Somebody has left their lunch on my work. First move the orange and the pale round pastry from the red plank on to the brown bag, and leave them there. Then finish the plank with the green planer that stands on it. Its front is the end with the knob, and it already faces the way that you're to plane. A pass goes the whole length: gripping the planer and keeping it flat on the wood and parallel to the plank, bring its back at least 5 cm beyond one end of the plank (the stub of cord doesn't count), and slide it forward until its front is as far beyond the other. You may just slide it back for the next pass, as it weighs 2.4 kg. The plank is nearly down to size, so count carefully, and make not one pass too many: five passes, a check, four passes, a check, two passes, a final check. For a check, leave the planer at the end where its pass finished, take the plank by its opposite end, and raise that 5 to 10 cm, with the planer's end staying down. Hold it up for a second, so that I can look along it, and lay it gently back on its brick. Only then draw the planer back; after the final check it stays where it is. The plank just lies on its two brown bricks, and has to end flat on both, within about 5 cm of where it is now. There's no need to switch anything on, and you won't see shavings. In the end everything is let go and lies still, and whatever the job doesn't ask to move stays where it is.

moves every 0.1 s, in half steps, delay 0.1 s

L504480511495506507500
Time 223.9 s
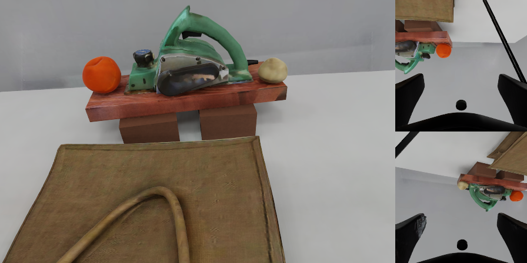C535 R563513277479544587404509472100 L420516281496549587400501495100

L507460519488512512500
L511434541482520519500
L516418558480526523500
L519420576477532524500
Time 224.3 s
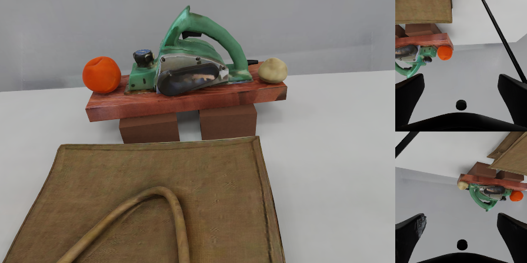C535 R563513277479544587404509472100 L420510285497556583400494501100

L521426591477534524500
L522440605478534523500
L519450615477534524500
L521462623480536521500
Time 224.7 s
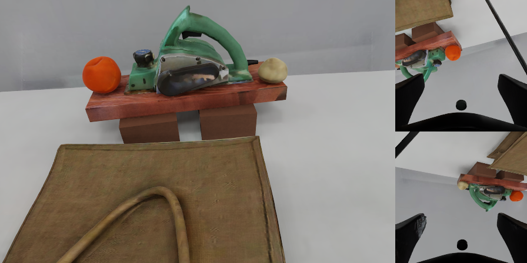C535 R563513277479544587404509472100 L423498300502567574404481520100

L523470626482536519500
L522488630483536517500
L522502632483534515500
L522522630483534513500
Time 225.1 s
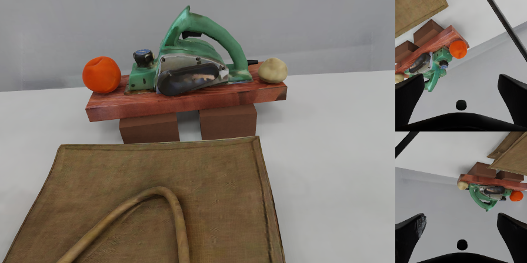C535 R563513277479544587404509472100 L425494318507574566411474539100

L522534630483532513500
L521546623484532511500
L521552621486532510500
L521564613486530508500
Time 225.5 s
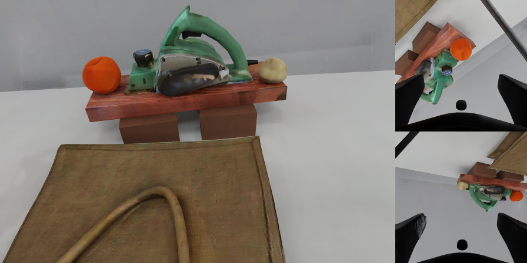C535 R563513277479544587404509472100 L428502343512583554424473559100

L520574609487530506500
L521582601487528506500
L520586595489526504500
L520586581491522503500
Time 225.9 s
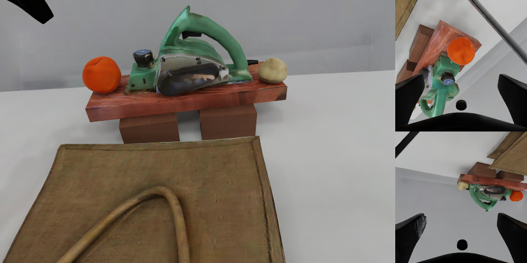C535 R563513277479544587404509472100 L430515361516588544436475573100

L522582571494518501500
L520568560498514500500
L519556552500510500500
L519540540502508498500
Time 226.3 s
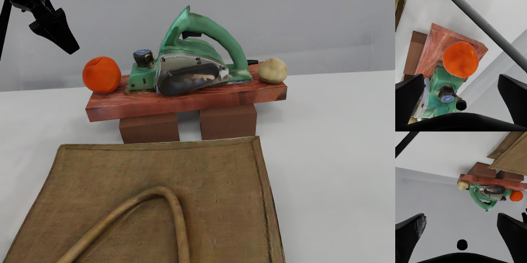C535 R563513277479544587404509472100 L432530371518591537444479580100

L519530532502506498500
L519514522505504497500
L516502515505504497500
L514494511
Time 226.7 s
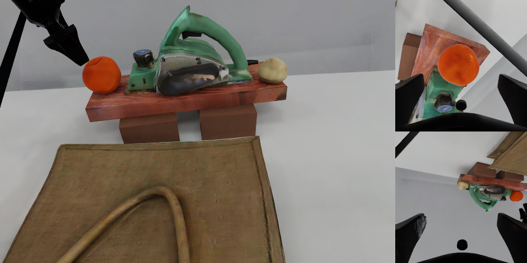C535 R563513277479544587404509472100 L432536375519591536445479581100

L513494508
L513496508
L513496508
L513496508
L513496506
L513494506
L513494508
L511496508
L513496506
L513496506
L513496506
L513496506
L511496506
L511496506
L511496506
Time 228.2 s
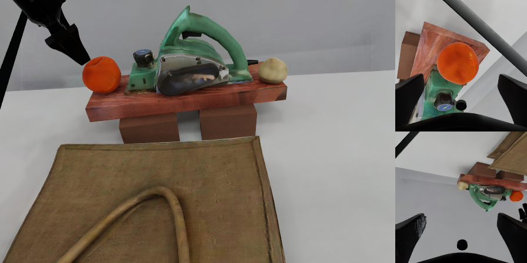C535 R563513277479544587404509472100 L433536375519591537446479581100

L509496506
L509496506
L509496506
L509496506
L509496506
L507496505
L503498505
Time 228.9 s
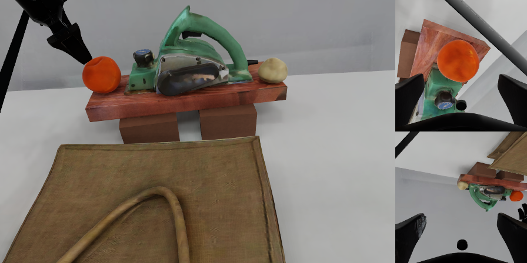C535 R563513277479544587404509472100 L434536376520591537446479581100

hold
hold
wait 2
L505520509
L509542518
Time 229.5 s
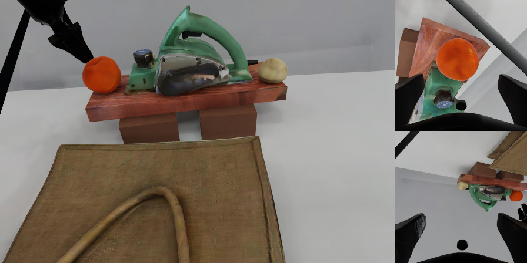C535 R563513277479544587404509472100 L434536376520590537446479581100

L514562523498502502500
L516570525
L514566523
L513558520
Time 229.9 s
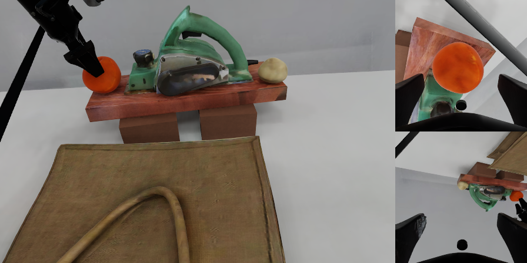C535 R563513277479544587404509472100 L436546380520591536447480582100

L511546518
L510540514
L508532510
L505524505
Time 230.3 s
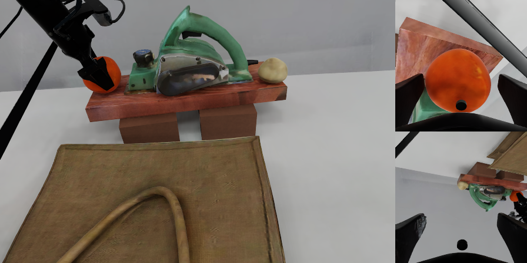C535 R563513277479544587404509472100 L438554382520591536447479582100

L504514501498502500468
L502508498498502500468
L500504498498500500481
L500502498498500500492
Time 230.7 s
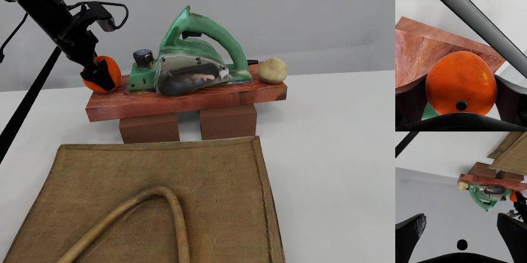C535 R563513277479544587404509472100 L439556383520591536447479582076

L500502498498500500492
L501502496498500502492
L501482496
L501462496
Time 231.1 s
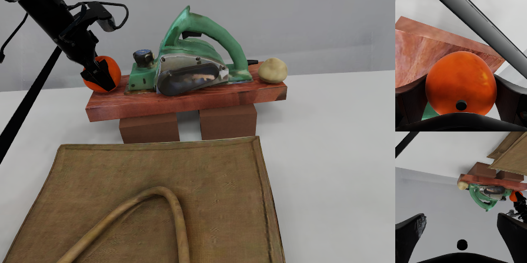C535 R563513277479544587404509472100 L439556383520591536447479582076

L494432487
L490406478
L483400471
L477406468
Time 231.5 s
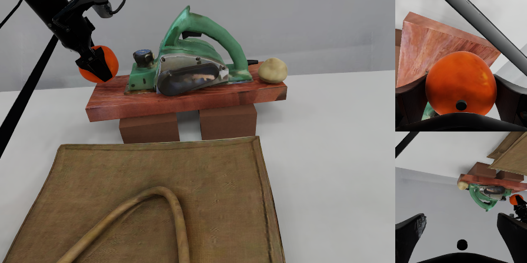C535 R563513277479544587404509472100 L439548382521592535448480583076

L480438476
L480468484
L485486491
L487490494
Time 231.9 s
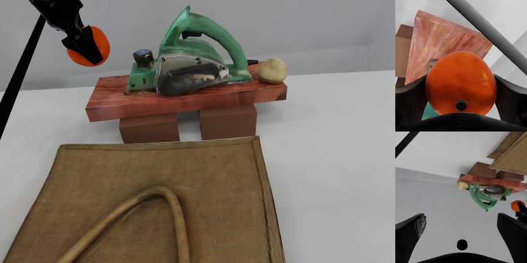C535 R563513277479544587404509472100 L438539379521591535448480583076

L487490494
L487488494
L487488494
L489490494
L490490496
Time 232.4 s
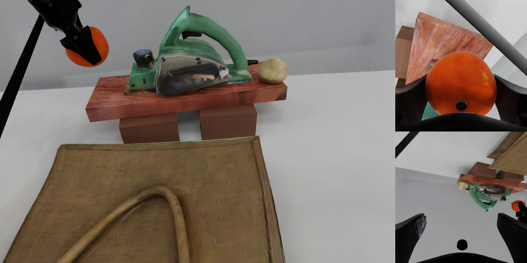C535 R563513277479544587404509472100 L438539379521591535448480583076

L492490497
L492490497
L492490497
L492490497
L492490497
L492492497
L494494499
hold
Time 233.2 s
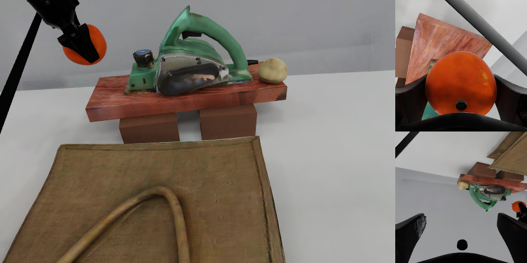C535 R563513277479544587404509472100 L437538379520591535447480583076

hold
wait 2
L524494488500500498490
L547488478499498496490
L582482460497496495490
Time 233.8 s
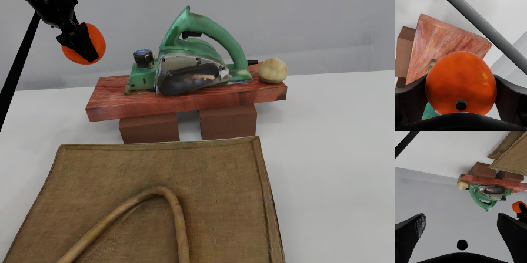C535 R563513277479544587404509472100 L437537378520591535447480582076

L609478448495494493490
L621478436495492493490
L622480430495492491490
L617488423495490491490
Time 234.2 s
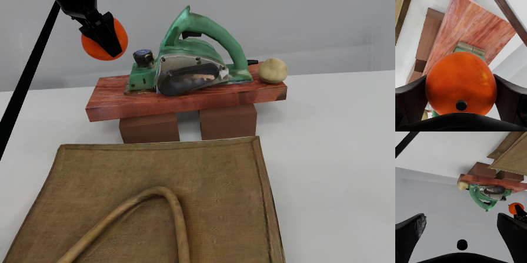C535 R563513277479544587404509472100 L451534370521592533444484581076

L612494418495490491490
L605504411495490493490
L602510406495490493490
L594522401495490491490
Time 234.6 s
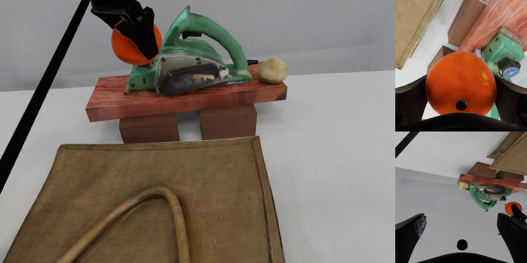C535 R563513277479544587404509472100 L472531354523592531438490578076

L587530397495492491490
L577542394496492489490
L569550394498494489490
L560564399497494491490
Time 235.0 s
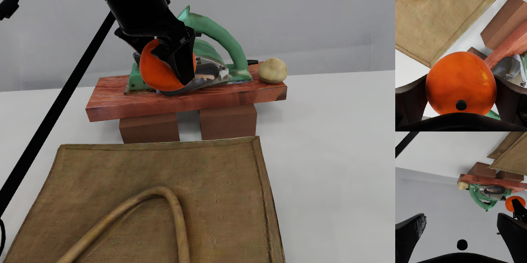C535 R563513277479544587404509472100 L484535338525593528435494576076

L551572405497496491490
L540580424499498492490
L531584438499498492490
L523582459501500494490
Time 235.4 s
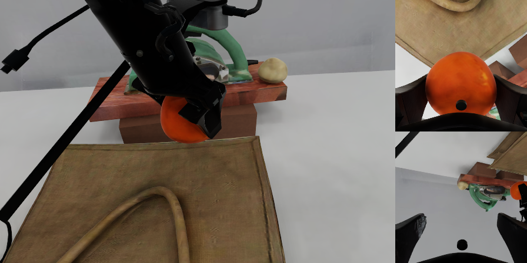C535 R563513277479544587404509472100 L492547321528592527432499573076

L517586473
L509584483
L506580489
L503568492
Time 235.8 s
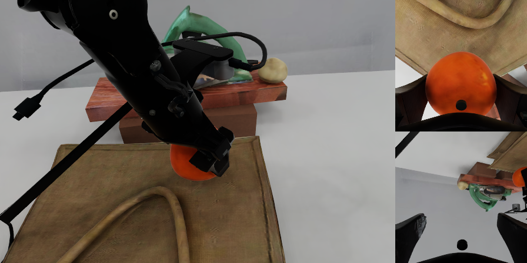C535 R563513277479544587404509472100 L494560316529592527431501572076

L503558492
L501546492
L502538490
L502528490500502500525
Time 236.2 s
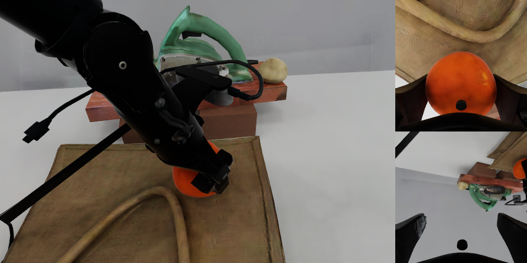C535 R563513277479544587404509472100 L494567316530591528431501572076

L501520492500502500525
L501516492500504500515
L500518490
L498518489
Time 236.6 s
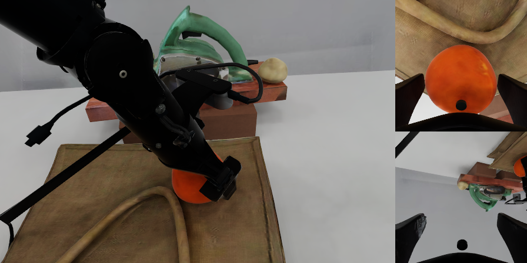C535 R563513277479544587404509472100 L494568316531591529431501572099

L498518489
L498518489
R499480508494498497500 L496498489
R495458517490496496500 L494478489
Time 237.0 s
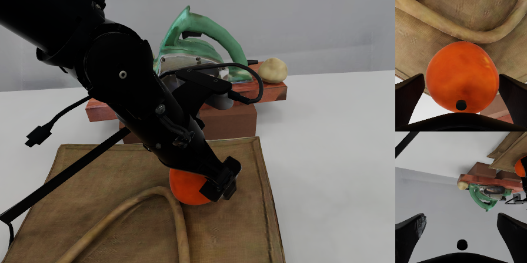C535 R563513277479544587404509472100 L494568316531591529431501572099

R491430539485492493500 L488442488497500504500
R488412559481488491500 L481414491
R484410582477486490488 L460402507500490500500
R483414599477486490488 L439404522500484498500
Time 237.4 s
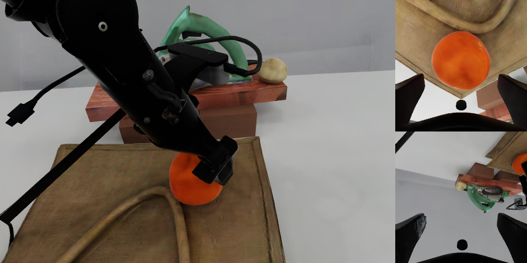C535 R562502284477554581406509467097 L492557315530591529430500572099

R482432613478488488494 L417416534500474498481
R483446621480488488500 L408426541502472498481
R479460622481486491500 L400436539502468498490
R477468622483486493500 L393440540505466497500
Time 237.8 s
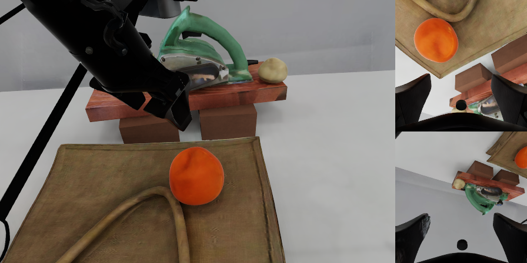C535 R559491302476566572409511460089 L479541321528589535420501561081

R474486623483486493500 L388446535505464497500
R474500627483488493500 L385450533505464497500
R472518627483488493500 L382456526504462499500
R470530625481488495500 L379458519504462499500
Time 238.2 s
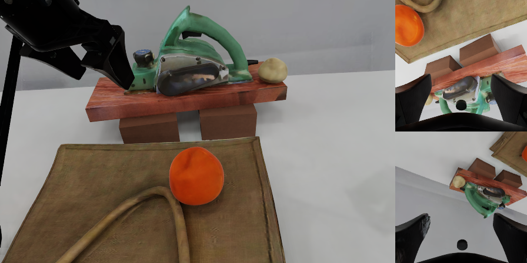C535 R556489321475573564412510454089 L463532327522587543410501544080

R471542621483486495500 L378460511506460499500
R471548619485486495500 L377462507506460499500
R470560613485488495500 L375464496506458499500
R469566606485488495500 L374468488506458501500
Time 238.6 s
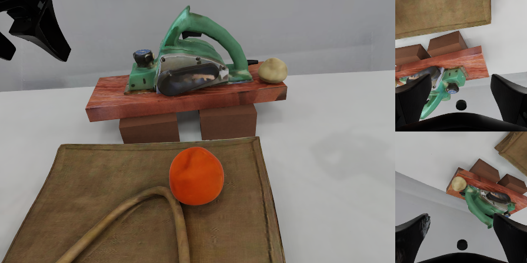C535 R551499345474582551416507446089 L440523330511585552402502518080

R470576600485488495500 L380470477506460501500
R471582596487488496500 L385474470506460501500
R470590588486488498500 L408482470502466502500
R470592580488490498500 L428492471500474502500
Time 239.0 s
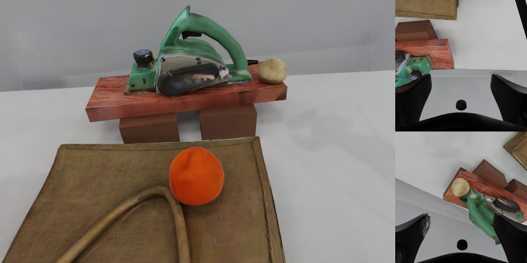C535 R547511360474587543419505442089 L422516328499581558400502496080

R472588568490492498500 L461502481498486502500
R473582560494492499500 L483508491498494502500
R475568550498494500500 L495512495
R478556545500496502500 L498514498
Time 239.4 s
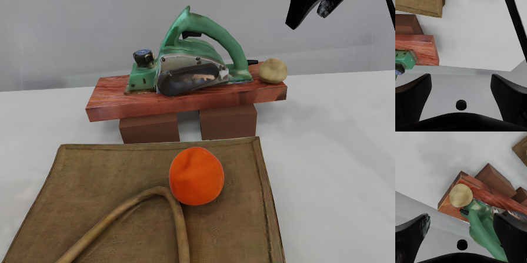C535 R543530372474591533422501437089 L413513325492580559401501484080

R482540535 L500514498
R485528528502496502500 L500514498
R489512518 L500514498
R492500513 L500514498
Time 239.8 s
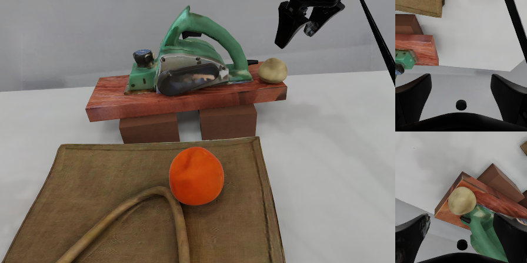C535 R541538377474591531423500436089 L412513324492580559401501484080

R492494509 L500514498
R493492507 L500512498
R495492507 L500510498
R495492507 L500510498
R495492507 L500510500
R495494505 L500510500
R495494505 L500510498
R495494505 L500510500
R495494505 L500510500
R495494505 L500510500
R495494505 L500510498
R495494505 L500510498
R495494505 L500508500
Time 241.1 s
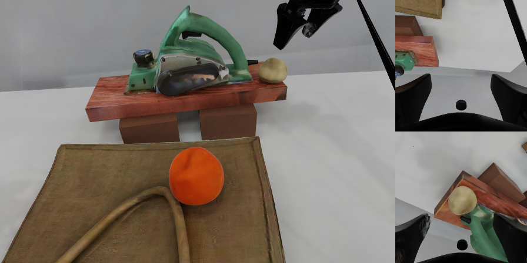C535 R540539377474591531423500436089 L412514324491581558401501484080

R495494505 L500506500
R497496504 L500506500
L500506500
L500506500
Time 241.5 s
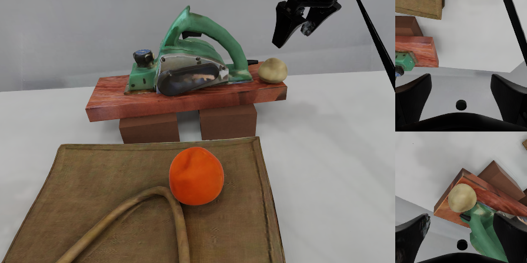C535 R540538378473591532424500435089 L412514324491581558401501484080

L500506500
L500506500
L500506500
L500504502
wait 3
R494520509
R489540518
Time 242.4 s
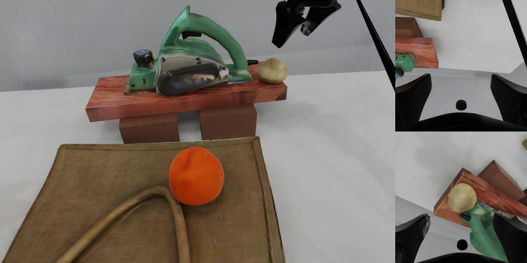C535 R540538378473591532424500435089 L412515324491581558401501484080

R484558524
R479566525
R480562523
R482556519
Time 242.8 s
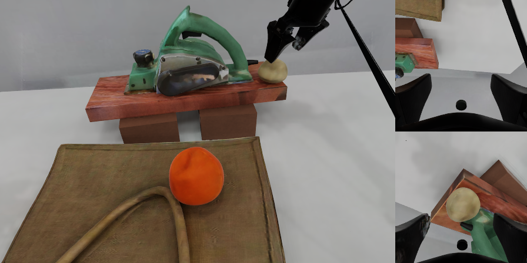C535 R538546381473591532424500435089 L412515324492582557401501484080

R487544516
R489536514
R492526511
R493520507
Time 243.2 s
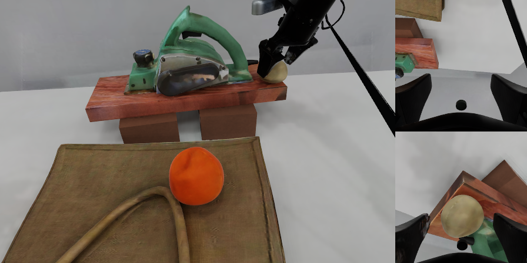C535 R535556383473591532424500435089 L412515324492582557401501484080

R495510505500500500460
R497502504500500500460
R498498502500500500473
R500498500500500500492
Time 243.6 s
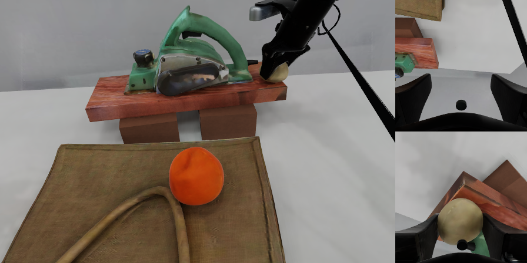C535 R534558384473591532424500435054 L412515324492581557401501484080

R500500498500500500495
R500500498500500500495
hold
R500480498498500500506
R501460496
R506430489
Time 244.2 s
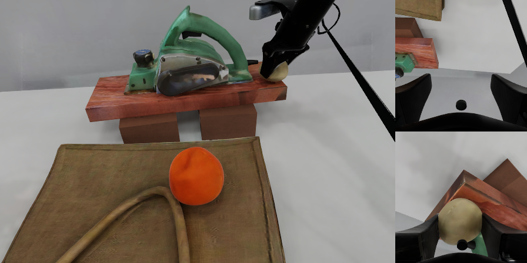C535 R534557385473591532424500435052 L412515324492581557401501484080

R514408480
R521406473
R526414470
R524446478
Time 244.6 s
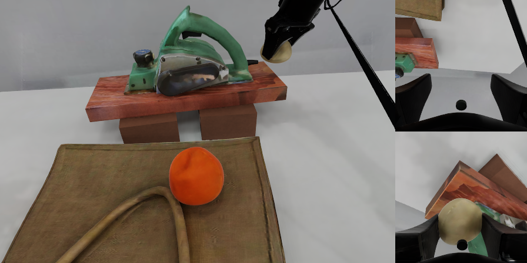C535 R534545382471591531425499434052 L412515324491581557401501484080

R520474487
R516494493
R514500492
R513500494
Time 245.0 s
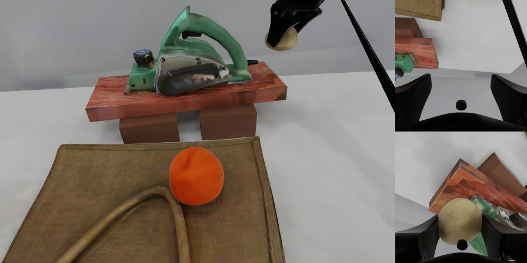C535 R535540381471590532425500434052 L412515324491581557401501484080

R513500494
R513498494
R513500494
R513500494
R513498494
R513498494
R513498494
R513498494
R513500494
R511498496
R509498497
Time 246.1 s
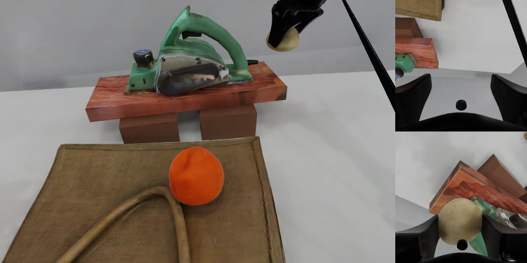C535 R536540381472591531425500434052 L412515324491581557401501484080

R505498497
R504498499
R504496499
R504496499
R504496499
R502496498
R502496498
R504496499
R502496498
R477492490500498498500
R452488482
R417480465500494500500
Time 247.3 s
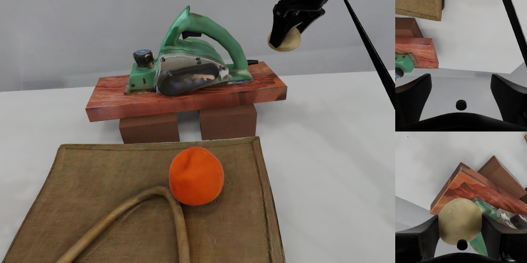C535 R536540380473591531424500435052 L412515324491581557401501484080

R387476452498490500500
R375476440498488500500
R373476435498490500500
R378478432500490500500
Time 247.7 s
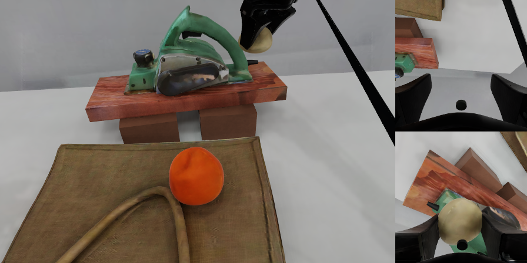C535 R518537372472592529428499431052 L412515324491581557401501484080

R381482428500492500500
R384492423502490500500
R386502419502492500500
R393512416502492500500
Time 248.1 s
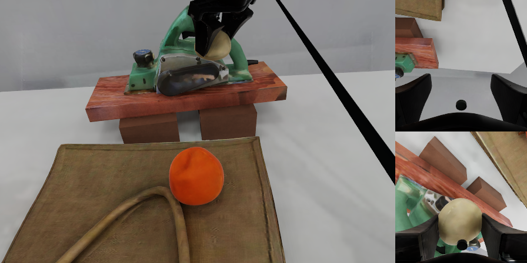C535 R500535361470592527432499427052 L412515324491581557401501484080

R395520415502492500500
R401530414504490503500
R406536411504490503500
R414548414503490505500
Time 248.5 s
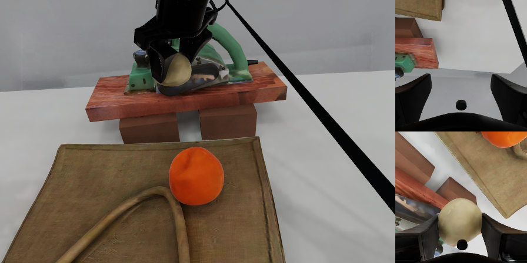C535 R480540344470592524437500422052 L412515324491581557401501484080

R421556417503490505500
R435564430503492505500
R447570442504492503500
R462576463504494503500
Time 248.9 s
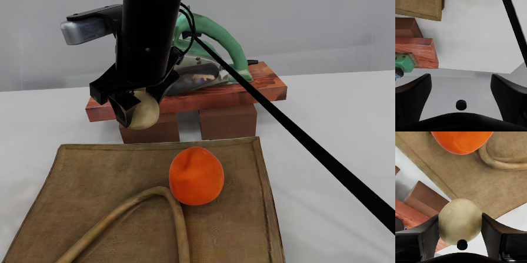C535 R469550330467592523442499419052 L412515324491581557401501484080

R474584477
R488582490
R494576497
R496564499
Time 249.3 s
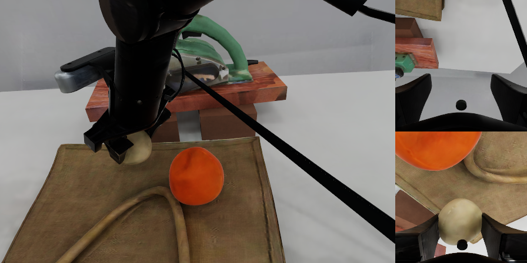C535 R466563325466591523443499418052 L412515324491581557401501484080

R496554499
R496540499
R496532499
R496520499502498500527
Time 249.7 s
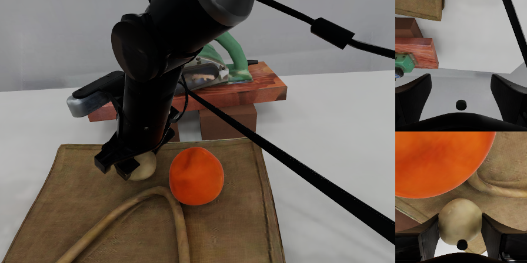C535 R466570325466591523443500418052 L412515324491581557401501484080

R496514497502498500527
R496508497502498500515
R498508498
R498508498
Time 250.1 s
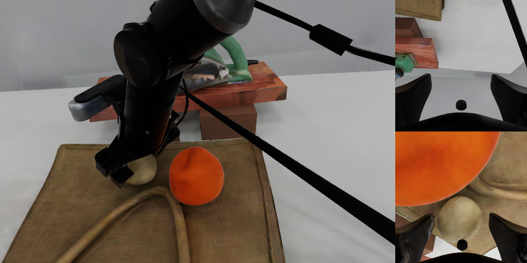C535 R466571325466591523443500418077 L412515324491581557401501484080

R498508498
R501486496 L515500517500508498500
R501464494 L528500535500516498500
R513428494498500500500 L550500562503530496500
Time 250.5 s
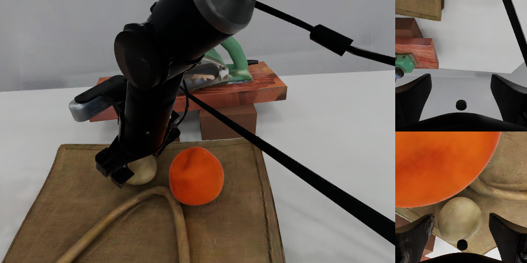C535 R466571325466591523443500418077 L413515325492582557401500486080

R521400494498502500500 L569500579505538495500
R551402513489512504500 L585502592507544495500
R574418529481522507500 L593504597509546493500
R590456542472530509500 L597508598511546494478
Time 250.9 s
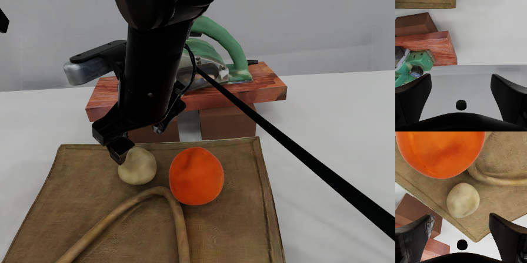C535 R471557325466591522440497420077 L422516339506581559400502506080

R594486543468532511500 L599510596511544494478
R588508540467530515500 L602516593513542496489
R583516537467530517500 L604520591515540496500
R577516538470530519500 L601530587515536496500
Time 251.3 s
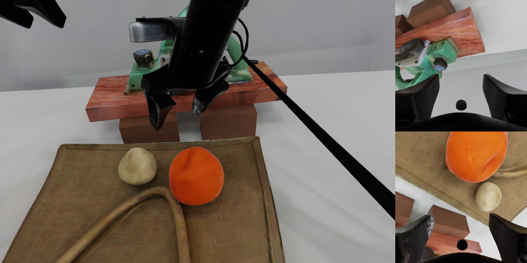C535 R486553334463592513426480435077 L437520355522577560405503531059

R575514537472530520500 L597536584513532496500
R573514537474530520500 L581544573511524498500
R573514537476532522500 L568550563509518497500
R573514535477532524500 L551550547505510497500
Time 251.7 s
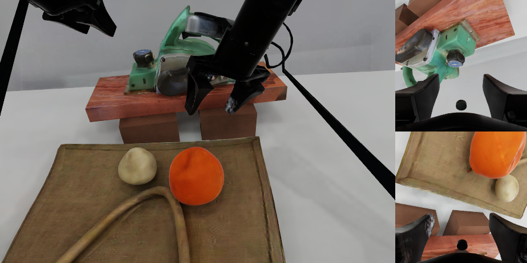C535 R499555341455589508419463455077 L451528369533573560412501547059

R573514533479532525500 L538546537503504496500
R571512533481532525500 L528534525
R571510533481532525500 L521524518
R573508533483534527500 L517510509
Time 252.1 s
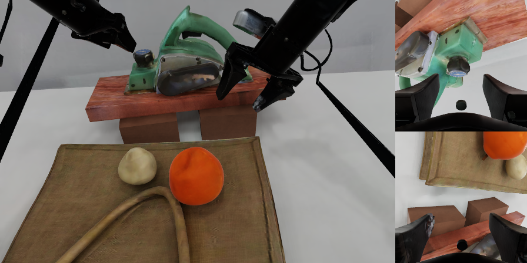C535 R510556348446584510417450474077 L455536375534573559413501549059

R575506533485534528500 L513500504
R575506533487534528500 L512494500
R575504533489534527500 L513492498
R578502532491534527500 L513494498
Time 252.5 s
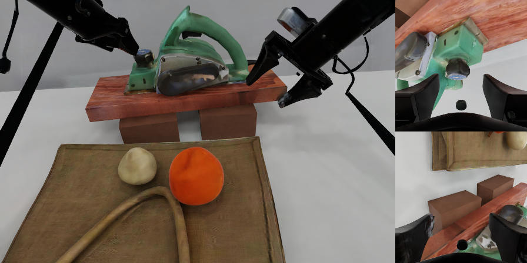C535 R526556356437575518423436498077 L456538376534573560413501549059

R582500532493536527500 L513494498
R584500531495536528500 L511494498
R588498530497538528500 L511494498
R591498528499538526500 L511494498
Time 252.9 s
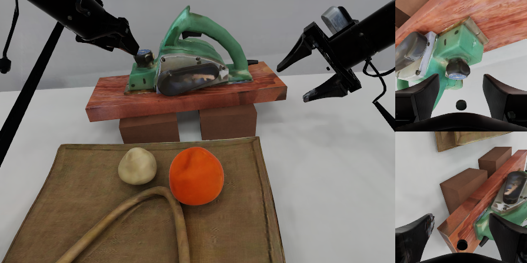C535 R540555362432567531435426516077 L456538377534573560413501549059

R593498526499538526500 L511494498
R596498523502538525500 L511494498
R598498521504538523500 L509494497
R589498515504534521500 L507494497
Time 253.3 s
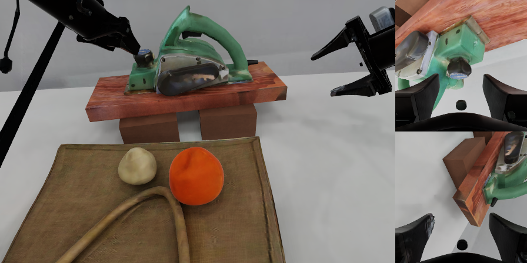C535 R555554367433559546448419528077 L457538376535572560413501549059

R579498512503530519500 L504496499
R546500506502518513500 L502496498
R516502501501506508500 L502496498
R498504498
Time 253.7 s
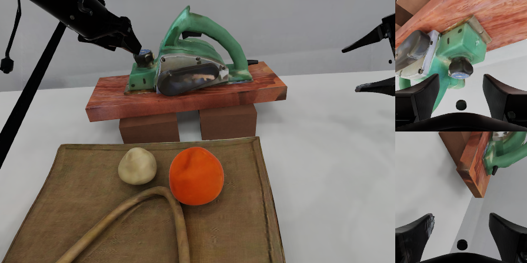C535 R571553370439552560462415535077 L457538376535572559413502550059

R492504497 L500496500
R490504496
R490504496
R490504496
R490504496
R490504496
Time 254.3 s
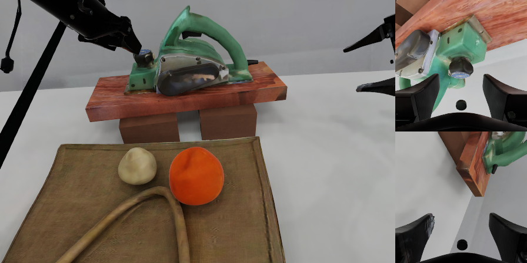C535 R571553370439552560462414536077 L458538376535572560413502550059

R492504499
R494504499
R496502499
hold
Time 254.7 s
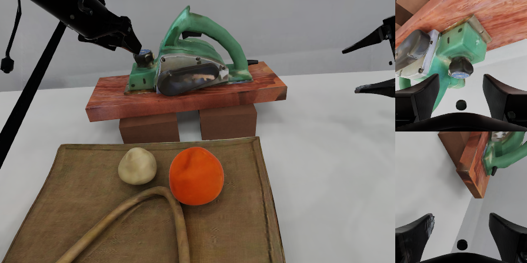C535 R570553369438551560463414535077 L458538376535572560413502550059

hold
L507514516
L517530531
L523546541
L527556543
L524552537
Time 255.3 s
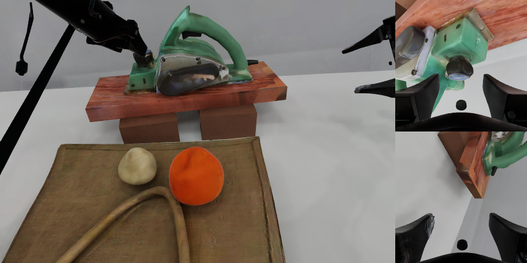C535 R570553369438551560463414535077 L460541381536572560413502550059

L519546532
L514536523
L513528519
L508520510502500502460
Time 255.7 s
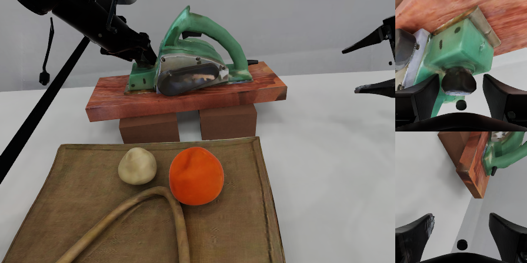C535 R570553369438551560463414535077 L463548386536572559413502550059

L505512505502500502460
L501510504502498502460
L497510506502498502460
L497510506502498502460
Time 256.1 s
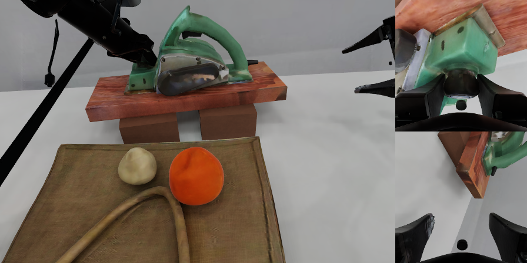C535 R570553369438551560463414535077 L464548386536572559414502550042

L497510506502498502460
L497510504
L497510506
L497510506
L497510504
L497510504
L497510506
L497510506
L497510504
L497510506
L497510506
L497510506
L497510506
L497510504
L497510504
L511480506506500499490
L527450507513502496490
L537434508517504495490
L545416512521506494490
L555418510519506493490
L565418509519506493490
L578416509519506493490
L589414512522508492490
L597412513522508492490
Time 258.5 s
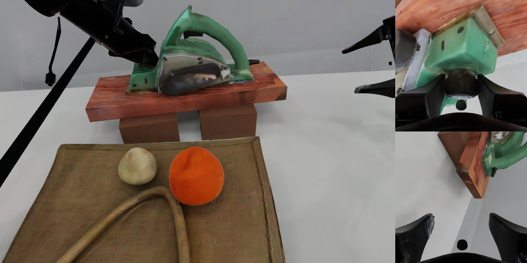C535 R570553369438551560463414535077 L465548386535572559413502550042

L602410512522508490490
L604408510522508490490
L604408508522508490490
L604406508522508488490
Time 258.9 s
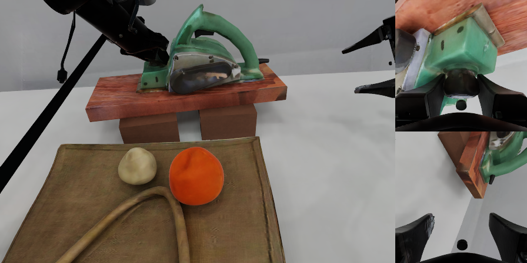C535 R570553369438551560463414535077 L470548388535572560413501550042

L605404506522508488490
L605402506520508487490
L607402504520508487490
L607400504523510486490
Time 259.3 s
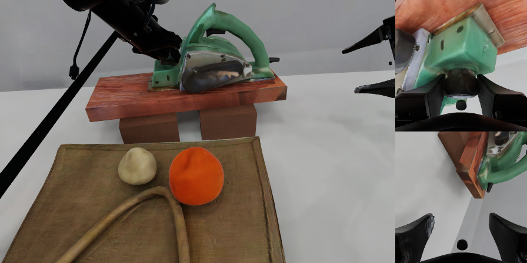C535 R570553369438551560463414535077 L478548389535572560413500550042

L607398502523510486490
L607398502523508486490
L608396500523508486490
L609394501523510484490
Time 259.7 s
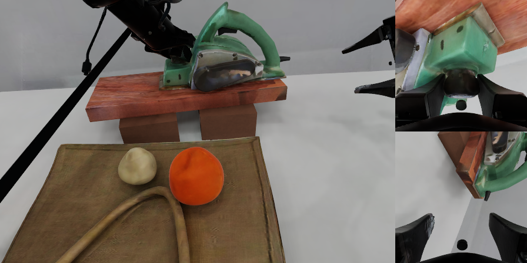C535 R570553369438551560463414535077 L484548390535572560414501551042

L610392499523510484490
L612396497522510481490
L615398494521510483490
L617406490519510483490
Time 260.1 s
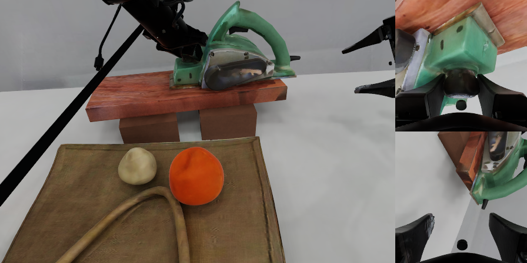C535 R570553369438551560463414535077 L490548391536572559414500551042

L620414486519510483490
L620416484519510483490
L622418485517510483490
L609418482517512483490
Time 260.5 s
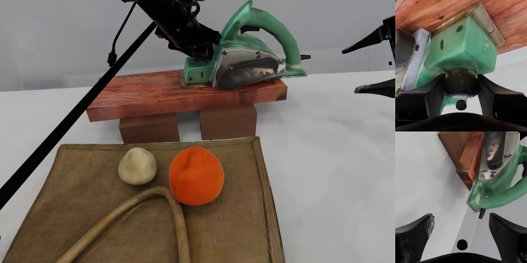C535 R570553369438551560463414535077 L496549391536572559414500551042

L597418480517512483490
L585418480517510483490
L583418480517510483490
L583418480517510485490
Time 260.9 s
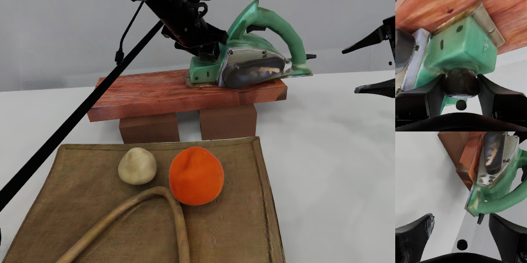C535 R570553369438551560463414535077 L499549391536572559414500551042

L583418480517510485490
L582418482517512485490
L580418482517512483490
L578418481517512483490
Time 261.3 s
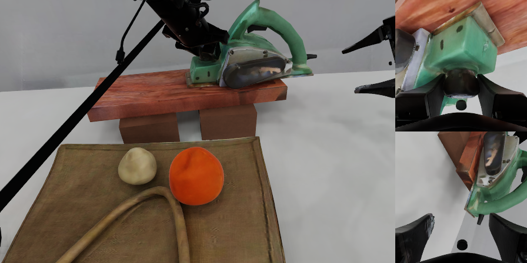C535 R570553369438551560463414535077 L499549391535572559414500551042

L578418481517512483490
L554422493517506487490
L532426505516502489490
L514432513514500488490
L495438519514498492490
L477442524511494494490
L462448532511490494490
L452448530511490494490
L442450529511490496490
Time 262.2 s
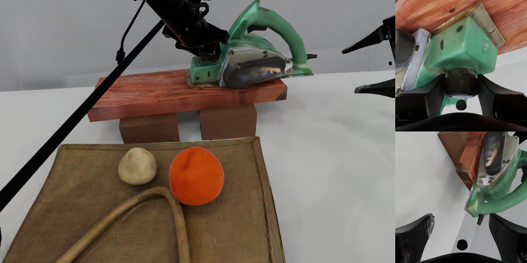C535 R570553369438551560463414535077 L499549391536572559414500551042

L432442527513490494490
L420434527513490494490
L408436525511488496490
L400438525511488496490
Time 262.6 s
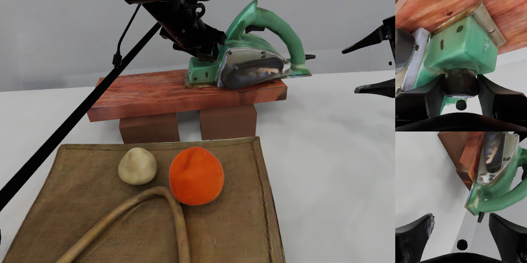C535 R570553369438551560463414535077 L498549391537571560414501552042

L398438525511488496490
L394440526513486496490
L394440528513486496490
L391440530513484496490
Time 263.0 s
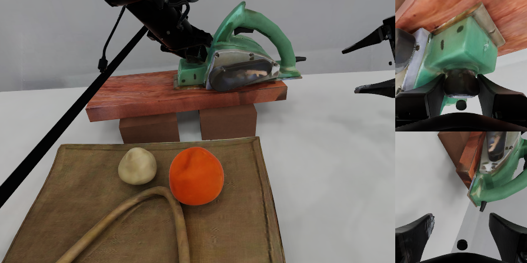C535 R570553369438551560463414535077 L492549389537571559415501552042

L389440529515484496490
L387440531515484496490
L387440531515484496490
L385442533515482496490
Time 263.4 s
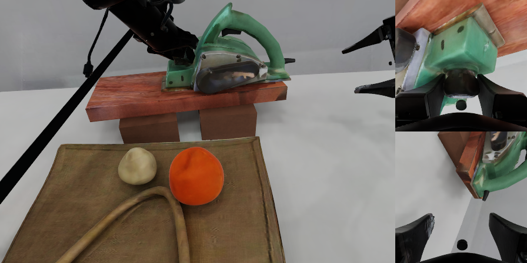C535 R570553369438551560463414535077 L484548387537572559414501552042

L383442532517482497490
L383442532516482499490
L381442532516482499490
L379442532516482499490
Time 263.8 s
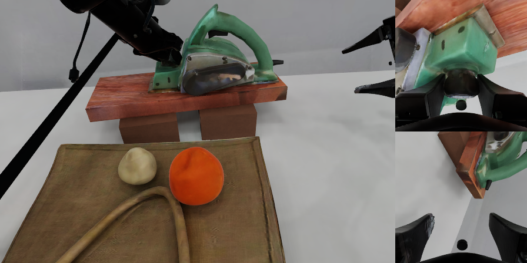C535 R570553369438551560463414535077 L477548386537572559414501551042

L379444532516482499490
L377444531516480499490
L377444529516480499490
L377446529516480499490
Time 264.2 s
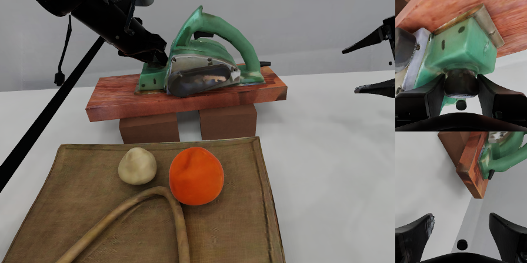C535 R570553369438551560463414535077 L469548385536572559414501551042

L377446529516480501490
L377446527516480501490
L376446527516480501490
L374448525516480501490
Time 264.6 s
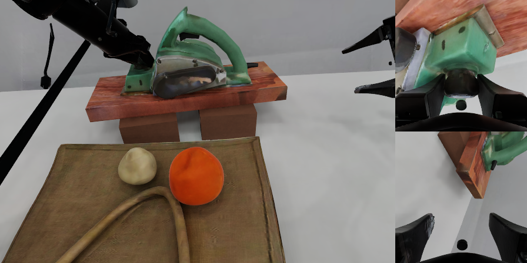C535 R570553369438551560463414535077 L463548385536572560414501551042

L374448523516480503490
L374450523516478503490
L375450521516478503490
L375450521516480503490
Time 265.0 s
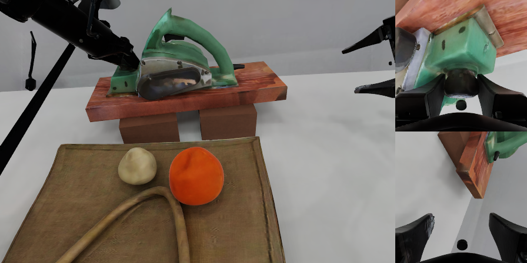C535 R570553369438551560463414535077 L455548384536572560414501551042

L373450520516480503490
L373450518516480503490
L373450516515478505490
L373452516513478504490
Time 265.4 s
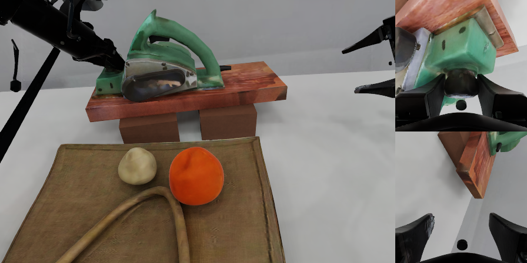C535 R570553369438551560463414535077 L446548383536571560414501551042

L375450517513478504490
L374450515515480505490
L374450513515480505490
L374452513515480505490
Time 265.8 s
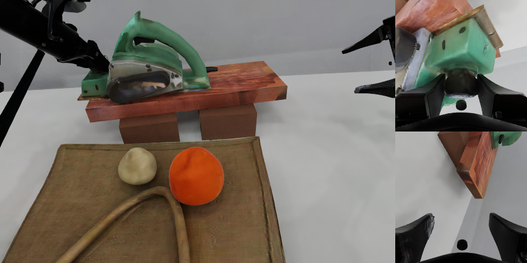C535 R570553369438551560463414535077 L438548382535572560414501550042

L376452511515478505490
L376452511515478507490
L376452511513478506490
L375452509513480506490
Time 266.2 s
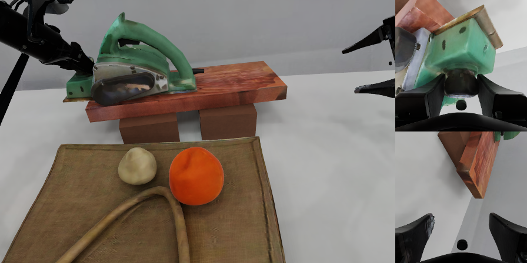C535 R570553369438551560463414535077 L431548380535572560413501550042

L388452511515480507490
L404452516515480507490
L420450518515480505490
L426450518515480505490
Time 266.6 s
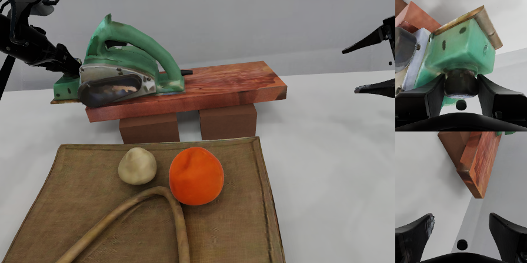C535 R570553369438551560463414535077 L425548379535572560413500550042

L428450520515480505490
L428452520515480505490
L428450520515480505490
L426450518515480505490
L451452516514486502490
L473452514512492500490
L492450513513496498490
L508448512511500498490
L523448508511504496490
L535446506509506493490
L546446506509506493490
L556446508509508493490
L567446510509506493490
L581446510511506494490
L593446512512506492490
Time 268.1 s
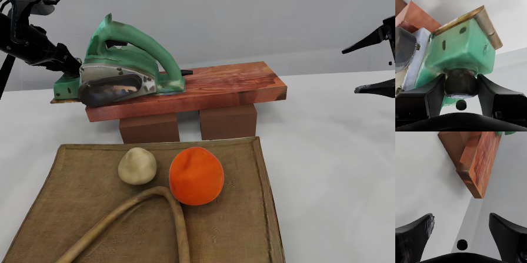C535 R570553369438551560463414535077 L425548380534572560413500549042

L602446512510508492490
L604444510510510490490
L604442508508510489490
L606442506508510489490
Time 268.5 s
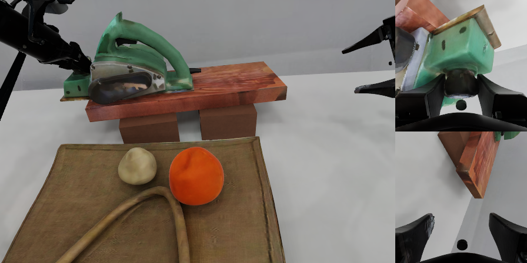C535 R570553369438551560463414535077 L430548382531572563411497546042

L608442507508510489490
L610440507510512490490
L611438505510512490490
L611438505510514490490
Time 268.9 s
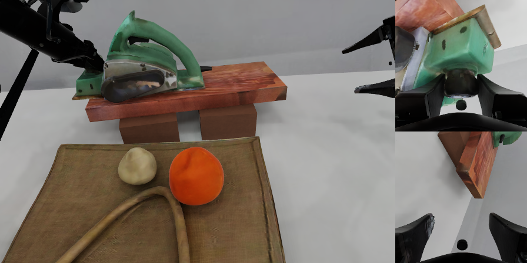C535 R570553369438551560463414535077 L436548383530571563411498545042

L611436505510514490490
L611434505510514490490
L613434505510512490490
L613432505510512490490
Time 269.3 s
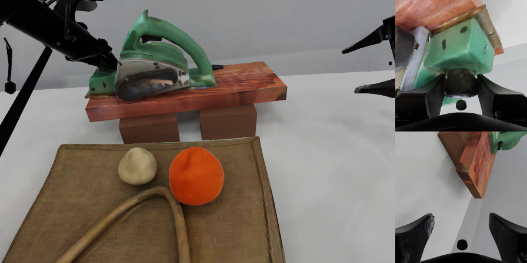C535 R570553369438551560463414535077 L443548384530571564410498544041

L613430503510512490490
L611430503512512490490
L609428503512512490490
L609426503512512490490
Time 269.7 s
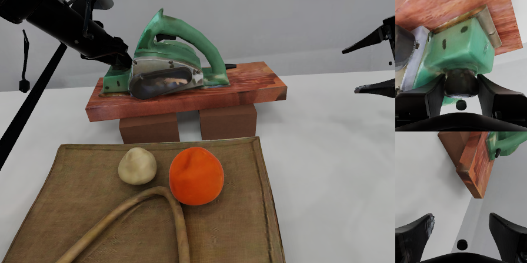C535 R570553369438551560463414535077 L450548385530571564410498545041

L609424505512512490490
L609424505514510490490
L609422505514510488490
L609420505514510488490
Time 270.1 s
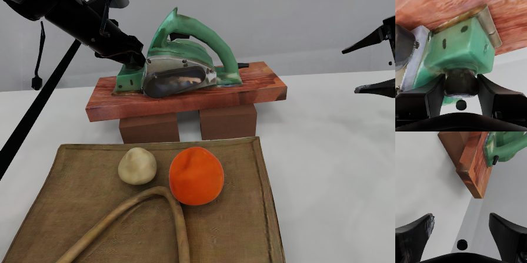C535 R570553369438551560463414535077 L458548386531571563411499545041

L608418507516508489490
L606416506516508489490
L606414506516508489490
L606412506519508487490
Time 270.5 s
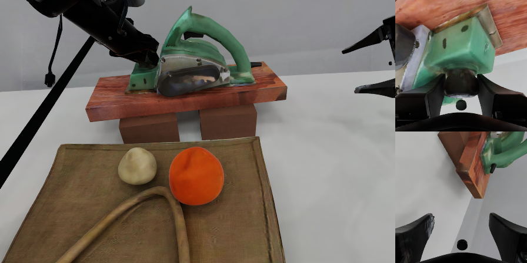C535 R570553369438551560463414535077 L465548387532571563411499546041

L606410506519508487490
L608408507519508487490
L608406507519506487490
L608404507521506485490
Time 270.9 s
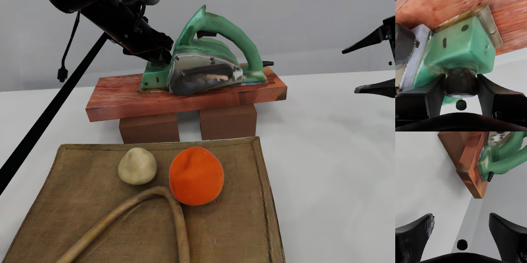C535 R570553369438551560463414535077 L473548388532571562411500546041

L609402505521508485490
L610400507523508484490
L611398505523508484490
L613396505523508484490
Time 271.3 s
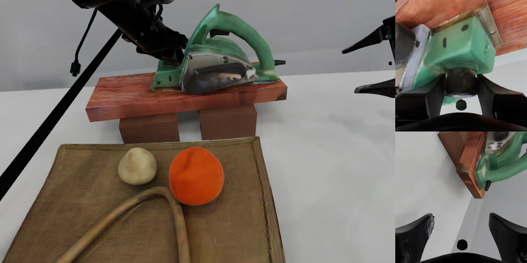C535 R570553369438551560463414535077 L479548388532572562411500546041

L615396504523508482490
L615394504523508482490
L615392504523508482490
L616394500523508482490
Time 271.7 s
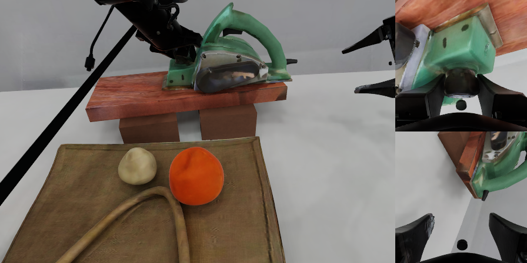C535 R570553369438551560463414535077 L486548389532572561412500547041

L618396498524508480490
L621404495522508481490
L623412491520510481490
L624414489518510481490
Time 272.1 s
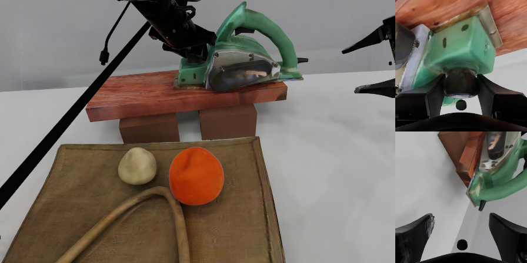C535 R570553369438551560463414535077 L492549390532572561411500546041

L626416487518512481490
L612416485518510481490
L598416483518510481490
L588416483518510481490
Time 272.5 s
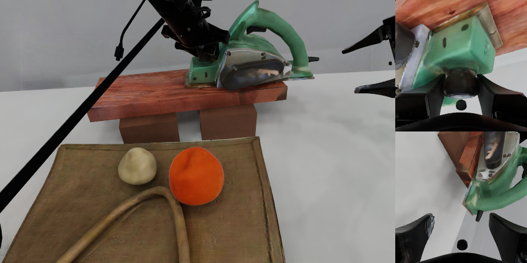C535 R570553369438551560463414535077 L499549391531573561411499546041

L584416482518510481490
L582416484520510481490
L582416484520512481490
L582416484520512481490
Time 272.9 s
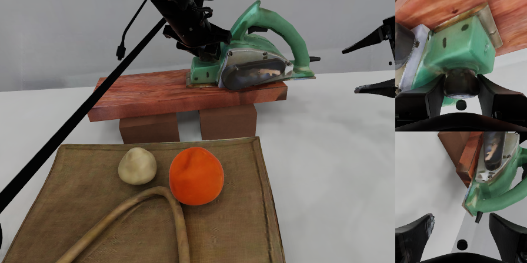C535 R570553369438551560463414535077 L499549391531573561411499546041

L580416483520512481490
L556424494517506483490
L532432505515502486490
L514438513514500488490
L497444520512496490490
L479448525512494492490
L462454530509490493490
L452456528509490493490
L442456529509490493490
L430450526511488494490
L419442524511488494490
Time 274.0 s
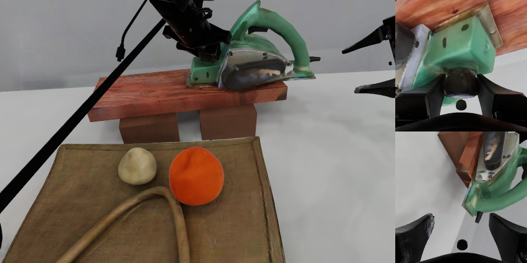C535 R570553369438551560463414535077 L499549391532572562411500546041

L407444522509486493490
L397446521507486495490
L392448524509486495490
L390448524509484495490
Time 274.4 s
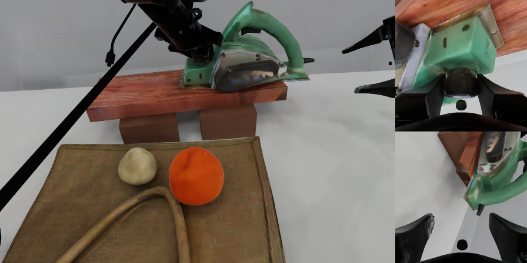C535 R570553369438551560463414535077 L495549389533571562411501546041

L388448525509482495490
L388448527509482495490
L386448527511482496490
L384448526511482498490
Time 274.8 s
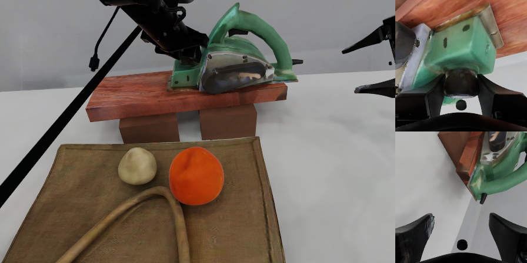C535 R570553369438551560463414535077 L488549388533571562411501545041

L381448528511482498490
L381448528513482498490
L379448530513482496490
L379448530515482496490
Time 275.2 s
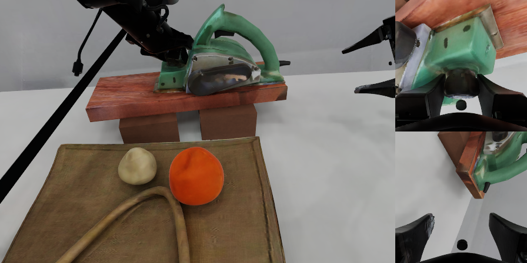C535 R570553369438551560463414535077 L481549386532572562410501544041

L379448530514484498490
L377448527514482498490
L378450525514482498490
L378448525514482498490
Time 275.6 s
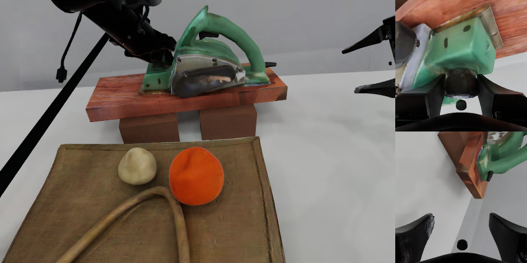C535 R570553369438551560463414535077 L472549385531572562410501544041

L377450527514482498490
L378450525514482498490
L376450525514480498490
L374450523514480500490
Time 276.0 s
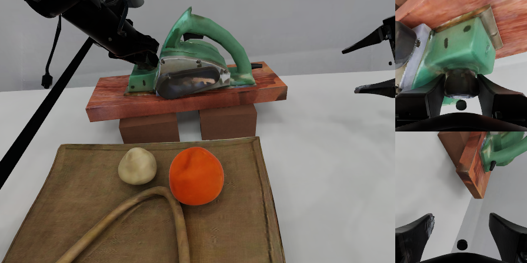C535 R570553369438551560463414535077 L465549385531572562410501543041

L374450523516480501490
L374450523516480501490
L375452521514478500490
L375452521514478500490
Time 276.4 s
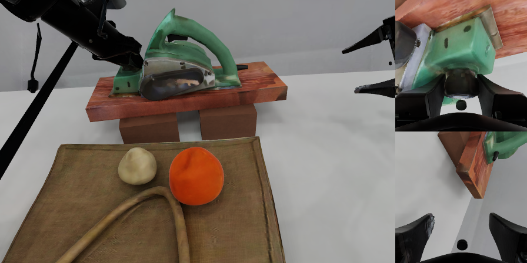C535 R570553369438551560463414535077 L456548384530572563410501543041

L373452518514478502490
L371452518516478503490
L369452518516478503490
L369452518516480503490
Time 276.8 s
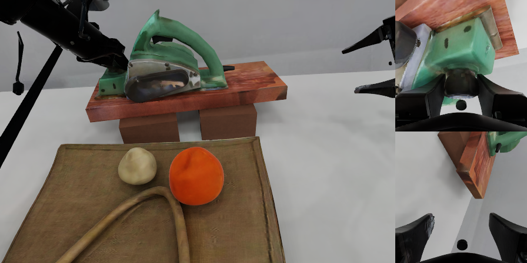C535 R570553369438551560463414535077 L448549383530572563409501542041

L369452516515480505490
L370452514515478505490
L372452512515478505490
L372454512513478504490
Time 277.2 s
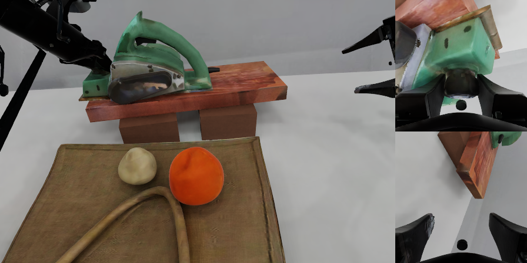C535 R570553369438551560463414535077 L439549382530572563409501542041

L372452512513478504490
L370452510515478507490
L370452510515478507490
L370454510515478507490
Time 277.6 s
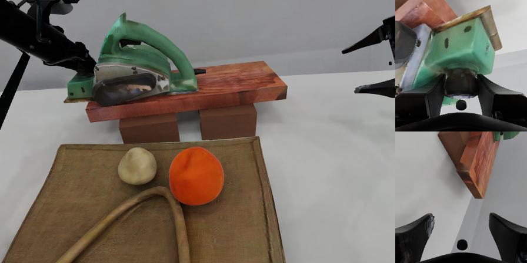C535 R570553369438551560463414535077 L432549380529572563409501542041

L386452513515478505490
L402454513515478505490
L416452516515478505490
L424452517513478504490
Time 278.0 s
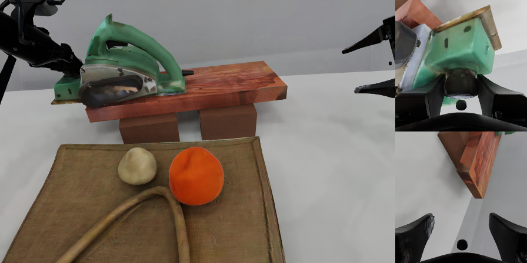C535 R570553369438551560463414535077 L426549379529572563409500541041

L424452517513478504490
L426452518513478504490
L426452518513478504490
L426452518513478504490
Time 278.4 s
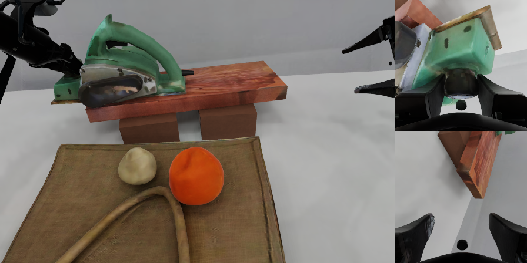C535 R570553369438551560463414535077 L426549379529572563409500541041

L448448517514484502490
L471446517514488500490
L489444514513494498490
L506444513513498498490
L520442512513500496490
L533442510511504494490
L543442510511504494490
L553440509511506494490
L565440511511504494490
L577440513511504494490
L589440515512504492490
L595440515512506492490
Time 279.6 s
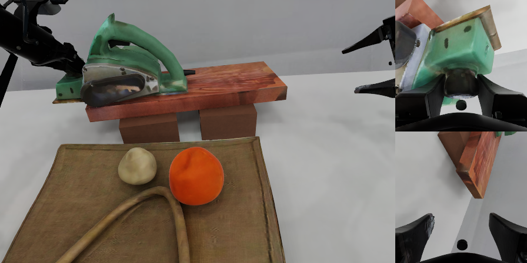C535 R570553369438551560463414535077 L427548380527572564408499540041

L597438513512508492490
L597438513512508492490
L599436513514508492490
L601436514514510492490
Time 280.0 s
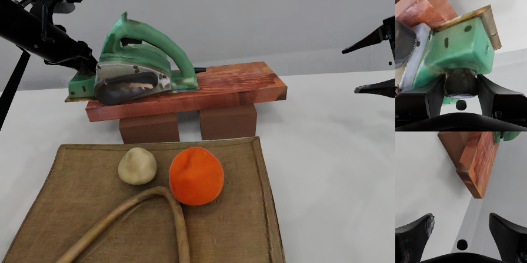C535 R570553369438551560463414535077 L434548381525572565407499537041

L601434514514510492490
L601432514514510492490
L601430514514510492490
L602430512514512492490
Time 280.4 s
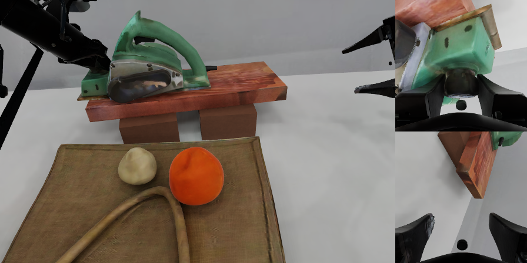C535 R570553369438551560463414535077 L440548383525571566407499536041

L602428512514510492490
L602426512516510493490
L603424512516510493490
L603422514516510493490
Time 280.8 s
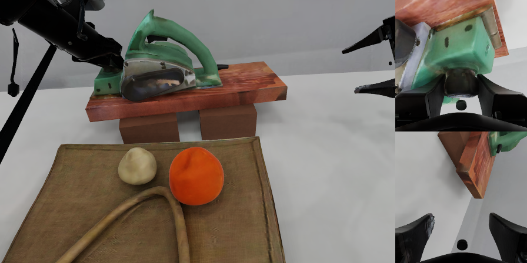C535 R570553369438551560463414535077 L447548384525571566407500536041

L603420514516510493490
L601418514518510491490
L601416514518510491490
L601414514520508491490
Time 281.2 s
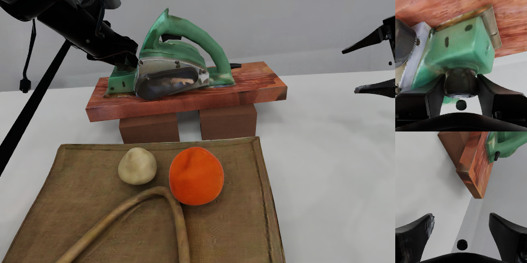C535 R570553369438551560463414535077 L454548385526571565407500537041

L603412514520508489490
L603410514520508489490
L605408516522508490490
L605406514522508488490
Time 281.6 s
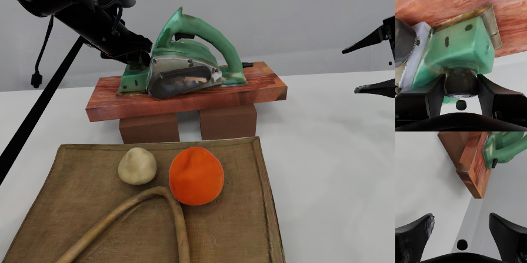C535 R570553369438551560463414535077 L460548385526571565407500537041

L605404514522508488490
L605402514524508488490
L607400515525508486490
L607398513525508486490
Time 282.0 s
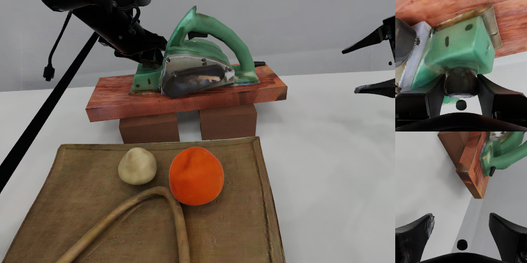C535 R570553369438551560463414535077 L468548386526572564407500537041

L609396513525508484490
L611394513525508484490
L611394513527508484490
L614392512527510482490
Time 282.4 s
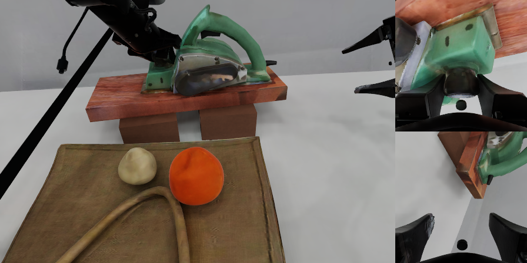C535 R570553369438551560463414535077 L475548387526572564407501537041

L614390512527510482490
L616388512528510480490
L618388510528510480490
L618386508530510481490
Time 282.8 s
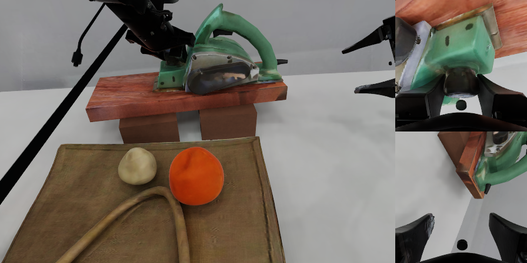C535 R570553369438551560463414535077 L480548388526573564407501537041

L621384507530510479490
L621382507530512479490
L621386505528512479490
L623388503528512480490
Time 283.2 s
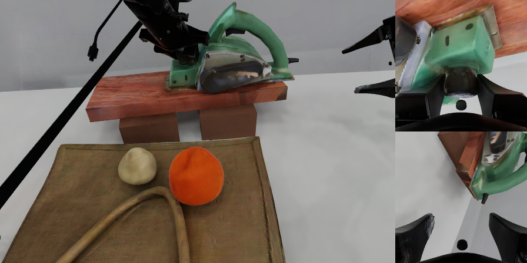C535 R570553369438551560463414535077 L487548389525573564407500537041

L624398497526512480490
L627406494524514480490
L627410492522514481490
L628412490522516481490
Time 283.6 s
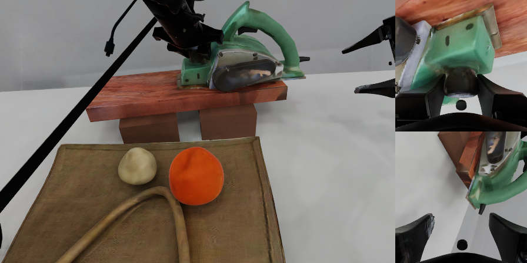C535 R570553369438551560463414535077 L495548390525573564407500536041

L500500500500500500490
L500500500500500500490
L507492497
L505492497
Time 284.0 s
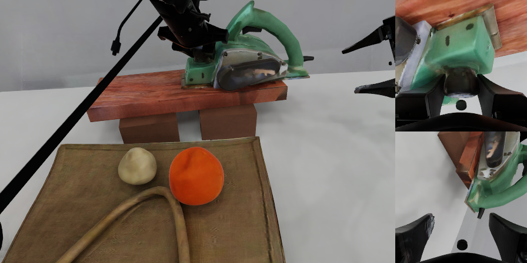C535 R570553369438551560463414535077 L496549391525573564407500536041

L505492497
L525462496509504493490
L547434496517508487490
L562412493521510483490
L575392491526512480490
L585396488526514480490
L594400484524516480490
L606402484524516480490
L617404482524516480490
L615402483524516480490
L607404482524516480490
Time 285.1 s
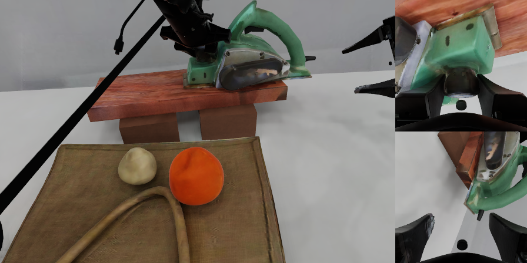C535 R570553369438551560463414535077 L498548391525573564407500536041

L596404482524516480490
L593404482524516480490
L593404482524516480490
L593404482524516480490
L593404482524516480490
L591404481524516480490
L566412493521512483490
L540422505519508487490
L520426512516504489490
L501434518516500491490
L483438526514496492490
L466444531511492494490
L456446531511492496490
L446446529511492496490
L437440526513492494490
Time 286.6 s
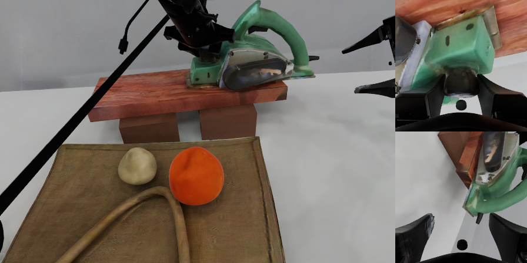C535 R570553369438551560463414535077 L500549391525572564407501536041

L425434523514492492490
L413436521513490494490
L403438522511488496490
L399440521511488496490
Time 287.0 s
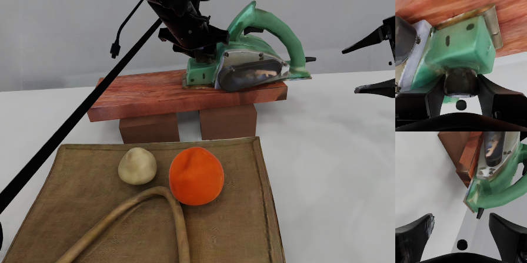C535 R570553369438551560463414535077 L496548390527571565407501537041

L397440523511488498490
L392440524511486498490
L392440526511486498490
L390442525511486496490
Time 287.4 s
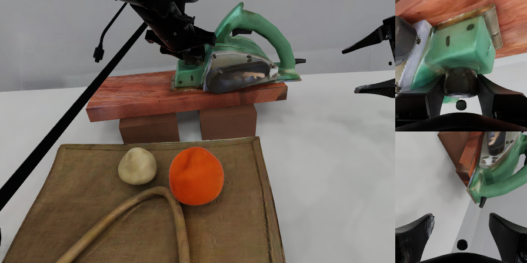C535 R570553369438551560463414535077 L490548388527571565407502537041

L388442525511486496490
L386442525511486496490
L388442525513484498490
L388442525513484498490
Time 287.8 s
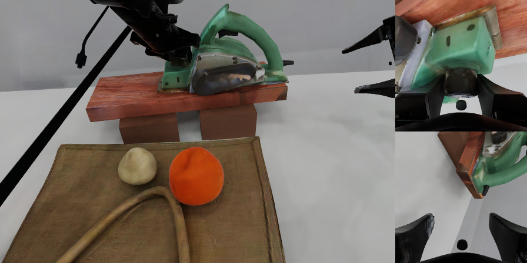C535 R570553369438551560463414535077 L483548387527571565407502537041

L388442525513484496490
L386442527513486496490
L384442526515484496490
L384442526515484496490
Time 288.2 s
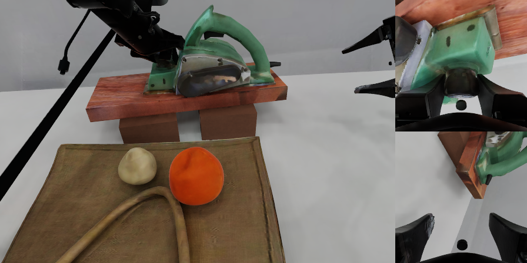C535 R570553369438551560463414535077 L476548386526571565407501537041

L386440525515484495490
L386440527515484496490
L384442524515482496490
L384440524517480495490
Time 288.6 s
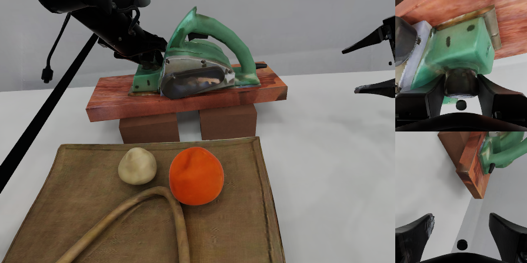C535 R570553369438551560463414535077 L467548385526572565407501537041

L382440524517482497490
L382440526517480497490
L380442526517480497490
L380442524519480497490
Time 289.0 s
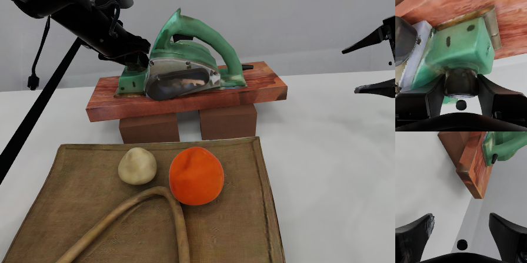C535 R570553369438551560463414535077 L459548384526572565407501537041

L376442523518480499490
L376442523518478499490
L375442521516478501490
L375444521516478501490
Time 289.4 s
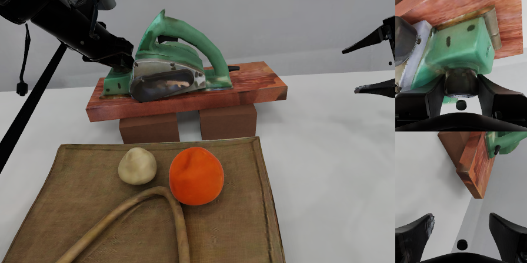C535 R570553369438551560463414535077 L452548383526571565407501536041

L373444520516476501490
L371444518518476501490
L371444518518476501490
L371444516518476503490
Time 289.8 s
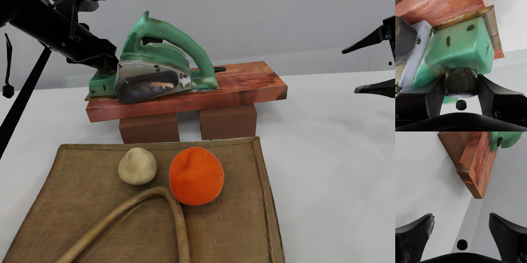C535 R570553369438551560463414535077 L444548382526571565407501536041

L371446516516476503490
L369446516516476503490
L370446514517476505490
L368446512517476505490
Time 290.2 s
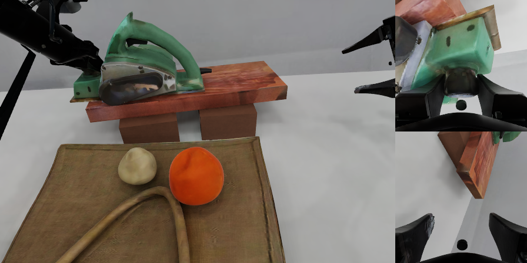C535 R570553369438551560463414535077 L435548381525571565407501536041

L368446512515476505490
L384446514515476505490
L402446517516476503490
L415446520518478503490
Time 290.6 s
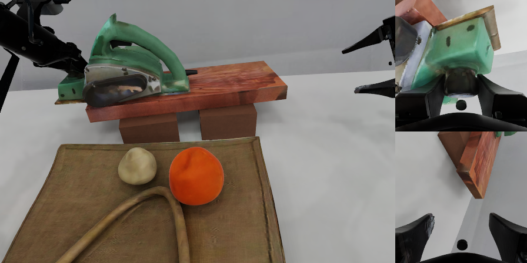C535 R570553369438551560463414535077 L427548380525572565406501535041

L423446521518478503490
L424446519518478503490
L426446520515478505490
L424446519515478505490
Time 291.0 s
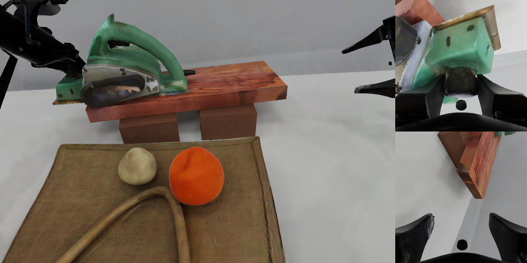C535 R570553369438551560463414535077 L427548380525571566406501535041

L425446521516476503490
L425446521516478503490
L425446521515478505490
L448442519516482503490
L470440519516488501490
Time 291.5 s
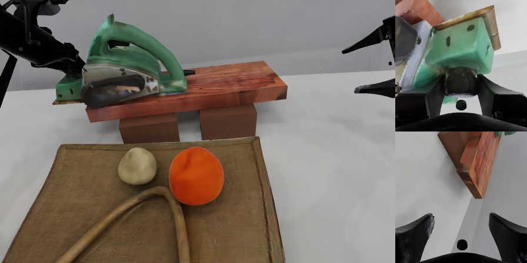C535 R570553369438551560463414535077 L427548380525571565406501535041

L487438516514492498490
L504438515514496498490
L520436514515500496490
L532436512513504494490
L541436511513504494490
L551436513513504494490
L564434515513504494490
L576434515513504494490
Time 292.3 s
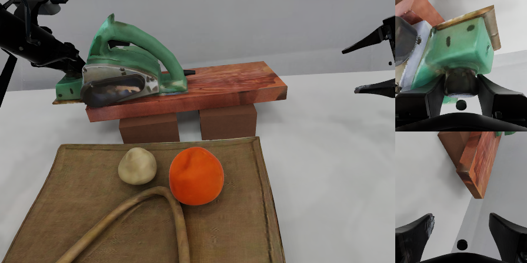C535 R570553369438551560463414535077 L427548380524571566406500535041

L586434517514504492490
L590432518516504493490
L595430516516506493490
L597430517516508493490
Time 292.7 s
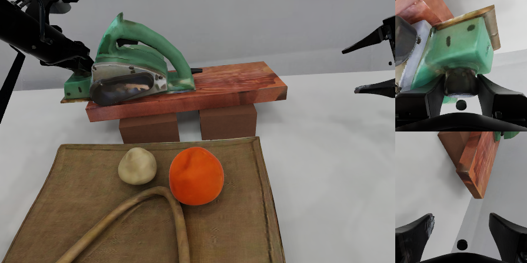C535 R570553369438551560463414535077 L432548381522571567405500532041

L595428516516508493490
L595426516516510493490
L597424517516510493490
L599422517516510493490
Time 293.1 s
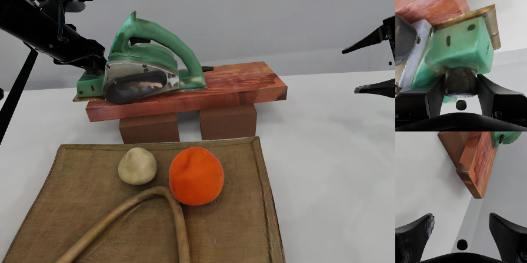C535 R570553369438551560463414535077 L437548382521571568405500530041

L600420518516508493490
L600418518517508493490
L599416517518508491490
L599414517520508491490
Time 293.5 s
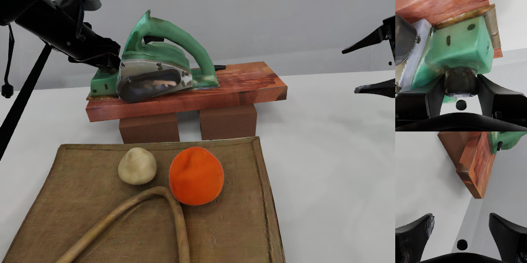C535 R570553369438551560463414535077 L445548383522571567405500531041

L598412519522508492490
L598408521522506490490
L600406521522506490490
L600404521524506488490
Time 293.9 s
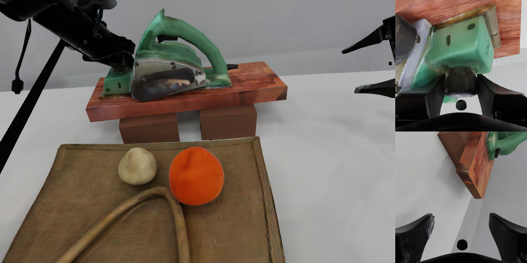C535 R570553369438551560463414535077 L452548384522571567405500532041

L600402521524506488490
L600400521524508488490
L602398522525506486490
L604396520527506486490
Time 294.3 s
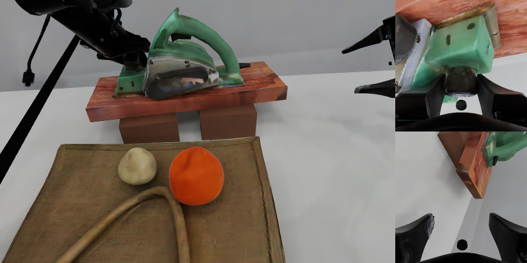C535 R570553369438551560463414535077 L458548384523571566405500532041

L604394520527506484490
L606392521527508484490
L606390521529508483490
L608390519529508483490
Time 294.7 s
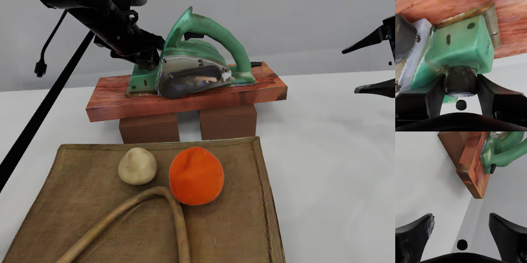C535 R570553369438551560463414535077 L466548385523572566405500532041

L610388519529508483490
L612386520530510481490
L615384518530510481490
L615384518532510481490
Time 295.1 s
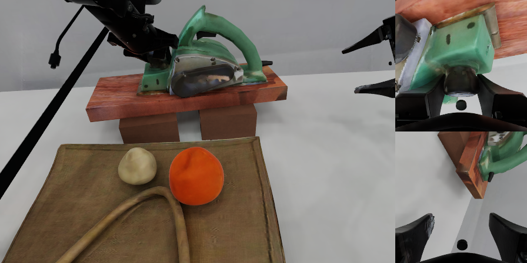C535 R570553369438551560463414535077 L472548386522572565405500532041

L617382516532510479490
L619380515532512479490
L619380515532512479490
L620378513530512477490
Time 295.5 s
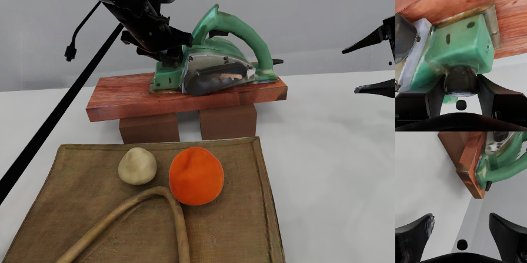C535 R570553369438551560463414535077 L479548387521573565405500531041

L622378511530512477490
L622376511530514477490
L622376509532514477490
L625374507532514477490
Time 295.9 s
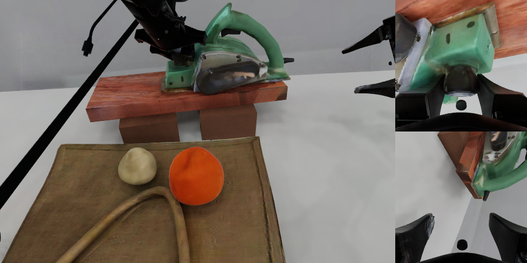C535 R570553369438551560463414535077 L485548388521573565405500531041

L625376506530514477490
L627378504530514477490
L628388500528516479490
L629398494526516478490
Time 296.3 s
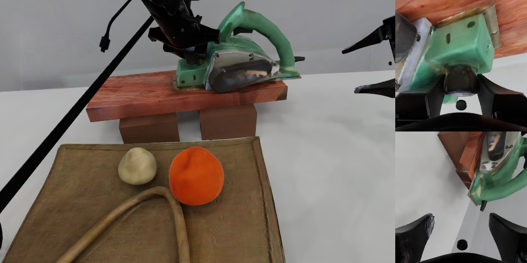C535 R570553369438551560463414535077 L492548389521573565405500530041

L631400492524516478490
L632404490524516478490
L620404488524516478490
L606404486524516478490
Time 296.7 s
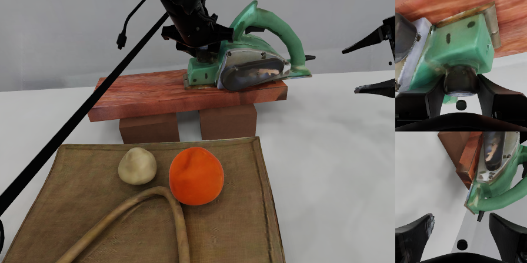C535 R570553369438551560463414535077 L499548390521573566405500530041

L596404484524516478490
L592404486524516480490
L590404485524516480490
L590404485524518480490
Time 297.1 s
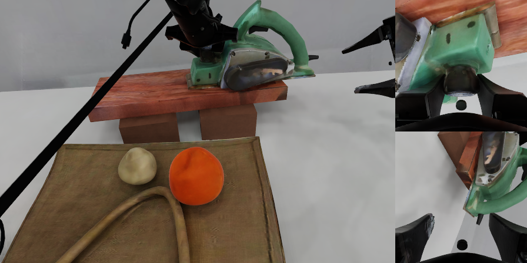C535 R570553369438551560463414535077 L500548390521572566405500530041

L590404485524518480490
L590404485524518480490
L563414497520512481490
L537426508517506485490
L518430515516502489490
L498436522514498490490
L479442527514496492490
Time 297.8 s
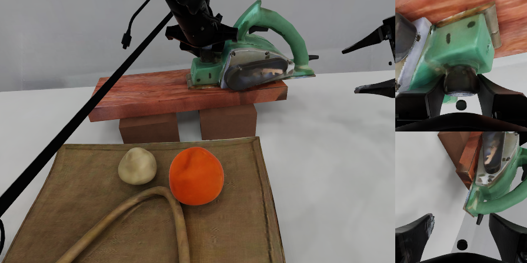C535 R570553369438551560463414535077 L500548390521572566405500530041

L460448534511492496490
L454450531511492496490
L442450530511492496490
L432446529511492494490
L421438525513492494490
L407442522511490496490
L399444521509486495490
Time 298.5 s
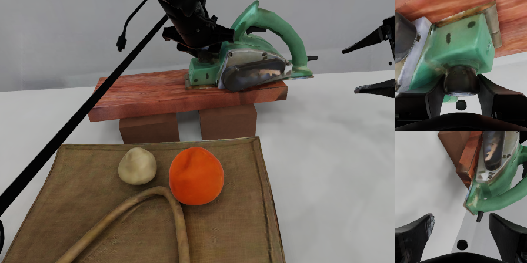C535 R570553369438551560463414535077 L498548390523571567405501532041

L395444522509486495490
L393446522509484495490
L388446523509484495490
L386446523507484495490
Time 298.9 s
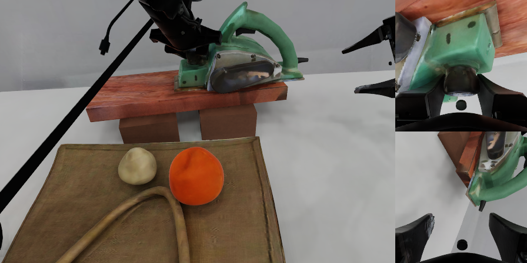C535 R570553369438551560463414535077 L492548388524570567405501533041

L384448524507484497490
L384448524509484497490
L384448522509482495490
L382450522509482495490
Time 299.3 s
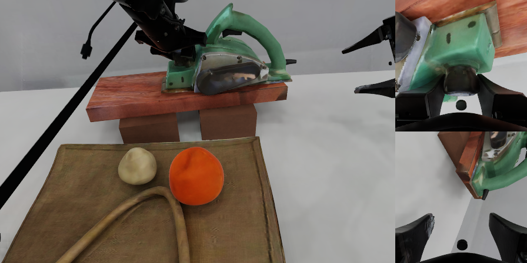C535 R570553369438551560463414535077 L485548387524571567405501533041

L382450522509482495490
L382450522509484495490
L500500500500500500490
L500500500500500500490
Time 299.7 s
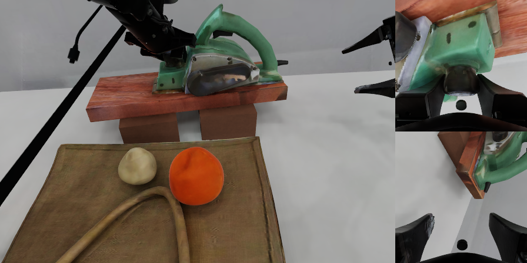C535 R570553369438551560463414535077 L480548387524570567405501532041

L497492504
L493492505
L493492505
L476482510500494498490
L458468517500490498490
L450458522504488499490
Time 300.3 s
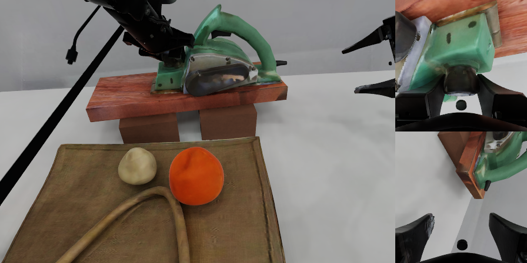C535 R570553369438551560463414535077 L480548387524570567405501533041

L440448528507486497490
L428450526507486497490
L419454524506484499490
L403454522506484499490
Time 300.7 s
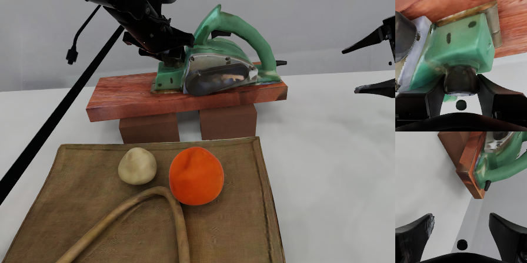C535 R570553369438551560463414535077 L479548387524570567406501533041

L391454520507482497490
L381454520507482497490
L379454519509482497490
L381452520509480497490
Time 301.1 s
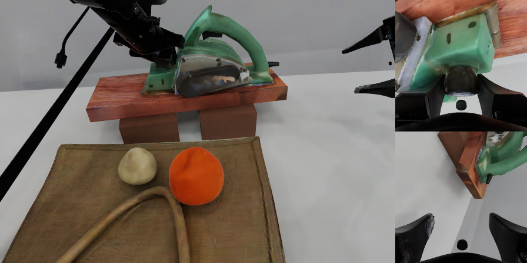C535 R570553369438551560463414535077 L474548386523571566405501532041

L383452520509480497490
L385452521509480495490
L383452518511482496490
L383450518513480496490
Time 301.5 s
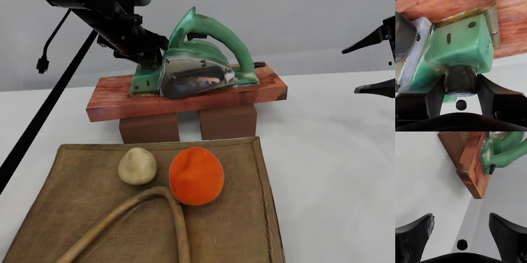C535 R570553369438551560463414535077 L467548385522572566405500531041

L383450518513480496490
L383450518513480496490
L383450520513480496490
L381450518513480496490
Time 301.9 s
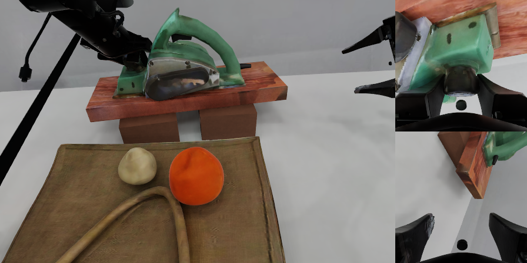C535 R570553369438551560463414535077 L459548384520572567404500529041

L381450518514480498490
L379448518514480498490
L379448518514480498490
L379448518516480499490
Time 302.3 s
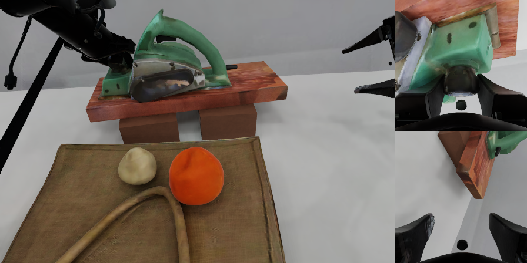C535 R570553369438551560463414535077 L451548383519572567404500528041

L379448518516480499490
L378448515516480501490
L378448515516480501490
L376448513516480501490
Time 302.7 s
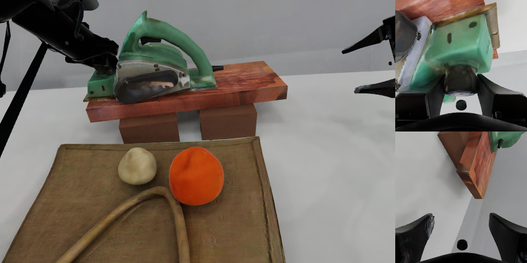C535 R570553369438551560463414535077 L443548382519572567404500527041

L376448513516478503490
L374448511516478503490
L376448511516478503490
L374448511516478503490
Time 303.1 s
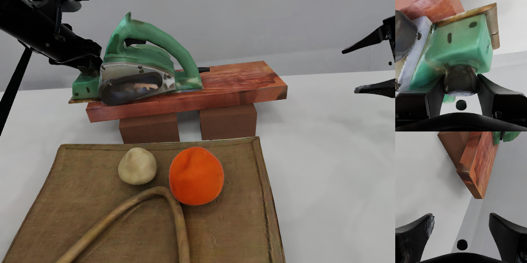C535 R570553369438551560463414535077 L434548381519572567404500527041

L373448508515478505490
L373448508515476505490
L373448508515476505490
L388450511515476505490
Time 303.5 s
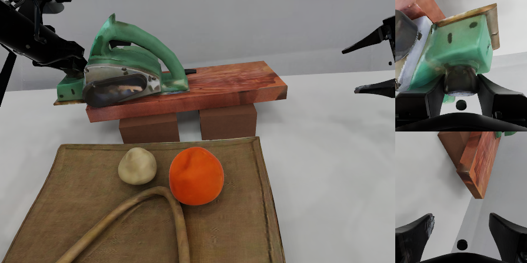C535 R570553369438551560463414535077 L427548380519572567404500527041

L402448513517478505490
L414448515518478503490
L420448517516478503490
L422448515516478503490
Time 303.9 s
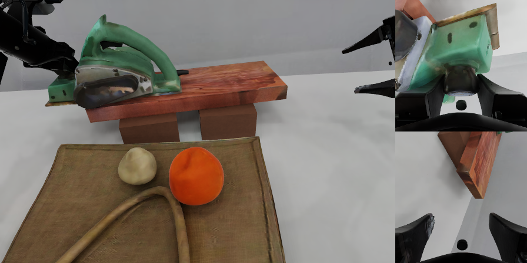C535 R570553369438551560463414535077 L423548379518572567404500527041

L422448515516476503490
L422448515516478503490
L422448515516476503490
L447448515516482503490
L469446515514488500490
L485446514514492498490
L502444513513496496490
L516444513513500496490
L529444511511502496490
L539444511511502494490
L549444513511502494490
L560442515513502494490
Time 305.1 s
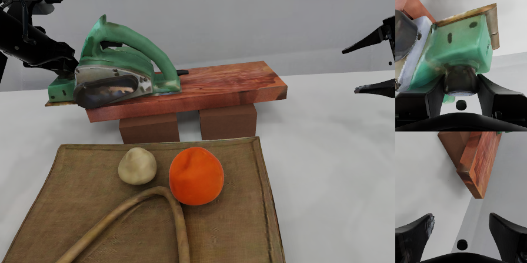C535 R570553369438551560463414535077 L423548379518572567404500526041

L572440519513502494490
L582440520514504492490
L590440520514504492490
L594438520514506492490
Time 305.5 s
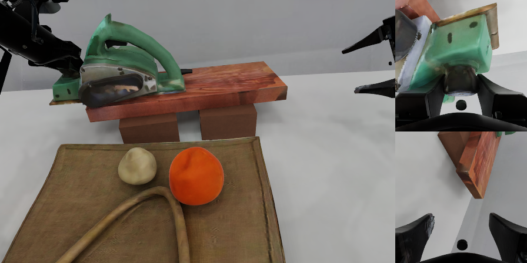C535 R570553369438551560463414535077 L426548380516572568403499524041

L596436521514506492490
L598434521514506492490
L598434521514506492490
L598430521516506493490
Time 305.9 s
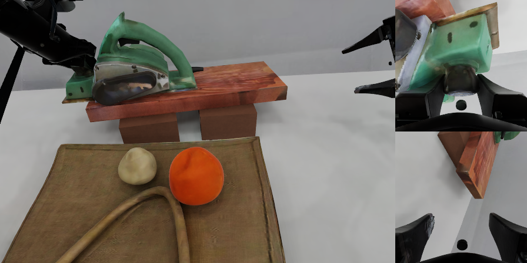C535 R570553369438551560463414535077 L432548381515572568403499523041

L596430523517508493490
L596428523518508491490
L597424525520506491490
L599422525520506491490
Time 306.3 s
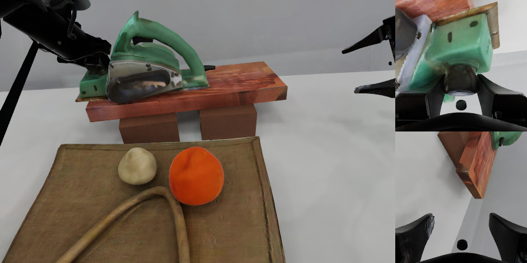C535 R570553369438551560463414535077 L438548382516572568403500523041

L601420526522506492490
L601418526522508492490
L601416526524508490490
L601414524524508490490
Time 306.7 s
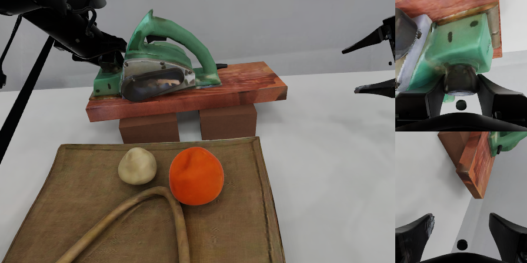C535 R570553369438551560463414535077 L446548384516572568403500523041

L603412524524508488490
L607410525524508488490
L610408523524510488490
L610406523527510486490
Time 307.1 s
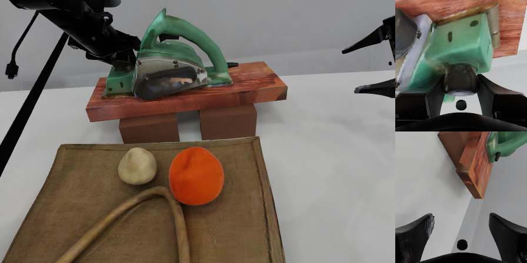C535 R570553369438551560463414535077 L453548385516572567403500523041

L612404524527510486490
L612404524527510486490
L616402522527512484490
L616402522529512485490
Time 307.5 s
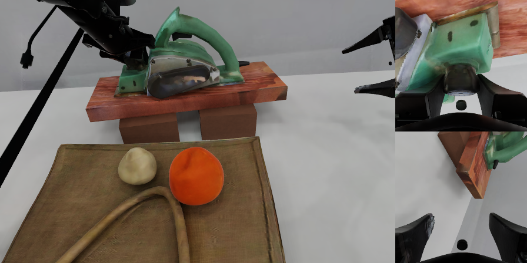C535 R570553369438551560463414535077 L460548386515573567403500522041

L618400521529512483490
L618398521529512483490
L621398519529514483490
L621396519529514483490
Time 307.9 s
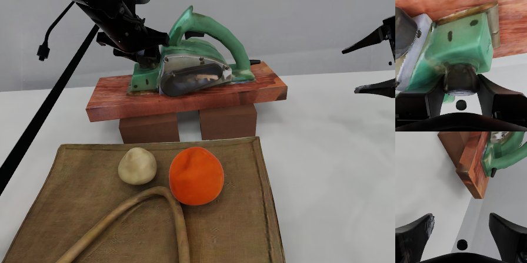C535 R570553369438551560463414535077 L466548387515573567402500522041

L623396517530514481490
L623394515530514481490
L625394516528514480490
L626394514528516480490
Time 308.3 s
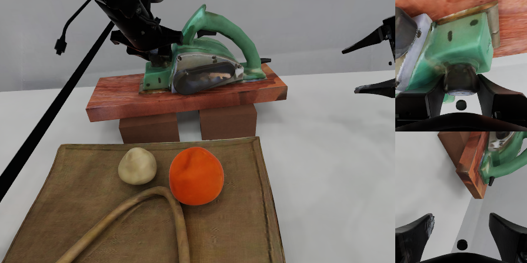C535 R570553369438551560463414535077 L473548389515573567402500522041

L626392512530516481490
L626392512530516479490
L628390510528516479490
L628388510528516479490
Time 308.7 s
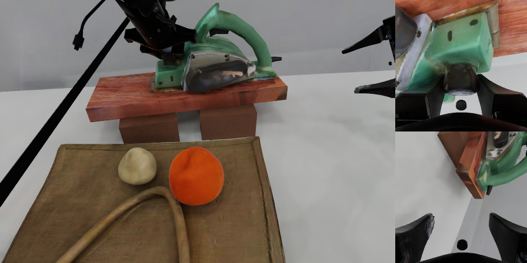C535 R570553369438551560463414535077 L479548390515573567402500522041

L629388508528516479490
L629390504528516479490
L627390504528516479490
L630398500526516478490
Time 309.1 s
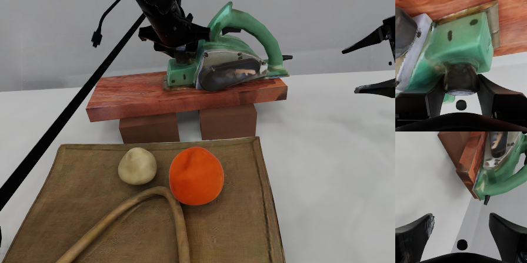C535 R570553369438551560463414535077 L486548391515573567402500521041

L633408497524516480490
L633412493524518480490
L636418491522518479490
L620418488522518481490
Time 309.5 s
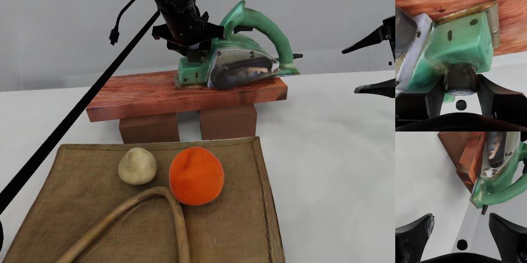C535 R570553369438551560463414535077 L492548393514573567402500521041

L608416486522518481490
L596418484522518481490
L592418484522518481490
L592418484522518481490
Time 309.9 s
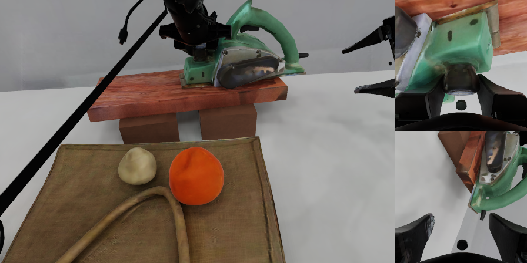C535 R570553369438551560463414535077 L496548393514573567402500521041

L592416484522518481490
L592418486522518481490
L592418484522518481490
L588418487522516481490
L583420490522516481490
L594418486522516481490
L604416484522518481490
L612414485522518479490
L618414486522518479490
L612414485522518479490
L604414484522518479490
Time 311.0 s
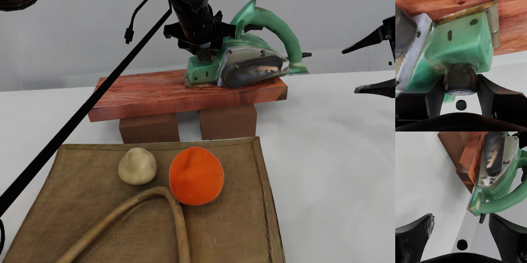C535 R570553369438551560463414535077 L498548394514573567402500521041

L596416482522518481490
L595416482522518481490
L595416482522518481490
L593416482522518481490
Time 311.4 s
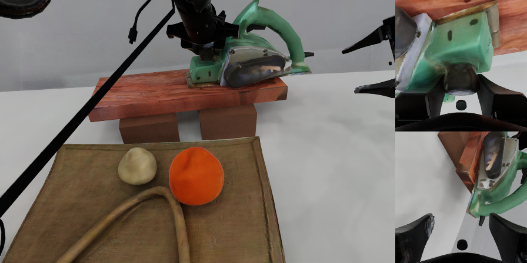C535 R570553369438551560463414535077 L499548394514573567402500521041

L593414482522518481490
L593414482522518481490
L564424493519514485490
L538430505517508487490
L516436511514504490490
L497442520514500492490
L477448524511496494490
L458454531509492495490
L450456528509492497490
L439458526509492497490
L427456522509492497490
L415454520509490497490
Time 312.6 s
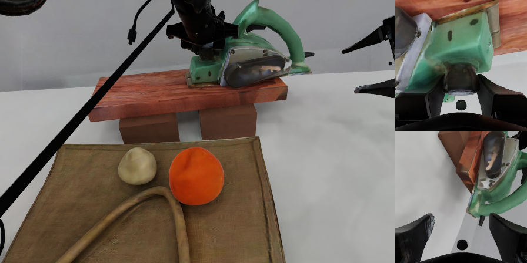C535 R570553369438551560463414535077 L499548394516572568402501522041

L405452518509488497490
L400448517509486497490
L394450516507486497490
L389450517506484499490
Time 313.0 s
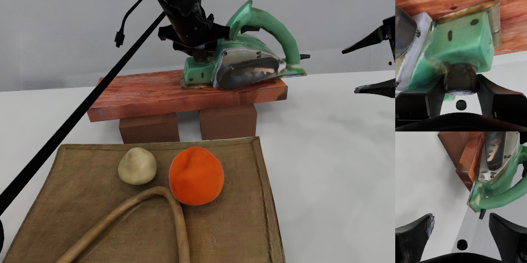C535 R570553369438551560463414535077 L496548392518571568403501524041

L385452517506484499490
L383454518504482499490
L381454518504482499490
L379454518506482499490
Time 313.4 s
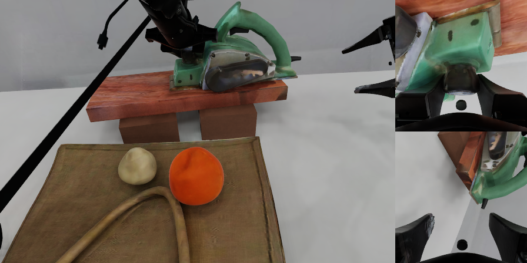C535 R570553369438551560463414535077 L489548390518571568403502525041

L377454517506482499490
L375456517506482499490
L377456517504482499490
L377456517504482499490
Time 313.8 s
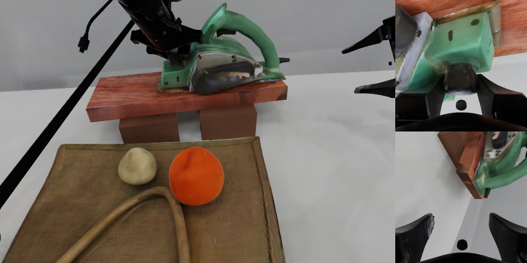C535 R570553369438551560463414535077 L481548389518571568403502524041

L378458515506482501490
L378456515506484499490
L378456515506484499490
L378456513506484499490
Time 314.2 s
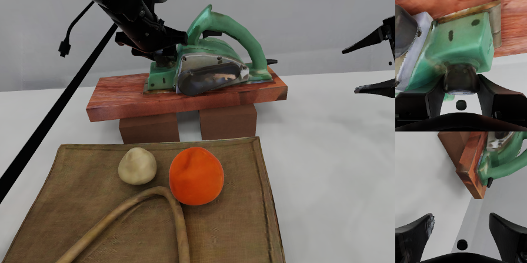C535 R570553369438551560463414535077 L475548388518571568403502524041

L378458513506484499490
L380456512508484499490
L382456512508482499490
L382456512508482499490
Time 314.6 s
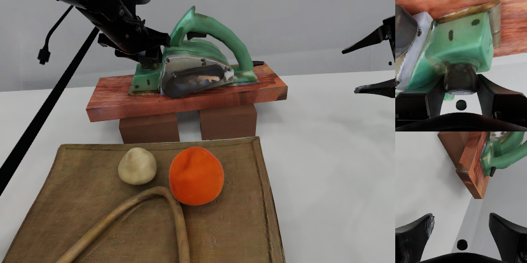C535 R570553369438551560463414535077 L466548387518571569403501524041

L384456512509484497490
L383456510509484497490
L383454510511484498490
L383454510511484498490
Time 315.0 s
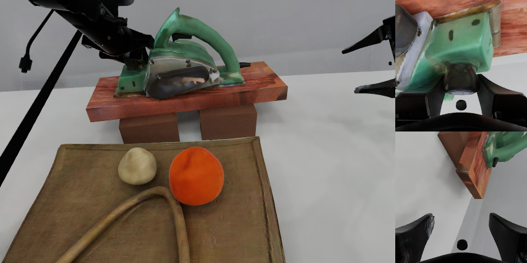C535 R570553369438551560463414535077 L458547385517571569403501523041

L385452510510484500490
L385452510512484500490
L383452510512484500490
L383450510514484500490
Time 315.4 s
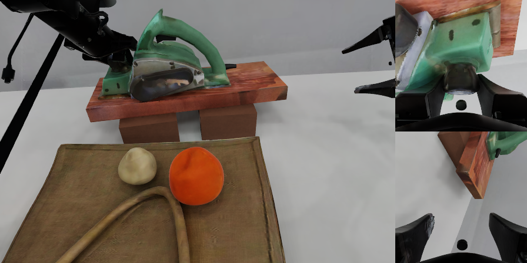C535 R570553369438551560463414535077 L451547384516571569402501522041

L380450512514484502490
L380450512514484502490
L381448510516484503490
L379448509516484503490
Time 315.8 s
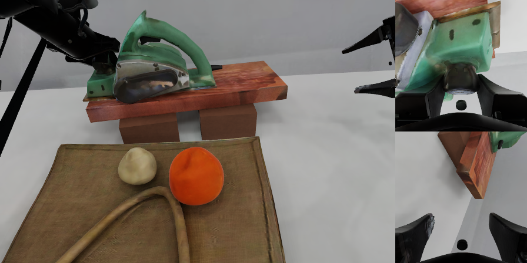C535 R570553369438551560463414535077 L441547383515571568402501521041

L377450507515482505490
L377450507515482505490
L377450505515482505490
L375450505515482507490
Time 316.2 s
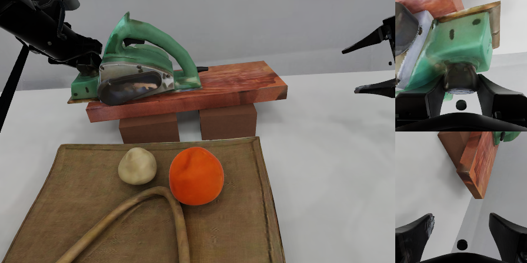C535 R570553369438551560463414535077 L433547382515571568402502520041

L375450505515482507490
L375450505515480507490
L391452507515480507490
L407450510517482507490
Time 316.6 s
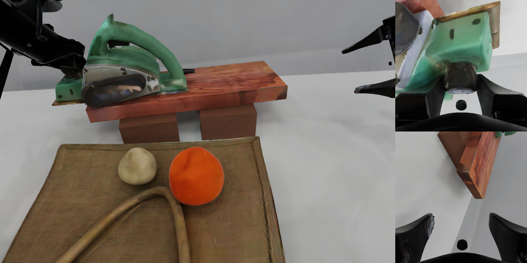C535 R570553369438551560463414535077 L426547380515572568402501520041

L417450512517482507490
L422450515517482505490
L422450515515480505490
L424450515515480507490
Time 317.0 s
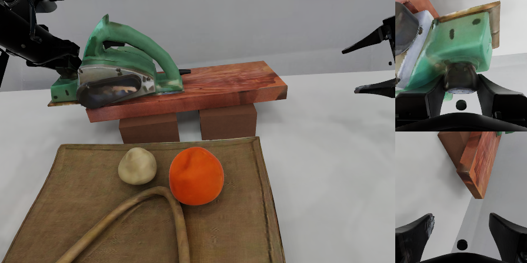C535 R570553369438551560463414535077 L424547380515572568402501520041

L424450515515480507490
L424450515517480505490
L426450516517482505490
L426450516517482507490
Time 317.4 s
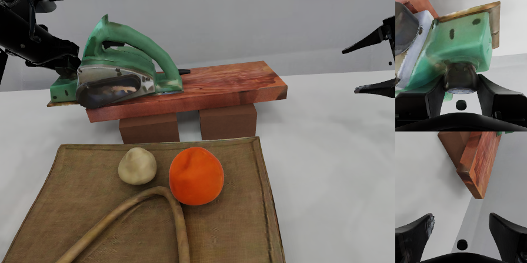C535 R570553369438551560463414535077 L424547380515572568402501520041

L426450516517480507490
L426450516517482507490
L450472509510486504505
L473496503502490502500
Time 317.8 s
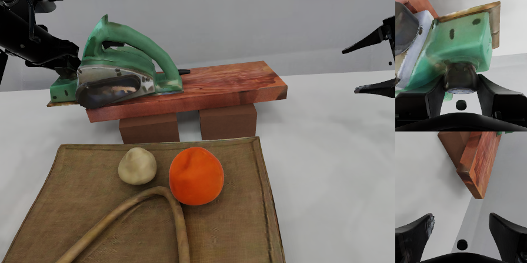C535 R570553369438551560463414535077 L424547380515572568402501520041

R476504512500494500500 L482502501500492500500
R451510524500488500500 L488510500498492500500
R418516539502480500500 L488508500498494500518
R396522547502476500500 L486508500498494500518
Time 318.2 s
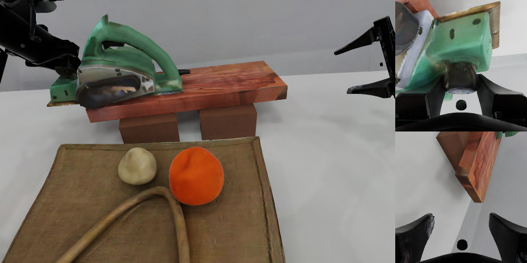C535 R565555371435551557462414534077 L424547380514572568402501519044

R392528548500476500500 L487490483498496500510
R397532545500480500500 L492474466
R414534542500488498500 L481456446494512499500
R428538538500492498500 L471444432492524501500
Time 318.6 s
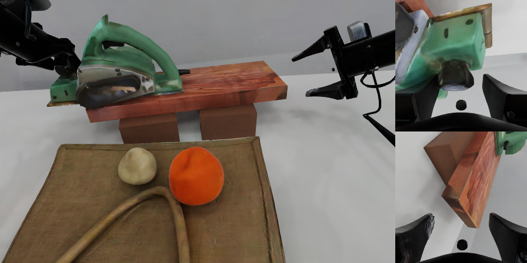C535 R547560378428550548459413528077 L422545378512572569401500517058

R445534537 L470454440491538503500
R457530535 L467462454494544501500
R472520530 L482466466498548500500
R479514525 L491462472503550496500
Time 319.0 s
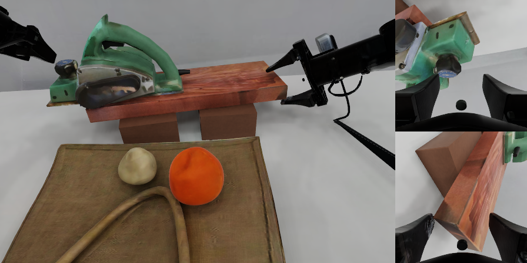C535 R536567382426551544457414527077 L415537371523574564406500534058

R491506519502504500495 L499474480503536496500
R498500514502504500495 L505490485499520496500
R502496511502504500490 L510502490497508495500
R503494509502504498490 L510504492497504495500
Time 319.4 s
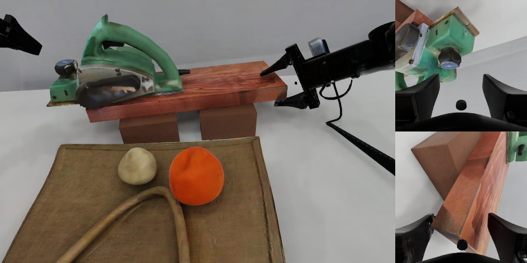C535 R534569384426551545457414527072 L413532369533572561413498549058

R503496509502504498490 L508504491497504495500
R503496509502502498490 L508504491497504495500
R503496507502502498490 L508504491495504495500
R503494507502502498490 L508504491497504495500
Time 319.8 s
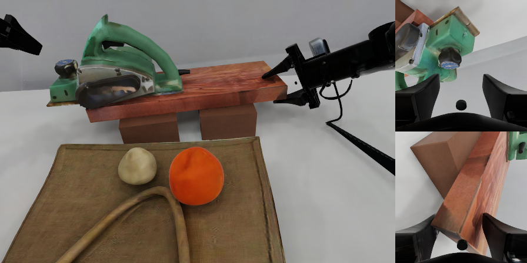C535 R535569384427551545457414528058 L413532369533572561413498549058

R503492507502502500490 L508504491497504495500
R503494507502502500495 L506506491497504495500
R503494507502502498495 L506506491497502495500
R500472510504502499495 L506506491495502495500
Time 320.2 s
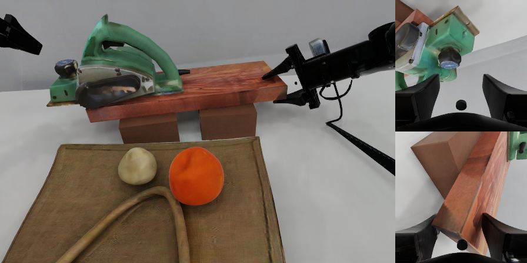C535 R535569384427551545457414528057 L413532369533572561413498549058

R500454514509502497505 L506506491495502495500
R499434516509502493500 L508506489495504495500
R499414518512502490500 L506506491497504495500
R497398516513504484500 L506506491497502495500
R496392513513504482500 L506506491495502495500
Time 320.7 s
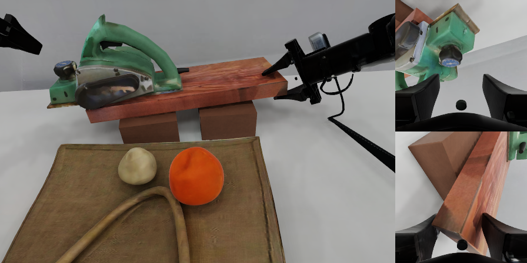C535 R534566384428553545455415527057 L413532369533572561413498549058

R494392513511504482500 L506506491495502495500
R494396513511506482500 L508506489495504495500
R495406515511506486500 L506506491494504497500
R497416516512506488500 L506506491496502497500
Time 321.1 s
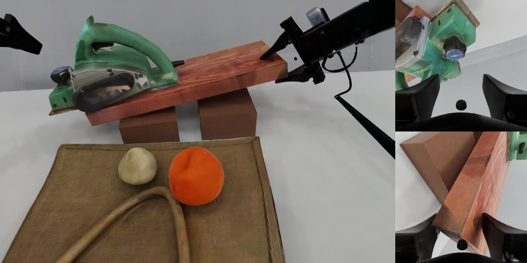C535 R533555384435560546444421525057 L413532369533572562413498549058

R499434516511506494500 L506506491496502497500
R501446516511506498500 L506506491495502495500
R503452517510506500500 L508506489495504495500
R504452515510506502500 L508506489495504495500
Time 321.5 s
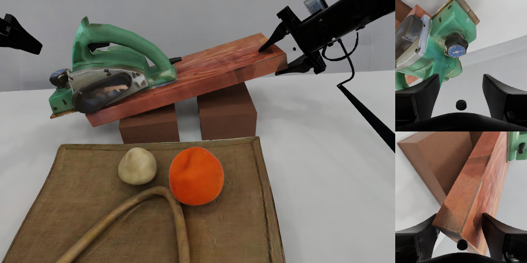C535 R532552384437562547441423524056 L413532369533572561413498549058

R502452514508506501500 L506506489495504495500
R501454516508506499500 L506506491496502497500
R501454516510506502500 L506506491496502497500
R504454515510506502500 L506506491496502497500
R504456515510506502500 L508506489495504495500
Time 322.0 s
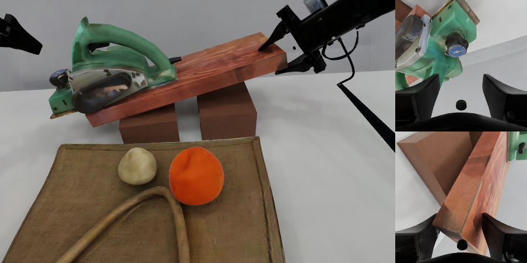C535 R532551384437563547441423524056 L413532369533572561413498550058

R504456515510506502500 L508506489495504495500
R504456515508506501500 L508506489495504495500
R504456515508506501500 L506506491494502497500
R504456515510506502500 L506506491496502497500
R503456517510506502500 L506506491497502495500
R504456515510506502500 L508506489495504495500
R504456515510506502500 L508506489495504495500
R504456515510506502500 L508506489495504495500
R504456515508506501500 L506506491
R504456515508506501500 L506506491496502497500
R504458515508504501500 L506506491
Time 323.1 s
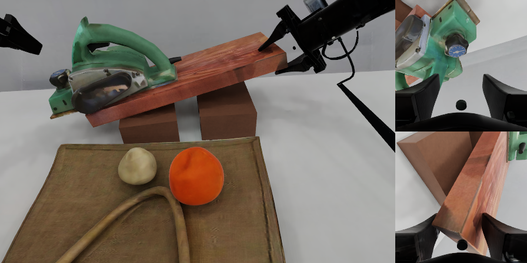C535 R532551384438563547441423524056 L413532369533572561413498549058

R502460514508504501500 L506506491496504497500
R502460514508504501500 L508506489495504495500
R502460514508504503500 L508506489495504495500
R502462514508504503500 L508506489495504495500
R502462514508504501500 L506506491496504497500
R500460514508504501500 L506504491
R500460514508504503500 L506504491496502497500
R502462514508504503500 L508506491495502495500
R502462514508504501500 L508506491495504495500
R502462514508504501500 L508506489495504495500
R502460514508504503500 L506504491496504497500
R502462514508504503500 L506504491
R502462514508504501500 L506504491
R502470514507504505500 L506504491497502495500
R504478515507504507500 L506504491497502495500
R504494515506502513500 L508504489497502495500
R507508516505502517500 L508504489495504495500
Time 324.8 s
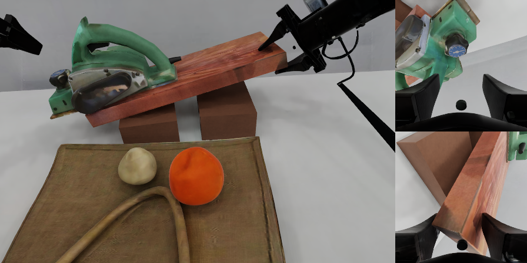C535 R532551384437562547441423524056 L413532369533572561413498549058

R507516516505502519500 L508506489495504495500
R507518516504502521500 L508506489495504495500
R505514515503502519500 L506504491
R504512515503502519500 L506504491
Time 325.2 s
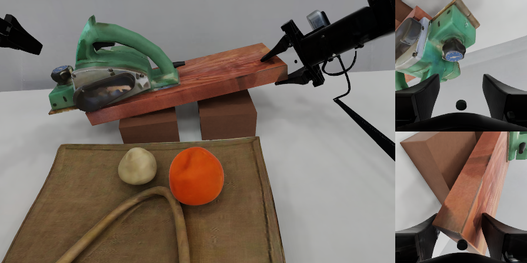C535 R534558385433558547447419524056 L413532369533572561413498549058

R502508513503502517500 L506504491
R500506512504502515500 L506506491
R500504510502502513500 L506506491
R499502508502502511500 L505504493
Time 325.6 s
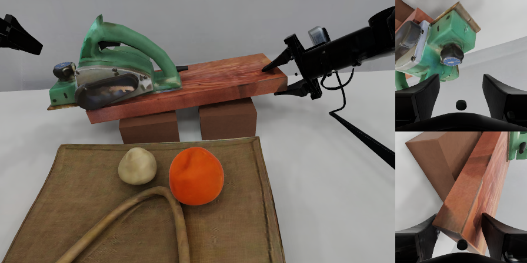C535 R534564385429554546452416525056 L413532369534572561413499550058

R499506506500502510500 L503504492
R499510504498502510500 L503502492
R500514502497502508500 L503502494
R500520500497500508500 L503504494
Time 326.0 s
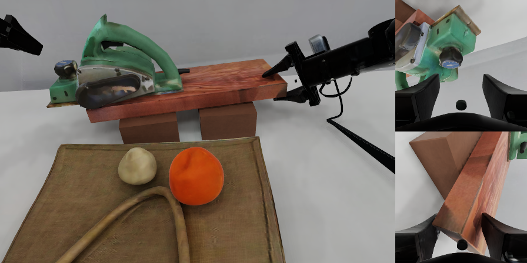C535 R535568385428551546456414525056 L413533369534572561413499550058

R500518500497500508500 L503502494
R500518500497500508500 L503502494
R498518500495502505500 L503502494
R498516500495502503505 L503502494
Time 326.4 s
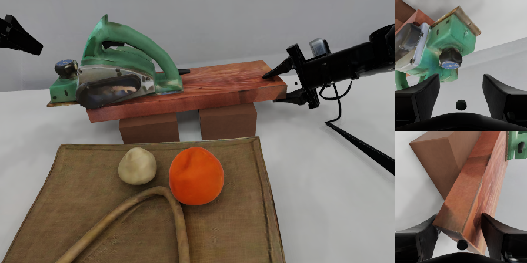C535 R535569385426549546458413526055 L414533369534572561413499550058

R500516500 L503502494
R502516500 L503502494
R502516500 L501502494
R500516500 L501502496
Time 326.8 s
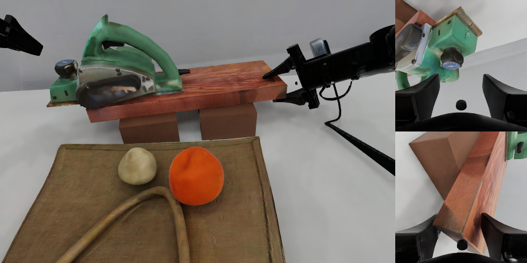C535 R535569385426548546459413526055 L414533369535572560414500551058

R500516500
R502516500
R502516500
R502514500
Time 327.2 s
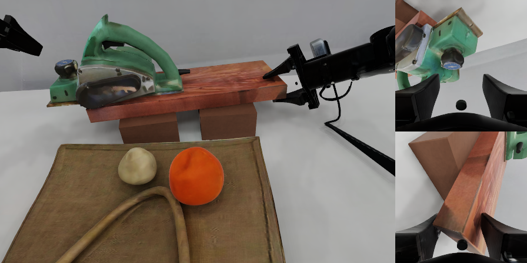C535 R535569385425548546459412525054 L414533368535572560414500551058

R502504500497502495526 L514520502500498500500
R502492500497502493526 L527538507502496500500
R518480491499502494515 L540556515500494500500
R532468481503498494500 L542566526
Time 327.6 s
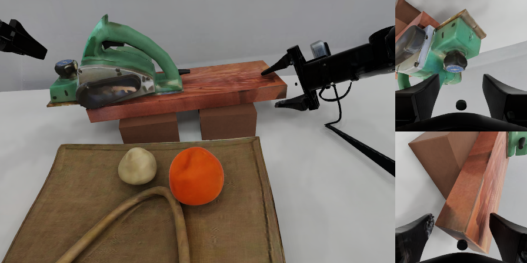C535 R535569385427550546460413529078 L416536368535572560413501550058

R554454467503498494500 L535560531
R579448455 L527552531
R599448446503504496500 L521542528
R608450442503510496500 L518534527
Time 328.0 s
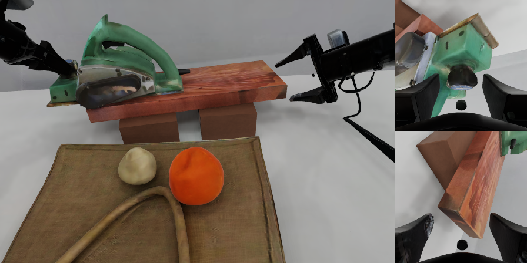C535 R544563381428551548459414530079 L422546372535573559413502549058

R610458442503516496500 L514522527
R609464444503520496500 L510514522
R587474452502516498500 L509506516504498503460
R568480459502514498500 L510504510502500500460
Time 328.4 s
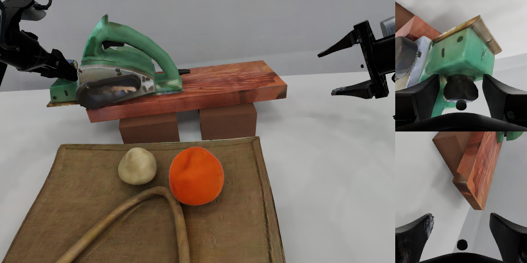C535 R563556373435551556462414535079 L423550376534573560412502548051

R537486474504506499500 L509500506502500500460
R513488486 L507500505502500502460
R501492492 L507500505502500502460
R497492493 L507500507502500500460
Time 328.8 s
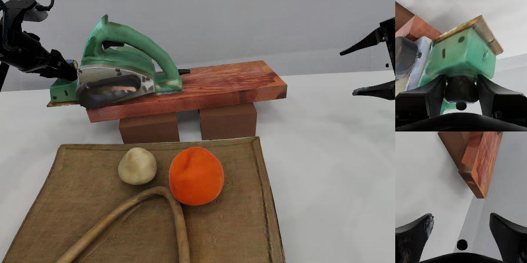C535 R570555370438551560464414537079 L423550376534573560412502548041

R497492493 L507500507
R497492493 L507500505
R497492493 L507500505
R497492493 L507500505
R497494493 L507500505
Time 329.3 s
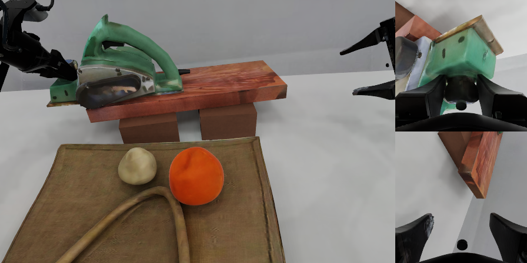C535 R570554370438551560464414536079 L423550376534573560412502548041

R499496496 L507500505
L507500505
L507500505
L507500505
L517484507504502501490
L527470507508506499490
L537458510511508498490
L547448512513510496490
L554448514513510498490
L563450513513510498490
L576448515513510496490
L588448517513510496490
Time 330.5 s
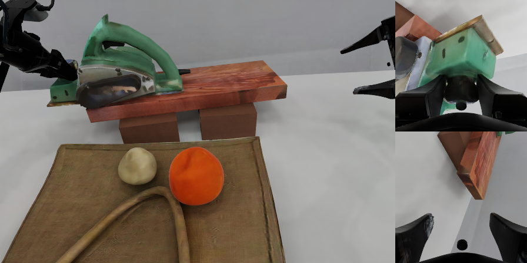C535 R569553369438551560463414535079 L423550376534573560412502548041

L597448517513512496490
L603448516511512496490
L603448514511514494490
L607446513509514493490
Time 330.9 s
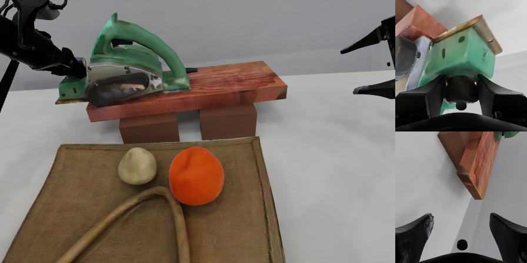C535 R569553369438551560463414535079 L427550378532572562411500546041

L620446513511516494490
L631444515511518494490
L644444513512520492490
L656442511510524490490
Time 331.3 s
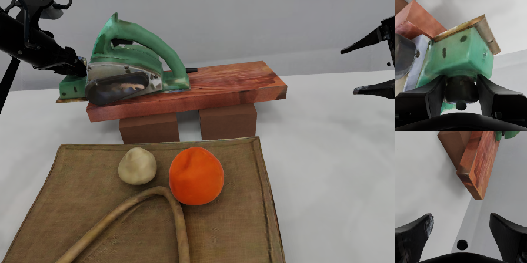C535 R569553369438551560463414535079 L429550380528572564409498542041

L647442505510524490490
L500500500500500500490
L500500500500500500490
L506494499
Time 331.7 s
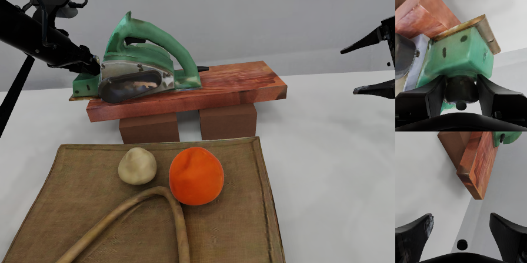C535 R569553369438551560463414535079 L434550381528571564410498543041

L506494499
L506494499
L518476501503504496490
L530456505505508493490
L537444507507510493490
L547432508511512494490
L557432508512512492490
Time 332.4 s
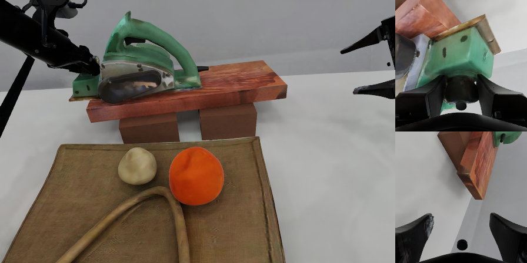C535 R569553369438551560463414535079 L434550381529572564410499543041

L568434508512514492490
L582432508512514492490
L594432510512514492490
L605432512512514492490
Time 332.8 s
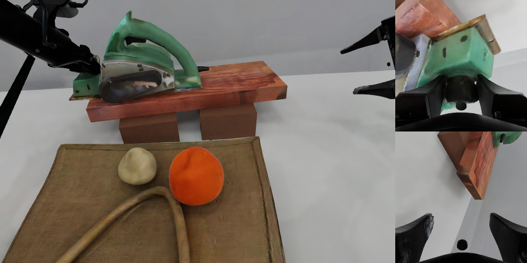C535 R569553369438551560463414535079 L434550381529572564410498543041

L612432511512514492490
L614430512512514492490
L612428511512516492490
L608428511514514492490
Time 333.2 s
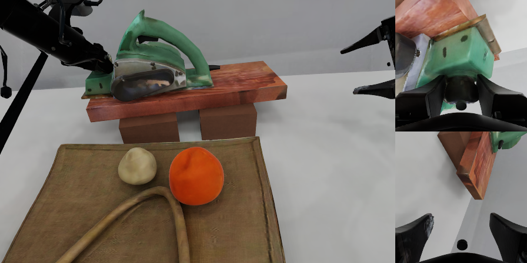C535 R569553369438551560463414535079 L441550383529572563410499543041

L608426509514514492490
L606424508516514493490
L608424511516514493490
L608422511516514493490
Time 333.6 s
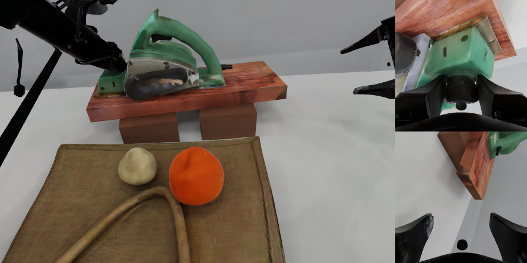C535 R569553369438551560463414535079 L448550383531572562411499545041

L608420511516512493490
L608418511517512493490
L608418511517512493490
L608416511517512493490
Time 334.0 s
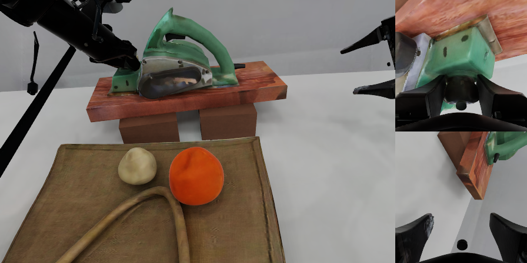C535 R569553369438551560463414535079 L456550384532572561411501546041

L608414511520512491490
L605412512520510491490
L605412512522510492490
L607408513522510492490
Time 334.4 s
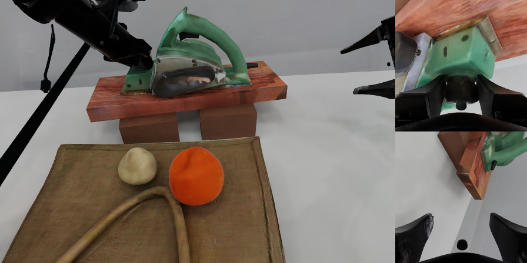C535 R569553369438551560463414535079 L463550385533572561412501547041

L607406513522510492490
L607404513522510492490
L607404513524508490490
L608402511524508490490
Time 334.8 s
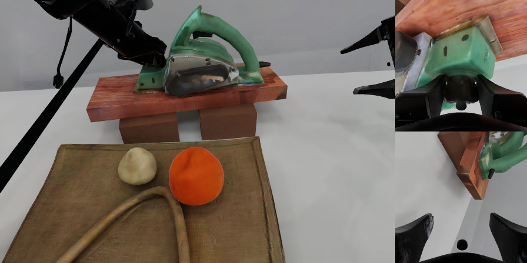C535 R569553369438551560463414535079 L470550386534573560412502548041

L607400513524508488490
L607398513526508488490
L609396513526510488490
L612394511527510486490
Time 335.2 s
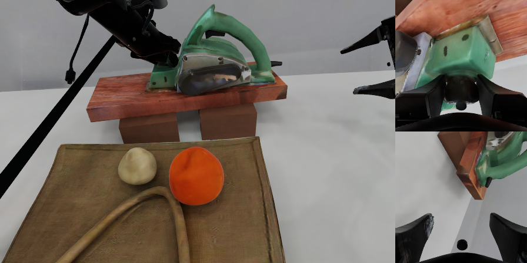C535 R569553369438551560463414535079 L476550386534573559412502548041

L614392512527510486490
L614390510529508485490
L616388508529508485490
L616386508529510485490
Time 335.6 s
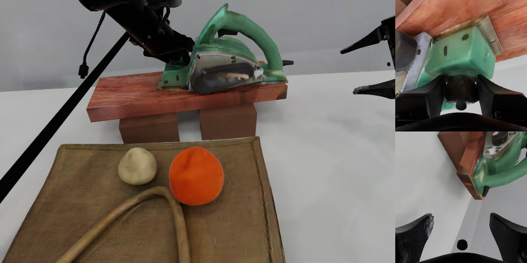C535 R569553369438551560463414535079 L483550387534573559413502549041

L618384508529510483490
L621392507527510482490
L623396503527510482490
L624404499525512484490
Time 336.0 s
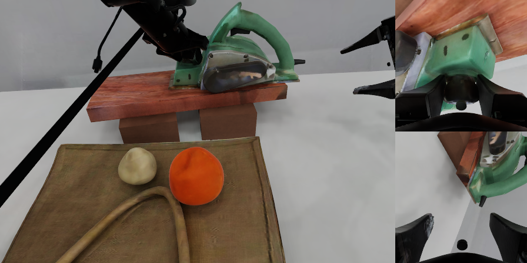C535 R569553369438551560463414535079 L490550388534574558413501549041

L627412494523512484490
L627410494523512482490
L629408492523512482490
L615408490525512482490
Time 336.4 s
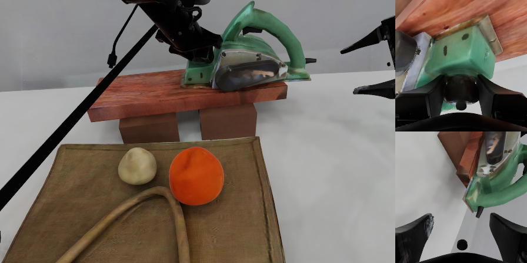C535 R569553369438551560463414535079 L496550390534574558413501549041

L602408487523512482490
L592408488523512482490
L589408489523512482490
L587408489523512482490
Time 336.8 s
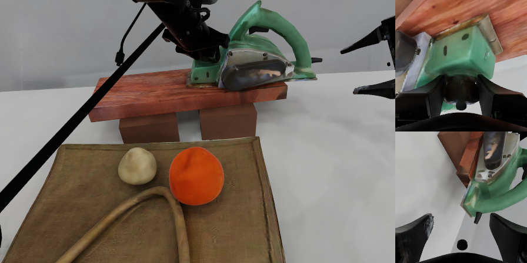C535 R569553369438551560463414535079 L499550390534574558413501549040

L587408489523512482490
L587408489523512482490
L585408488523512482490
L563414499523508484490
L539420511520504487490
L521426518520500489490
L504432525518498491490
L487438530517494493490
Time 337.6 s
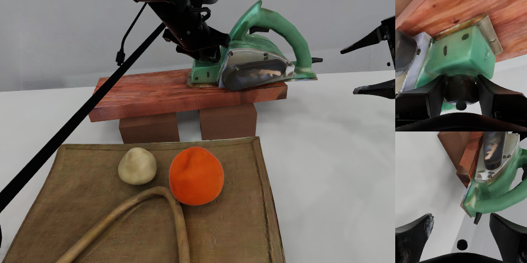C535 R569553369438551560463414535079 L499550390534574558413501549040

L469442537517492495490
L459444536517492495490
L452444532515490495490
L440438532517490493490
L428432530517488493490
L414434528517488495490
L406436528515486496490
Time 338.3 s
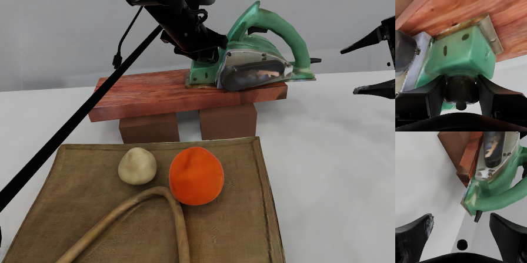C535 R569553369438551560463414535079 L498550389535573559413501549041

L401436530515486495490
L397436531515484495490
L395436532517484497490
L393438534517482495490
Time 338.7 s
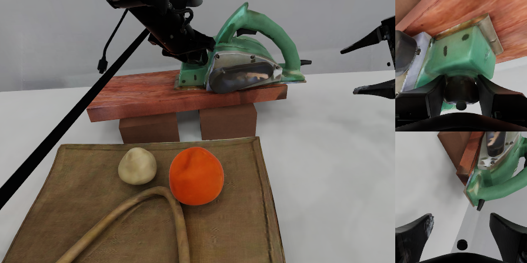C535 R569553369438551560463414535079 L491550387534573559413502549041

L391438534517482495490
L388438535517482495490
L386438537517482497490
L386438537519482497490
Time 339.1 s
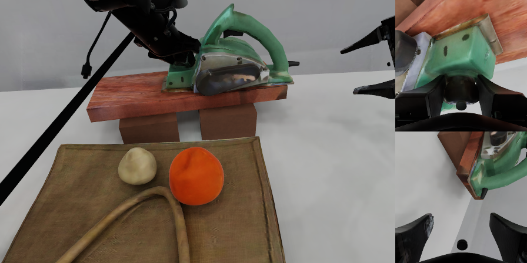C535 R569553369438551560463414535079 L484550385534573559412502548041

L386438537519480495490
L384438537519480495490
L384438537521482498490
L382438536521480498490
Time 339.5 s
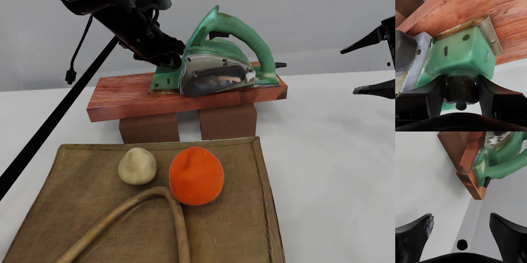C535 R569553369438551560463414535079 L477550384533573560412502547041

L380438538521480498490
L380438536521480498490
L378438538520480499490
L376440535520478499490
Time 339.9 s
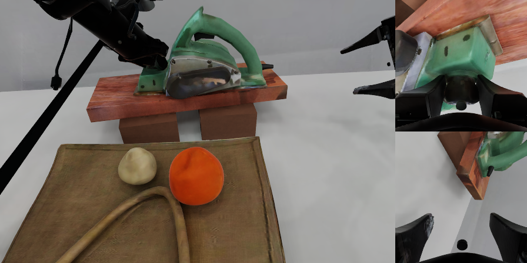C535 R569553369438551560463414535079 L469550383533573560412502547041

L376440535520478499490
L374440535522478500490
L374440533522476502490
L373440533520476501490
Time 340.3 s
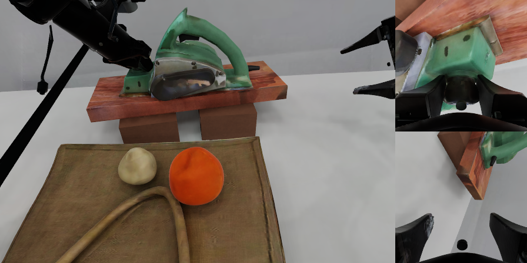C535 R569553369438551560463414535079 L461550382533573560412502547041

L373440533520476501490
L371442530520476503490
L369442530522474504490
L369442528520474503490
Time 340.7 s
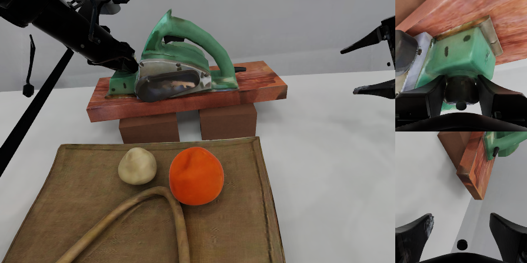C535 R569553369438551560463414535079 L453550381533573560411502546041

L369442528520474503490
L367444528519474505490
L366444525521476506490
L366444525521474506490
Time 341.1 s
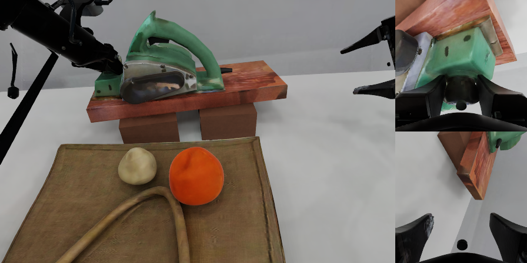C535 R569553369438551560463414535079 L446550380533573560411503545041

L366444525519474507490
L366444523519474507490
L364444521519474507490
L364444521519474509490
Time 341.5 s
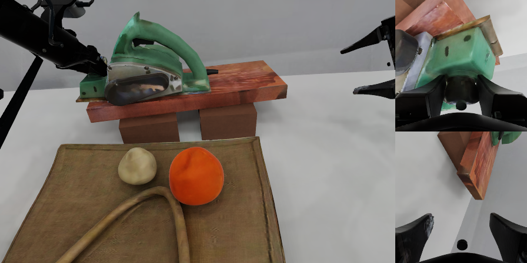C535 R569553369438551560463414535079 L438550379533573560411503545041

L365444519519474509490
L365446519519474509490
L380446522519474509490
L397444523519474509490
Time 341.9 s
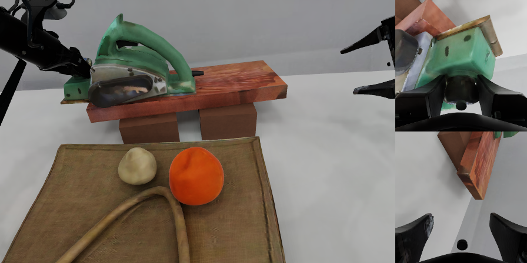C535 R569553369438551560463414535079 L431550378533572561411503545041

L410444525519474509490
L416444526519476509490
L416444526519476509490
L416444526519476509490
L416444526519476509490
L416444526519476509490
L423446525517476509490
L427448524517478507490
L417448524517476507490
L406448524517476509490
L399448523517476509490
L391448520517476509490
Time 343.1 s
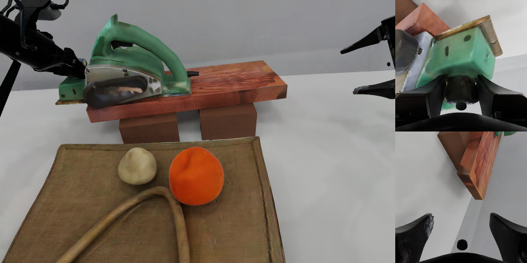C535 R569553369438551560463414535079 L428550377532573561411503545041

L395448522519476509490
L402448524519474509490
L410448525517474509490
L414448526517474509490
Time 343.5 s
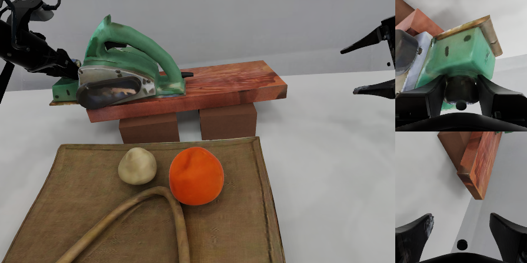C535 R569553369438551560463414535079 L425550377533572561411503545041

L416446526517474509490
L414448526517474509490
L414448526517474509490
L416448526517474509490
L439446524517480507490
L461444524515486505490
L480444521516490503490
L497442520516494501490
L511440518514498500490
L524440516514502498490
L534440516514502498490
L544440518514502498490
L555440520514500498490
L568438520514500498490
L577438522515500496490
L586438521513502494490
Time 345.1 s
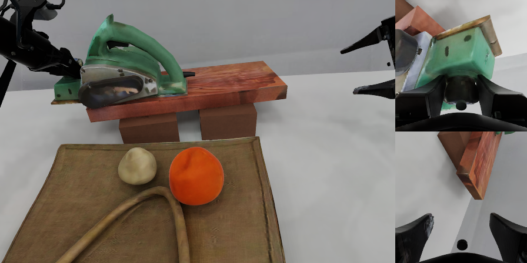C535 R569553369438551560463414535079 L427550378530573562410501543041

L588436521513504494490
L590436520513504494490
L594434520513504494490
L596434519515506495490
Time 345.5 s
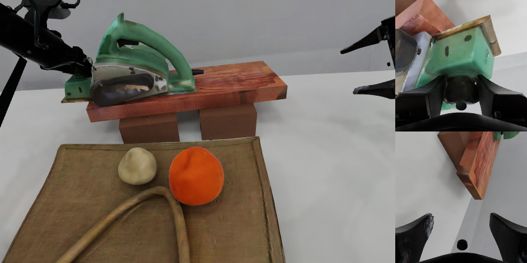C535 R569553369438551560463414535079 L432550379527573563408500540041

L598432519516506493490
L598430519516508493490
L598430519516508493490
L598428519516508493490
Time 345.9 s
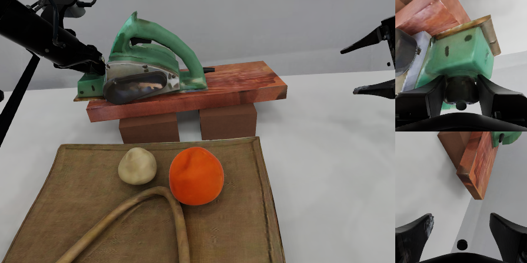C535 R569553369438551560463414535079 L438550380526572564408500538041

L600426519516508493490
L600424519516506493490
L600424519517506493490
L600422518517508493490
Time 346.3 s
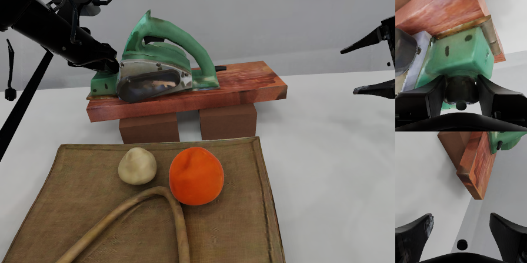C535 R569553369438551560463414535079 L445550382526572564407500538041

L600420519517508493490
L600418519517506493490
L600416519520506491490
L600414519522506492490
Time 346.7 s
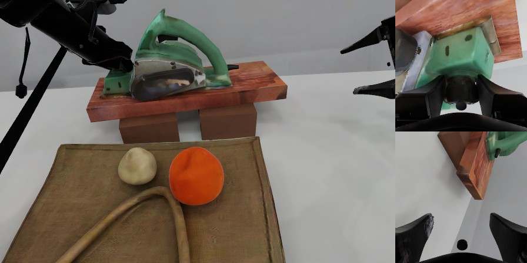C535 R569553369438551560463414535079 L452550383526573563407500538041

L600412521522506490490
L602410522524506490490
L500500500500500500490
L500500500500500500490
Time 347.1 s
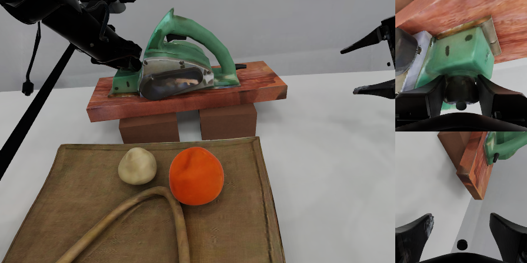C535 R569553369438551560463414535079 L455550383526573563408500538041

L502490500
L502490500
L502490500
L513468504509502497490
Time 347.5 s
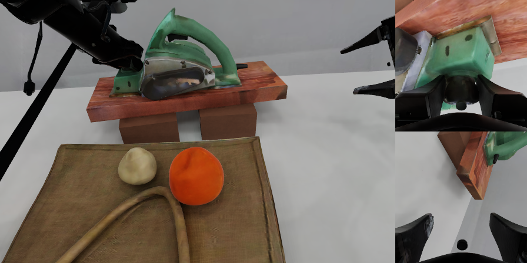C535 R569553369438551560463414535079 L456550383527573563408501538041

L525444508515504495490
L535430510519506495490
L542414513523506494490
L553414513523506494490
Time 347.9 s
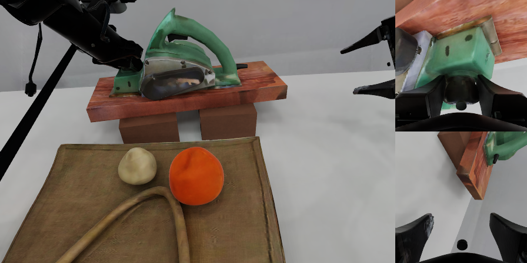C535 R569553369438551560463414535079 L456550383527572563408501538041

L563414513523508494490
L576412515523506494490
L590408518524506492490
L602406520526506492490
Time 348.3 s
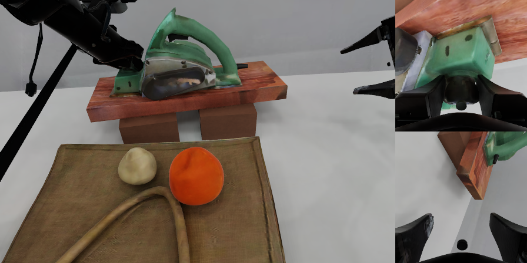C535 R569553369438551560463414535079 L457550383527573563408501538041

L606404522526508492490
L608402523526508490490
L606400522528508489490
L606398522528508489490
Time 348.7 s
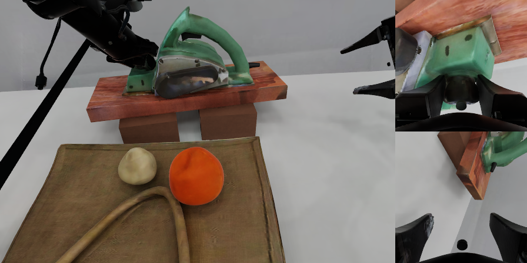C535 R569553369438551560463414535079 L464550384527573563408501538041

L606396522528506489490
L608394523531506487490
L610392523531508485490
L612390524531508485490
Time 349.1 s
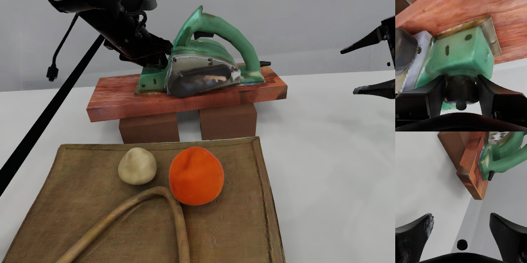C535 R569553369438551560463414535079 L470550385526574563407501538041

L614390522531508483490
L616388520533510483490
L618386521534510482490
L620384521534510482490
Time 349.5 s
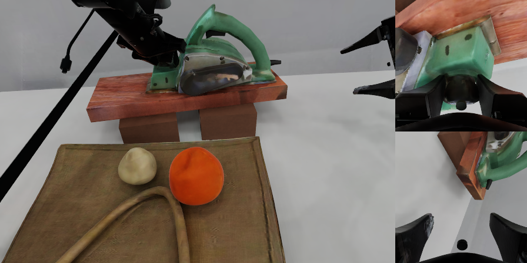C535 R569553369438551560463414535079 L477550386525574562407500537041

L623384519534512480490
L623382517534512480490
L623382517534512480490
L625380516534512480490
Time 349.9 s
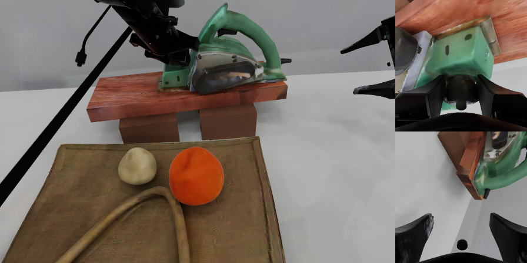C535 R569553369438551560463414535079 L482550387524574562407500537041

L627378514534514478490
L630386510532514477490
L630392509532516479490
L633398503530516479490
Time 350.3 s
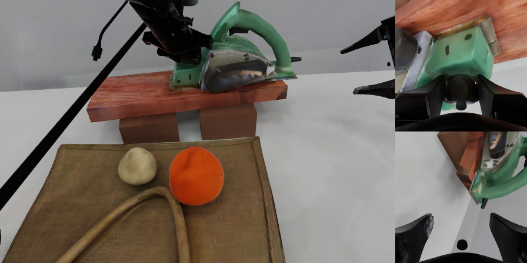C535 R569553369438551560463414535079 L488550388524575562407500536041

L636406499528516479490
L636406497528516479490
L636404497528516479490
L625404493528516479490
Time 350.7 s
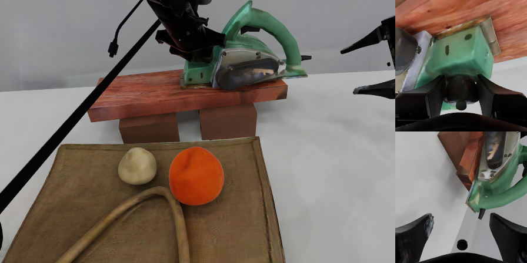C535 R569553369438551560463414535079 L496550390523574563406499535041

L611404493528518479490
L599404491528518480490
L595404490526516480490
L595404490526516480490
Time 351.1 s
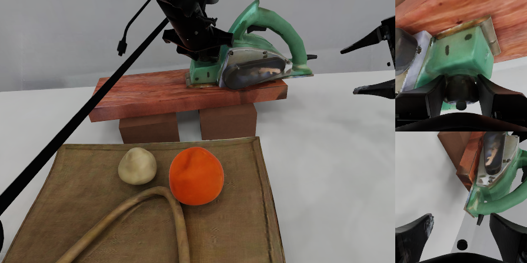C535 R569553369438551560463414535079 L498550390523574563406500535041

L595404490528516480490
L595404492528518479490
L593404492528518480490
L593404492528518480490
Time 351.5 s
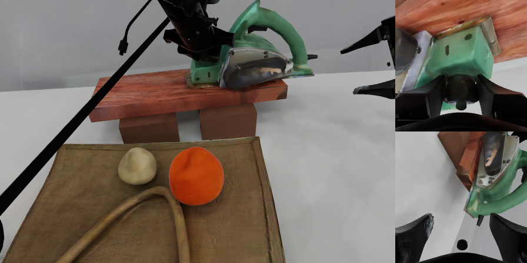C535 R569553369438551560463414535079 L499550390523574563406500535041

L593404492528518480490
L568412504525512482490
L542420515523508486490
L523426522522504488490
L503432529520502489490
L486438534518498491490
L469444539517494495490
L461444536515494495490
L451448536515494495490
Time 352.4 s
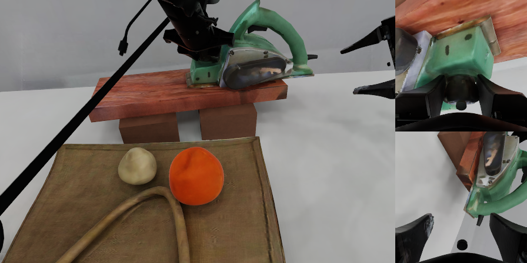C535 R569553369438551560463414535079 L499550390523574563406500535041

L439440534517494495490
L429434532517494493490
L416436530517492495490
L406438528515490495490
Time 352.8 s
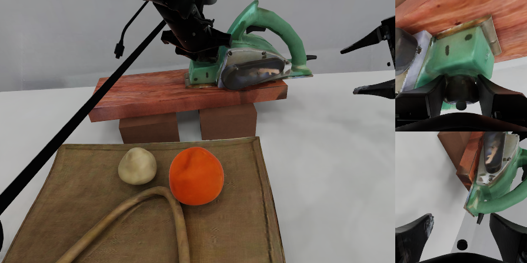C535 R569553369438551560463414535079 L497550389525573564407500537041

L402438528515488495490
L400440527513488496490
L398440529513488496490
L396440528513486496490
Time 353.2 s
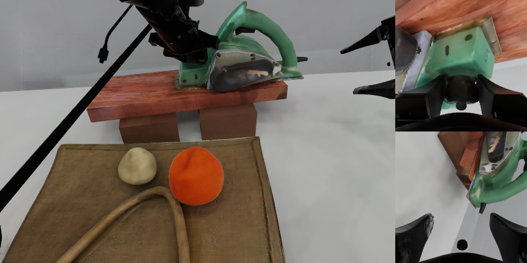C535 R569553369438551560463414535079 L491550388526572564407501537041

L394440528515486496490
L393440530515486496490
L391440530515486496490
L391440530515486496490
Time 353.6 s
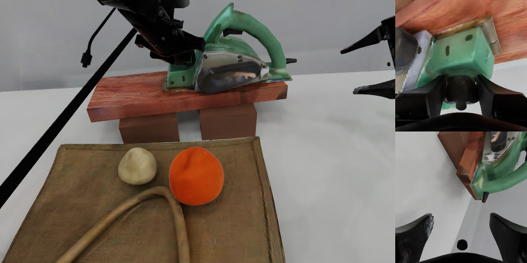C535 R569553369438551560463414535079 L485550387526572564407501537041

L389440529515486496490
L389440529517486497490
L389440529517486497490
L391440530517486497490
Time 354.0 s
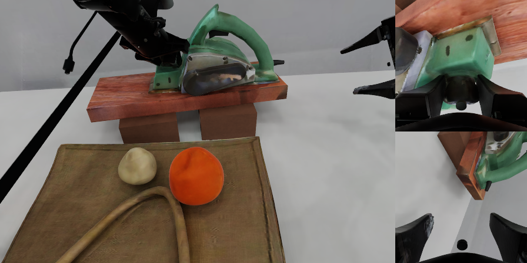C535 R569553369438551560463414535079 L478550385526573564407501536041

L391438532519486497490
L389438531519486497490
L387438531519484497490
L387438531521484498490
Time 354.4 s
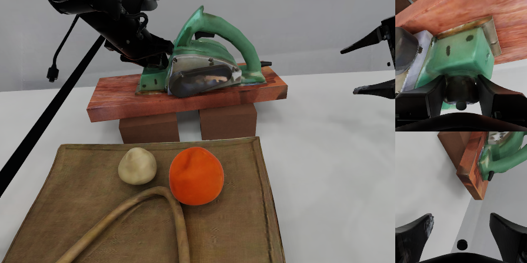C535 R569553369438551560463414535079 L470550384526573563407501536041

L385438531521484498490
L385438531521482498490
L385438531520482499490
L383438530520480499490
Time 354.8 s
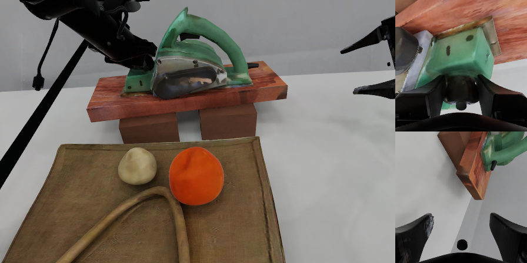C535 R569553369438551560463414535079 L462550383526573563407501537041

L381438530522480500490
L379436530522480500490
L377438529522478500490
L375438529522478502490
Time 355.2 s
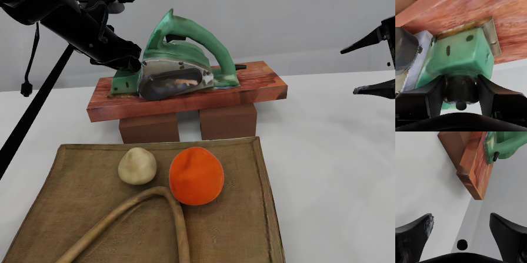C535 R569553369438551560463414535079 L455550382526573563407501537041

L373438529522476502490
L372438526520476503490
L370440526520476503490
L370440526522474504490
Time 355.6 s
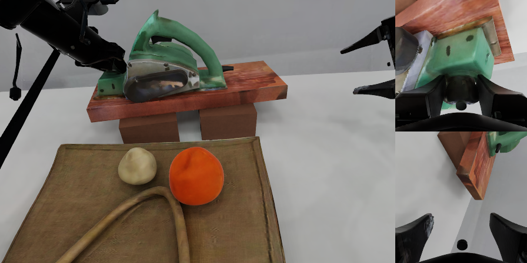C535 R569553369438551560463414535079 L448550381526573563407501537041

L368440526522474504490
L368438524521474506490
L366440523521474506490
L364440521521474508490
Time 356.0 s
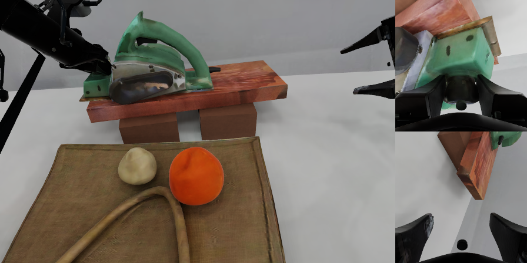C535 R569553369438551560463414535079 L440550380527573563407502537041

L364440521519474507490
L365440519519472507490
L365440519519472507490
L363440519521472508490
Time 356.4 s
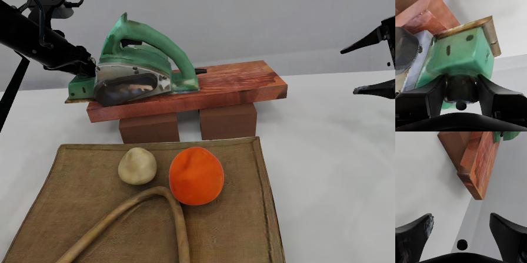C535 R569553369438551560463414535079 L432550379527573563407502537041

L379440521521472508490
L395440522519474507490
L408440525519474507490
L414440526519474507490
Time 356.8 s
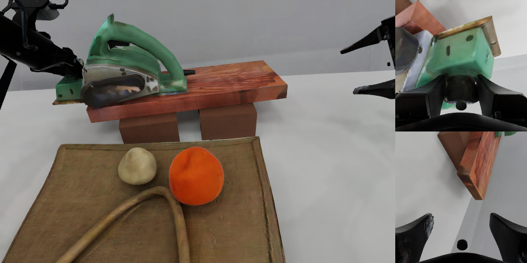C535 R569553369438551560463414535079 L426550378526572564407502537041

L416440526519474507490
L416440526519474507490
L416440526519474507490
L416440526519474507490
L439442524517480505490
L464444522516486503490
L480444521516490503490
L497442520514494500490
L513442517514498498490
L526440515514500498490
L534440516514500498490
L544440516513502496490
L558440518515500496490
L570440520515500496490
L579440522515500496490
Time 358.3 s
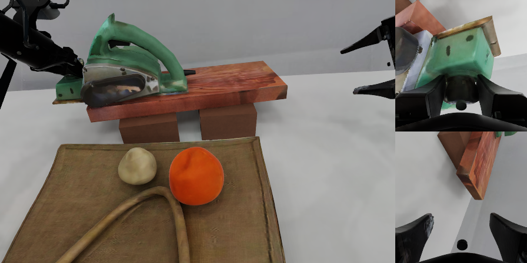C535 R569553369438551560463414535079 L427550378525572564407501536041

L588438521513502494490
L592438520513504494490
L606436522515506495490
L618434525516508493490
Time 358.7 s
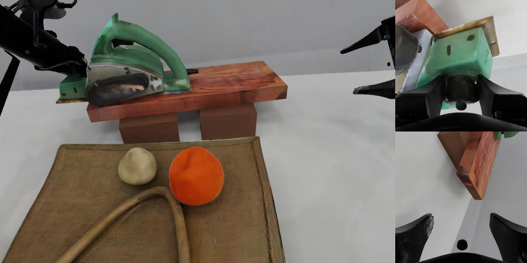C535 R569553369438551560463414535079 L428550379521573565405499532041

L618434523516510493490
L606430521515510495490
L598430519515508495490
L598428521516508493490
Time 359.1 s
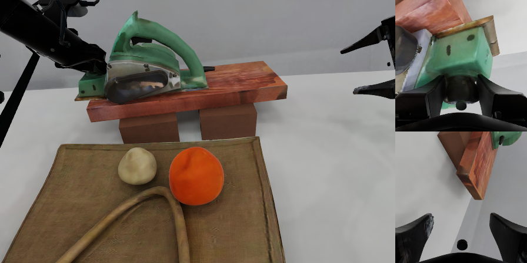C535 R569553369438551560463414535079 L438550381521572566405499531041

L600426519517508493490
L602424522517508493490
L602422522519506493490
L604420522520506491490
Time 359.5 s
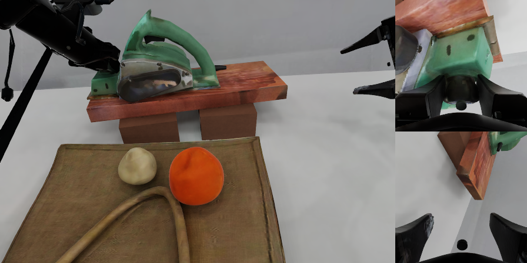C535 R569553369438551560463414535079 L444550382522572566405500532041

L602418522522506492490
L603416524522506492490
L603414524524506490490
L605412524524506490490
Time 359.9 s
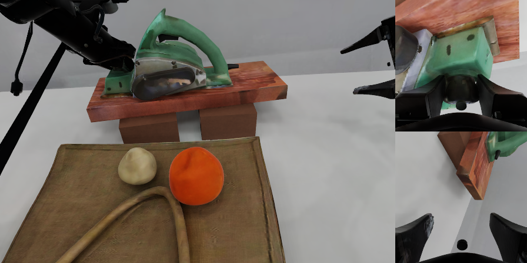C535 R569553369438551560463414535079 L452550383522573565405500532041

L605410524526506490490
L605408524526506488490
L607406525527508486490
L609404527529508487490
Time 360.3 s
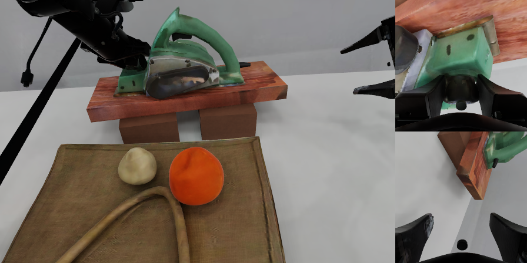C535 R569553369438551560463414535079 L459550384521573565405500531041

L611402525529508487490
L616400524529508485490
L618400525531510485490
L620400525531512483490
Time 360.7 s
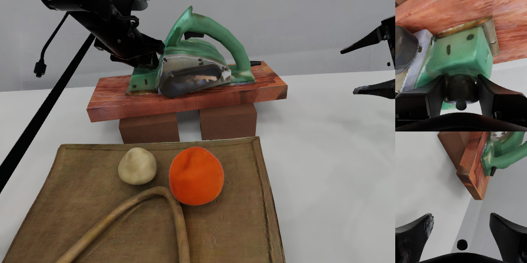C535 R569553369438551560463414535079 L465550385521574564405500531041

L620396523531512483490
L622396521531512483490
L500500500500500500490
L500500500500500500490
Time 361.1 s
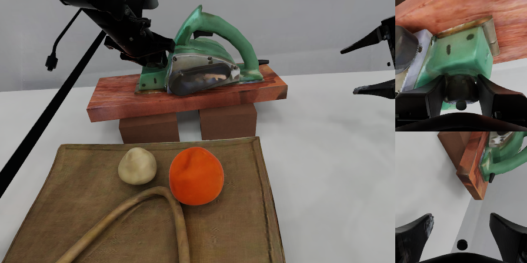C535 R569553369438551560463414535079 L470550386520574564405500530041

L504490503
L504490503
L504490503
L521464508516504493490
L538436513524508488490
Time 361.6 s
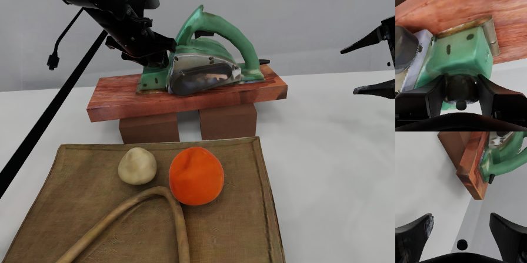C535 R569553369438551560463414535079 L470550386520574564405500530041

L552418515529510485490
L562398515533512483490
L573398515533510483490
L583398514531510483490
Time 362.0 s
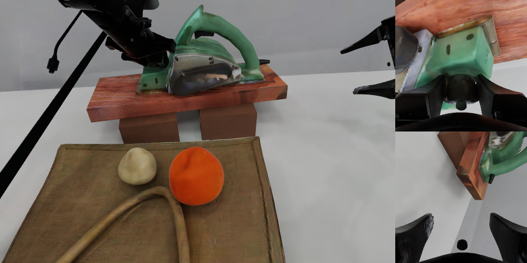C535 R569553369438551560463414535079 L470550386522574564405500532041

L597396515531512483490
L609396517531512483490
L621394517531512483490
L627392518534514482490
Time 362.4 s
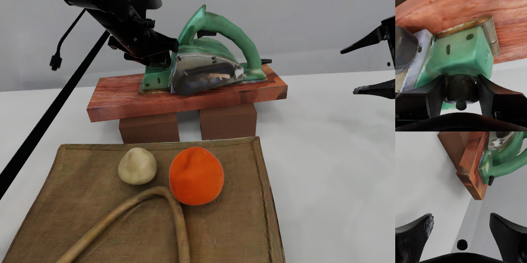C535 R569553369438551560463414535079 L471550386521574564405500531041

L629392516534516482490
L629390516534516480490
L629390514534516480490
L631388515534516480490
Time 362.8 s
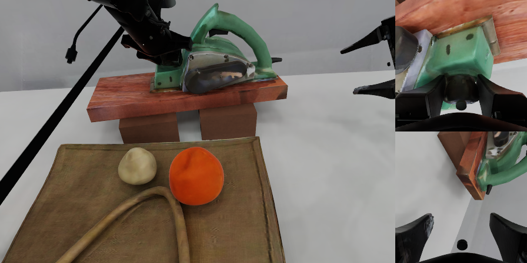C535 R569553369438551560463414535079 L478550387520574564405500530041

L634388513534518480490
L634386511532518479490
L634384511532518479490
L634384509532518477490
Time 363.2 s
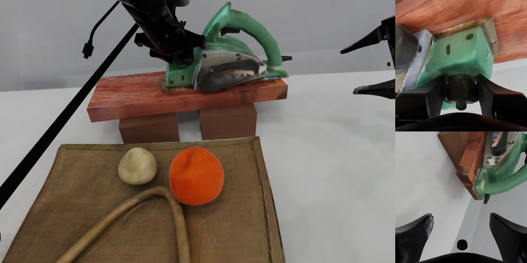C535 R569553369438551560463414535079 L485550388520574564404500529041

L635390505532518479490
L635396503532518479490
L638402500530520479490
L641408496528520480490
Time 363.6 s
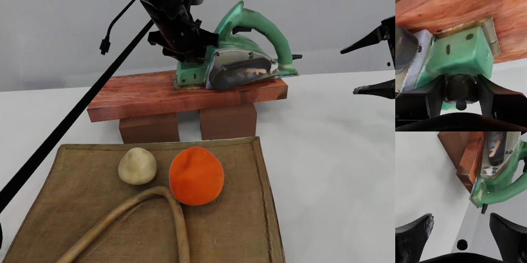C535 R569553369438551560463414535079 L491550389519574564404500529041

L641408496528520480490
L641408494528520479490
L627408492528522480490
L614408489528522480490
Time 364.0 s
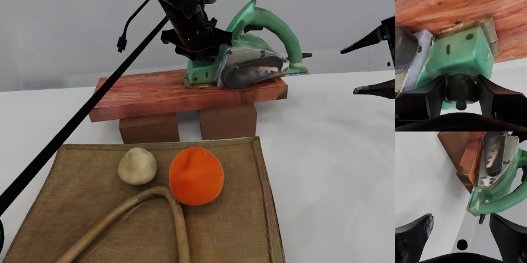C535 R569553369438551560463414535079 L497550390519574565404500528041

L606408488528522480490
L602408487528520480490
L602408487528520480490
L602408487528520480490
L602408487528522480490
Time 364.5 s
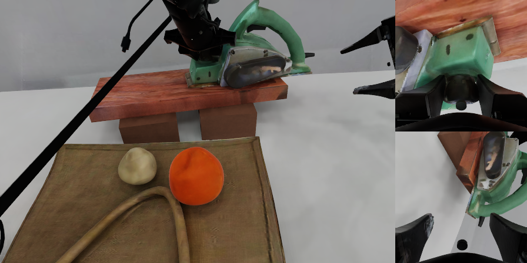C535 R569553369438551560463414535079 L499550390519574565404500528041

L602408487528522480490
L575414499525516484490
L549420511523512486490
L529428519522508490490
L510434526520504491490
L491438531517500493490
L473446538515496495490
L463446536515496496490
L456450533515496496490
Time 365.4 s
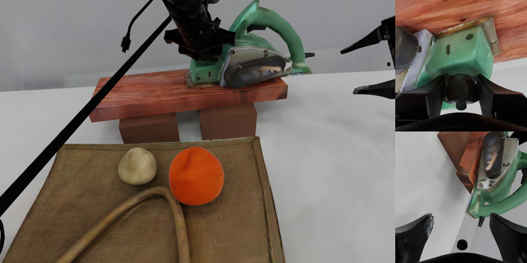C535 R569553369438551560463414535079 L499550391520574565404500529041

L444444531517496495490
L434436527517496495490
L421440525515494496490
L413442523513492496490
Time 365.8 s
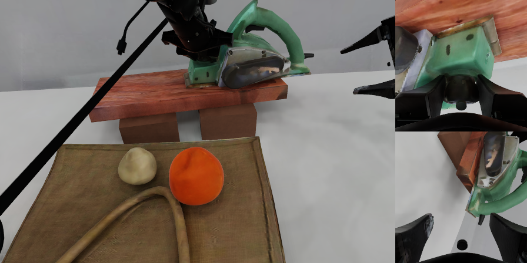C535 R569553369438551560463414535079 L497550390522572566405501531041

L406442524513492496490
L400444525513490498490
L398442525513488498490
L396444525513488498490
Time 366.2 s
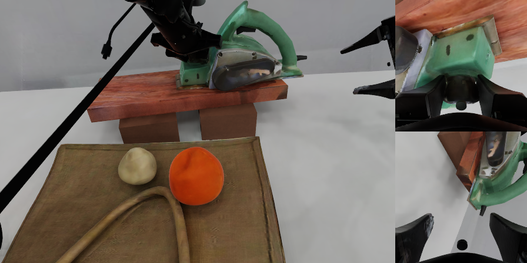C535 R569553369438551560463414535079 L492550388524572566405501532041

L392444526513488498490
L390446527513488498490
L390444527513488498490
L390444527513488498490
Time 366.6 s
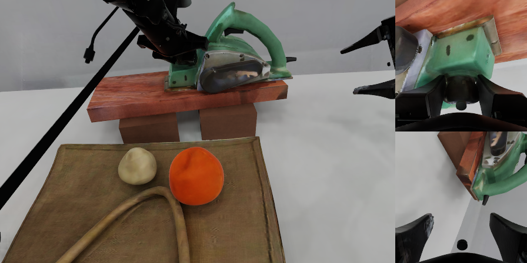C535 R569553369438551560463414535079 L485550387524572566405501533041

L390446527513486498490
L390444525513486498490
L390444525514486498490
L388444527515486496490
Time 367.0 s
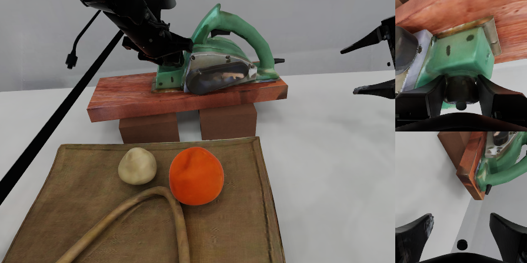C535 R569553369438551560463414535079 L478550386523572565405501532041

L388444527515486496490
L388444527515486496490
L388444527515486496490
L388444527515486496490
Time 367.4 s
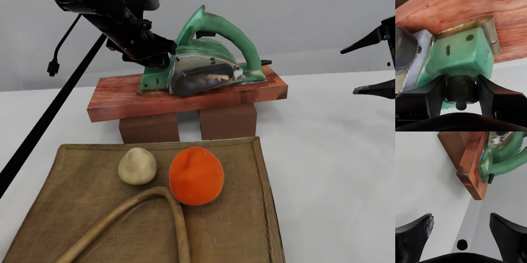C535 R569553369438551560463414535079 L470550385523572565406500533041

L388444527517484497490
L388442527519484497490
L386442527519482495490
L384442526519482497490
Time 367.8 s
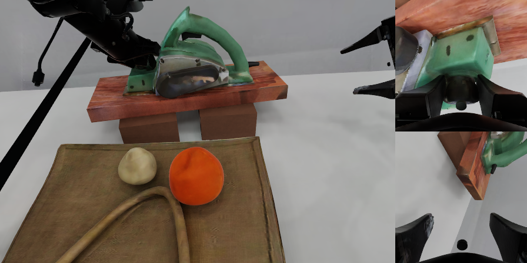C535 R569553369438551560463414535079 L462550384523572565406501533041

L383442528519482497490
L381442528521480498490
L379442528520480499490
L376440527520478499490
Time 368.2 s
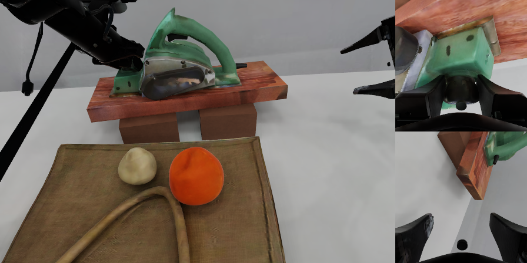C535 R569553369438551560463414535079 L455550383524572565406501534041

L374440527520476499490
L372442526520476501490
L370442524520474501490
L368442524520474503490
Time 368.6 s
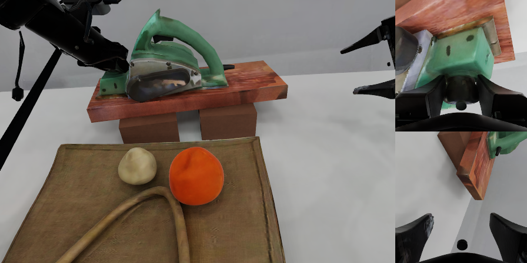C535 R569553369438551560463414535079 L448550382525572565406501535041

L366442523520474503490
L366442523520474503490
L366442523520474503490
L364442521519472505490
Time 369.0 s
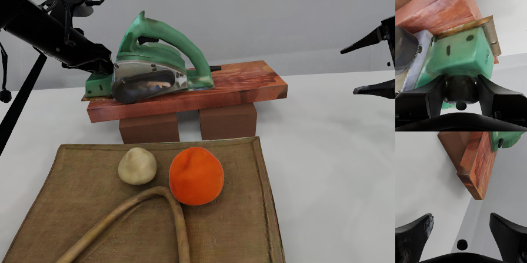C535 R569553369438551560463414535079 L440550381525572565406502535041

L364442521519472505490
L363444519519472505490
L361444518519472505490
L361444516519470507490
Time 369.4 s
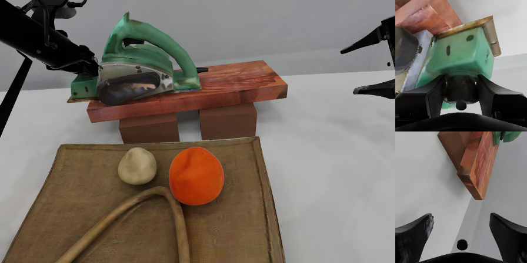C535 R569553369438551560463414535079 L433550380526572565406502535041

L377444519519470507490
L393444522519470507490
L404444524519472507490
L408444525519472507490
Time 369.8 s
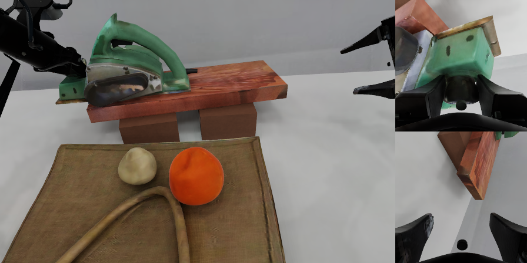C535 R569553369438551560463414535079 L427550379525572565406501535041

L410442525517472507490
L410444525517472507490
L410442525517472505490
L410444525519472507490
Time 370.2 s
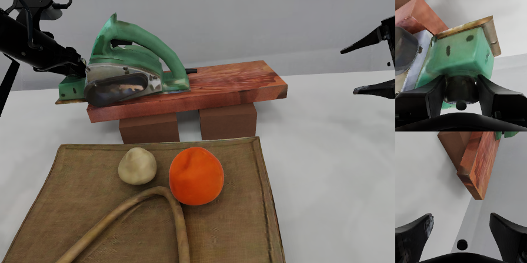C535 R569553369438551560463414535079 L427550379525572565406502535041

L410444525519472507490
L433442523517478505490
L458442521516482503490
L474442520516486501490
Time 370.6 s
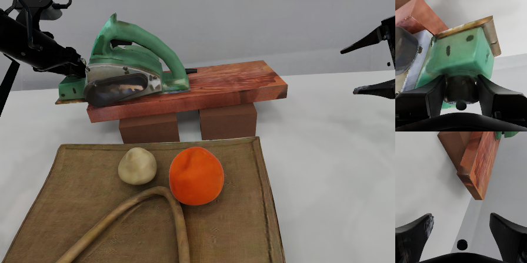C535 R569553369438551560463414535079 L427550379525572565406502535041

L491442519514490500490
L507440517514494498490
L520440516515498496490
L528440515514498498490
L538440517514500498490
L550438519515498496490
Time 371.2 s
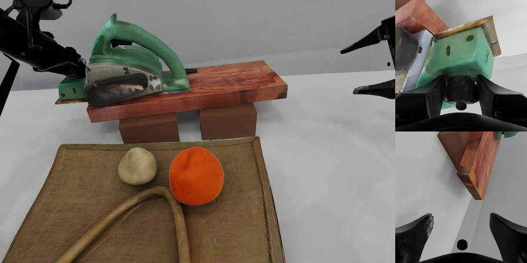C535 R569553369438551560463414535079 L427550379525572565406501534041

L561440521515498496490
L572438521515500495490
L583436523515500495490
L595436525515502495490
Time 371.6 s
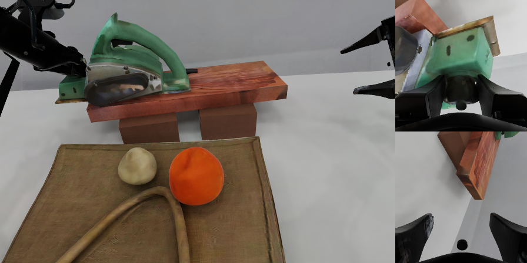C535 R569553369438551560463414535079 L428550379522572566405500532041

L607434527516504493490
L621432529518506491490
L621430527518508491490
L606428522516508493490
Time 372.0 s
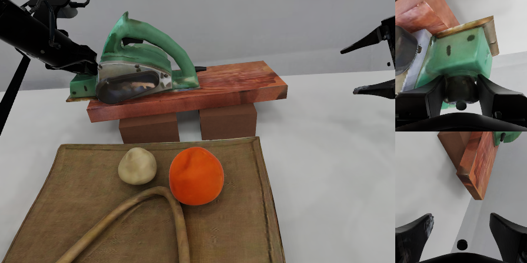C535 R569553369438551560463414535079 L434550381519571568404498529041

L598428521516506493490
L596424521516506493490
L598424521518506491490
L598422521520506491490
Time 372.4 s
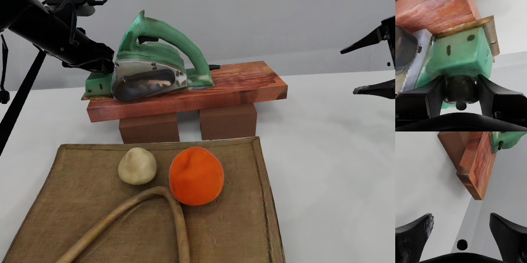C535 R569553369438551560463414535079 L442550382520571567404499529041

L597420523520506491490
L599418523522506492490
L601414524522506492490
L603412524524506490490
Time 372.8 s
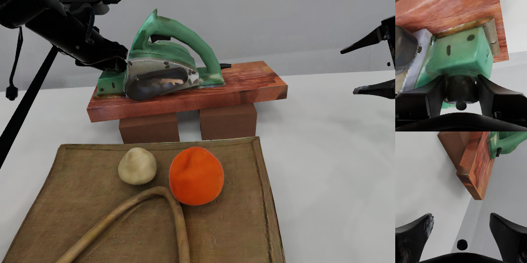C535 R569553369438551560463414535079 L448550383520572567404500530041

L603410526524506490490
L603408526524506490490
L605406524526506488490
L607404525527508486490
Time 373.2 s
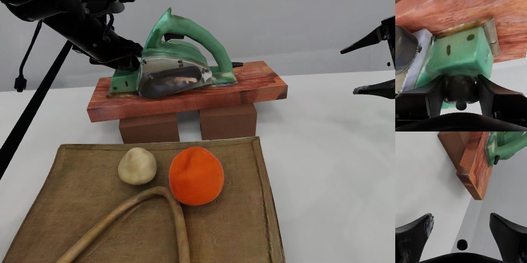C535 R569553369438551560463414535079 L454550383521572566405500530041

L500500500500500500490
L500500500500500500490
L502490502
L502492502
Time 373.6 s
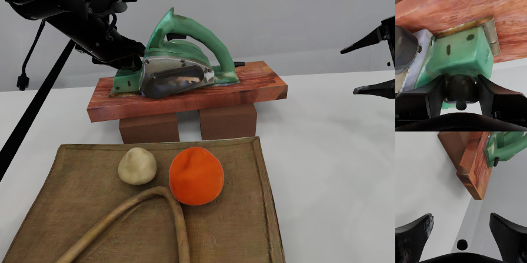C535 R569553369438551560463414535079 L455550384521573566405500530041

L502492502
L515468507511502498490
L529444511517504495490
L536428514521506494490
L546412516526508492490
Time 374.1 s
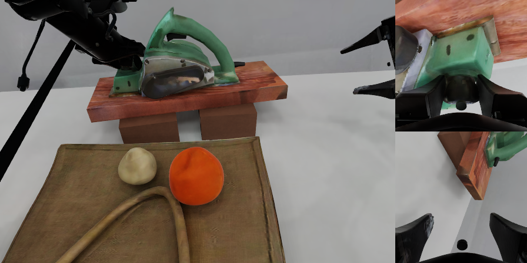C535 R569553369438551560463414535079 L455550384521572566405501530041

L556412516526508492490
L568412516526506492490
L582410518526506492490
L596406521526506490490
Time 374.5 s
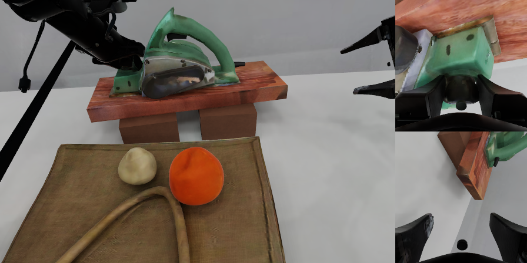C535 R569553369438551560463414535079 L456550384522572565405501531041

L606404522528508489490
L611402525528510489490
L613400526531510487490
L616400524531510485490
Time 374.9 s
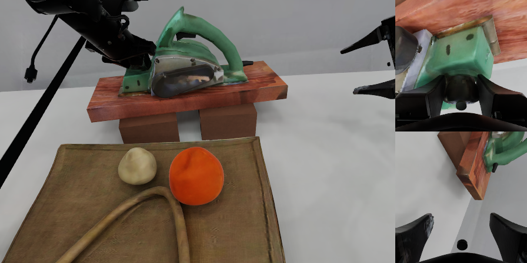C535 R569553369438551560463414535079 L460550384520573565405500530041

L618398525531510485490
L620396525531512485490
L622396523531512483490
L624394524533512483490
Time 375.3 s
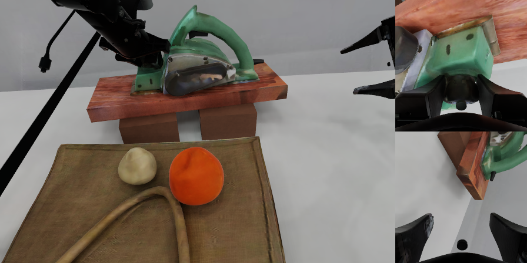C535 R569553369438551560463414535079 L468550385519574565404500529041

L624392522534512482490
L626392522534514482490
L626390520534516482490
L628390520534516480490
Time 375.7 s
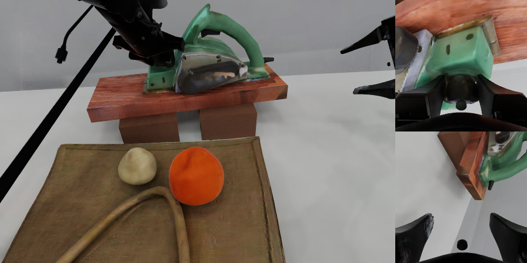C535 R569553369438551560463414535079 L473550386518574565404500527041

L629388518534516480490
L631388517534518480490
L633386515534518480490
L636386513534518480490
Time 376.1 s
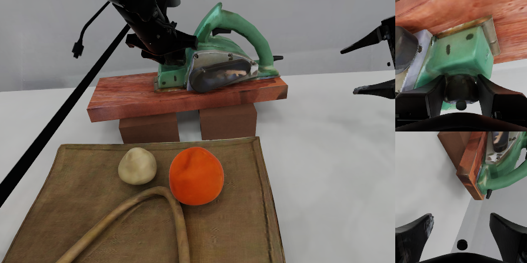C535 R569553369438551560463414535079 L480550387517574565403500526041

L636386512534518480490
L636384512534520480490
L636390510532520479490
L639394506532520479490
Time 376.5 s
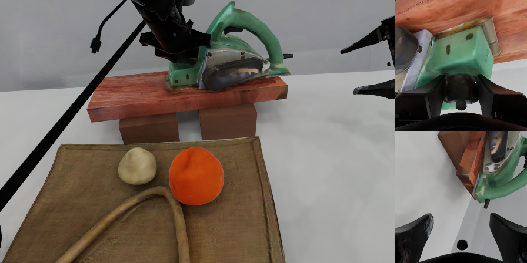C535 R569553369438551560463414535079 L487550389517574565403500525041

L642400502530522479490
L642408498528522480490
L643408496528522480490
L643408494528522480490
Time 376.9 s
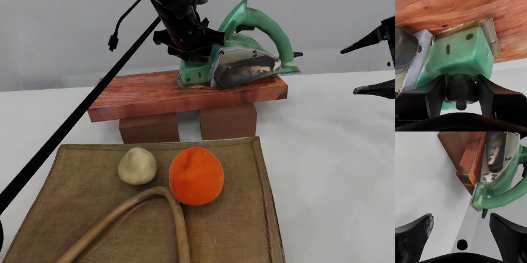C535 R569553369438551560463414535079 L494550390517574565403500525041

L630408490528522480490
L616408488528522480490
L606408488528522480490
L604408488528522480490
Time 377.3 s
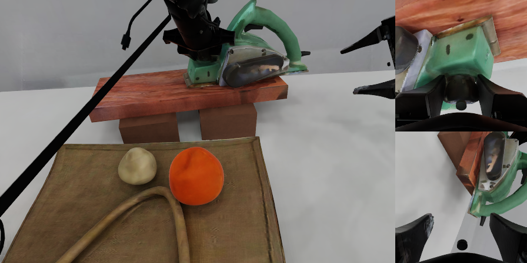C535 R569553369438551560463414535079 L498550391517574565403500525041

L604408488528522480490
L604408488528522480490
L604408488528522480490
L604408488528522480490
L577414499525516484490
L551418511525512486490
L531426518522508490490
L512432526520504491490
L493438531517500493490
L473444536517496497490
L463446536517496497490
L456448533515496496490
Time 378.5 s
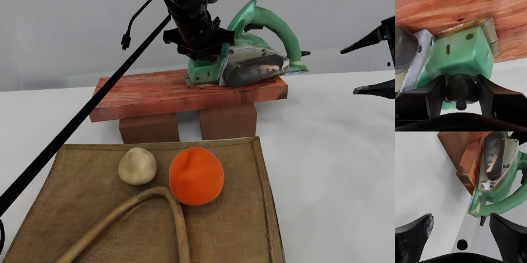C535 R569553369438551560463414535079 L498550391517574565403500525041

L444442531517498495490
L434434527519498495490
L421436525517496497490
L413440523515494496490
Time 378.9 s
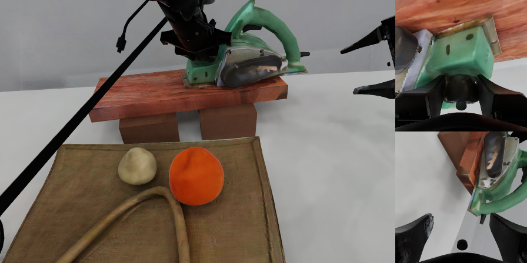C535 R569553369438551560463414535079 L496550391520572566404501527041

L406440524513492498490
L402440524513492498490
L399442523513490498490
L396442525513490498490
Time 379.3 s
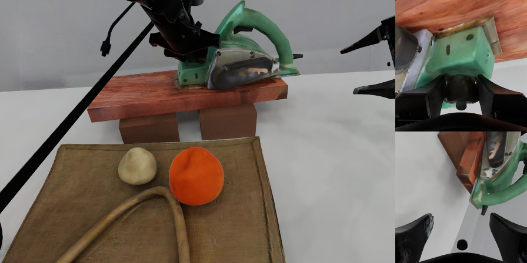C535 R569553369438551560463414535079 L491550389521572566404501529041

L394442524513490498490
L392442526513488498490
L392442526513488498490
L390444524513488498490
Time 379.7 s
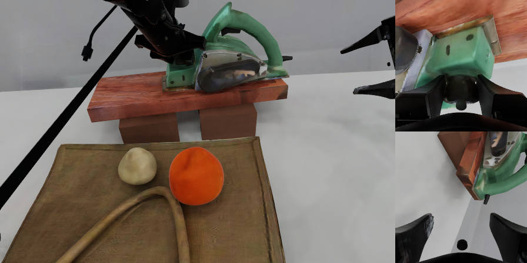C535 R569553369438551560463414535079 L484550387522572566405501530041

L390442525514488498490
L390444525514488498490
L390444525514488498490
L390442525514488498490
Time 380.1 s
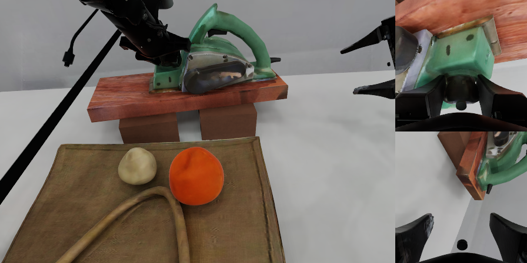C535 R569553369438551560463414535079 L476550386522572566405501530041

L388442525514488498490
L388442523515486496490
L388442523517486497490
L388440525517486497490
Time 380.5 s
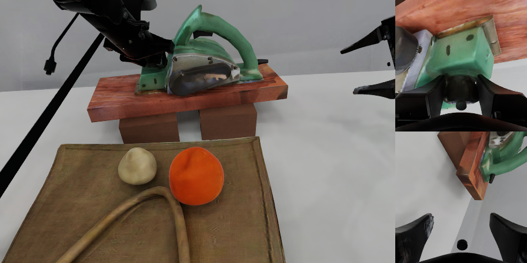C535 R569553369438551560463414535079 L468550385521572566405501530041

L390440525517486497490
L390440525519486497490
L388440525519484497490
L386438527521484498490
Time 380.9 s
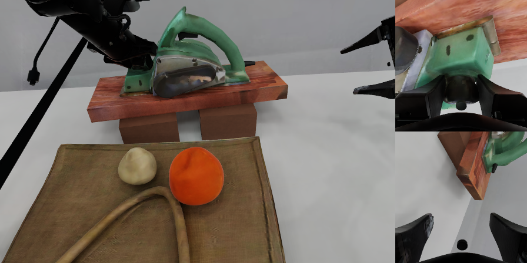C535 R569553369438551560463414535079 L461550384522573565405500531041

L384438526521482498490
L382438526520482499490
L382438526520480499490
L380438526522480500490
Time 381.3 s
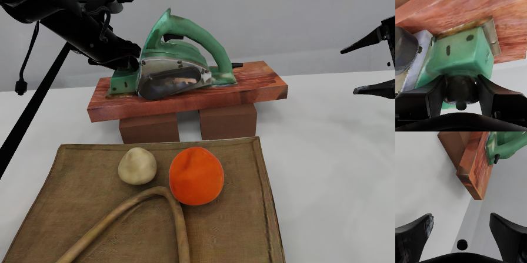C535 R569553369438551560463414535079 L453550382522573565405501532041

L376438525522478500490
L374438525522478502490
L372438524520476501490
L370438524522476504490
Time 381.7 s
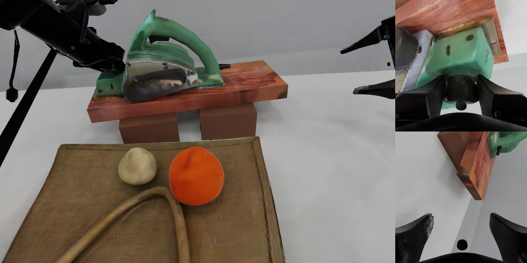C535 R569553369438551560463414535079 L447550381523572565405501532041

L368438524522476504490
L368440522521474506490
L366440521519474505490
L365440519519472505490
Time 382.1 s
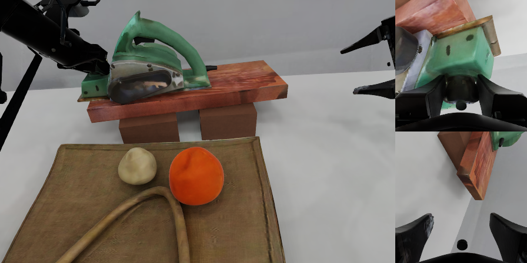C535 R569553369438551560463414535079 L438550380524572565406501533041

L363440519519474505490
L363440517519472505490
L363440517519472507490
L363442517519472507490
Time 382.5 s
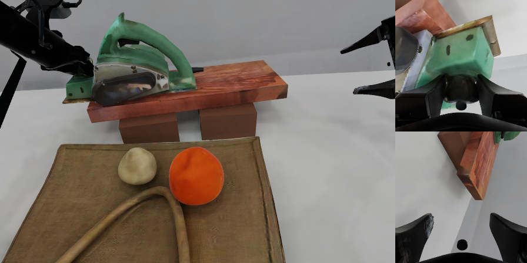C535 R569553369438551560463414535079 L431550379524572565406501533041

L379440519519472507490
L395440520519472507490
L409440523521472506490
L413440523521472506490
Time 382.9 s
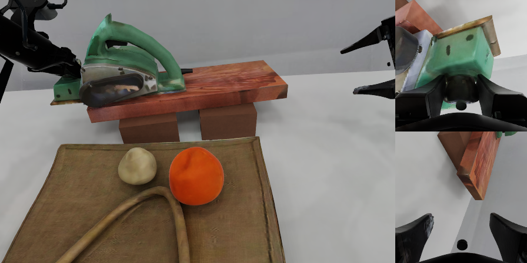C535 R569553369438551560463414535079 L425550378523572565406501533041

L413440523519472507490
L415440524519472507490
L415440524519472507490
L414440526519472507490
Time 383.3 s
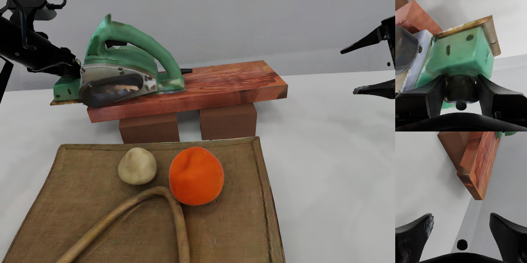C535 R569553369438551560463414535079 L425550378524572565406501533041

L414440526519472507490
L446462517511482504505
L480482511506490501500
R478504512500494500500 L494488509504494501500
R455508527500486500500 L507494507502500500500
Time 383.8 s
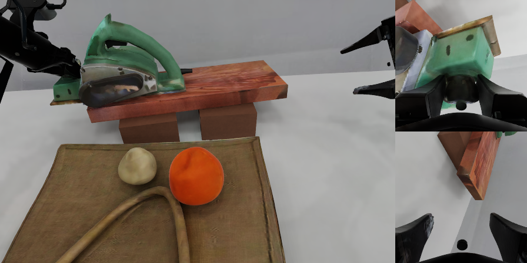C535 R569553369438551560463414535079 L425550378524572565406501533041

R421518543500478500500 L505492507502500500518
R392528550498472500500 L501492508502498500518
R384536547498474502500 L501482496502500500511
R389540544498478502500 L503474482
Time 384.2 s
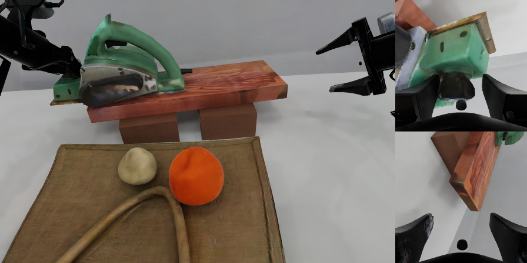C535 R557556376432550553459414530079 L423549379522571567405500531057

R406542538498484502500 L496456465500504500500
R420542537498490500500 L489440449500508500500
R439540534 L479434446500516502500
R454538533 L473434447500526502500
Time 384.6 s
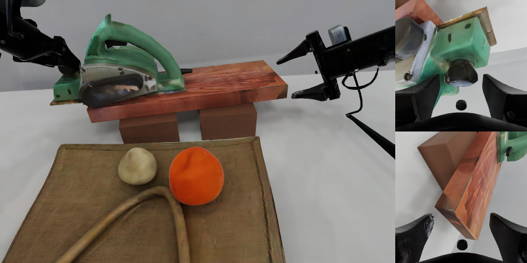C535 R541563382426550545457414526079 L423542375525571566406501534058

R467530527 L475446455499530504500
R474522522 L482454466501530504500
R485512516500504502495 L489466480503520505500
R492508511500504502495 L496480489501510504500
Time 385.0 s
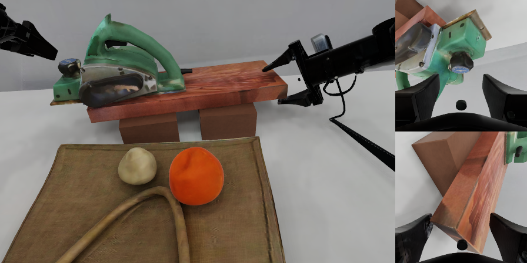C535 R536567385426551544456414526078 L419535368534571561412502547058

R496504510500504500490 L499486496501504504500
R499504508500502500490 L496488497
R499504508500502500490 L496488497
R499504506500502500490 L496488499
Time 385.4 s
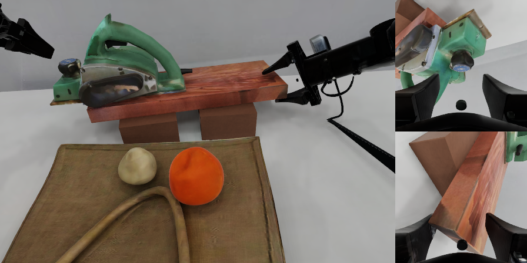C535 R535567385426551545457414526067 L419534368535572561413501549058

R497502506500502500490 L498488500
R497500506500502500490 L498488500
R497496506502500500490 L498488498
R497494506502500500490 L498488498
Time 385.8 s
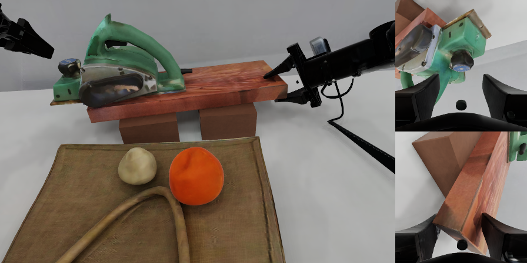C535 R536569385427551545456414527056 L419534368535572561413501550058

R495496505502500500495 L498488500
R495494505502500500495 L498490498
R494474511504500501495 L498490498
R493456515508502499505 L498490498
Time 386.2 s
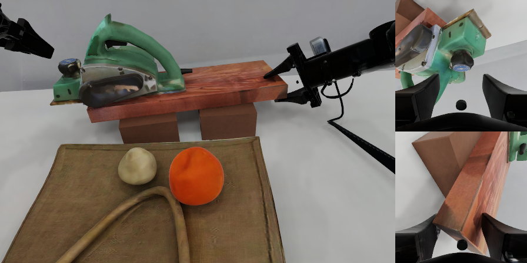C535 R536569385427551545456414527056 L419534368535572561413500550058

R491434515509502495500 L498490498
R493416517512502490500 L498490498
R491400515513504486500 L498492498
R490394512513504484500 L498494500
R490394512511504484500
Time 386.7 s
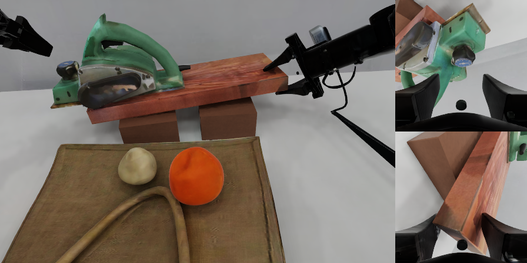C535 R535564385429555545452416526056 L419533368534571561413499550058

R489398514511504484500
R489406514511506486500
R491416515512506490500
R495434515511506494500
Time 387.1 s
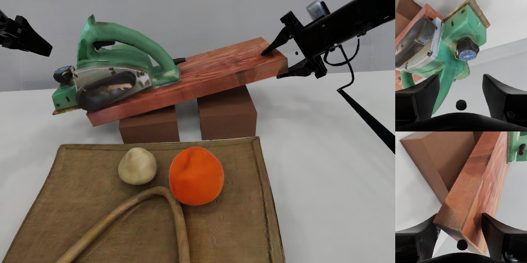C535 R534553385436561546442422524055 L419533368534571561413499550058

R497446516508506499500
R497452516508506501500
R497456516508504501500
R497456516510504502500
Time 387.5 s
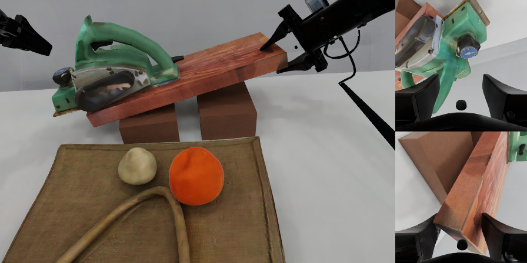C535 R533551385437563546440423523055 L419533368534571561413499550058

R497456516510504504500
R497458516510506502500
R497458516508504501500
R497458516508504503500
R497456516508504503500
R497458516510506502500
R497458516510506502500
R497458516510504502500
R497458516508504503500
R497458516508504503500
R497458516510504504500
R499466516509504506500
R499474516509504508500
R501490516506504513500
R501502516505502517500
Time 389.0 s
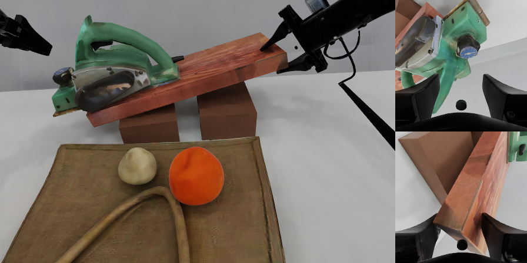C535 R533552385437562546441423523055 L419533368534571561413499550058

R501510516505502519500
R501514516504502521500
R499510516505502519500
R497506516505502519500
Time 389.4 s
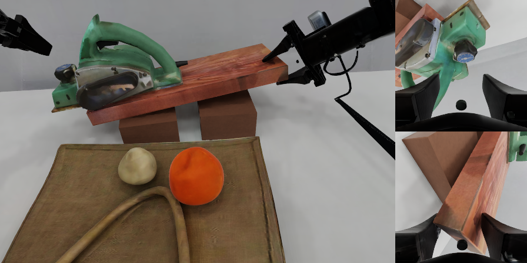C535 R535559386432557546447418524055 L419533368534571561413499550058

R496502513503502517500
R496500513504502515500
R494498511504502513500
R494496509502502511500
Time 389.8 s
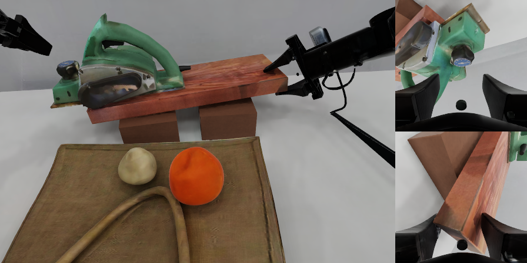C535 R535565386429554545452416525055 L419533368534571561413499550058

R495500507500502510500
R495504505498502510500
R495510503498500510500
R494514501497500508500
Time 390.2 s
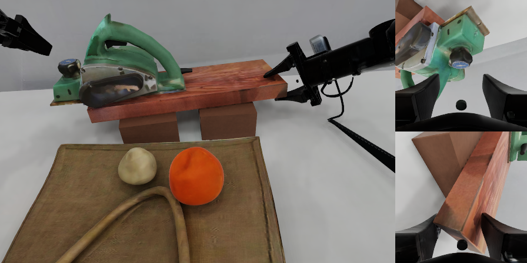C535 R536568386427551546455414525055 L419533368534571561413499550058

R494514501497500508500
R493518503497502508500
R495516503497502506500
R495516503497502504505
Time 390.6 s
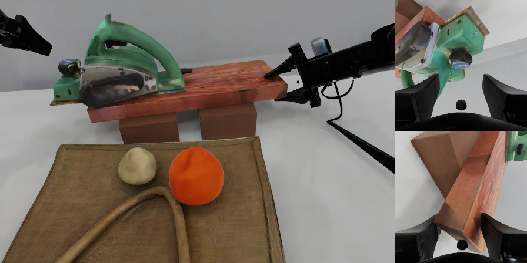C535 R536569386425549545458413525054 L419533368534571561413499550058

R497516504
R497516504
R497516504
R497516504
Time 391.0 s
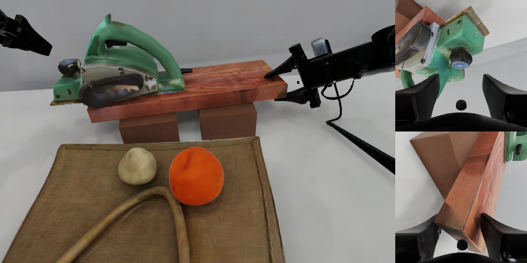C535 R536569386425548545459412525053 L419533368534571561413499550058

R497516504
R497516504
R497504504497504495527 L507520509
R498492502497504493527 L511540518
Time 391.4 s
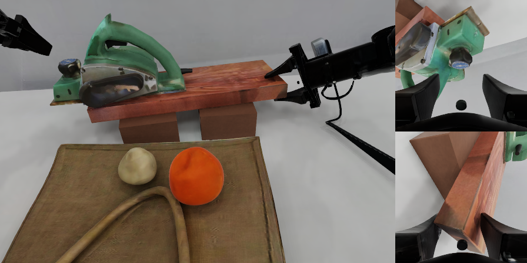C535 R536569386425548545459412525058 L419533368534571561413499550058

R513480494497504493516 L520558528498500498500
R529468483 L526570535
R554456469 L528566537
R580448459501502496500 L526558539
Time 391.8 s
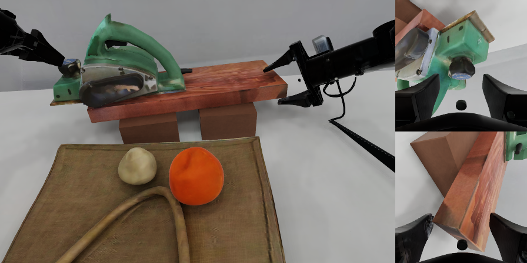C535 R536567385426550545458414527079 L421539371535572560413501550058

R600446448500508498500 L522544536
R609448444502514498500 L519536532
R609456444502520498500 L516528523
R607464446502522498500 L513522519
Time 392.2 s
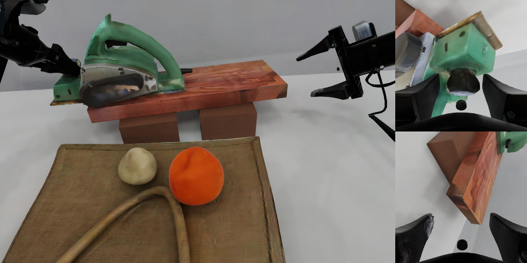C535 R554559377430551550459414531079 L424548376536572560413502550058

R585472456502520500500 L508516512500498502460
R567478465502518500500 L509512508498500502460
R536484478504512501500 L509510506498500500460
R516488491 L510510504500500500460
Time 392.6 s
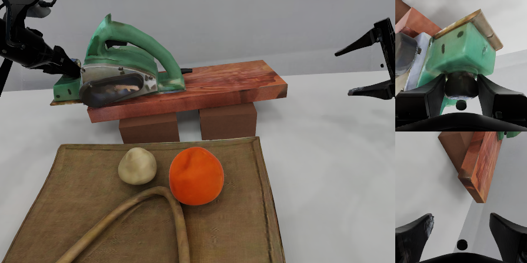C535 R568555370437551558463414536079 L424549377535572560413501549042

R505492497 L510510504500500500460
R502494500 L510510504500500500460
R502494498 L510510504
R502494498 L510510504
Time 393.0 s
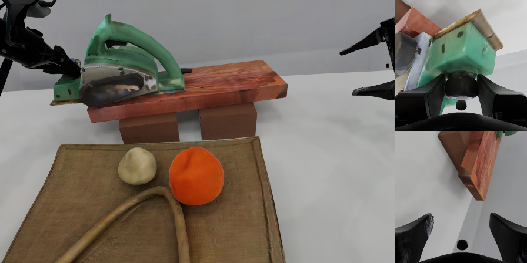C535 R569554369437551559464414536079 L424549377535572560413501549042

R502494500 L510510504
R502494500 L510510504
R502494500 L510510504
R502494500 L510510504
R502494500 L510510504
R502494500 L510510504
R502494500 L508510503
R502496500 L510510504
L510510504
L510510504
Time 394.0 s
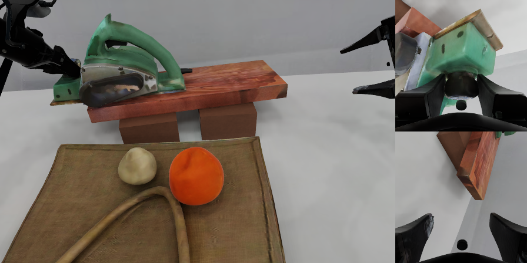C535 R569553369438550560464414535079 L424549377535572560413501549042

L510510504
L517488505502504498490
L527468507507506497490
L537456508509508497490
L545446512513510498490
L555446512513510496490
L565448511513512496490
L579446514513510496490
L590446518513510496490
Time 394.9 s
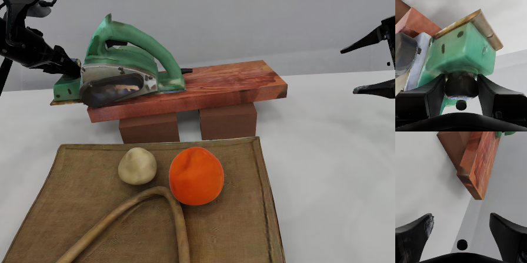C535 R569553369438550560464414535079 L425549377535572560413501549042

L600446518511510496490
L607446517511512494490
L607446517511512494490
L607444517512512492490
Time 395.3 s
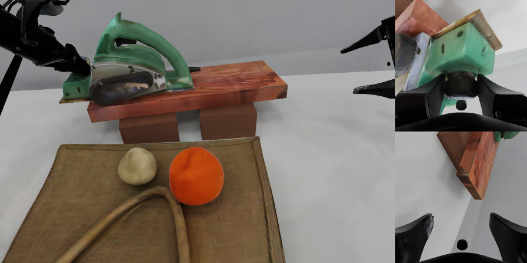C535 R569553369438550560464414535079 L430548379533572561412499548042

L609442515514512492490
L609442515514512492490
L609440515514512492490
L609440515512512492490
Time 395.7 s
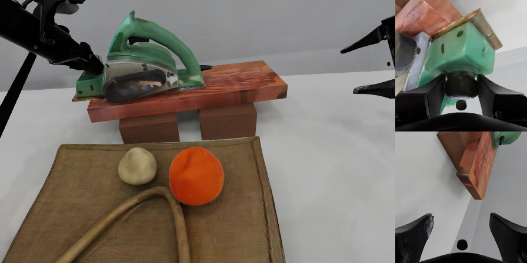C535 R569553369438550560464414535079 L436548380533572562412499548042

L609438513512512492490
L609438513512512492490
L609436513514512492490
L609434513514512492490
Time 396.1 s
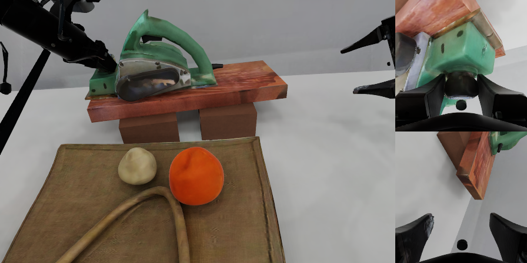C535 R569553369438550560464414535079 L442548382533572562412499548042

L609434513514512492490
L609432515516510493490
L607430515516510493490
L609430513516510491490
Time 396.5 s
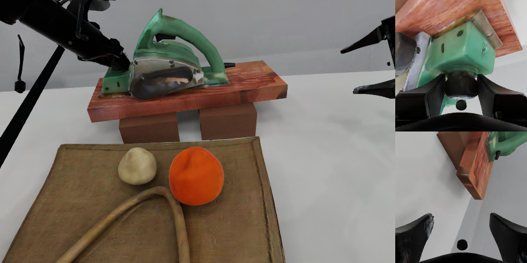C535 R569553369438550560464414535079 L449548383533572561412499548042

L609428513516510491490
L609426513516508491490
L607426515516508491490
L607424515518508491490
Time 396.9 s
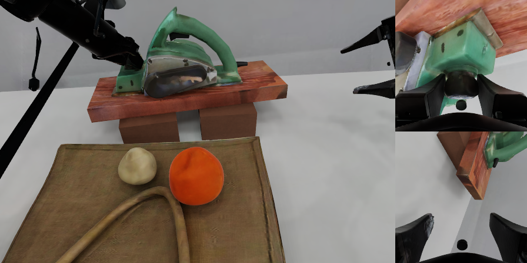C535 R569553369438550560464414535079 L458548384534572560413500549042

L607422515520508491490
L607420515520506489490
L607418517520506489490
L609414517522506490490
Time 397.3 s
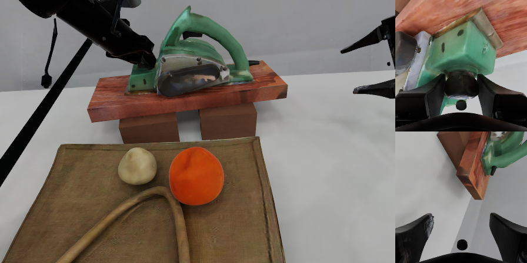C535 R569553369438550560464414535079 L465548385534572560413501549042

L609414517522506490490
L607412517522508490490
L609410517524508488490
L609408515524508488490
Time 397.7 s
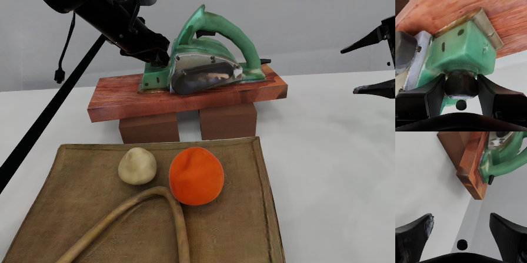C535 R569553369438550560464414535079 L472548386534573559413501549042

L611406515527506486490
L613404516527508486490
L615402514527508486490
L615400514527508486490
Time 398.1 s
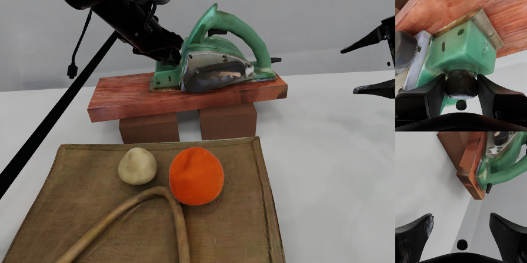C535 R569553369438550560464414535079 L477549387534573559413501549042

L616398512527508484490
L618396512529508483490
L618396512529508483490
L620394511529510483490
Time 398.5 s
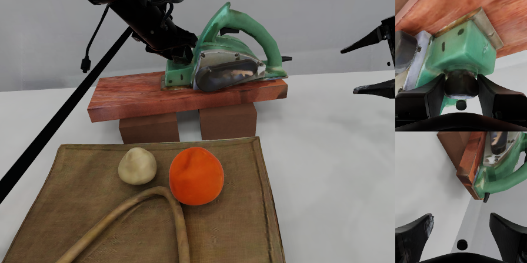C535 R569553369438550560464414535079 L485549388534573559413501549042

L625400507527510482490
L625404504527510482490
L628412500525512482490
L631420496523512482490
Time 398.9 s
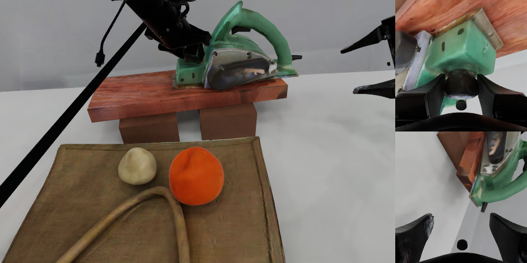C535 R569553369438550560464414535079 L491549390533574559412501548042

L633418495523514482490
L635416493523514482490
L621416491523514482490
L608418486523514482490
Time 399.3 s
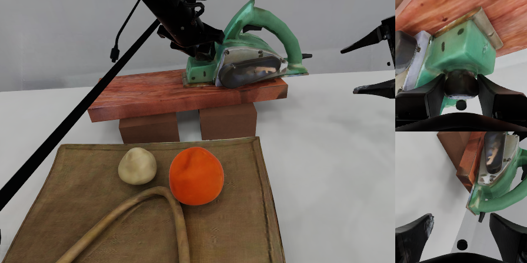C535 R569553369438550560464414535079 L497549391533574559413500549042

L598418487523512482490
L594416486523512482490
L594418486523514482490
L592418488523514482490
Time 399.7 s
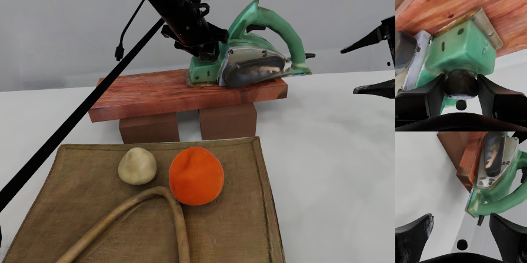C535 R569553369438550560464414535079 L499549391533574559412500548042

L592418488523514482490
L592418488523514482490
L567424500523510484490
L543432511521506485490
L525436519518502489490
L506442525518500491490
L489446530518496491490
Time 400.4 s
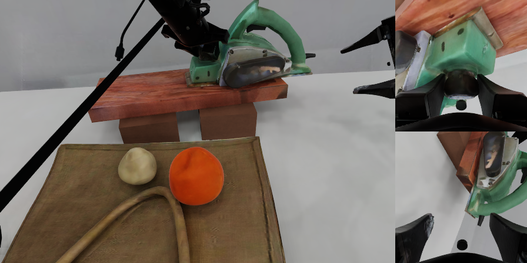C535 R569553369438550560464414535079 L499549391533574559412500548042

L473452538516494493490
L466454535516494493490
L453454535515492495490
L444448533517492493490
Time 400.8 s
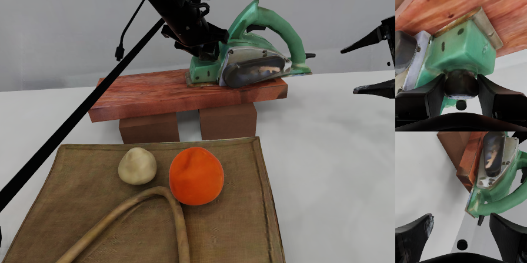C535 R569553369438550560464414535079 L499549391533574559412500548042

L432442529517492493490
L418444528515490495490
L408446527515490496490
L406446526515488496490
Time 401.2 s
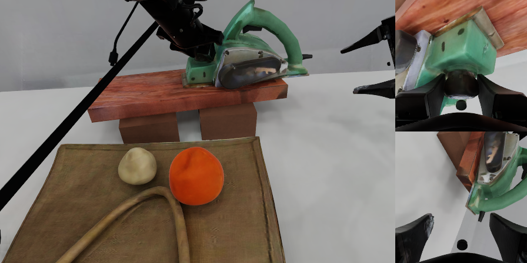C535 R569553369438550560464414535079 L496549390535572560413501549042

L404446528515488496490
L401446530515488496490
L399448531517488497490
L397448531517486497490
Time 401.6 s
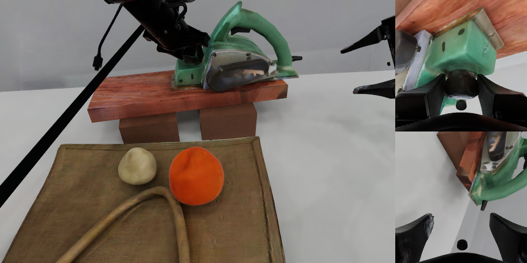C535 R569553369438550560464414535079 L490549388534573559413502549042

L397446533517486495490
L395448532517486497490
L393448534519484497490
L393448534519484497490
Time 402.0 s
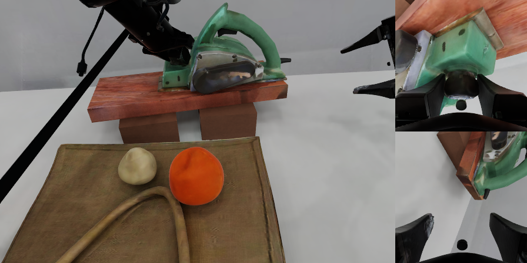C535 R569553369438550560464414535079 L482549387535573559413502549042

L393448534519484497490
L388448535521484498490
L388448535521482498490
L386448535520482499490
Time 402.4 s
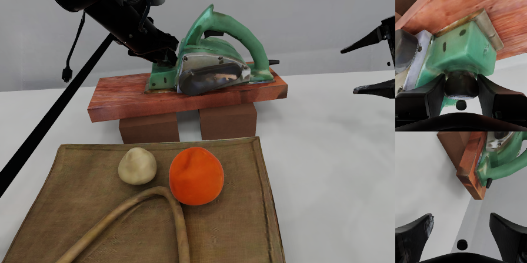C535 R569553369438550560464414535079 L474549385535573559413502549042

L386448535520482499490
L384450535520482501490
L382450534520480501490
L381450532520480501490
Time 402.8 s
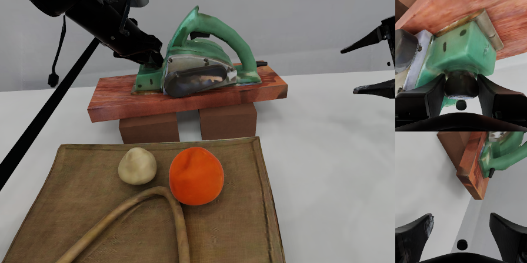C535 R569553369438550560464414535079 L468549384535573559413502549042

L379450532520480501490
L379452532520480503490
L379452530520478503490
L377452529520478503490
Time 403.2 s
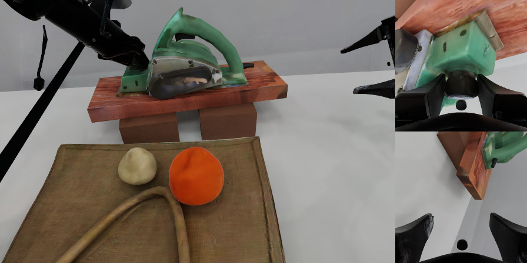C535 R569553369438550560464414535079 L459549383535572559413502549042

L376454527520478503490
L376454527519478505490
L376454527517478505490
L376454525517478505490
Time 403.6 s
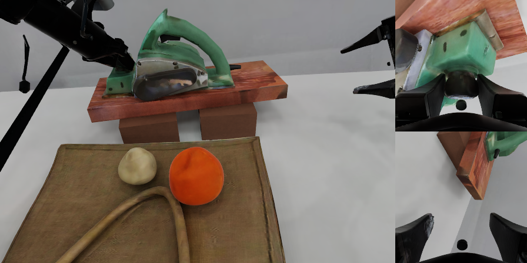C535 R569553369438550560464414535079 L451549382535572560413502549042

L374454525517478507490
L374454523517478507490
L374454523519478507490
L375456521519478507490
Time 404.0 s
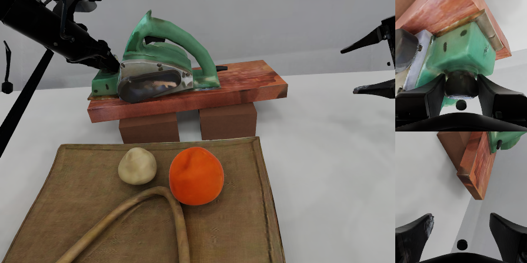C535 R569553369438550560464414535079 L443549381535572559413502549042

L375456521519476507490
L375456521517476507490
L375456519517476509490
L373456518517478509490
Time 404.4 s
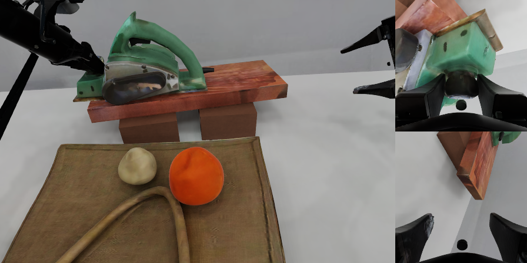C535 R569553369438550560464414535079 L437549380535572560413502549042

L373456516517478509490
L373456516517476509490
L373456516517476509490
L391456520517478509490
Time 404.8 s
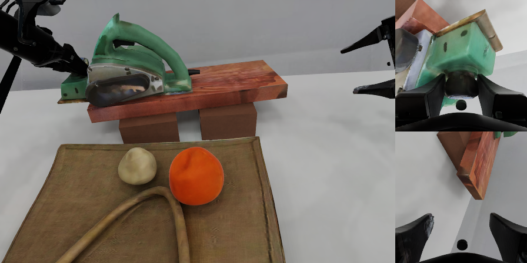C535 R569553369438550560464414535079 L429549378535572560413502548042

L405456522517478509490
L419456524517478509490
L425454525517478509490
L426456526517478509490
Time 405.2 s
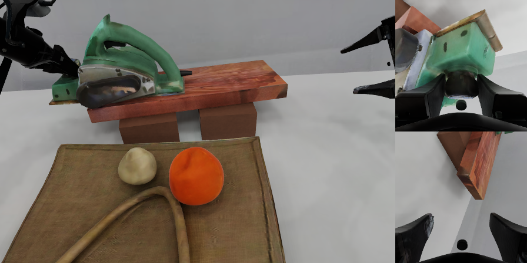C535 R569553369438550560464414535079 L424549378535572560412502548042

L426456526517478509490
L425456525517478509490
L426454526517478509490
L449454524517484507490
L472452521516488503490
L488450520516492503490
L507450519514496500490
L522448516514500498490
L534448514514502498490
L544448516513504498490
L554446516513504496490
L566446518513504496490
L578446520515504496490
L588446521513502496490
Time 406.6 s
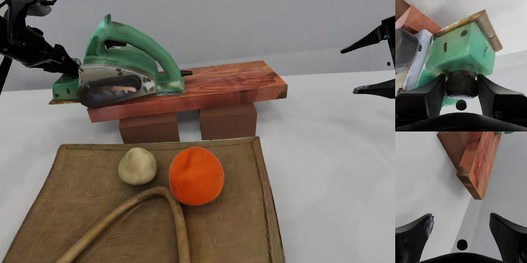C535 R569553369438550560464414535079 L425548378534572560412501548042

L596446521513504494490
L598444521513504494490
L598444519513506494490
L599442517514506492490
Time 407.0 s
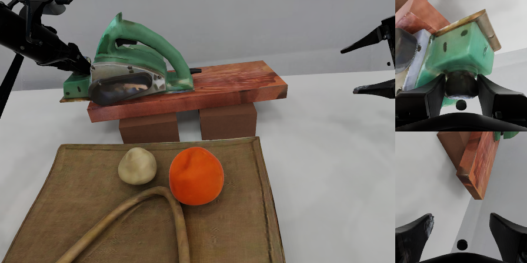C535 R569553369438550560464414535079 L430548380531572562411499545042

L599440517514508492490
L600440518514508492490
L603438516514508492490
L605436516514508492490
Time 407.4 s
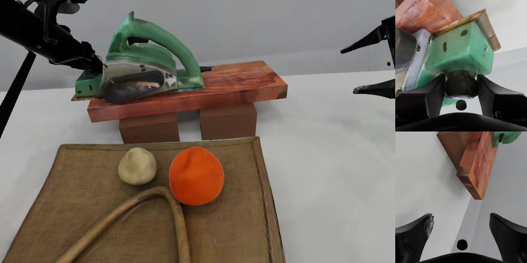C535 R569553369438550560464414535079 L436548381529572563410499543042

L605436516514508492490
L604434518514508492490
L604432518516508493490
L604430518516508493490
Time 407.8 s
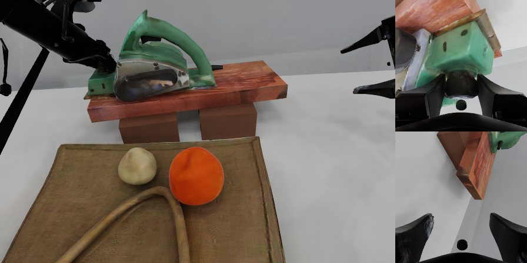C535 R569553369438550560464414535079 L443548382529572563409499542042

L605430516516508491490
L607428517516508491490
L607428517516506491490
L604426518518506491490
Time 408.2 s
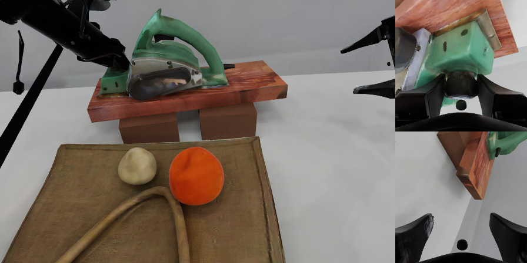C535 R569553369438550560464414535079 L450549383529572563410499543042

L604424518518506491490
L604422520520506489490
L604420520520506489490
L604418520522506490490
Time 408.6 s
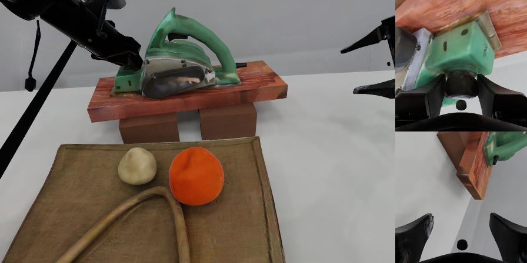C535 R569553369438550560464414535079 L457549384530572562410500543042

L606416521522506490490
L606414521524504490490
L606410521524504488490
L608410521524506488490
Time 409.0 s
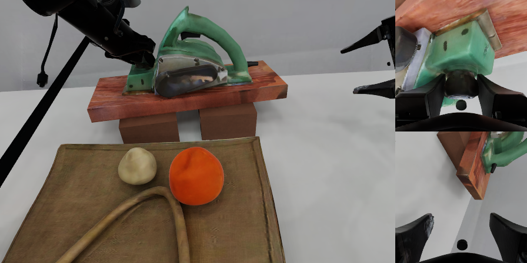C535 R569553369438550560464414535079 L464549385529573562410500543041

L608408521527506486490
L610406521527506486490
L612402520527506486490
L612400520529508485490
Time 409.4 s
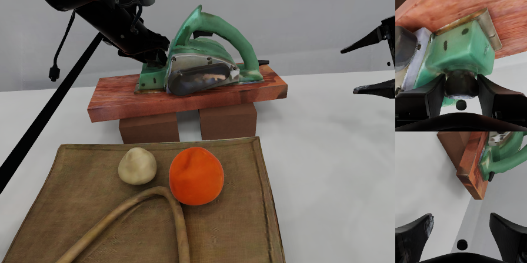C535 R569553369438550560464414535079 L470549386529573562409501542041

L614400520529508485490
L615398518529508483490
L619396517529508483490
L621396517531508483490
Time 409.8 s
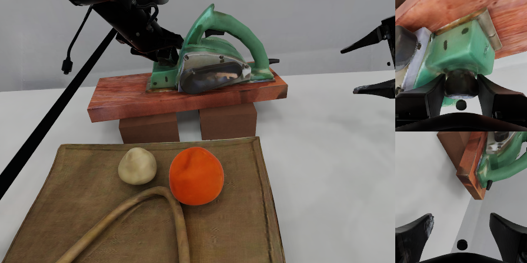C535 R569553369438550560464414535079 L476549387529574561409501542041

L621394517532510481490
L623392515532510481490
L623390515532510481490
L626388514532510479490
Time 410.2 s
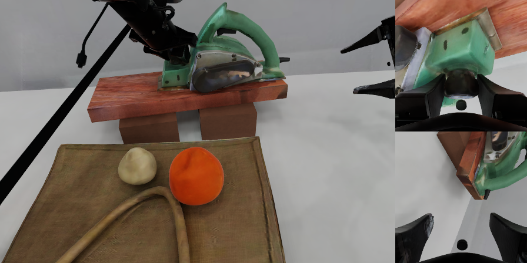C535 R569553369438550560464414535079 L482549388528574561409500541041

L628388512532512479490
L629394508530514479490
L631400505530514479490
L634408499528514479490
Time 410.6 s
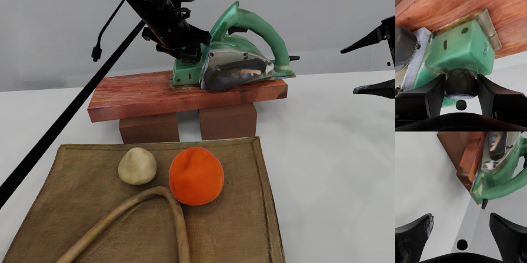C535 R569553369438550560464414535079 L488549389527574561409500541041

L639416496526514480490
L641414494526514480490
L641412492526516478490
L628412490526516478490
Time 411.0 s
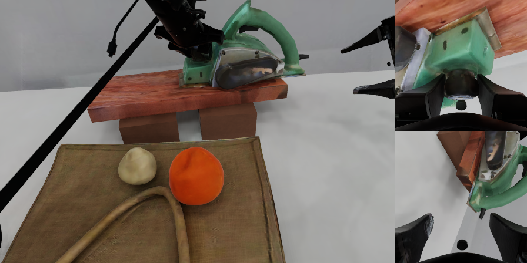C535 R569553369438550560464414535079 L495549391526574562408499540041

L614412489526516478490
L606412488524516478490
L602412487524516478490
L600412487524516478490
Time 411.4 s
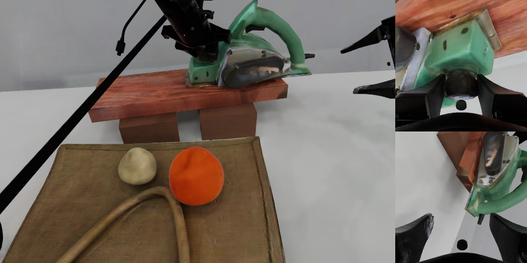C535 R569553369438550560464414535079 L498549391526574562408499540041

L598412487524516478490
L600412487526516478490
L598412487526516478490
L573422499523512482490
L549430511521508485490
L529434517519504487490
L510440524518502489490
L493448529516498491490
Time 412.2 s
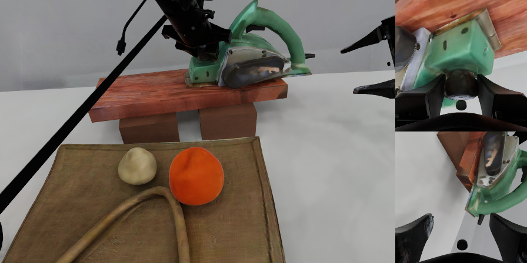C535 R569553369438550560464414535079 L498549391526574562408499540041

L475452536516496493490
L468454533516494493490
L458456531514494492490
L446450529516494493490
L436442527516494493490
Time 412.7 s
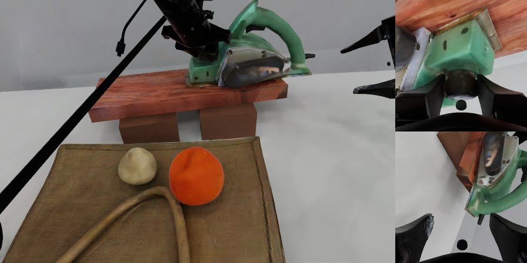C535 R569553369438550560464414535079 L498549391527573562409499540041

L423444525516492493490
L415446524513490494490
L409446523513490494490
L406448524513488496490
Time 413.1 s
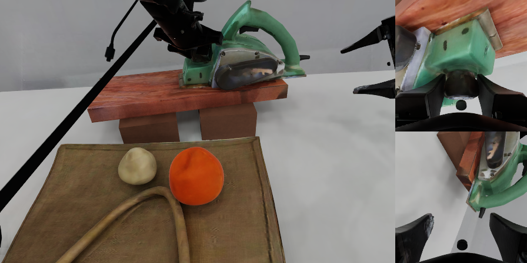C535 R569553369438550560464414535079 L495549390529572563409500541041

L404448526513488496490
L404448526513488496490
L402448528515488496490
L400450527515488495490
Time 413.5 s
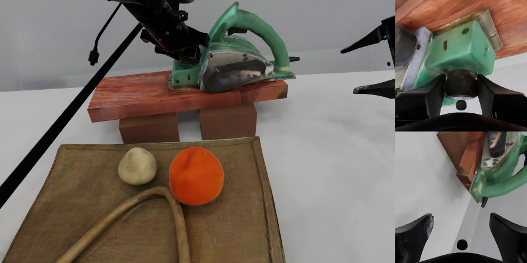C535 R569553369438550560464414535079 L488549388528573562409501541041

L400448527515488495490
L398448529515486496490
L398448529515486496490
L398448529517486495490
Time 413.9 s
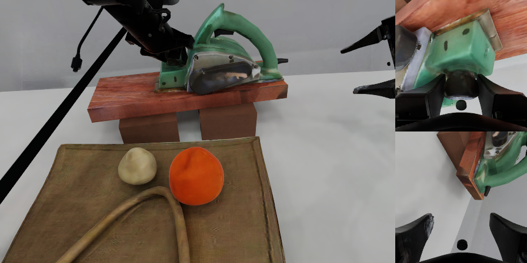C535 R569553369438550560464414535079 L480549386528573562409501540041

L395448530517486497490
L395448530517486497490
L395448530517484495490
L393448530519484495490
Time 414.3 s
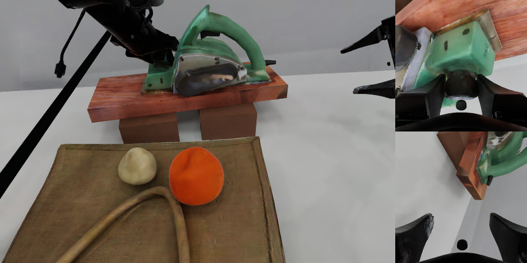C535 R569553369438550560464414535079 L473549385528573562409501541041

L391448530519484497490
L391448530519482497490
L391448530521482498490
L389448529521482498490
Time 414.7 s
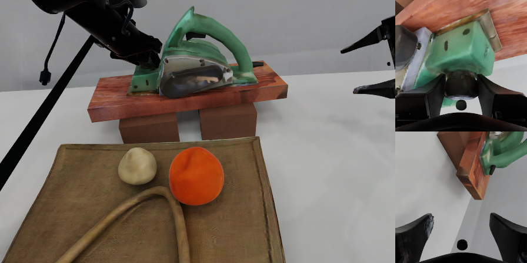C535 R569553369438550560464414535079 L465549384529573562409501541041

L387448531520482499490
L385448531520480499490
L383448528520478499490
L381448528520478501490
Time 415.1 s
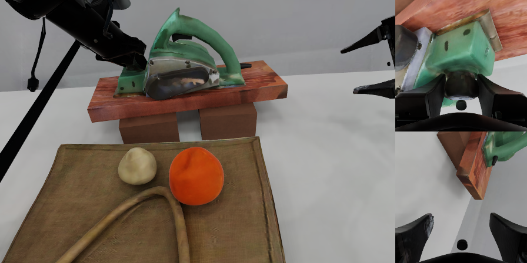C535 R569553369438550560464414535079 L459549383529573562409501541041

L381448528520478501490
L379450528520478503490
L377450527520478503490
L378450525520478503490
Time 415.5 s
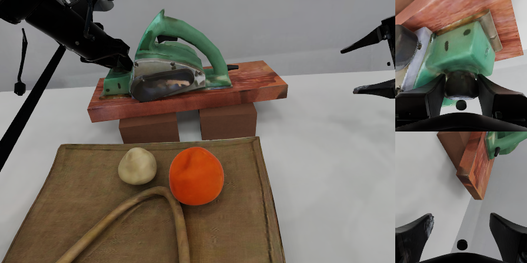C535 R569553369438550560464414535079 L451549382529573562409502541041

L376450525519478505490
L374452523519476505490
L374452523519476505490
L375452521519476505490
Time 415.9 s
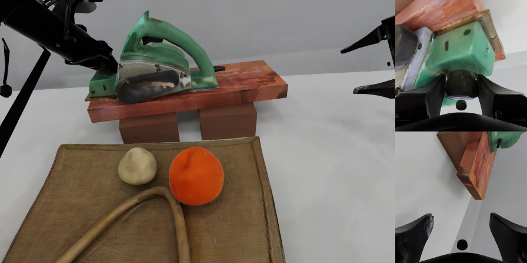C535 R569553369438550560464414535079 L443549381529573562409502541041

L373452520519476507490
L373452520517476507490
L373452518517476509490
L371452518517476509490
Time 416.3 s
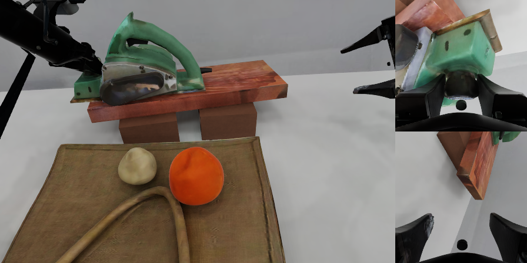C535 R569553369438550560464414535079 L435549379530572562409502541041

L373454516519476509490
L373452516519476509490
L389452521519476509490
L402452524519476509490
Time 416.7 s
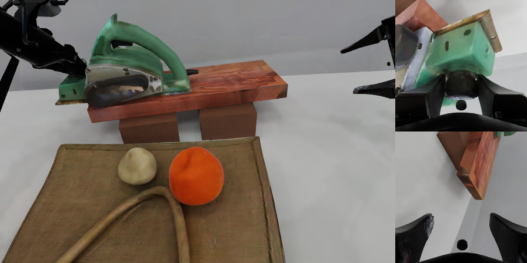C535 R569553369438550560464414535079 L428549378530572562409502541041

L415452524517476507490
L423452525517476507490
L423452525517476507490
L423452525517476507490
L423452525517476507490
L423452525517476507490
L452470518511484504505
L482490509506492503500
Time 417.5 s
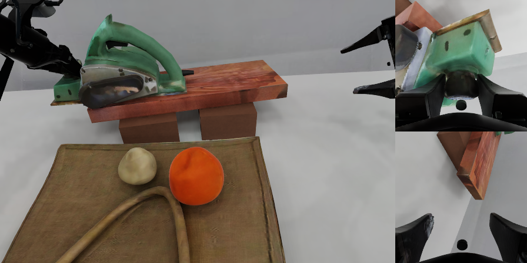C535 R569553369438550560464414535079 L426549378529572563409502541041

R478504512500492500500 L493496507504496503500
R454508529500484500500 L506502503502498500500
R421518545500476500500 L506500503502498500517
R391528552498470500500 L499500504502498500517
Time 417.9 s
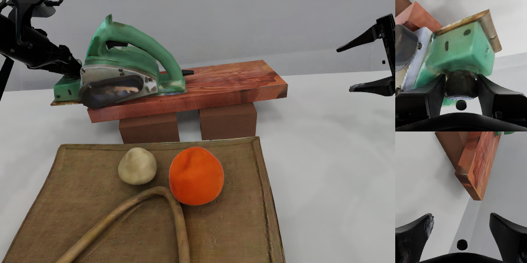C535 R567554373436550559462414533079 L426549378529572563409502540044

R384536549498472502500 L495486491502498500510
R387538545498474502500 L496474477
R404540538498482502500 L485452457500504500500
R417542534498488502500 L474438441498506500500
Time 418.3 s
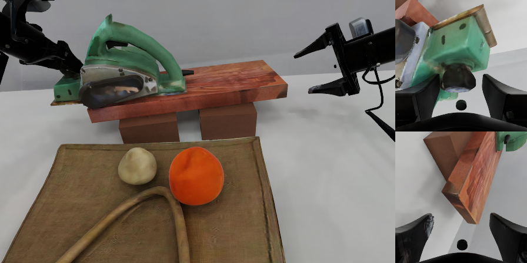C535 R549559381429550549458414527079 L424545377528571565408500539057

R434540529498494502500 L467434433498514500500
R449538528 L465434431496518501500
R463530524 L474450441496520501500
R472522520 L482462452496520501500
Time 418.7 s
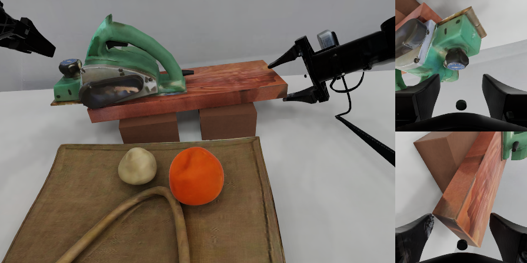C535 R539565384426551544456414526079 L419534369531571564410501544057

R483512513500502500495 L493478472500514502500
R490506510500500500495 L498490486500508502500
R493504507500500500490 L503498494
R495504505498500502490
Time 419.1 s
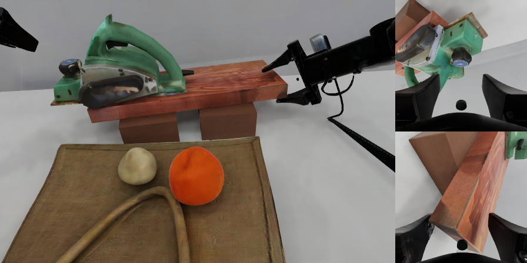C535 R536567386426551545456414526073 L416529363536572559414502551057

R495506503498500502490
R495504503498500500490
R494504501500500500490
R494502501500500500490
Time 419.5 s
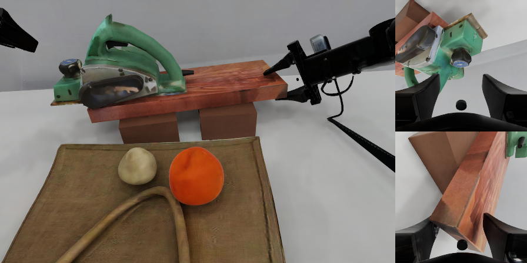C535 R536568387427551545456414527058 L416529363536572559414501551057

R494498501500498500490
R494496501500498502490
R493496503500500502495
R491496503500498502495
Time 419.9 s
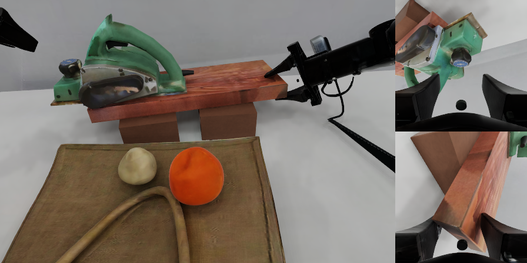C535 R536569387427552545456414527054 L416529363536572559414501551057

R491476507504498501495
R490456510508500501505
R488436510509500495500
R490416512510500492500
R486400510510500488500
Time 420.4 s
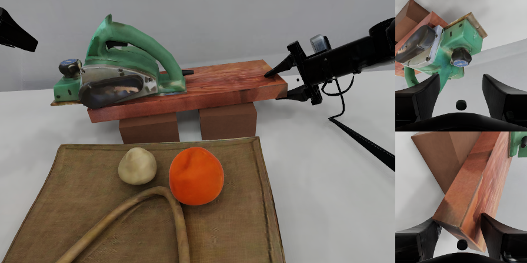C535 R536568387428552545455415526054 L416529363536572559414501551057

R484390509511502486500
R482390509511502486500
R482392509510504488500
R484402511510504490500
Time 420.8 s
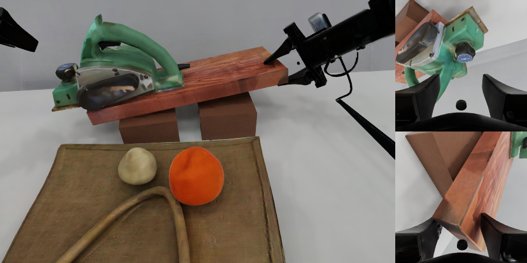C535 R536558387434560546445420524053 L416529363536572559414501551057

R484410511509504493500
R487426514509504497500
R489438514510504502500
R489446514510504504500
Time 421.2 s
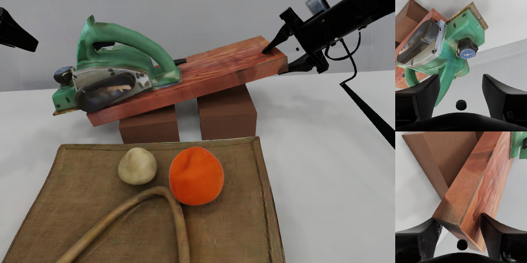C535 R535553386438563546440424523053 L417529363536572559414501551057

R491448515509504506500
R489448514509504506500
R490448512509504506500
R490448512509504506500
R490448512509504506500
R490448512509504506500
R490448512509504506500
R490452512507504505500
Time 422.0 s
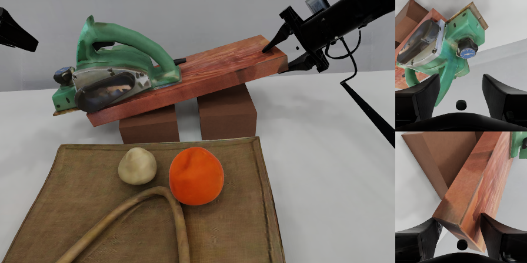C535 R535552386438564546439424523052 L417529363536572559414501551057

R490462510508502503505
R488474508
R485482504504496501505
R485484504
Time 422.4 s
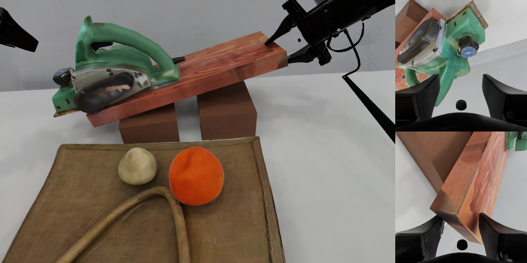C535 R536548388439562550441423524048 L417529363536572559414501551057

R483484503504496503505
R484484501504496503500
R482488499504494503505
R478488498504494503500
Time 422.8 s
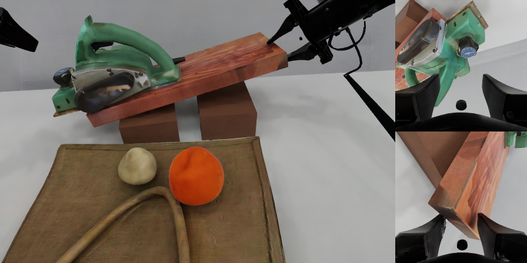C535 R537547389440561552441423524044 L417529363536572559414501551057

R477498494500492500505
R482526487494490497500
R496546487490494496505
R506550489491496494500
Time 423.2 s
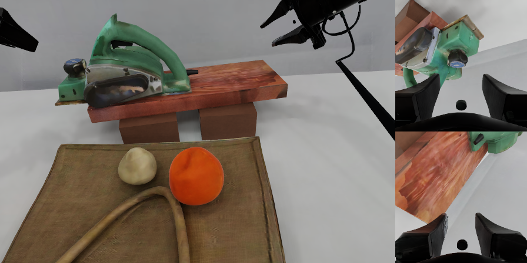C535 R532539390437557553444420519038 L417529363536572559414501551057

R508550491491496494505
R508550491491496494500
R508550491491496494505
R508550491491496494500
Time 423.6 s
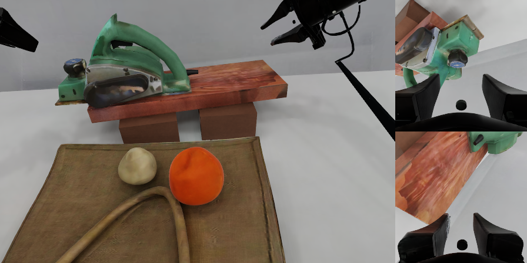C535 R532539390437557553444420519033 L417529363536572559414501551057

R508550491491496494505
R508546491493496495500
R507538493493496495505
R507524495
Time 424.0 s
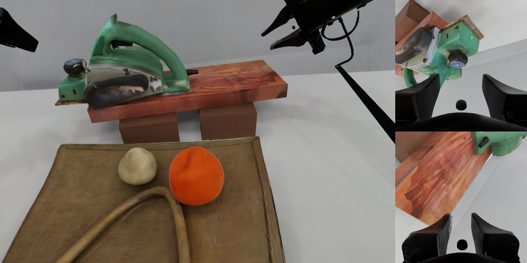C535 R532542389437558551443420520027 L417529363536572559414501551057

R505516497498498498505
R504510499
R504510499498500500505
R504510499
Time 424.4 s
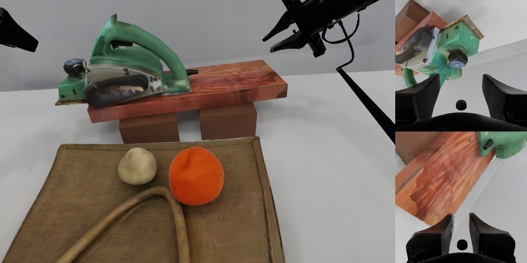C535 R532544389437559550442421520021 L417529363536572559414501551057

R504510499498500500505
R502510498
R517492487498500500540
R531472475500500502540
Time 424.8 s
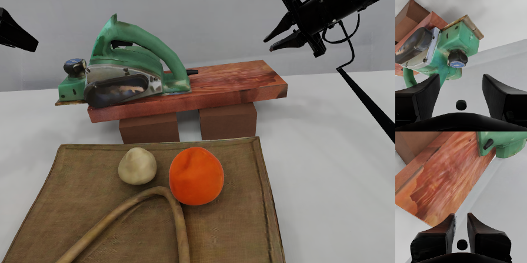C535 R532544389437559550442421520016 L417529363536572559414501551057

R556492459495498505540
R574514450492494509530
R571548455489494514517
R561568464489496518505
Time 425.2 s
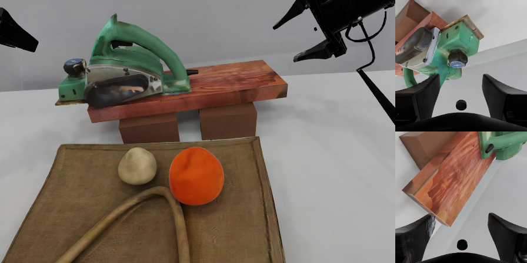C535 R542543383435559548444420522076 L417529363536572559414501551057

R543568473493498519500
R534566478495498519500
R525552482497500516500
R519538487498500514500
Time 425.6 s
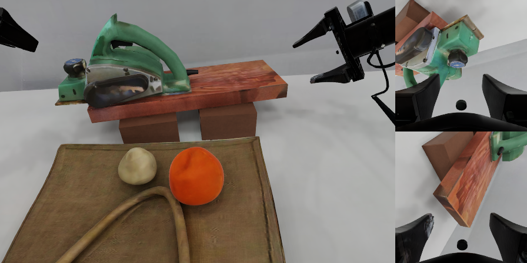C535 R550553378429554545452416526079 L417529363536572559414501551057

R510522492499500508500
R501512494
R497508493
R497508493
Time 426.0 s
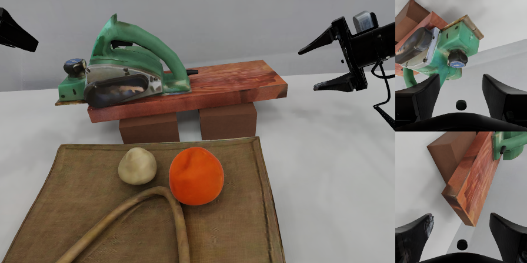C535 R552555378427552545455414526079 L417529363536572559414501551057

R497508493
R497508493
R497508493
R499506496
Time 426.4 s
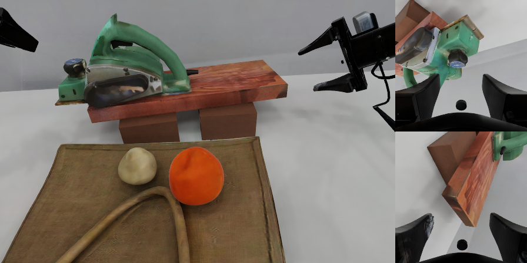C535 R552556377427551545456414526079 L417529363536572559414501551057

R498506498
R498506498
R498506498
R498506498
R498506498
R498504498
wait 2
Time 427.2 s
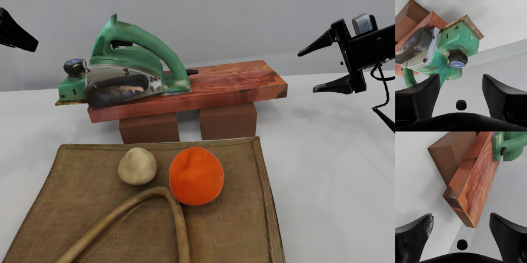C535 R551556377427551545456414526079 L417529363536572559414501551057

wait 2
R486510512
R472520523
R455528535
R443530545
R446528543
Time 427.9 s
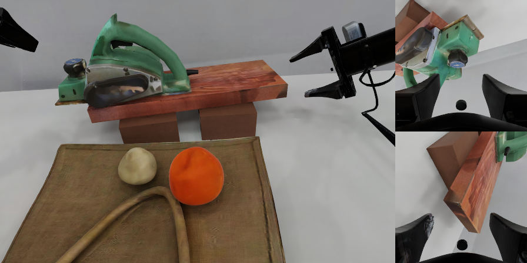C535 R547561379426551544457414527079 L417529363536572559414501551057

R450526540502502500500
R460522534
R466518531
R475512524
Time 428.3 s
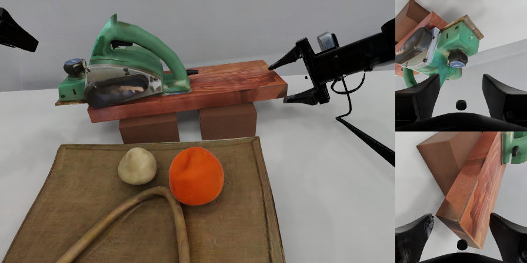C535 R538566384425551543457414526079 L417529363536572559414501551057

R482506521
R489500516502504498495
R496496513502504498495
R498494512502504498490
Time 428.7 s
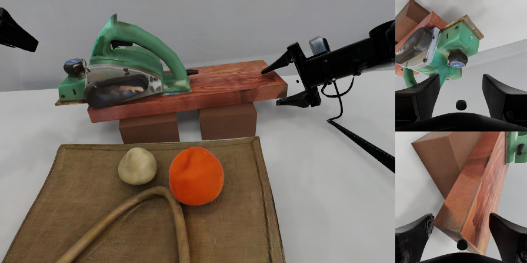C535 R535568386425551543457414527076 L417529363536572559414501551057

R500494510502502498490
R500494510502502498490
R500494510502502498490
R499494508502502498490
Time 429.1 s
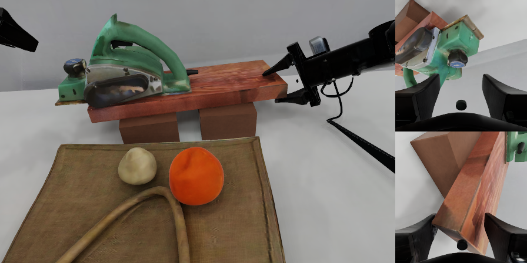C535 R535568386426551544457414527062 L417529363536572559414501551057

R499494508502502498490
R499494508502502498490
R501492508502502498490
R501492508502502498495
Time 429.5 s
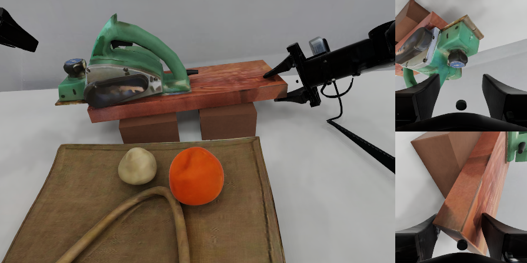C535 R535569386426551544457414527056 L417529363536572559414501551057

R501494508502502498495
R500474512506502499495
R499452518509502497505
R497434518511502494500
R495414519512504490500
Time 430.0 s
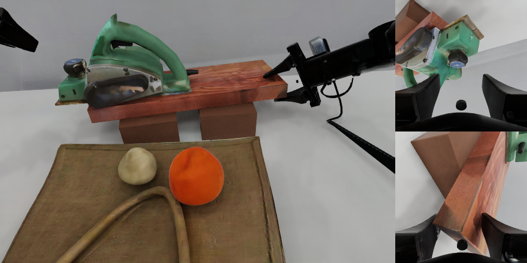C535 R535569386426551544457414527056 L417529363536572559414501551057

R493396517513504482500
R491386515514504480500
R492388513514504480500
R490392512513506482500
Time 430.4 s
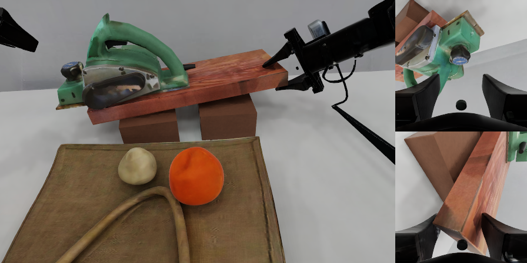C535 R535562386430556545450417525056 L417529363536572559414501551057

R491402515513506486500
R491410515512506488500
R495426515511506494500
R497438516511506498500
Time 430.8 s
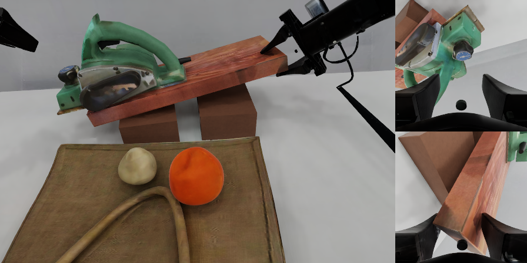C535 R534553386436562546442422523055 L417529363536572559414501551057

R497446516510504500500
R497448516508504499500
R497448516508504501500
R498448514510504502500
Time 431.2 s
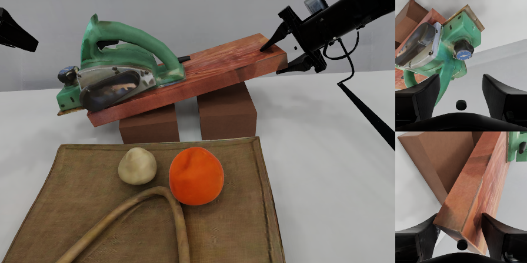C535 R533552386436562546441423523055 L417529363536572559414501551057

R500450514510506502500
R500452514510506502500
R500452514510504502500
R498452514510504502500
R498452514510504502500
R498450514510504502500
R500452514510504502500
R500452514510504502500
R498450514510504502500
R498452514510504502500
R500460512510506504500
R503468509507506507500
R503484507506506511500
R503496505505504515500
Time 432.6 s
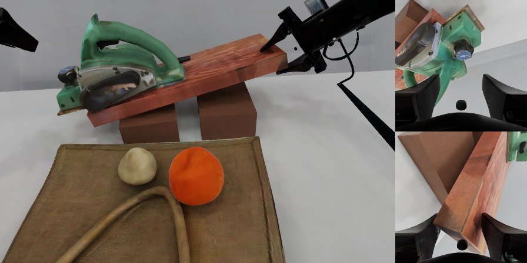C535 R534552386437562546441423523055 L417529363536572559414501551057

R503504505505504519500
R502510502502504521500
R499506504502502521500
R499502506502502521500
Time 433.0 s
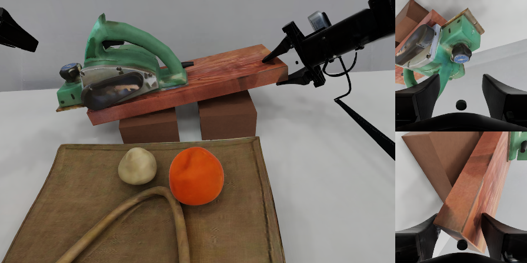C535 R535559386433557548447419523055 L417529363536572559414501551057

R497498506501500518500
R497496506501500516500
R495494503500500514500
R495492503500500512500
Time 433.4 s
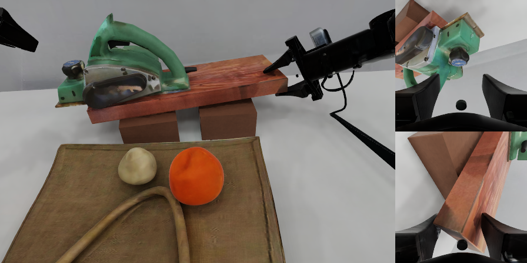C535 R536566386430553547452416525055 L417529363536572559414501551057

R496494501498500512500
R496500499498500510500
R496504497496500510500
R497510495495500507500
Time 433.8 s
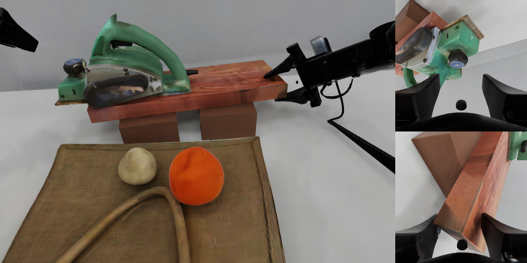C535 R536569386428551547456414525055 L417529363536572559414501551057

R496514497497500508500
R496516497497500508500
R495502505495498503526
R496490511497496495527
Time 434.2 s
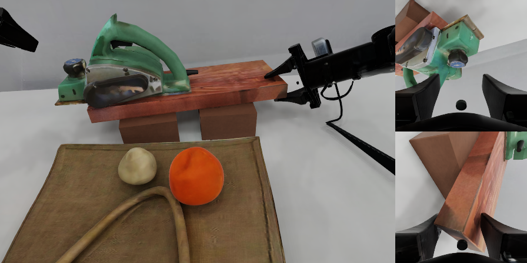C535 R536569386426548547459412526059 L417529363536572559414501551057

R510480504497496493516
R525470494501496494500
R545460477
R563448466
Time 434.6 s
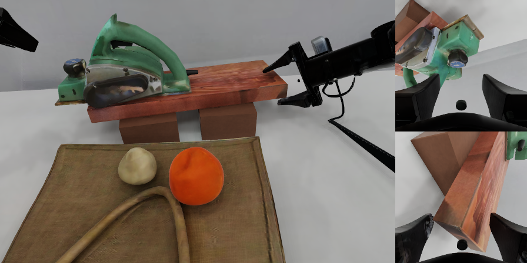C535 R537567386426551545457414527079 L417529363536572559414501551057

R573446456
R576446450
R560454456
R547462464
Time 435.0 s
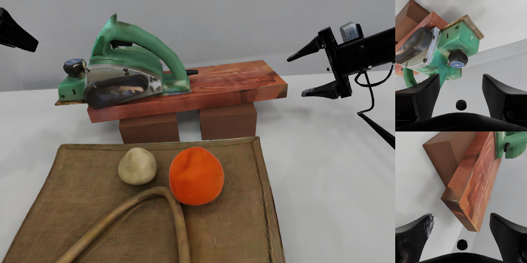C535 R549559380426550546458413527079 L417529363536572559414501551057

R525476476
R511486486
R501492492
R501494494
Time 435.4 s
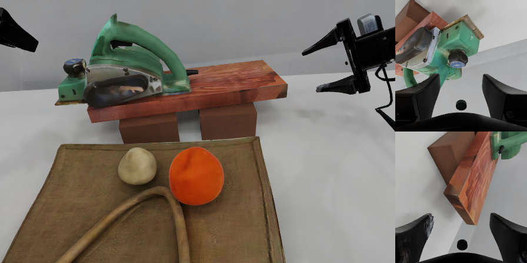C535 R553556377426550546458413527079 L417529363536572559414501551057

R501494494
R501494494
R501494494
R501494494
R501494494
R501494496
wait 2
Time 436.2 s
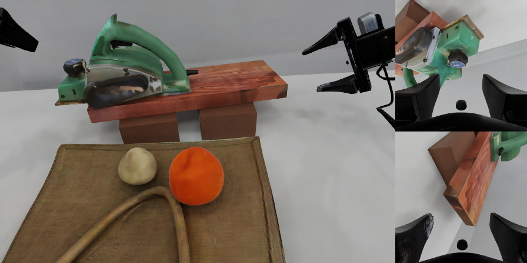C535 R553555376426550545457413526079 L417529363536572559414501551057

hold
hold
hold
hold
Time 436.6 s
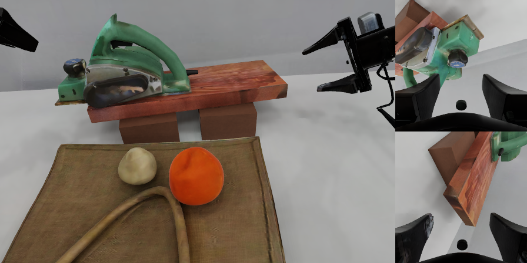C535 R553555376426550545457414526079 L417529363536572559414501551057

hold
hold
hold
hold
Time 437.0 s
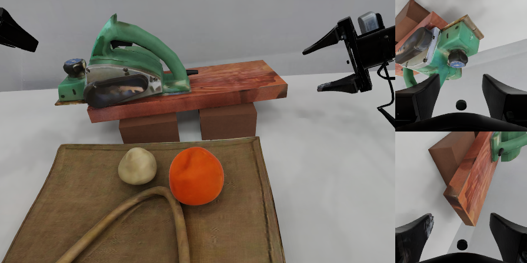C535 R553555376426550545457414526079 L417529363536572559414501551057

hold
hold
hold
hold
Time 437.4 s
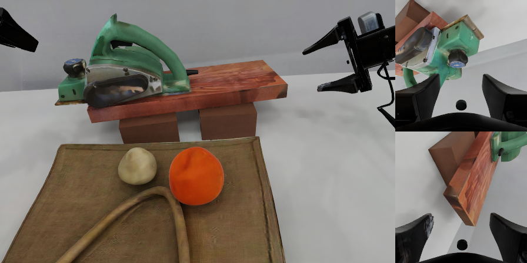C535 R553555376426550545457414526079 L417529363536572559414501551057

done
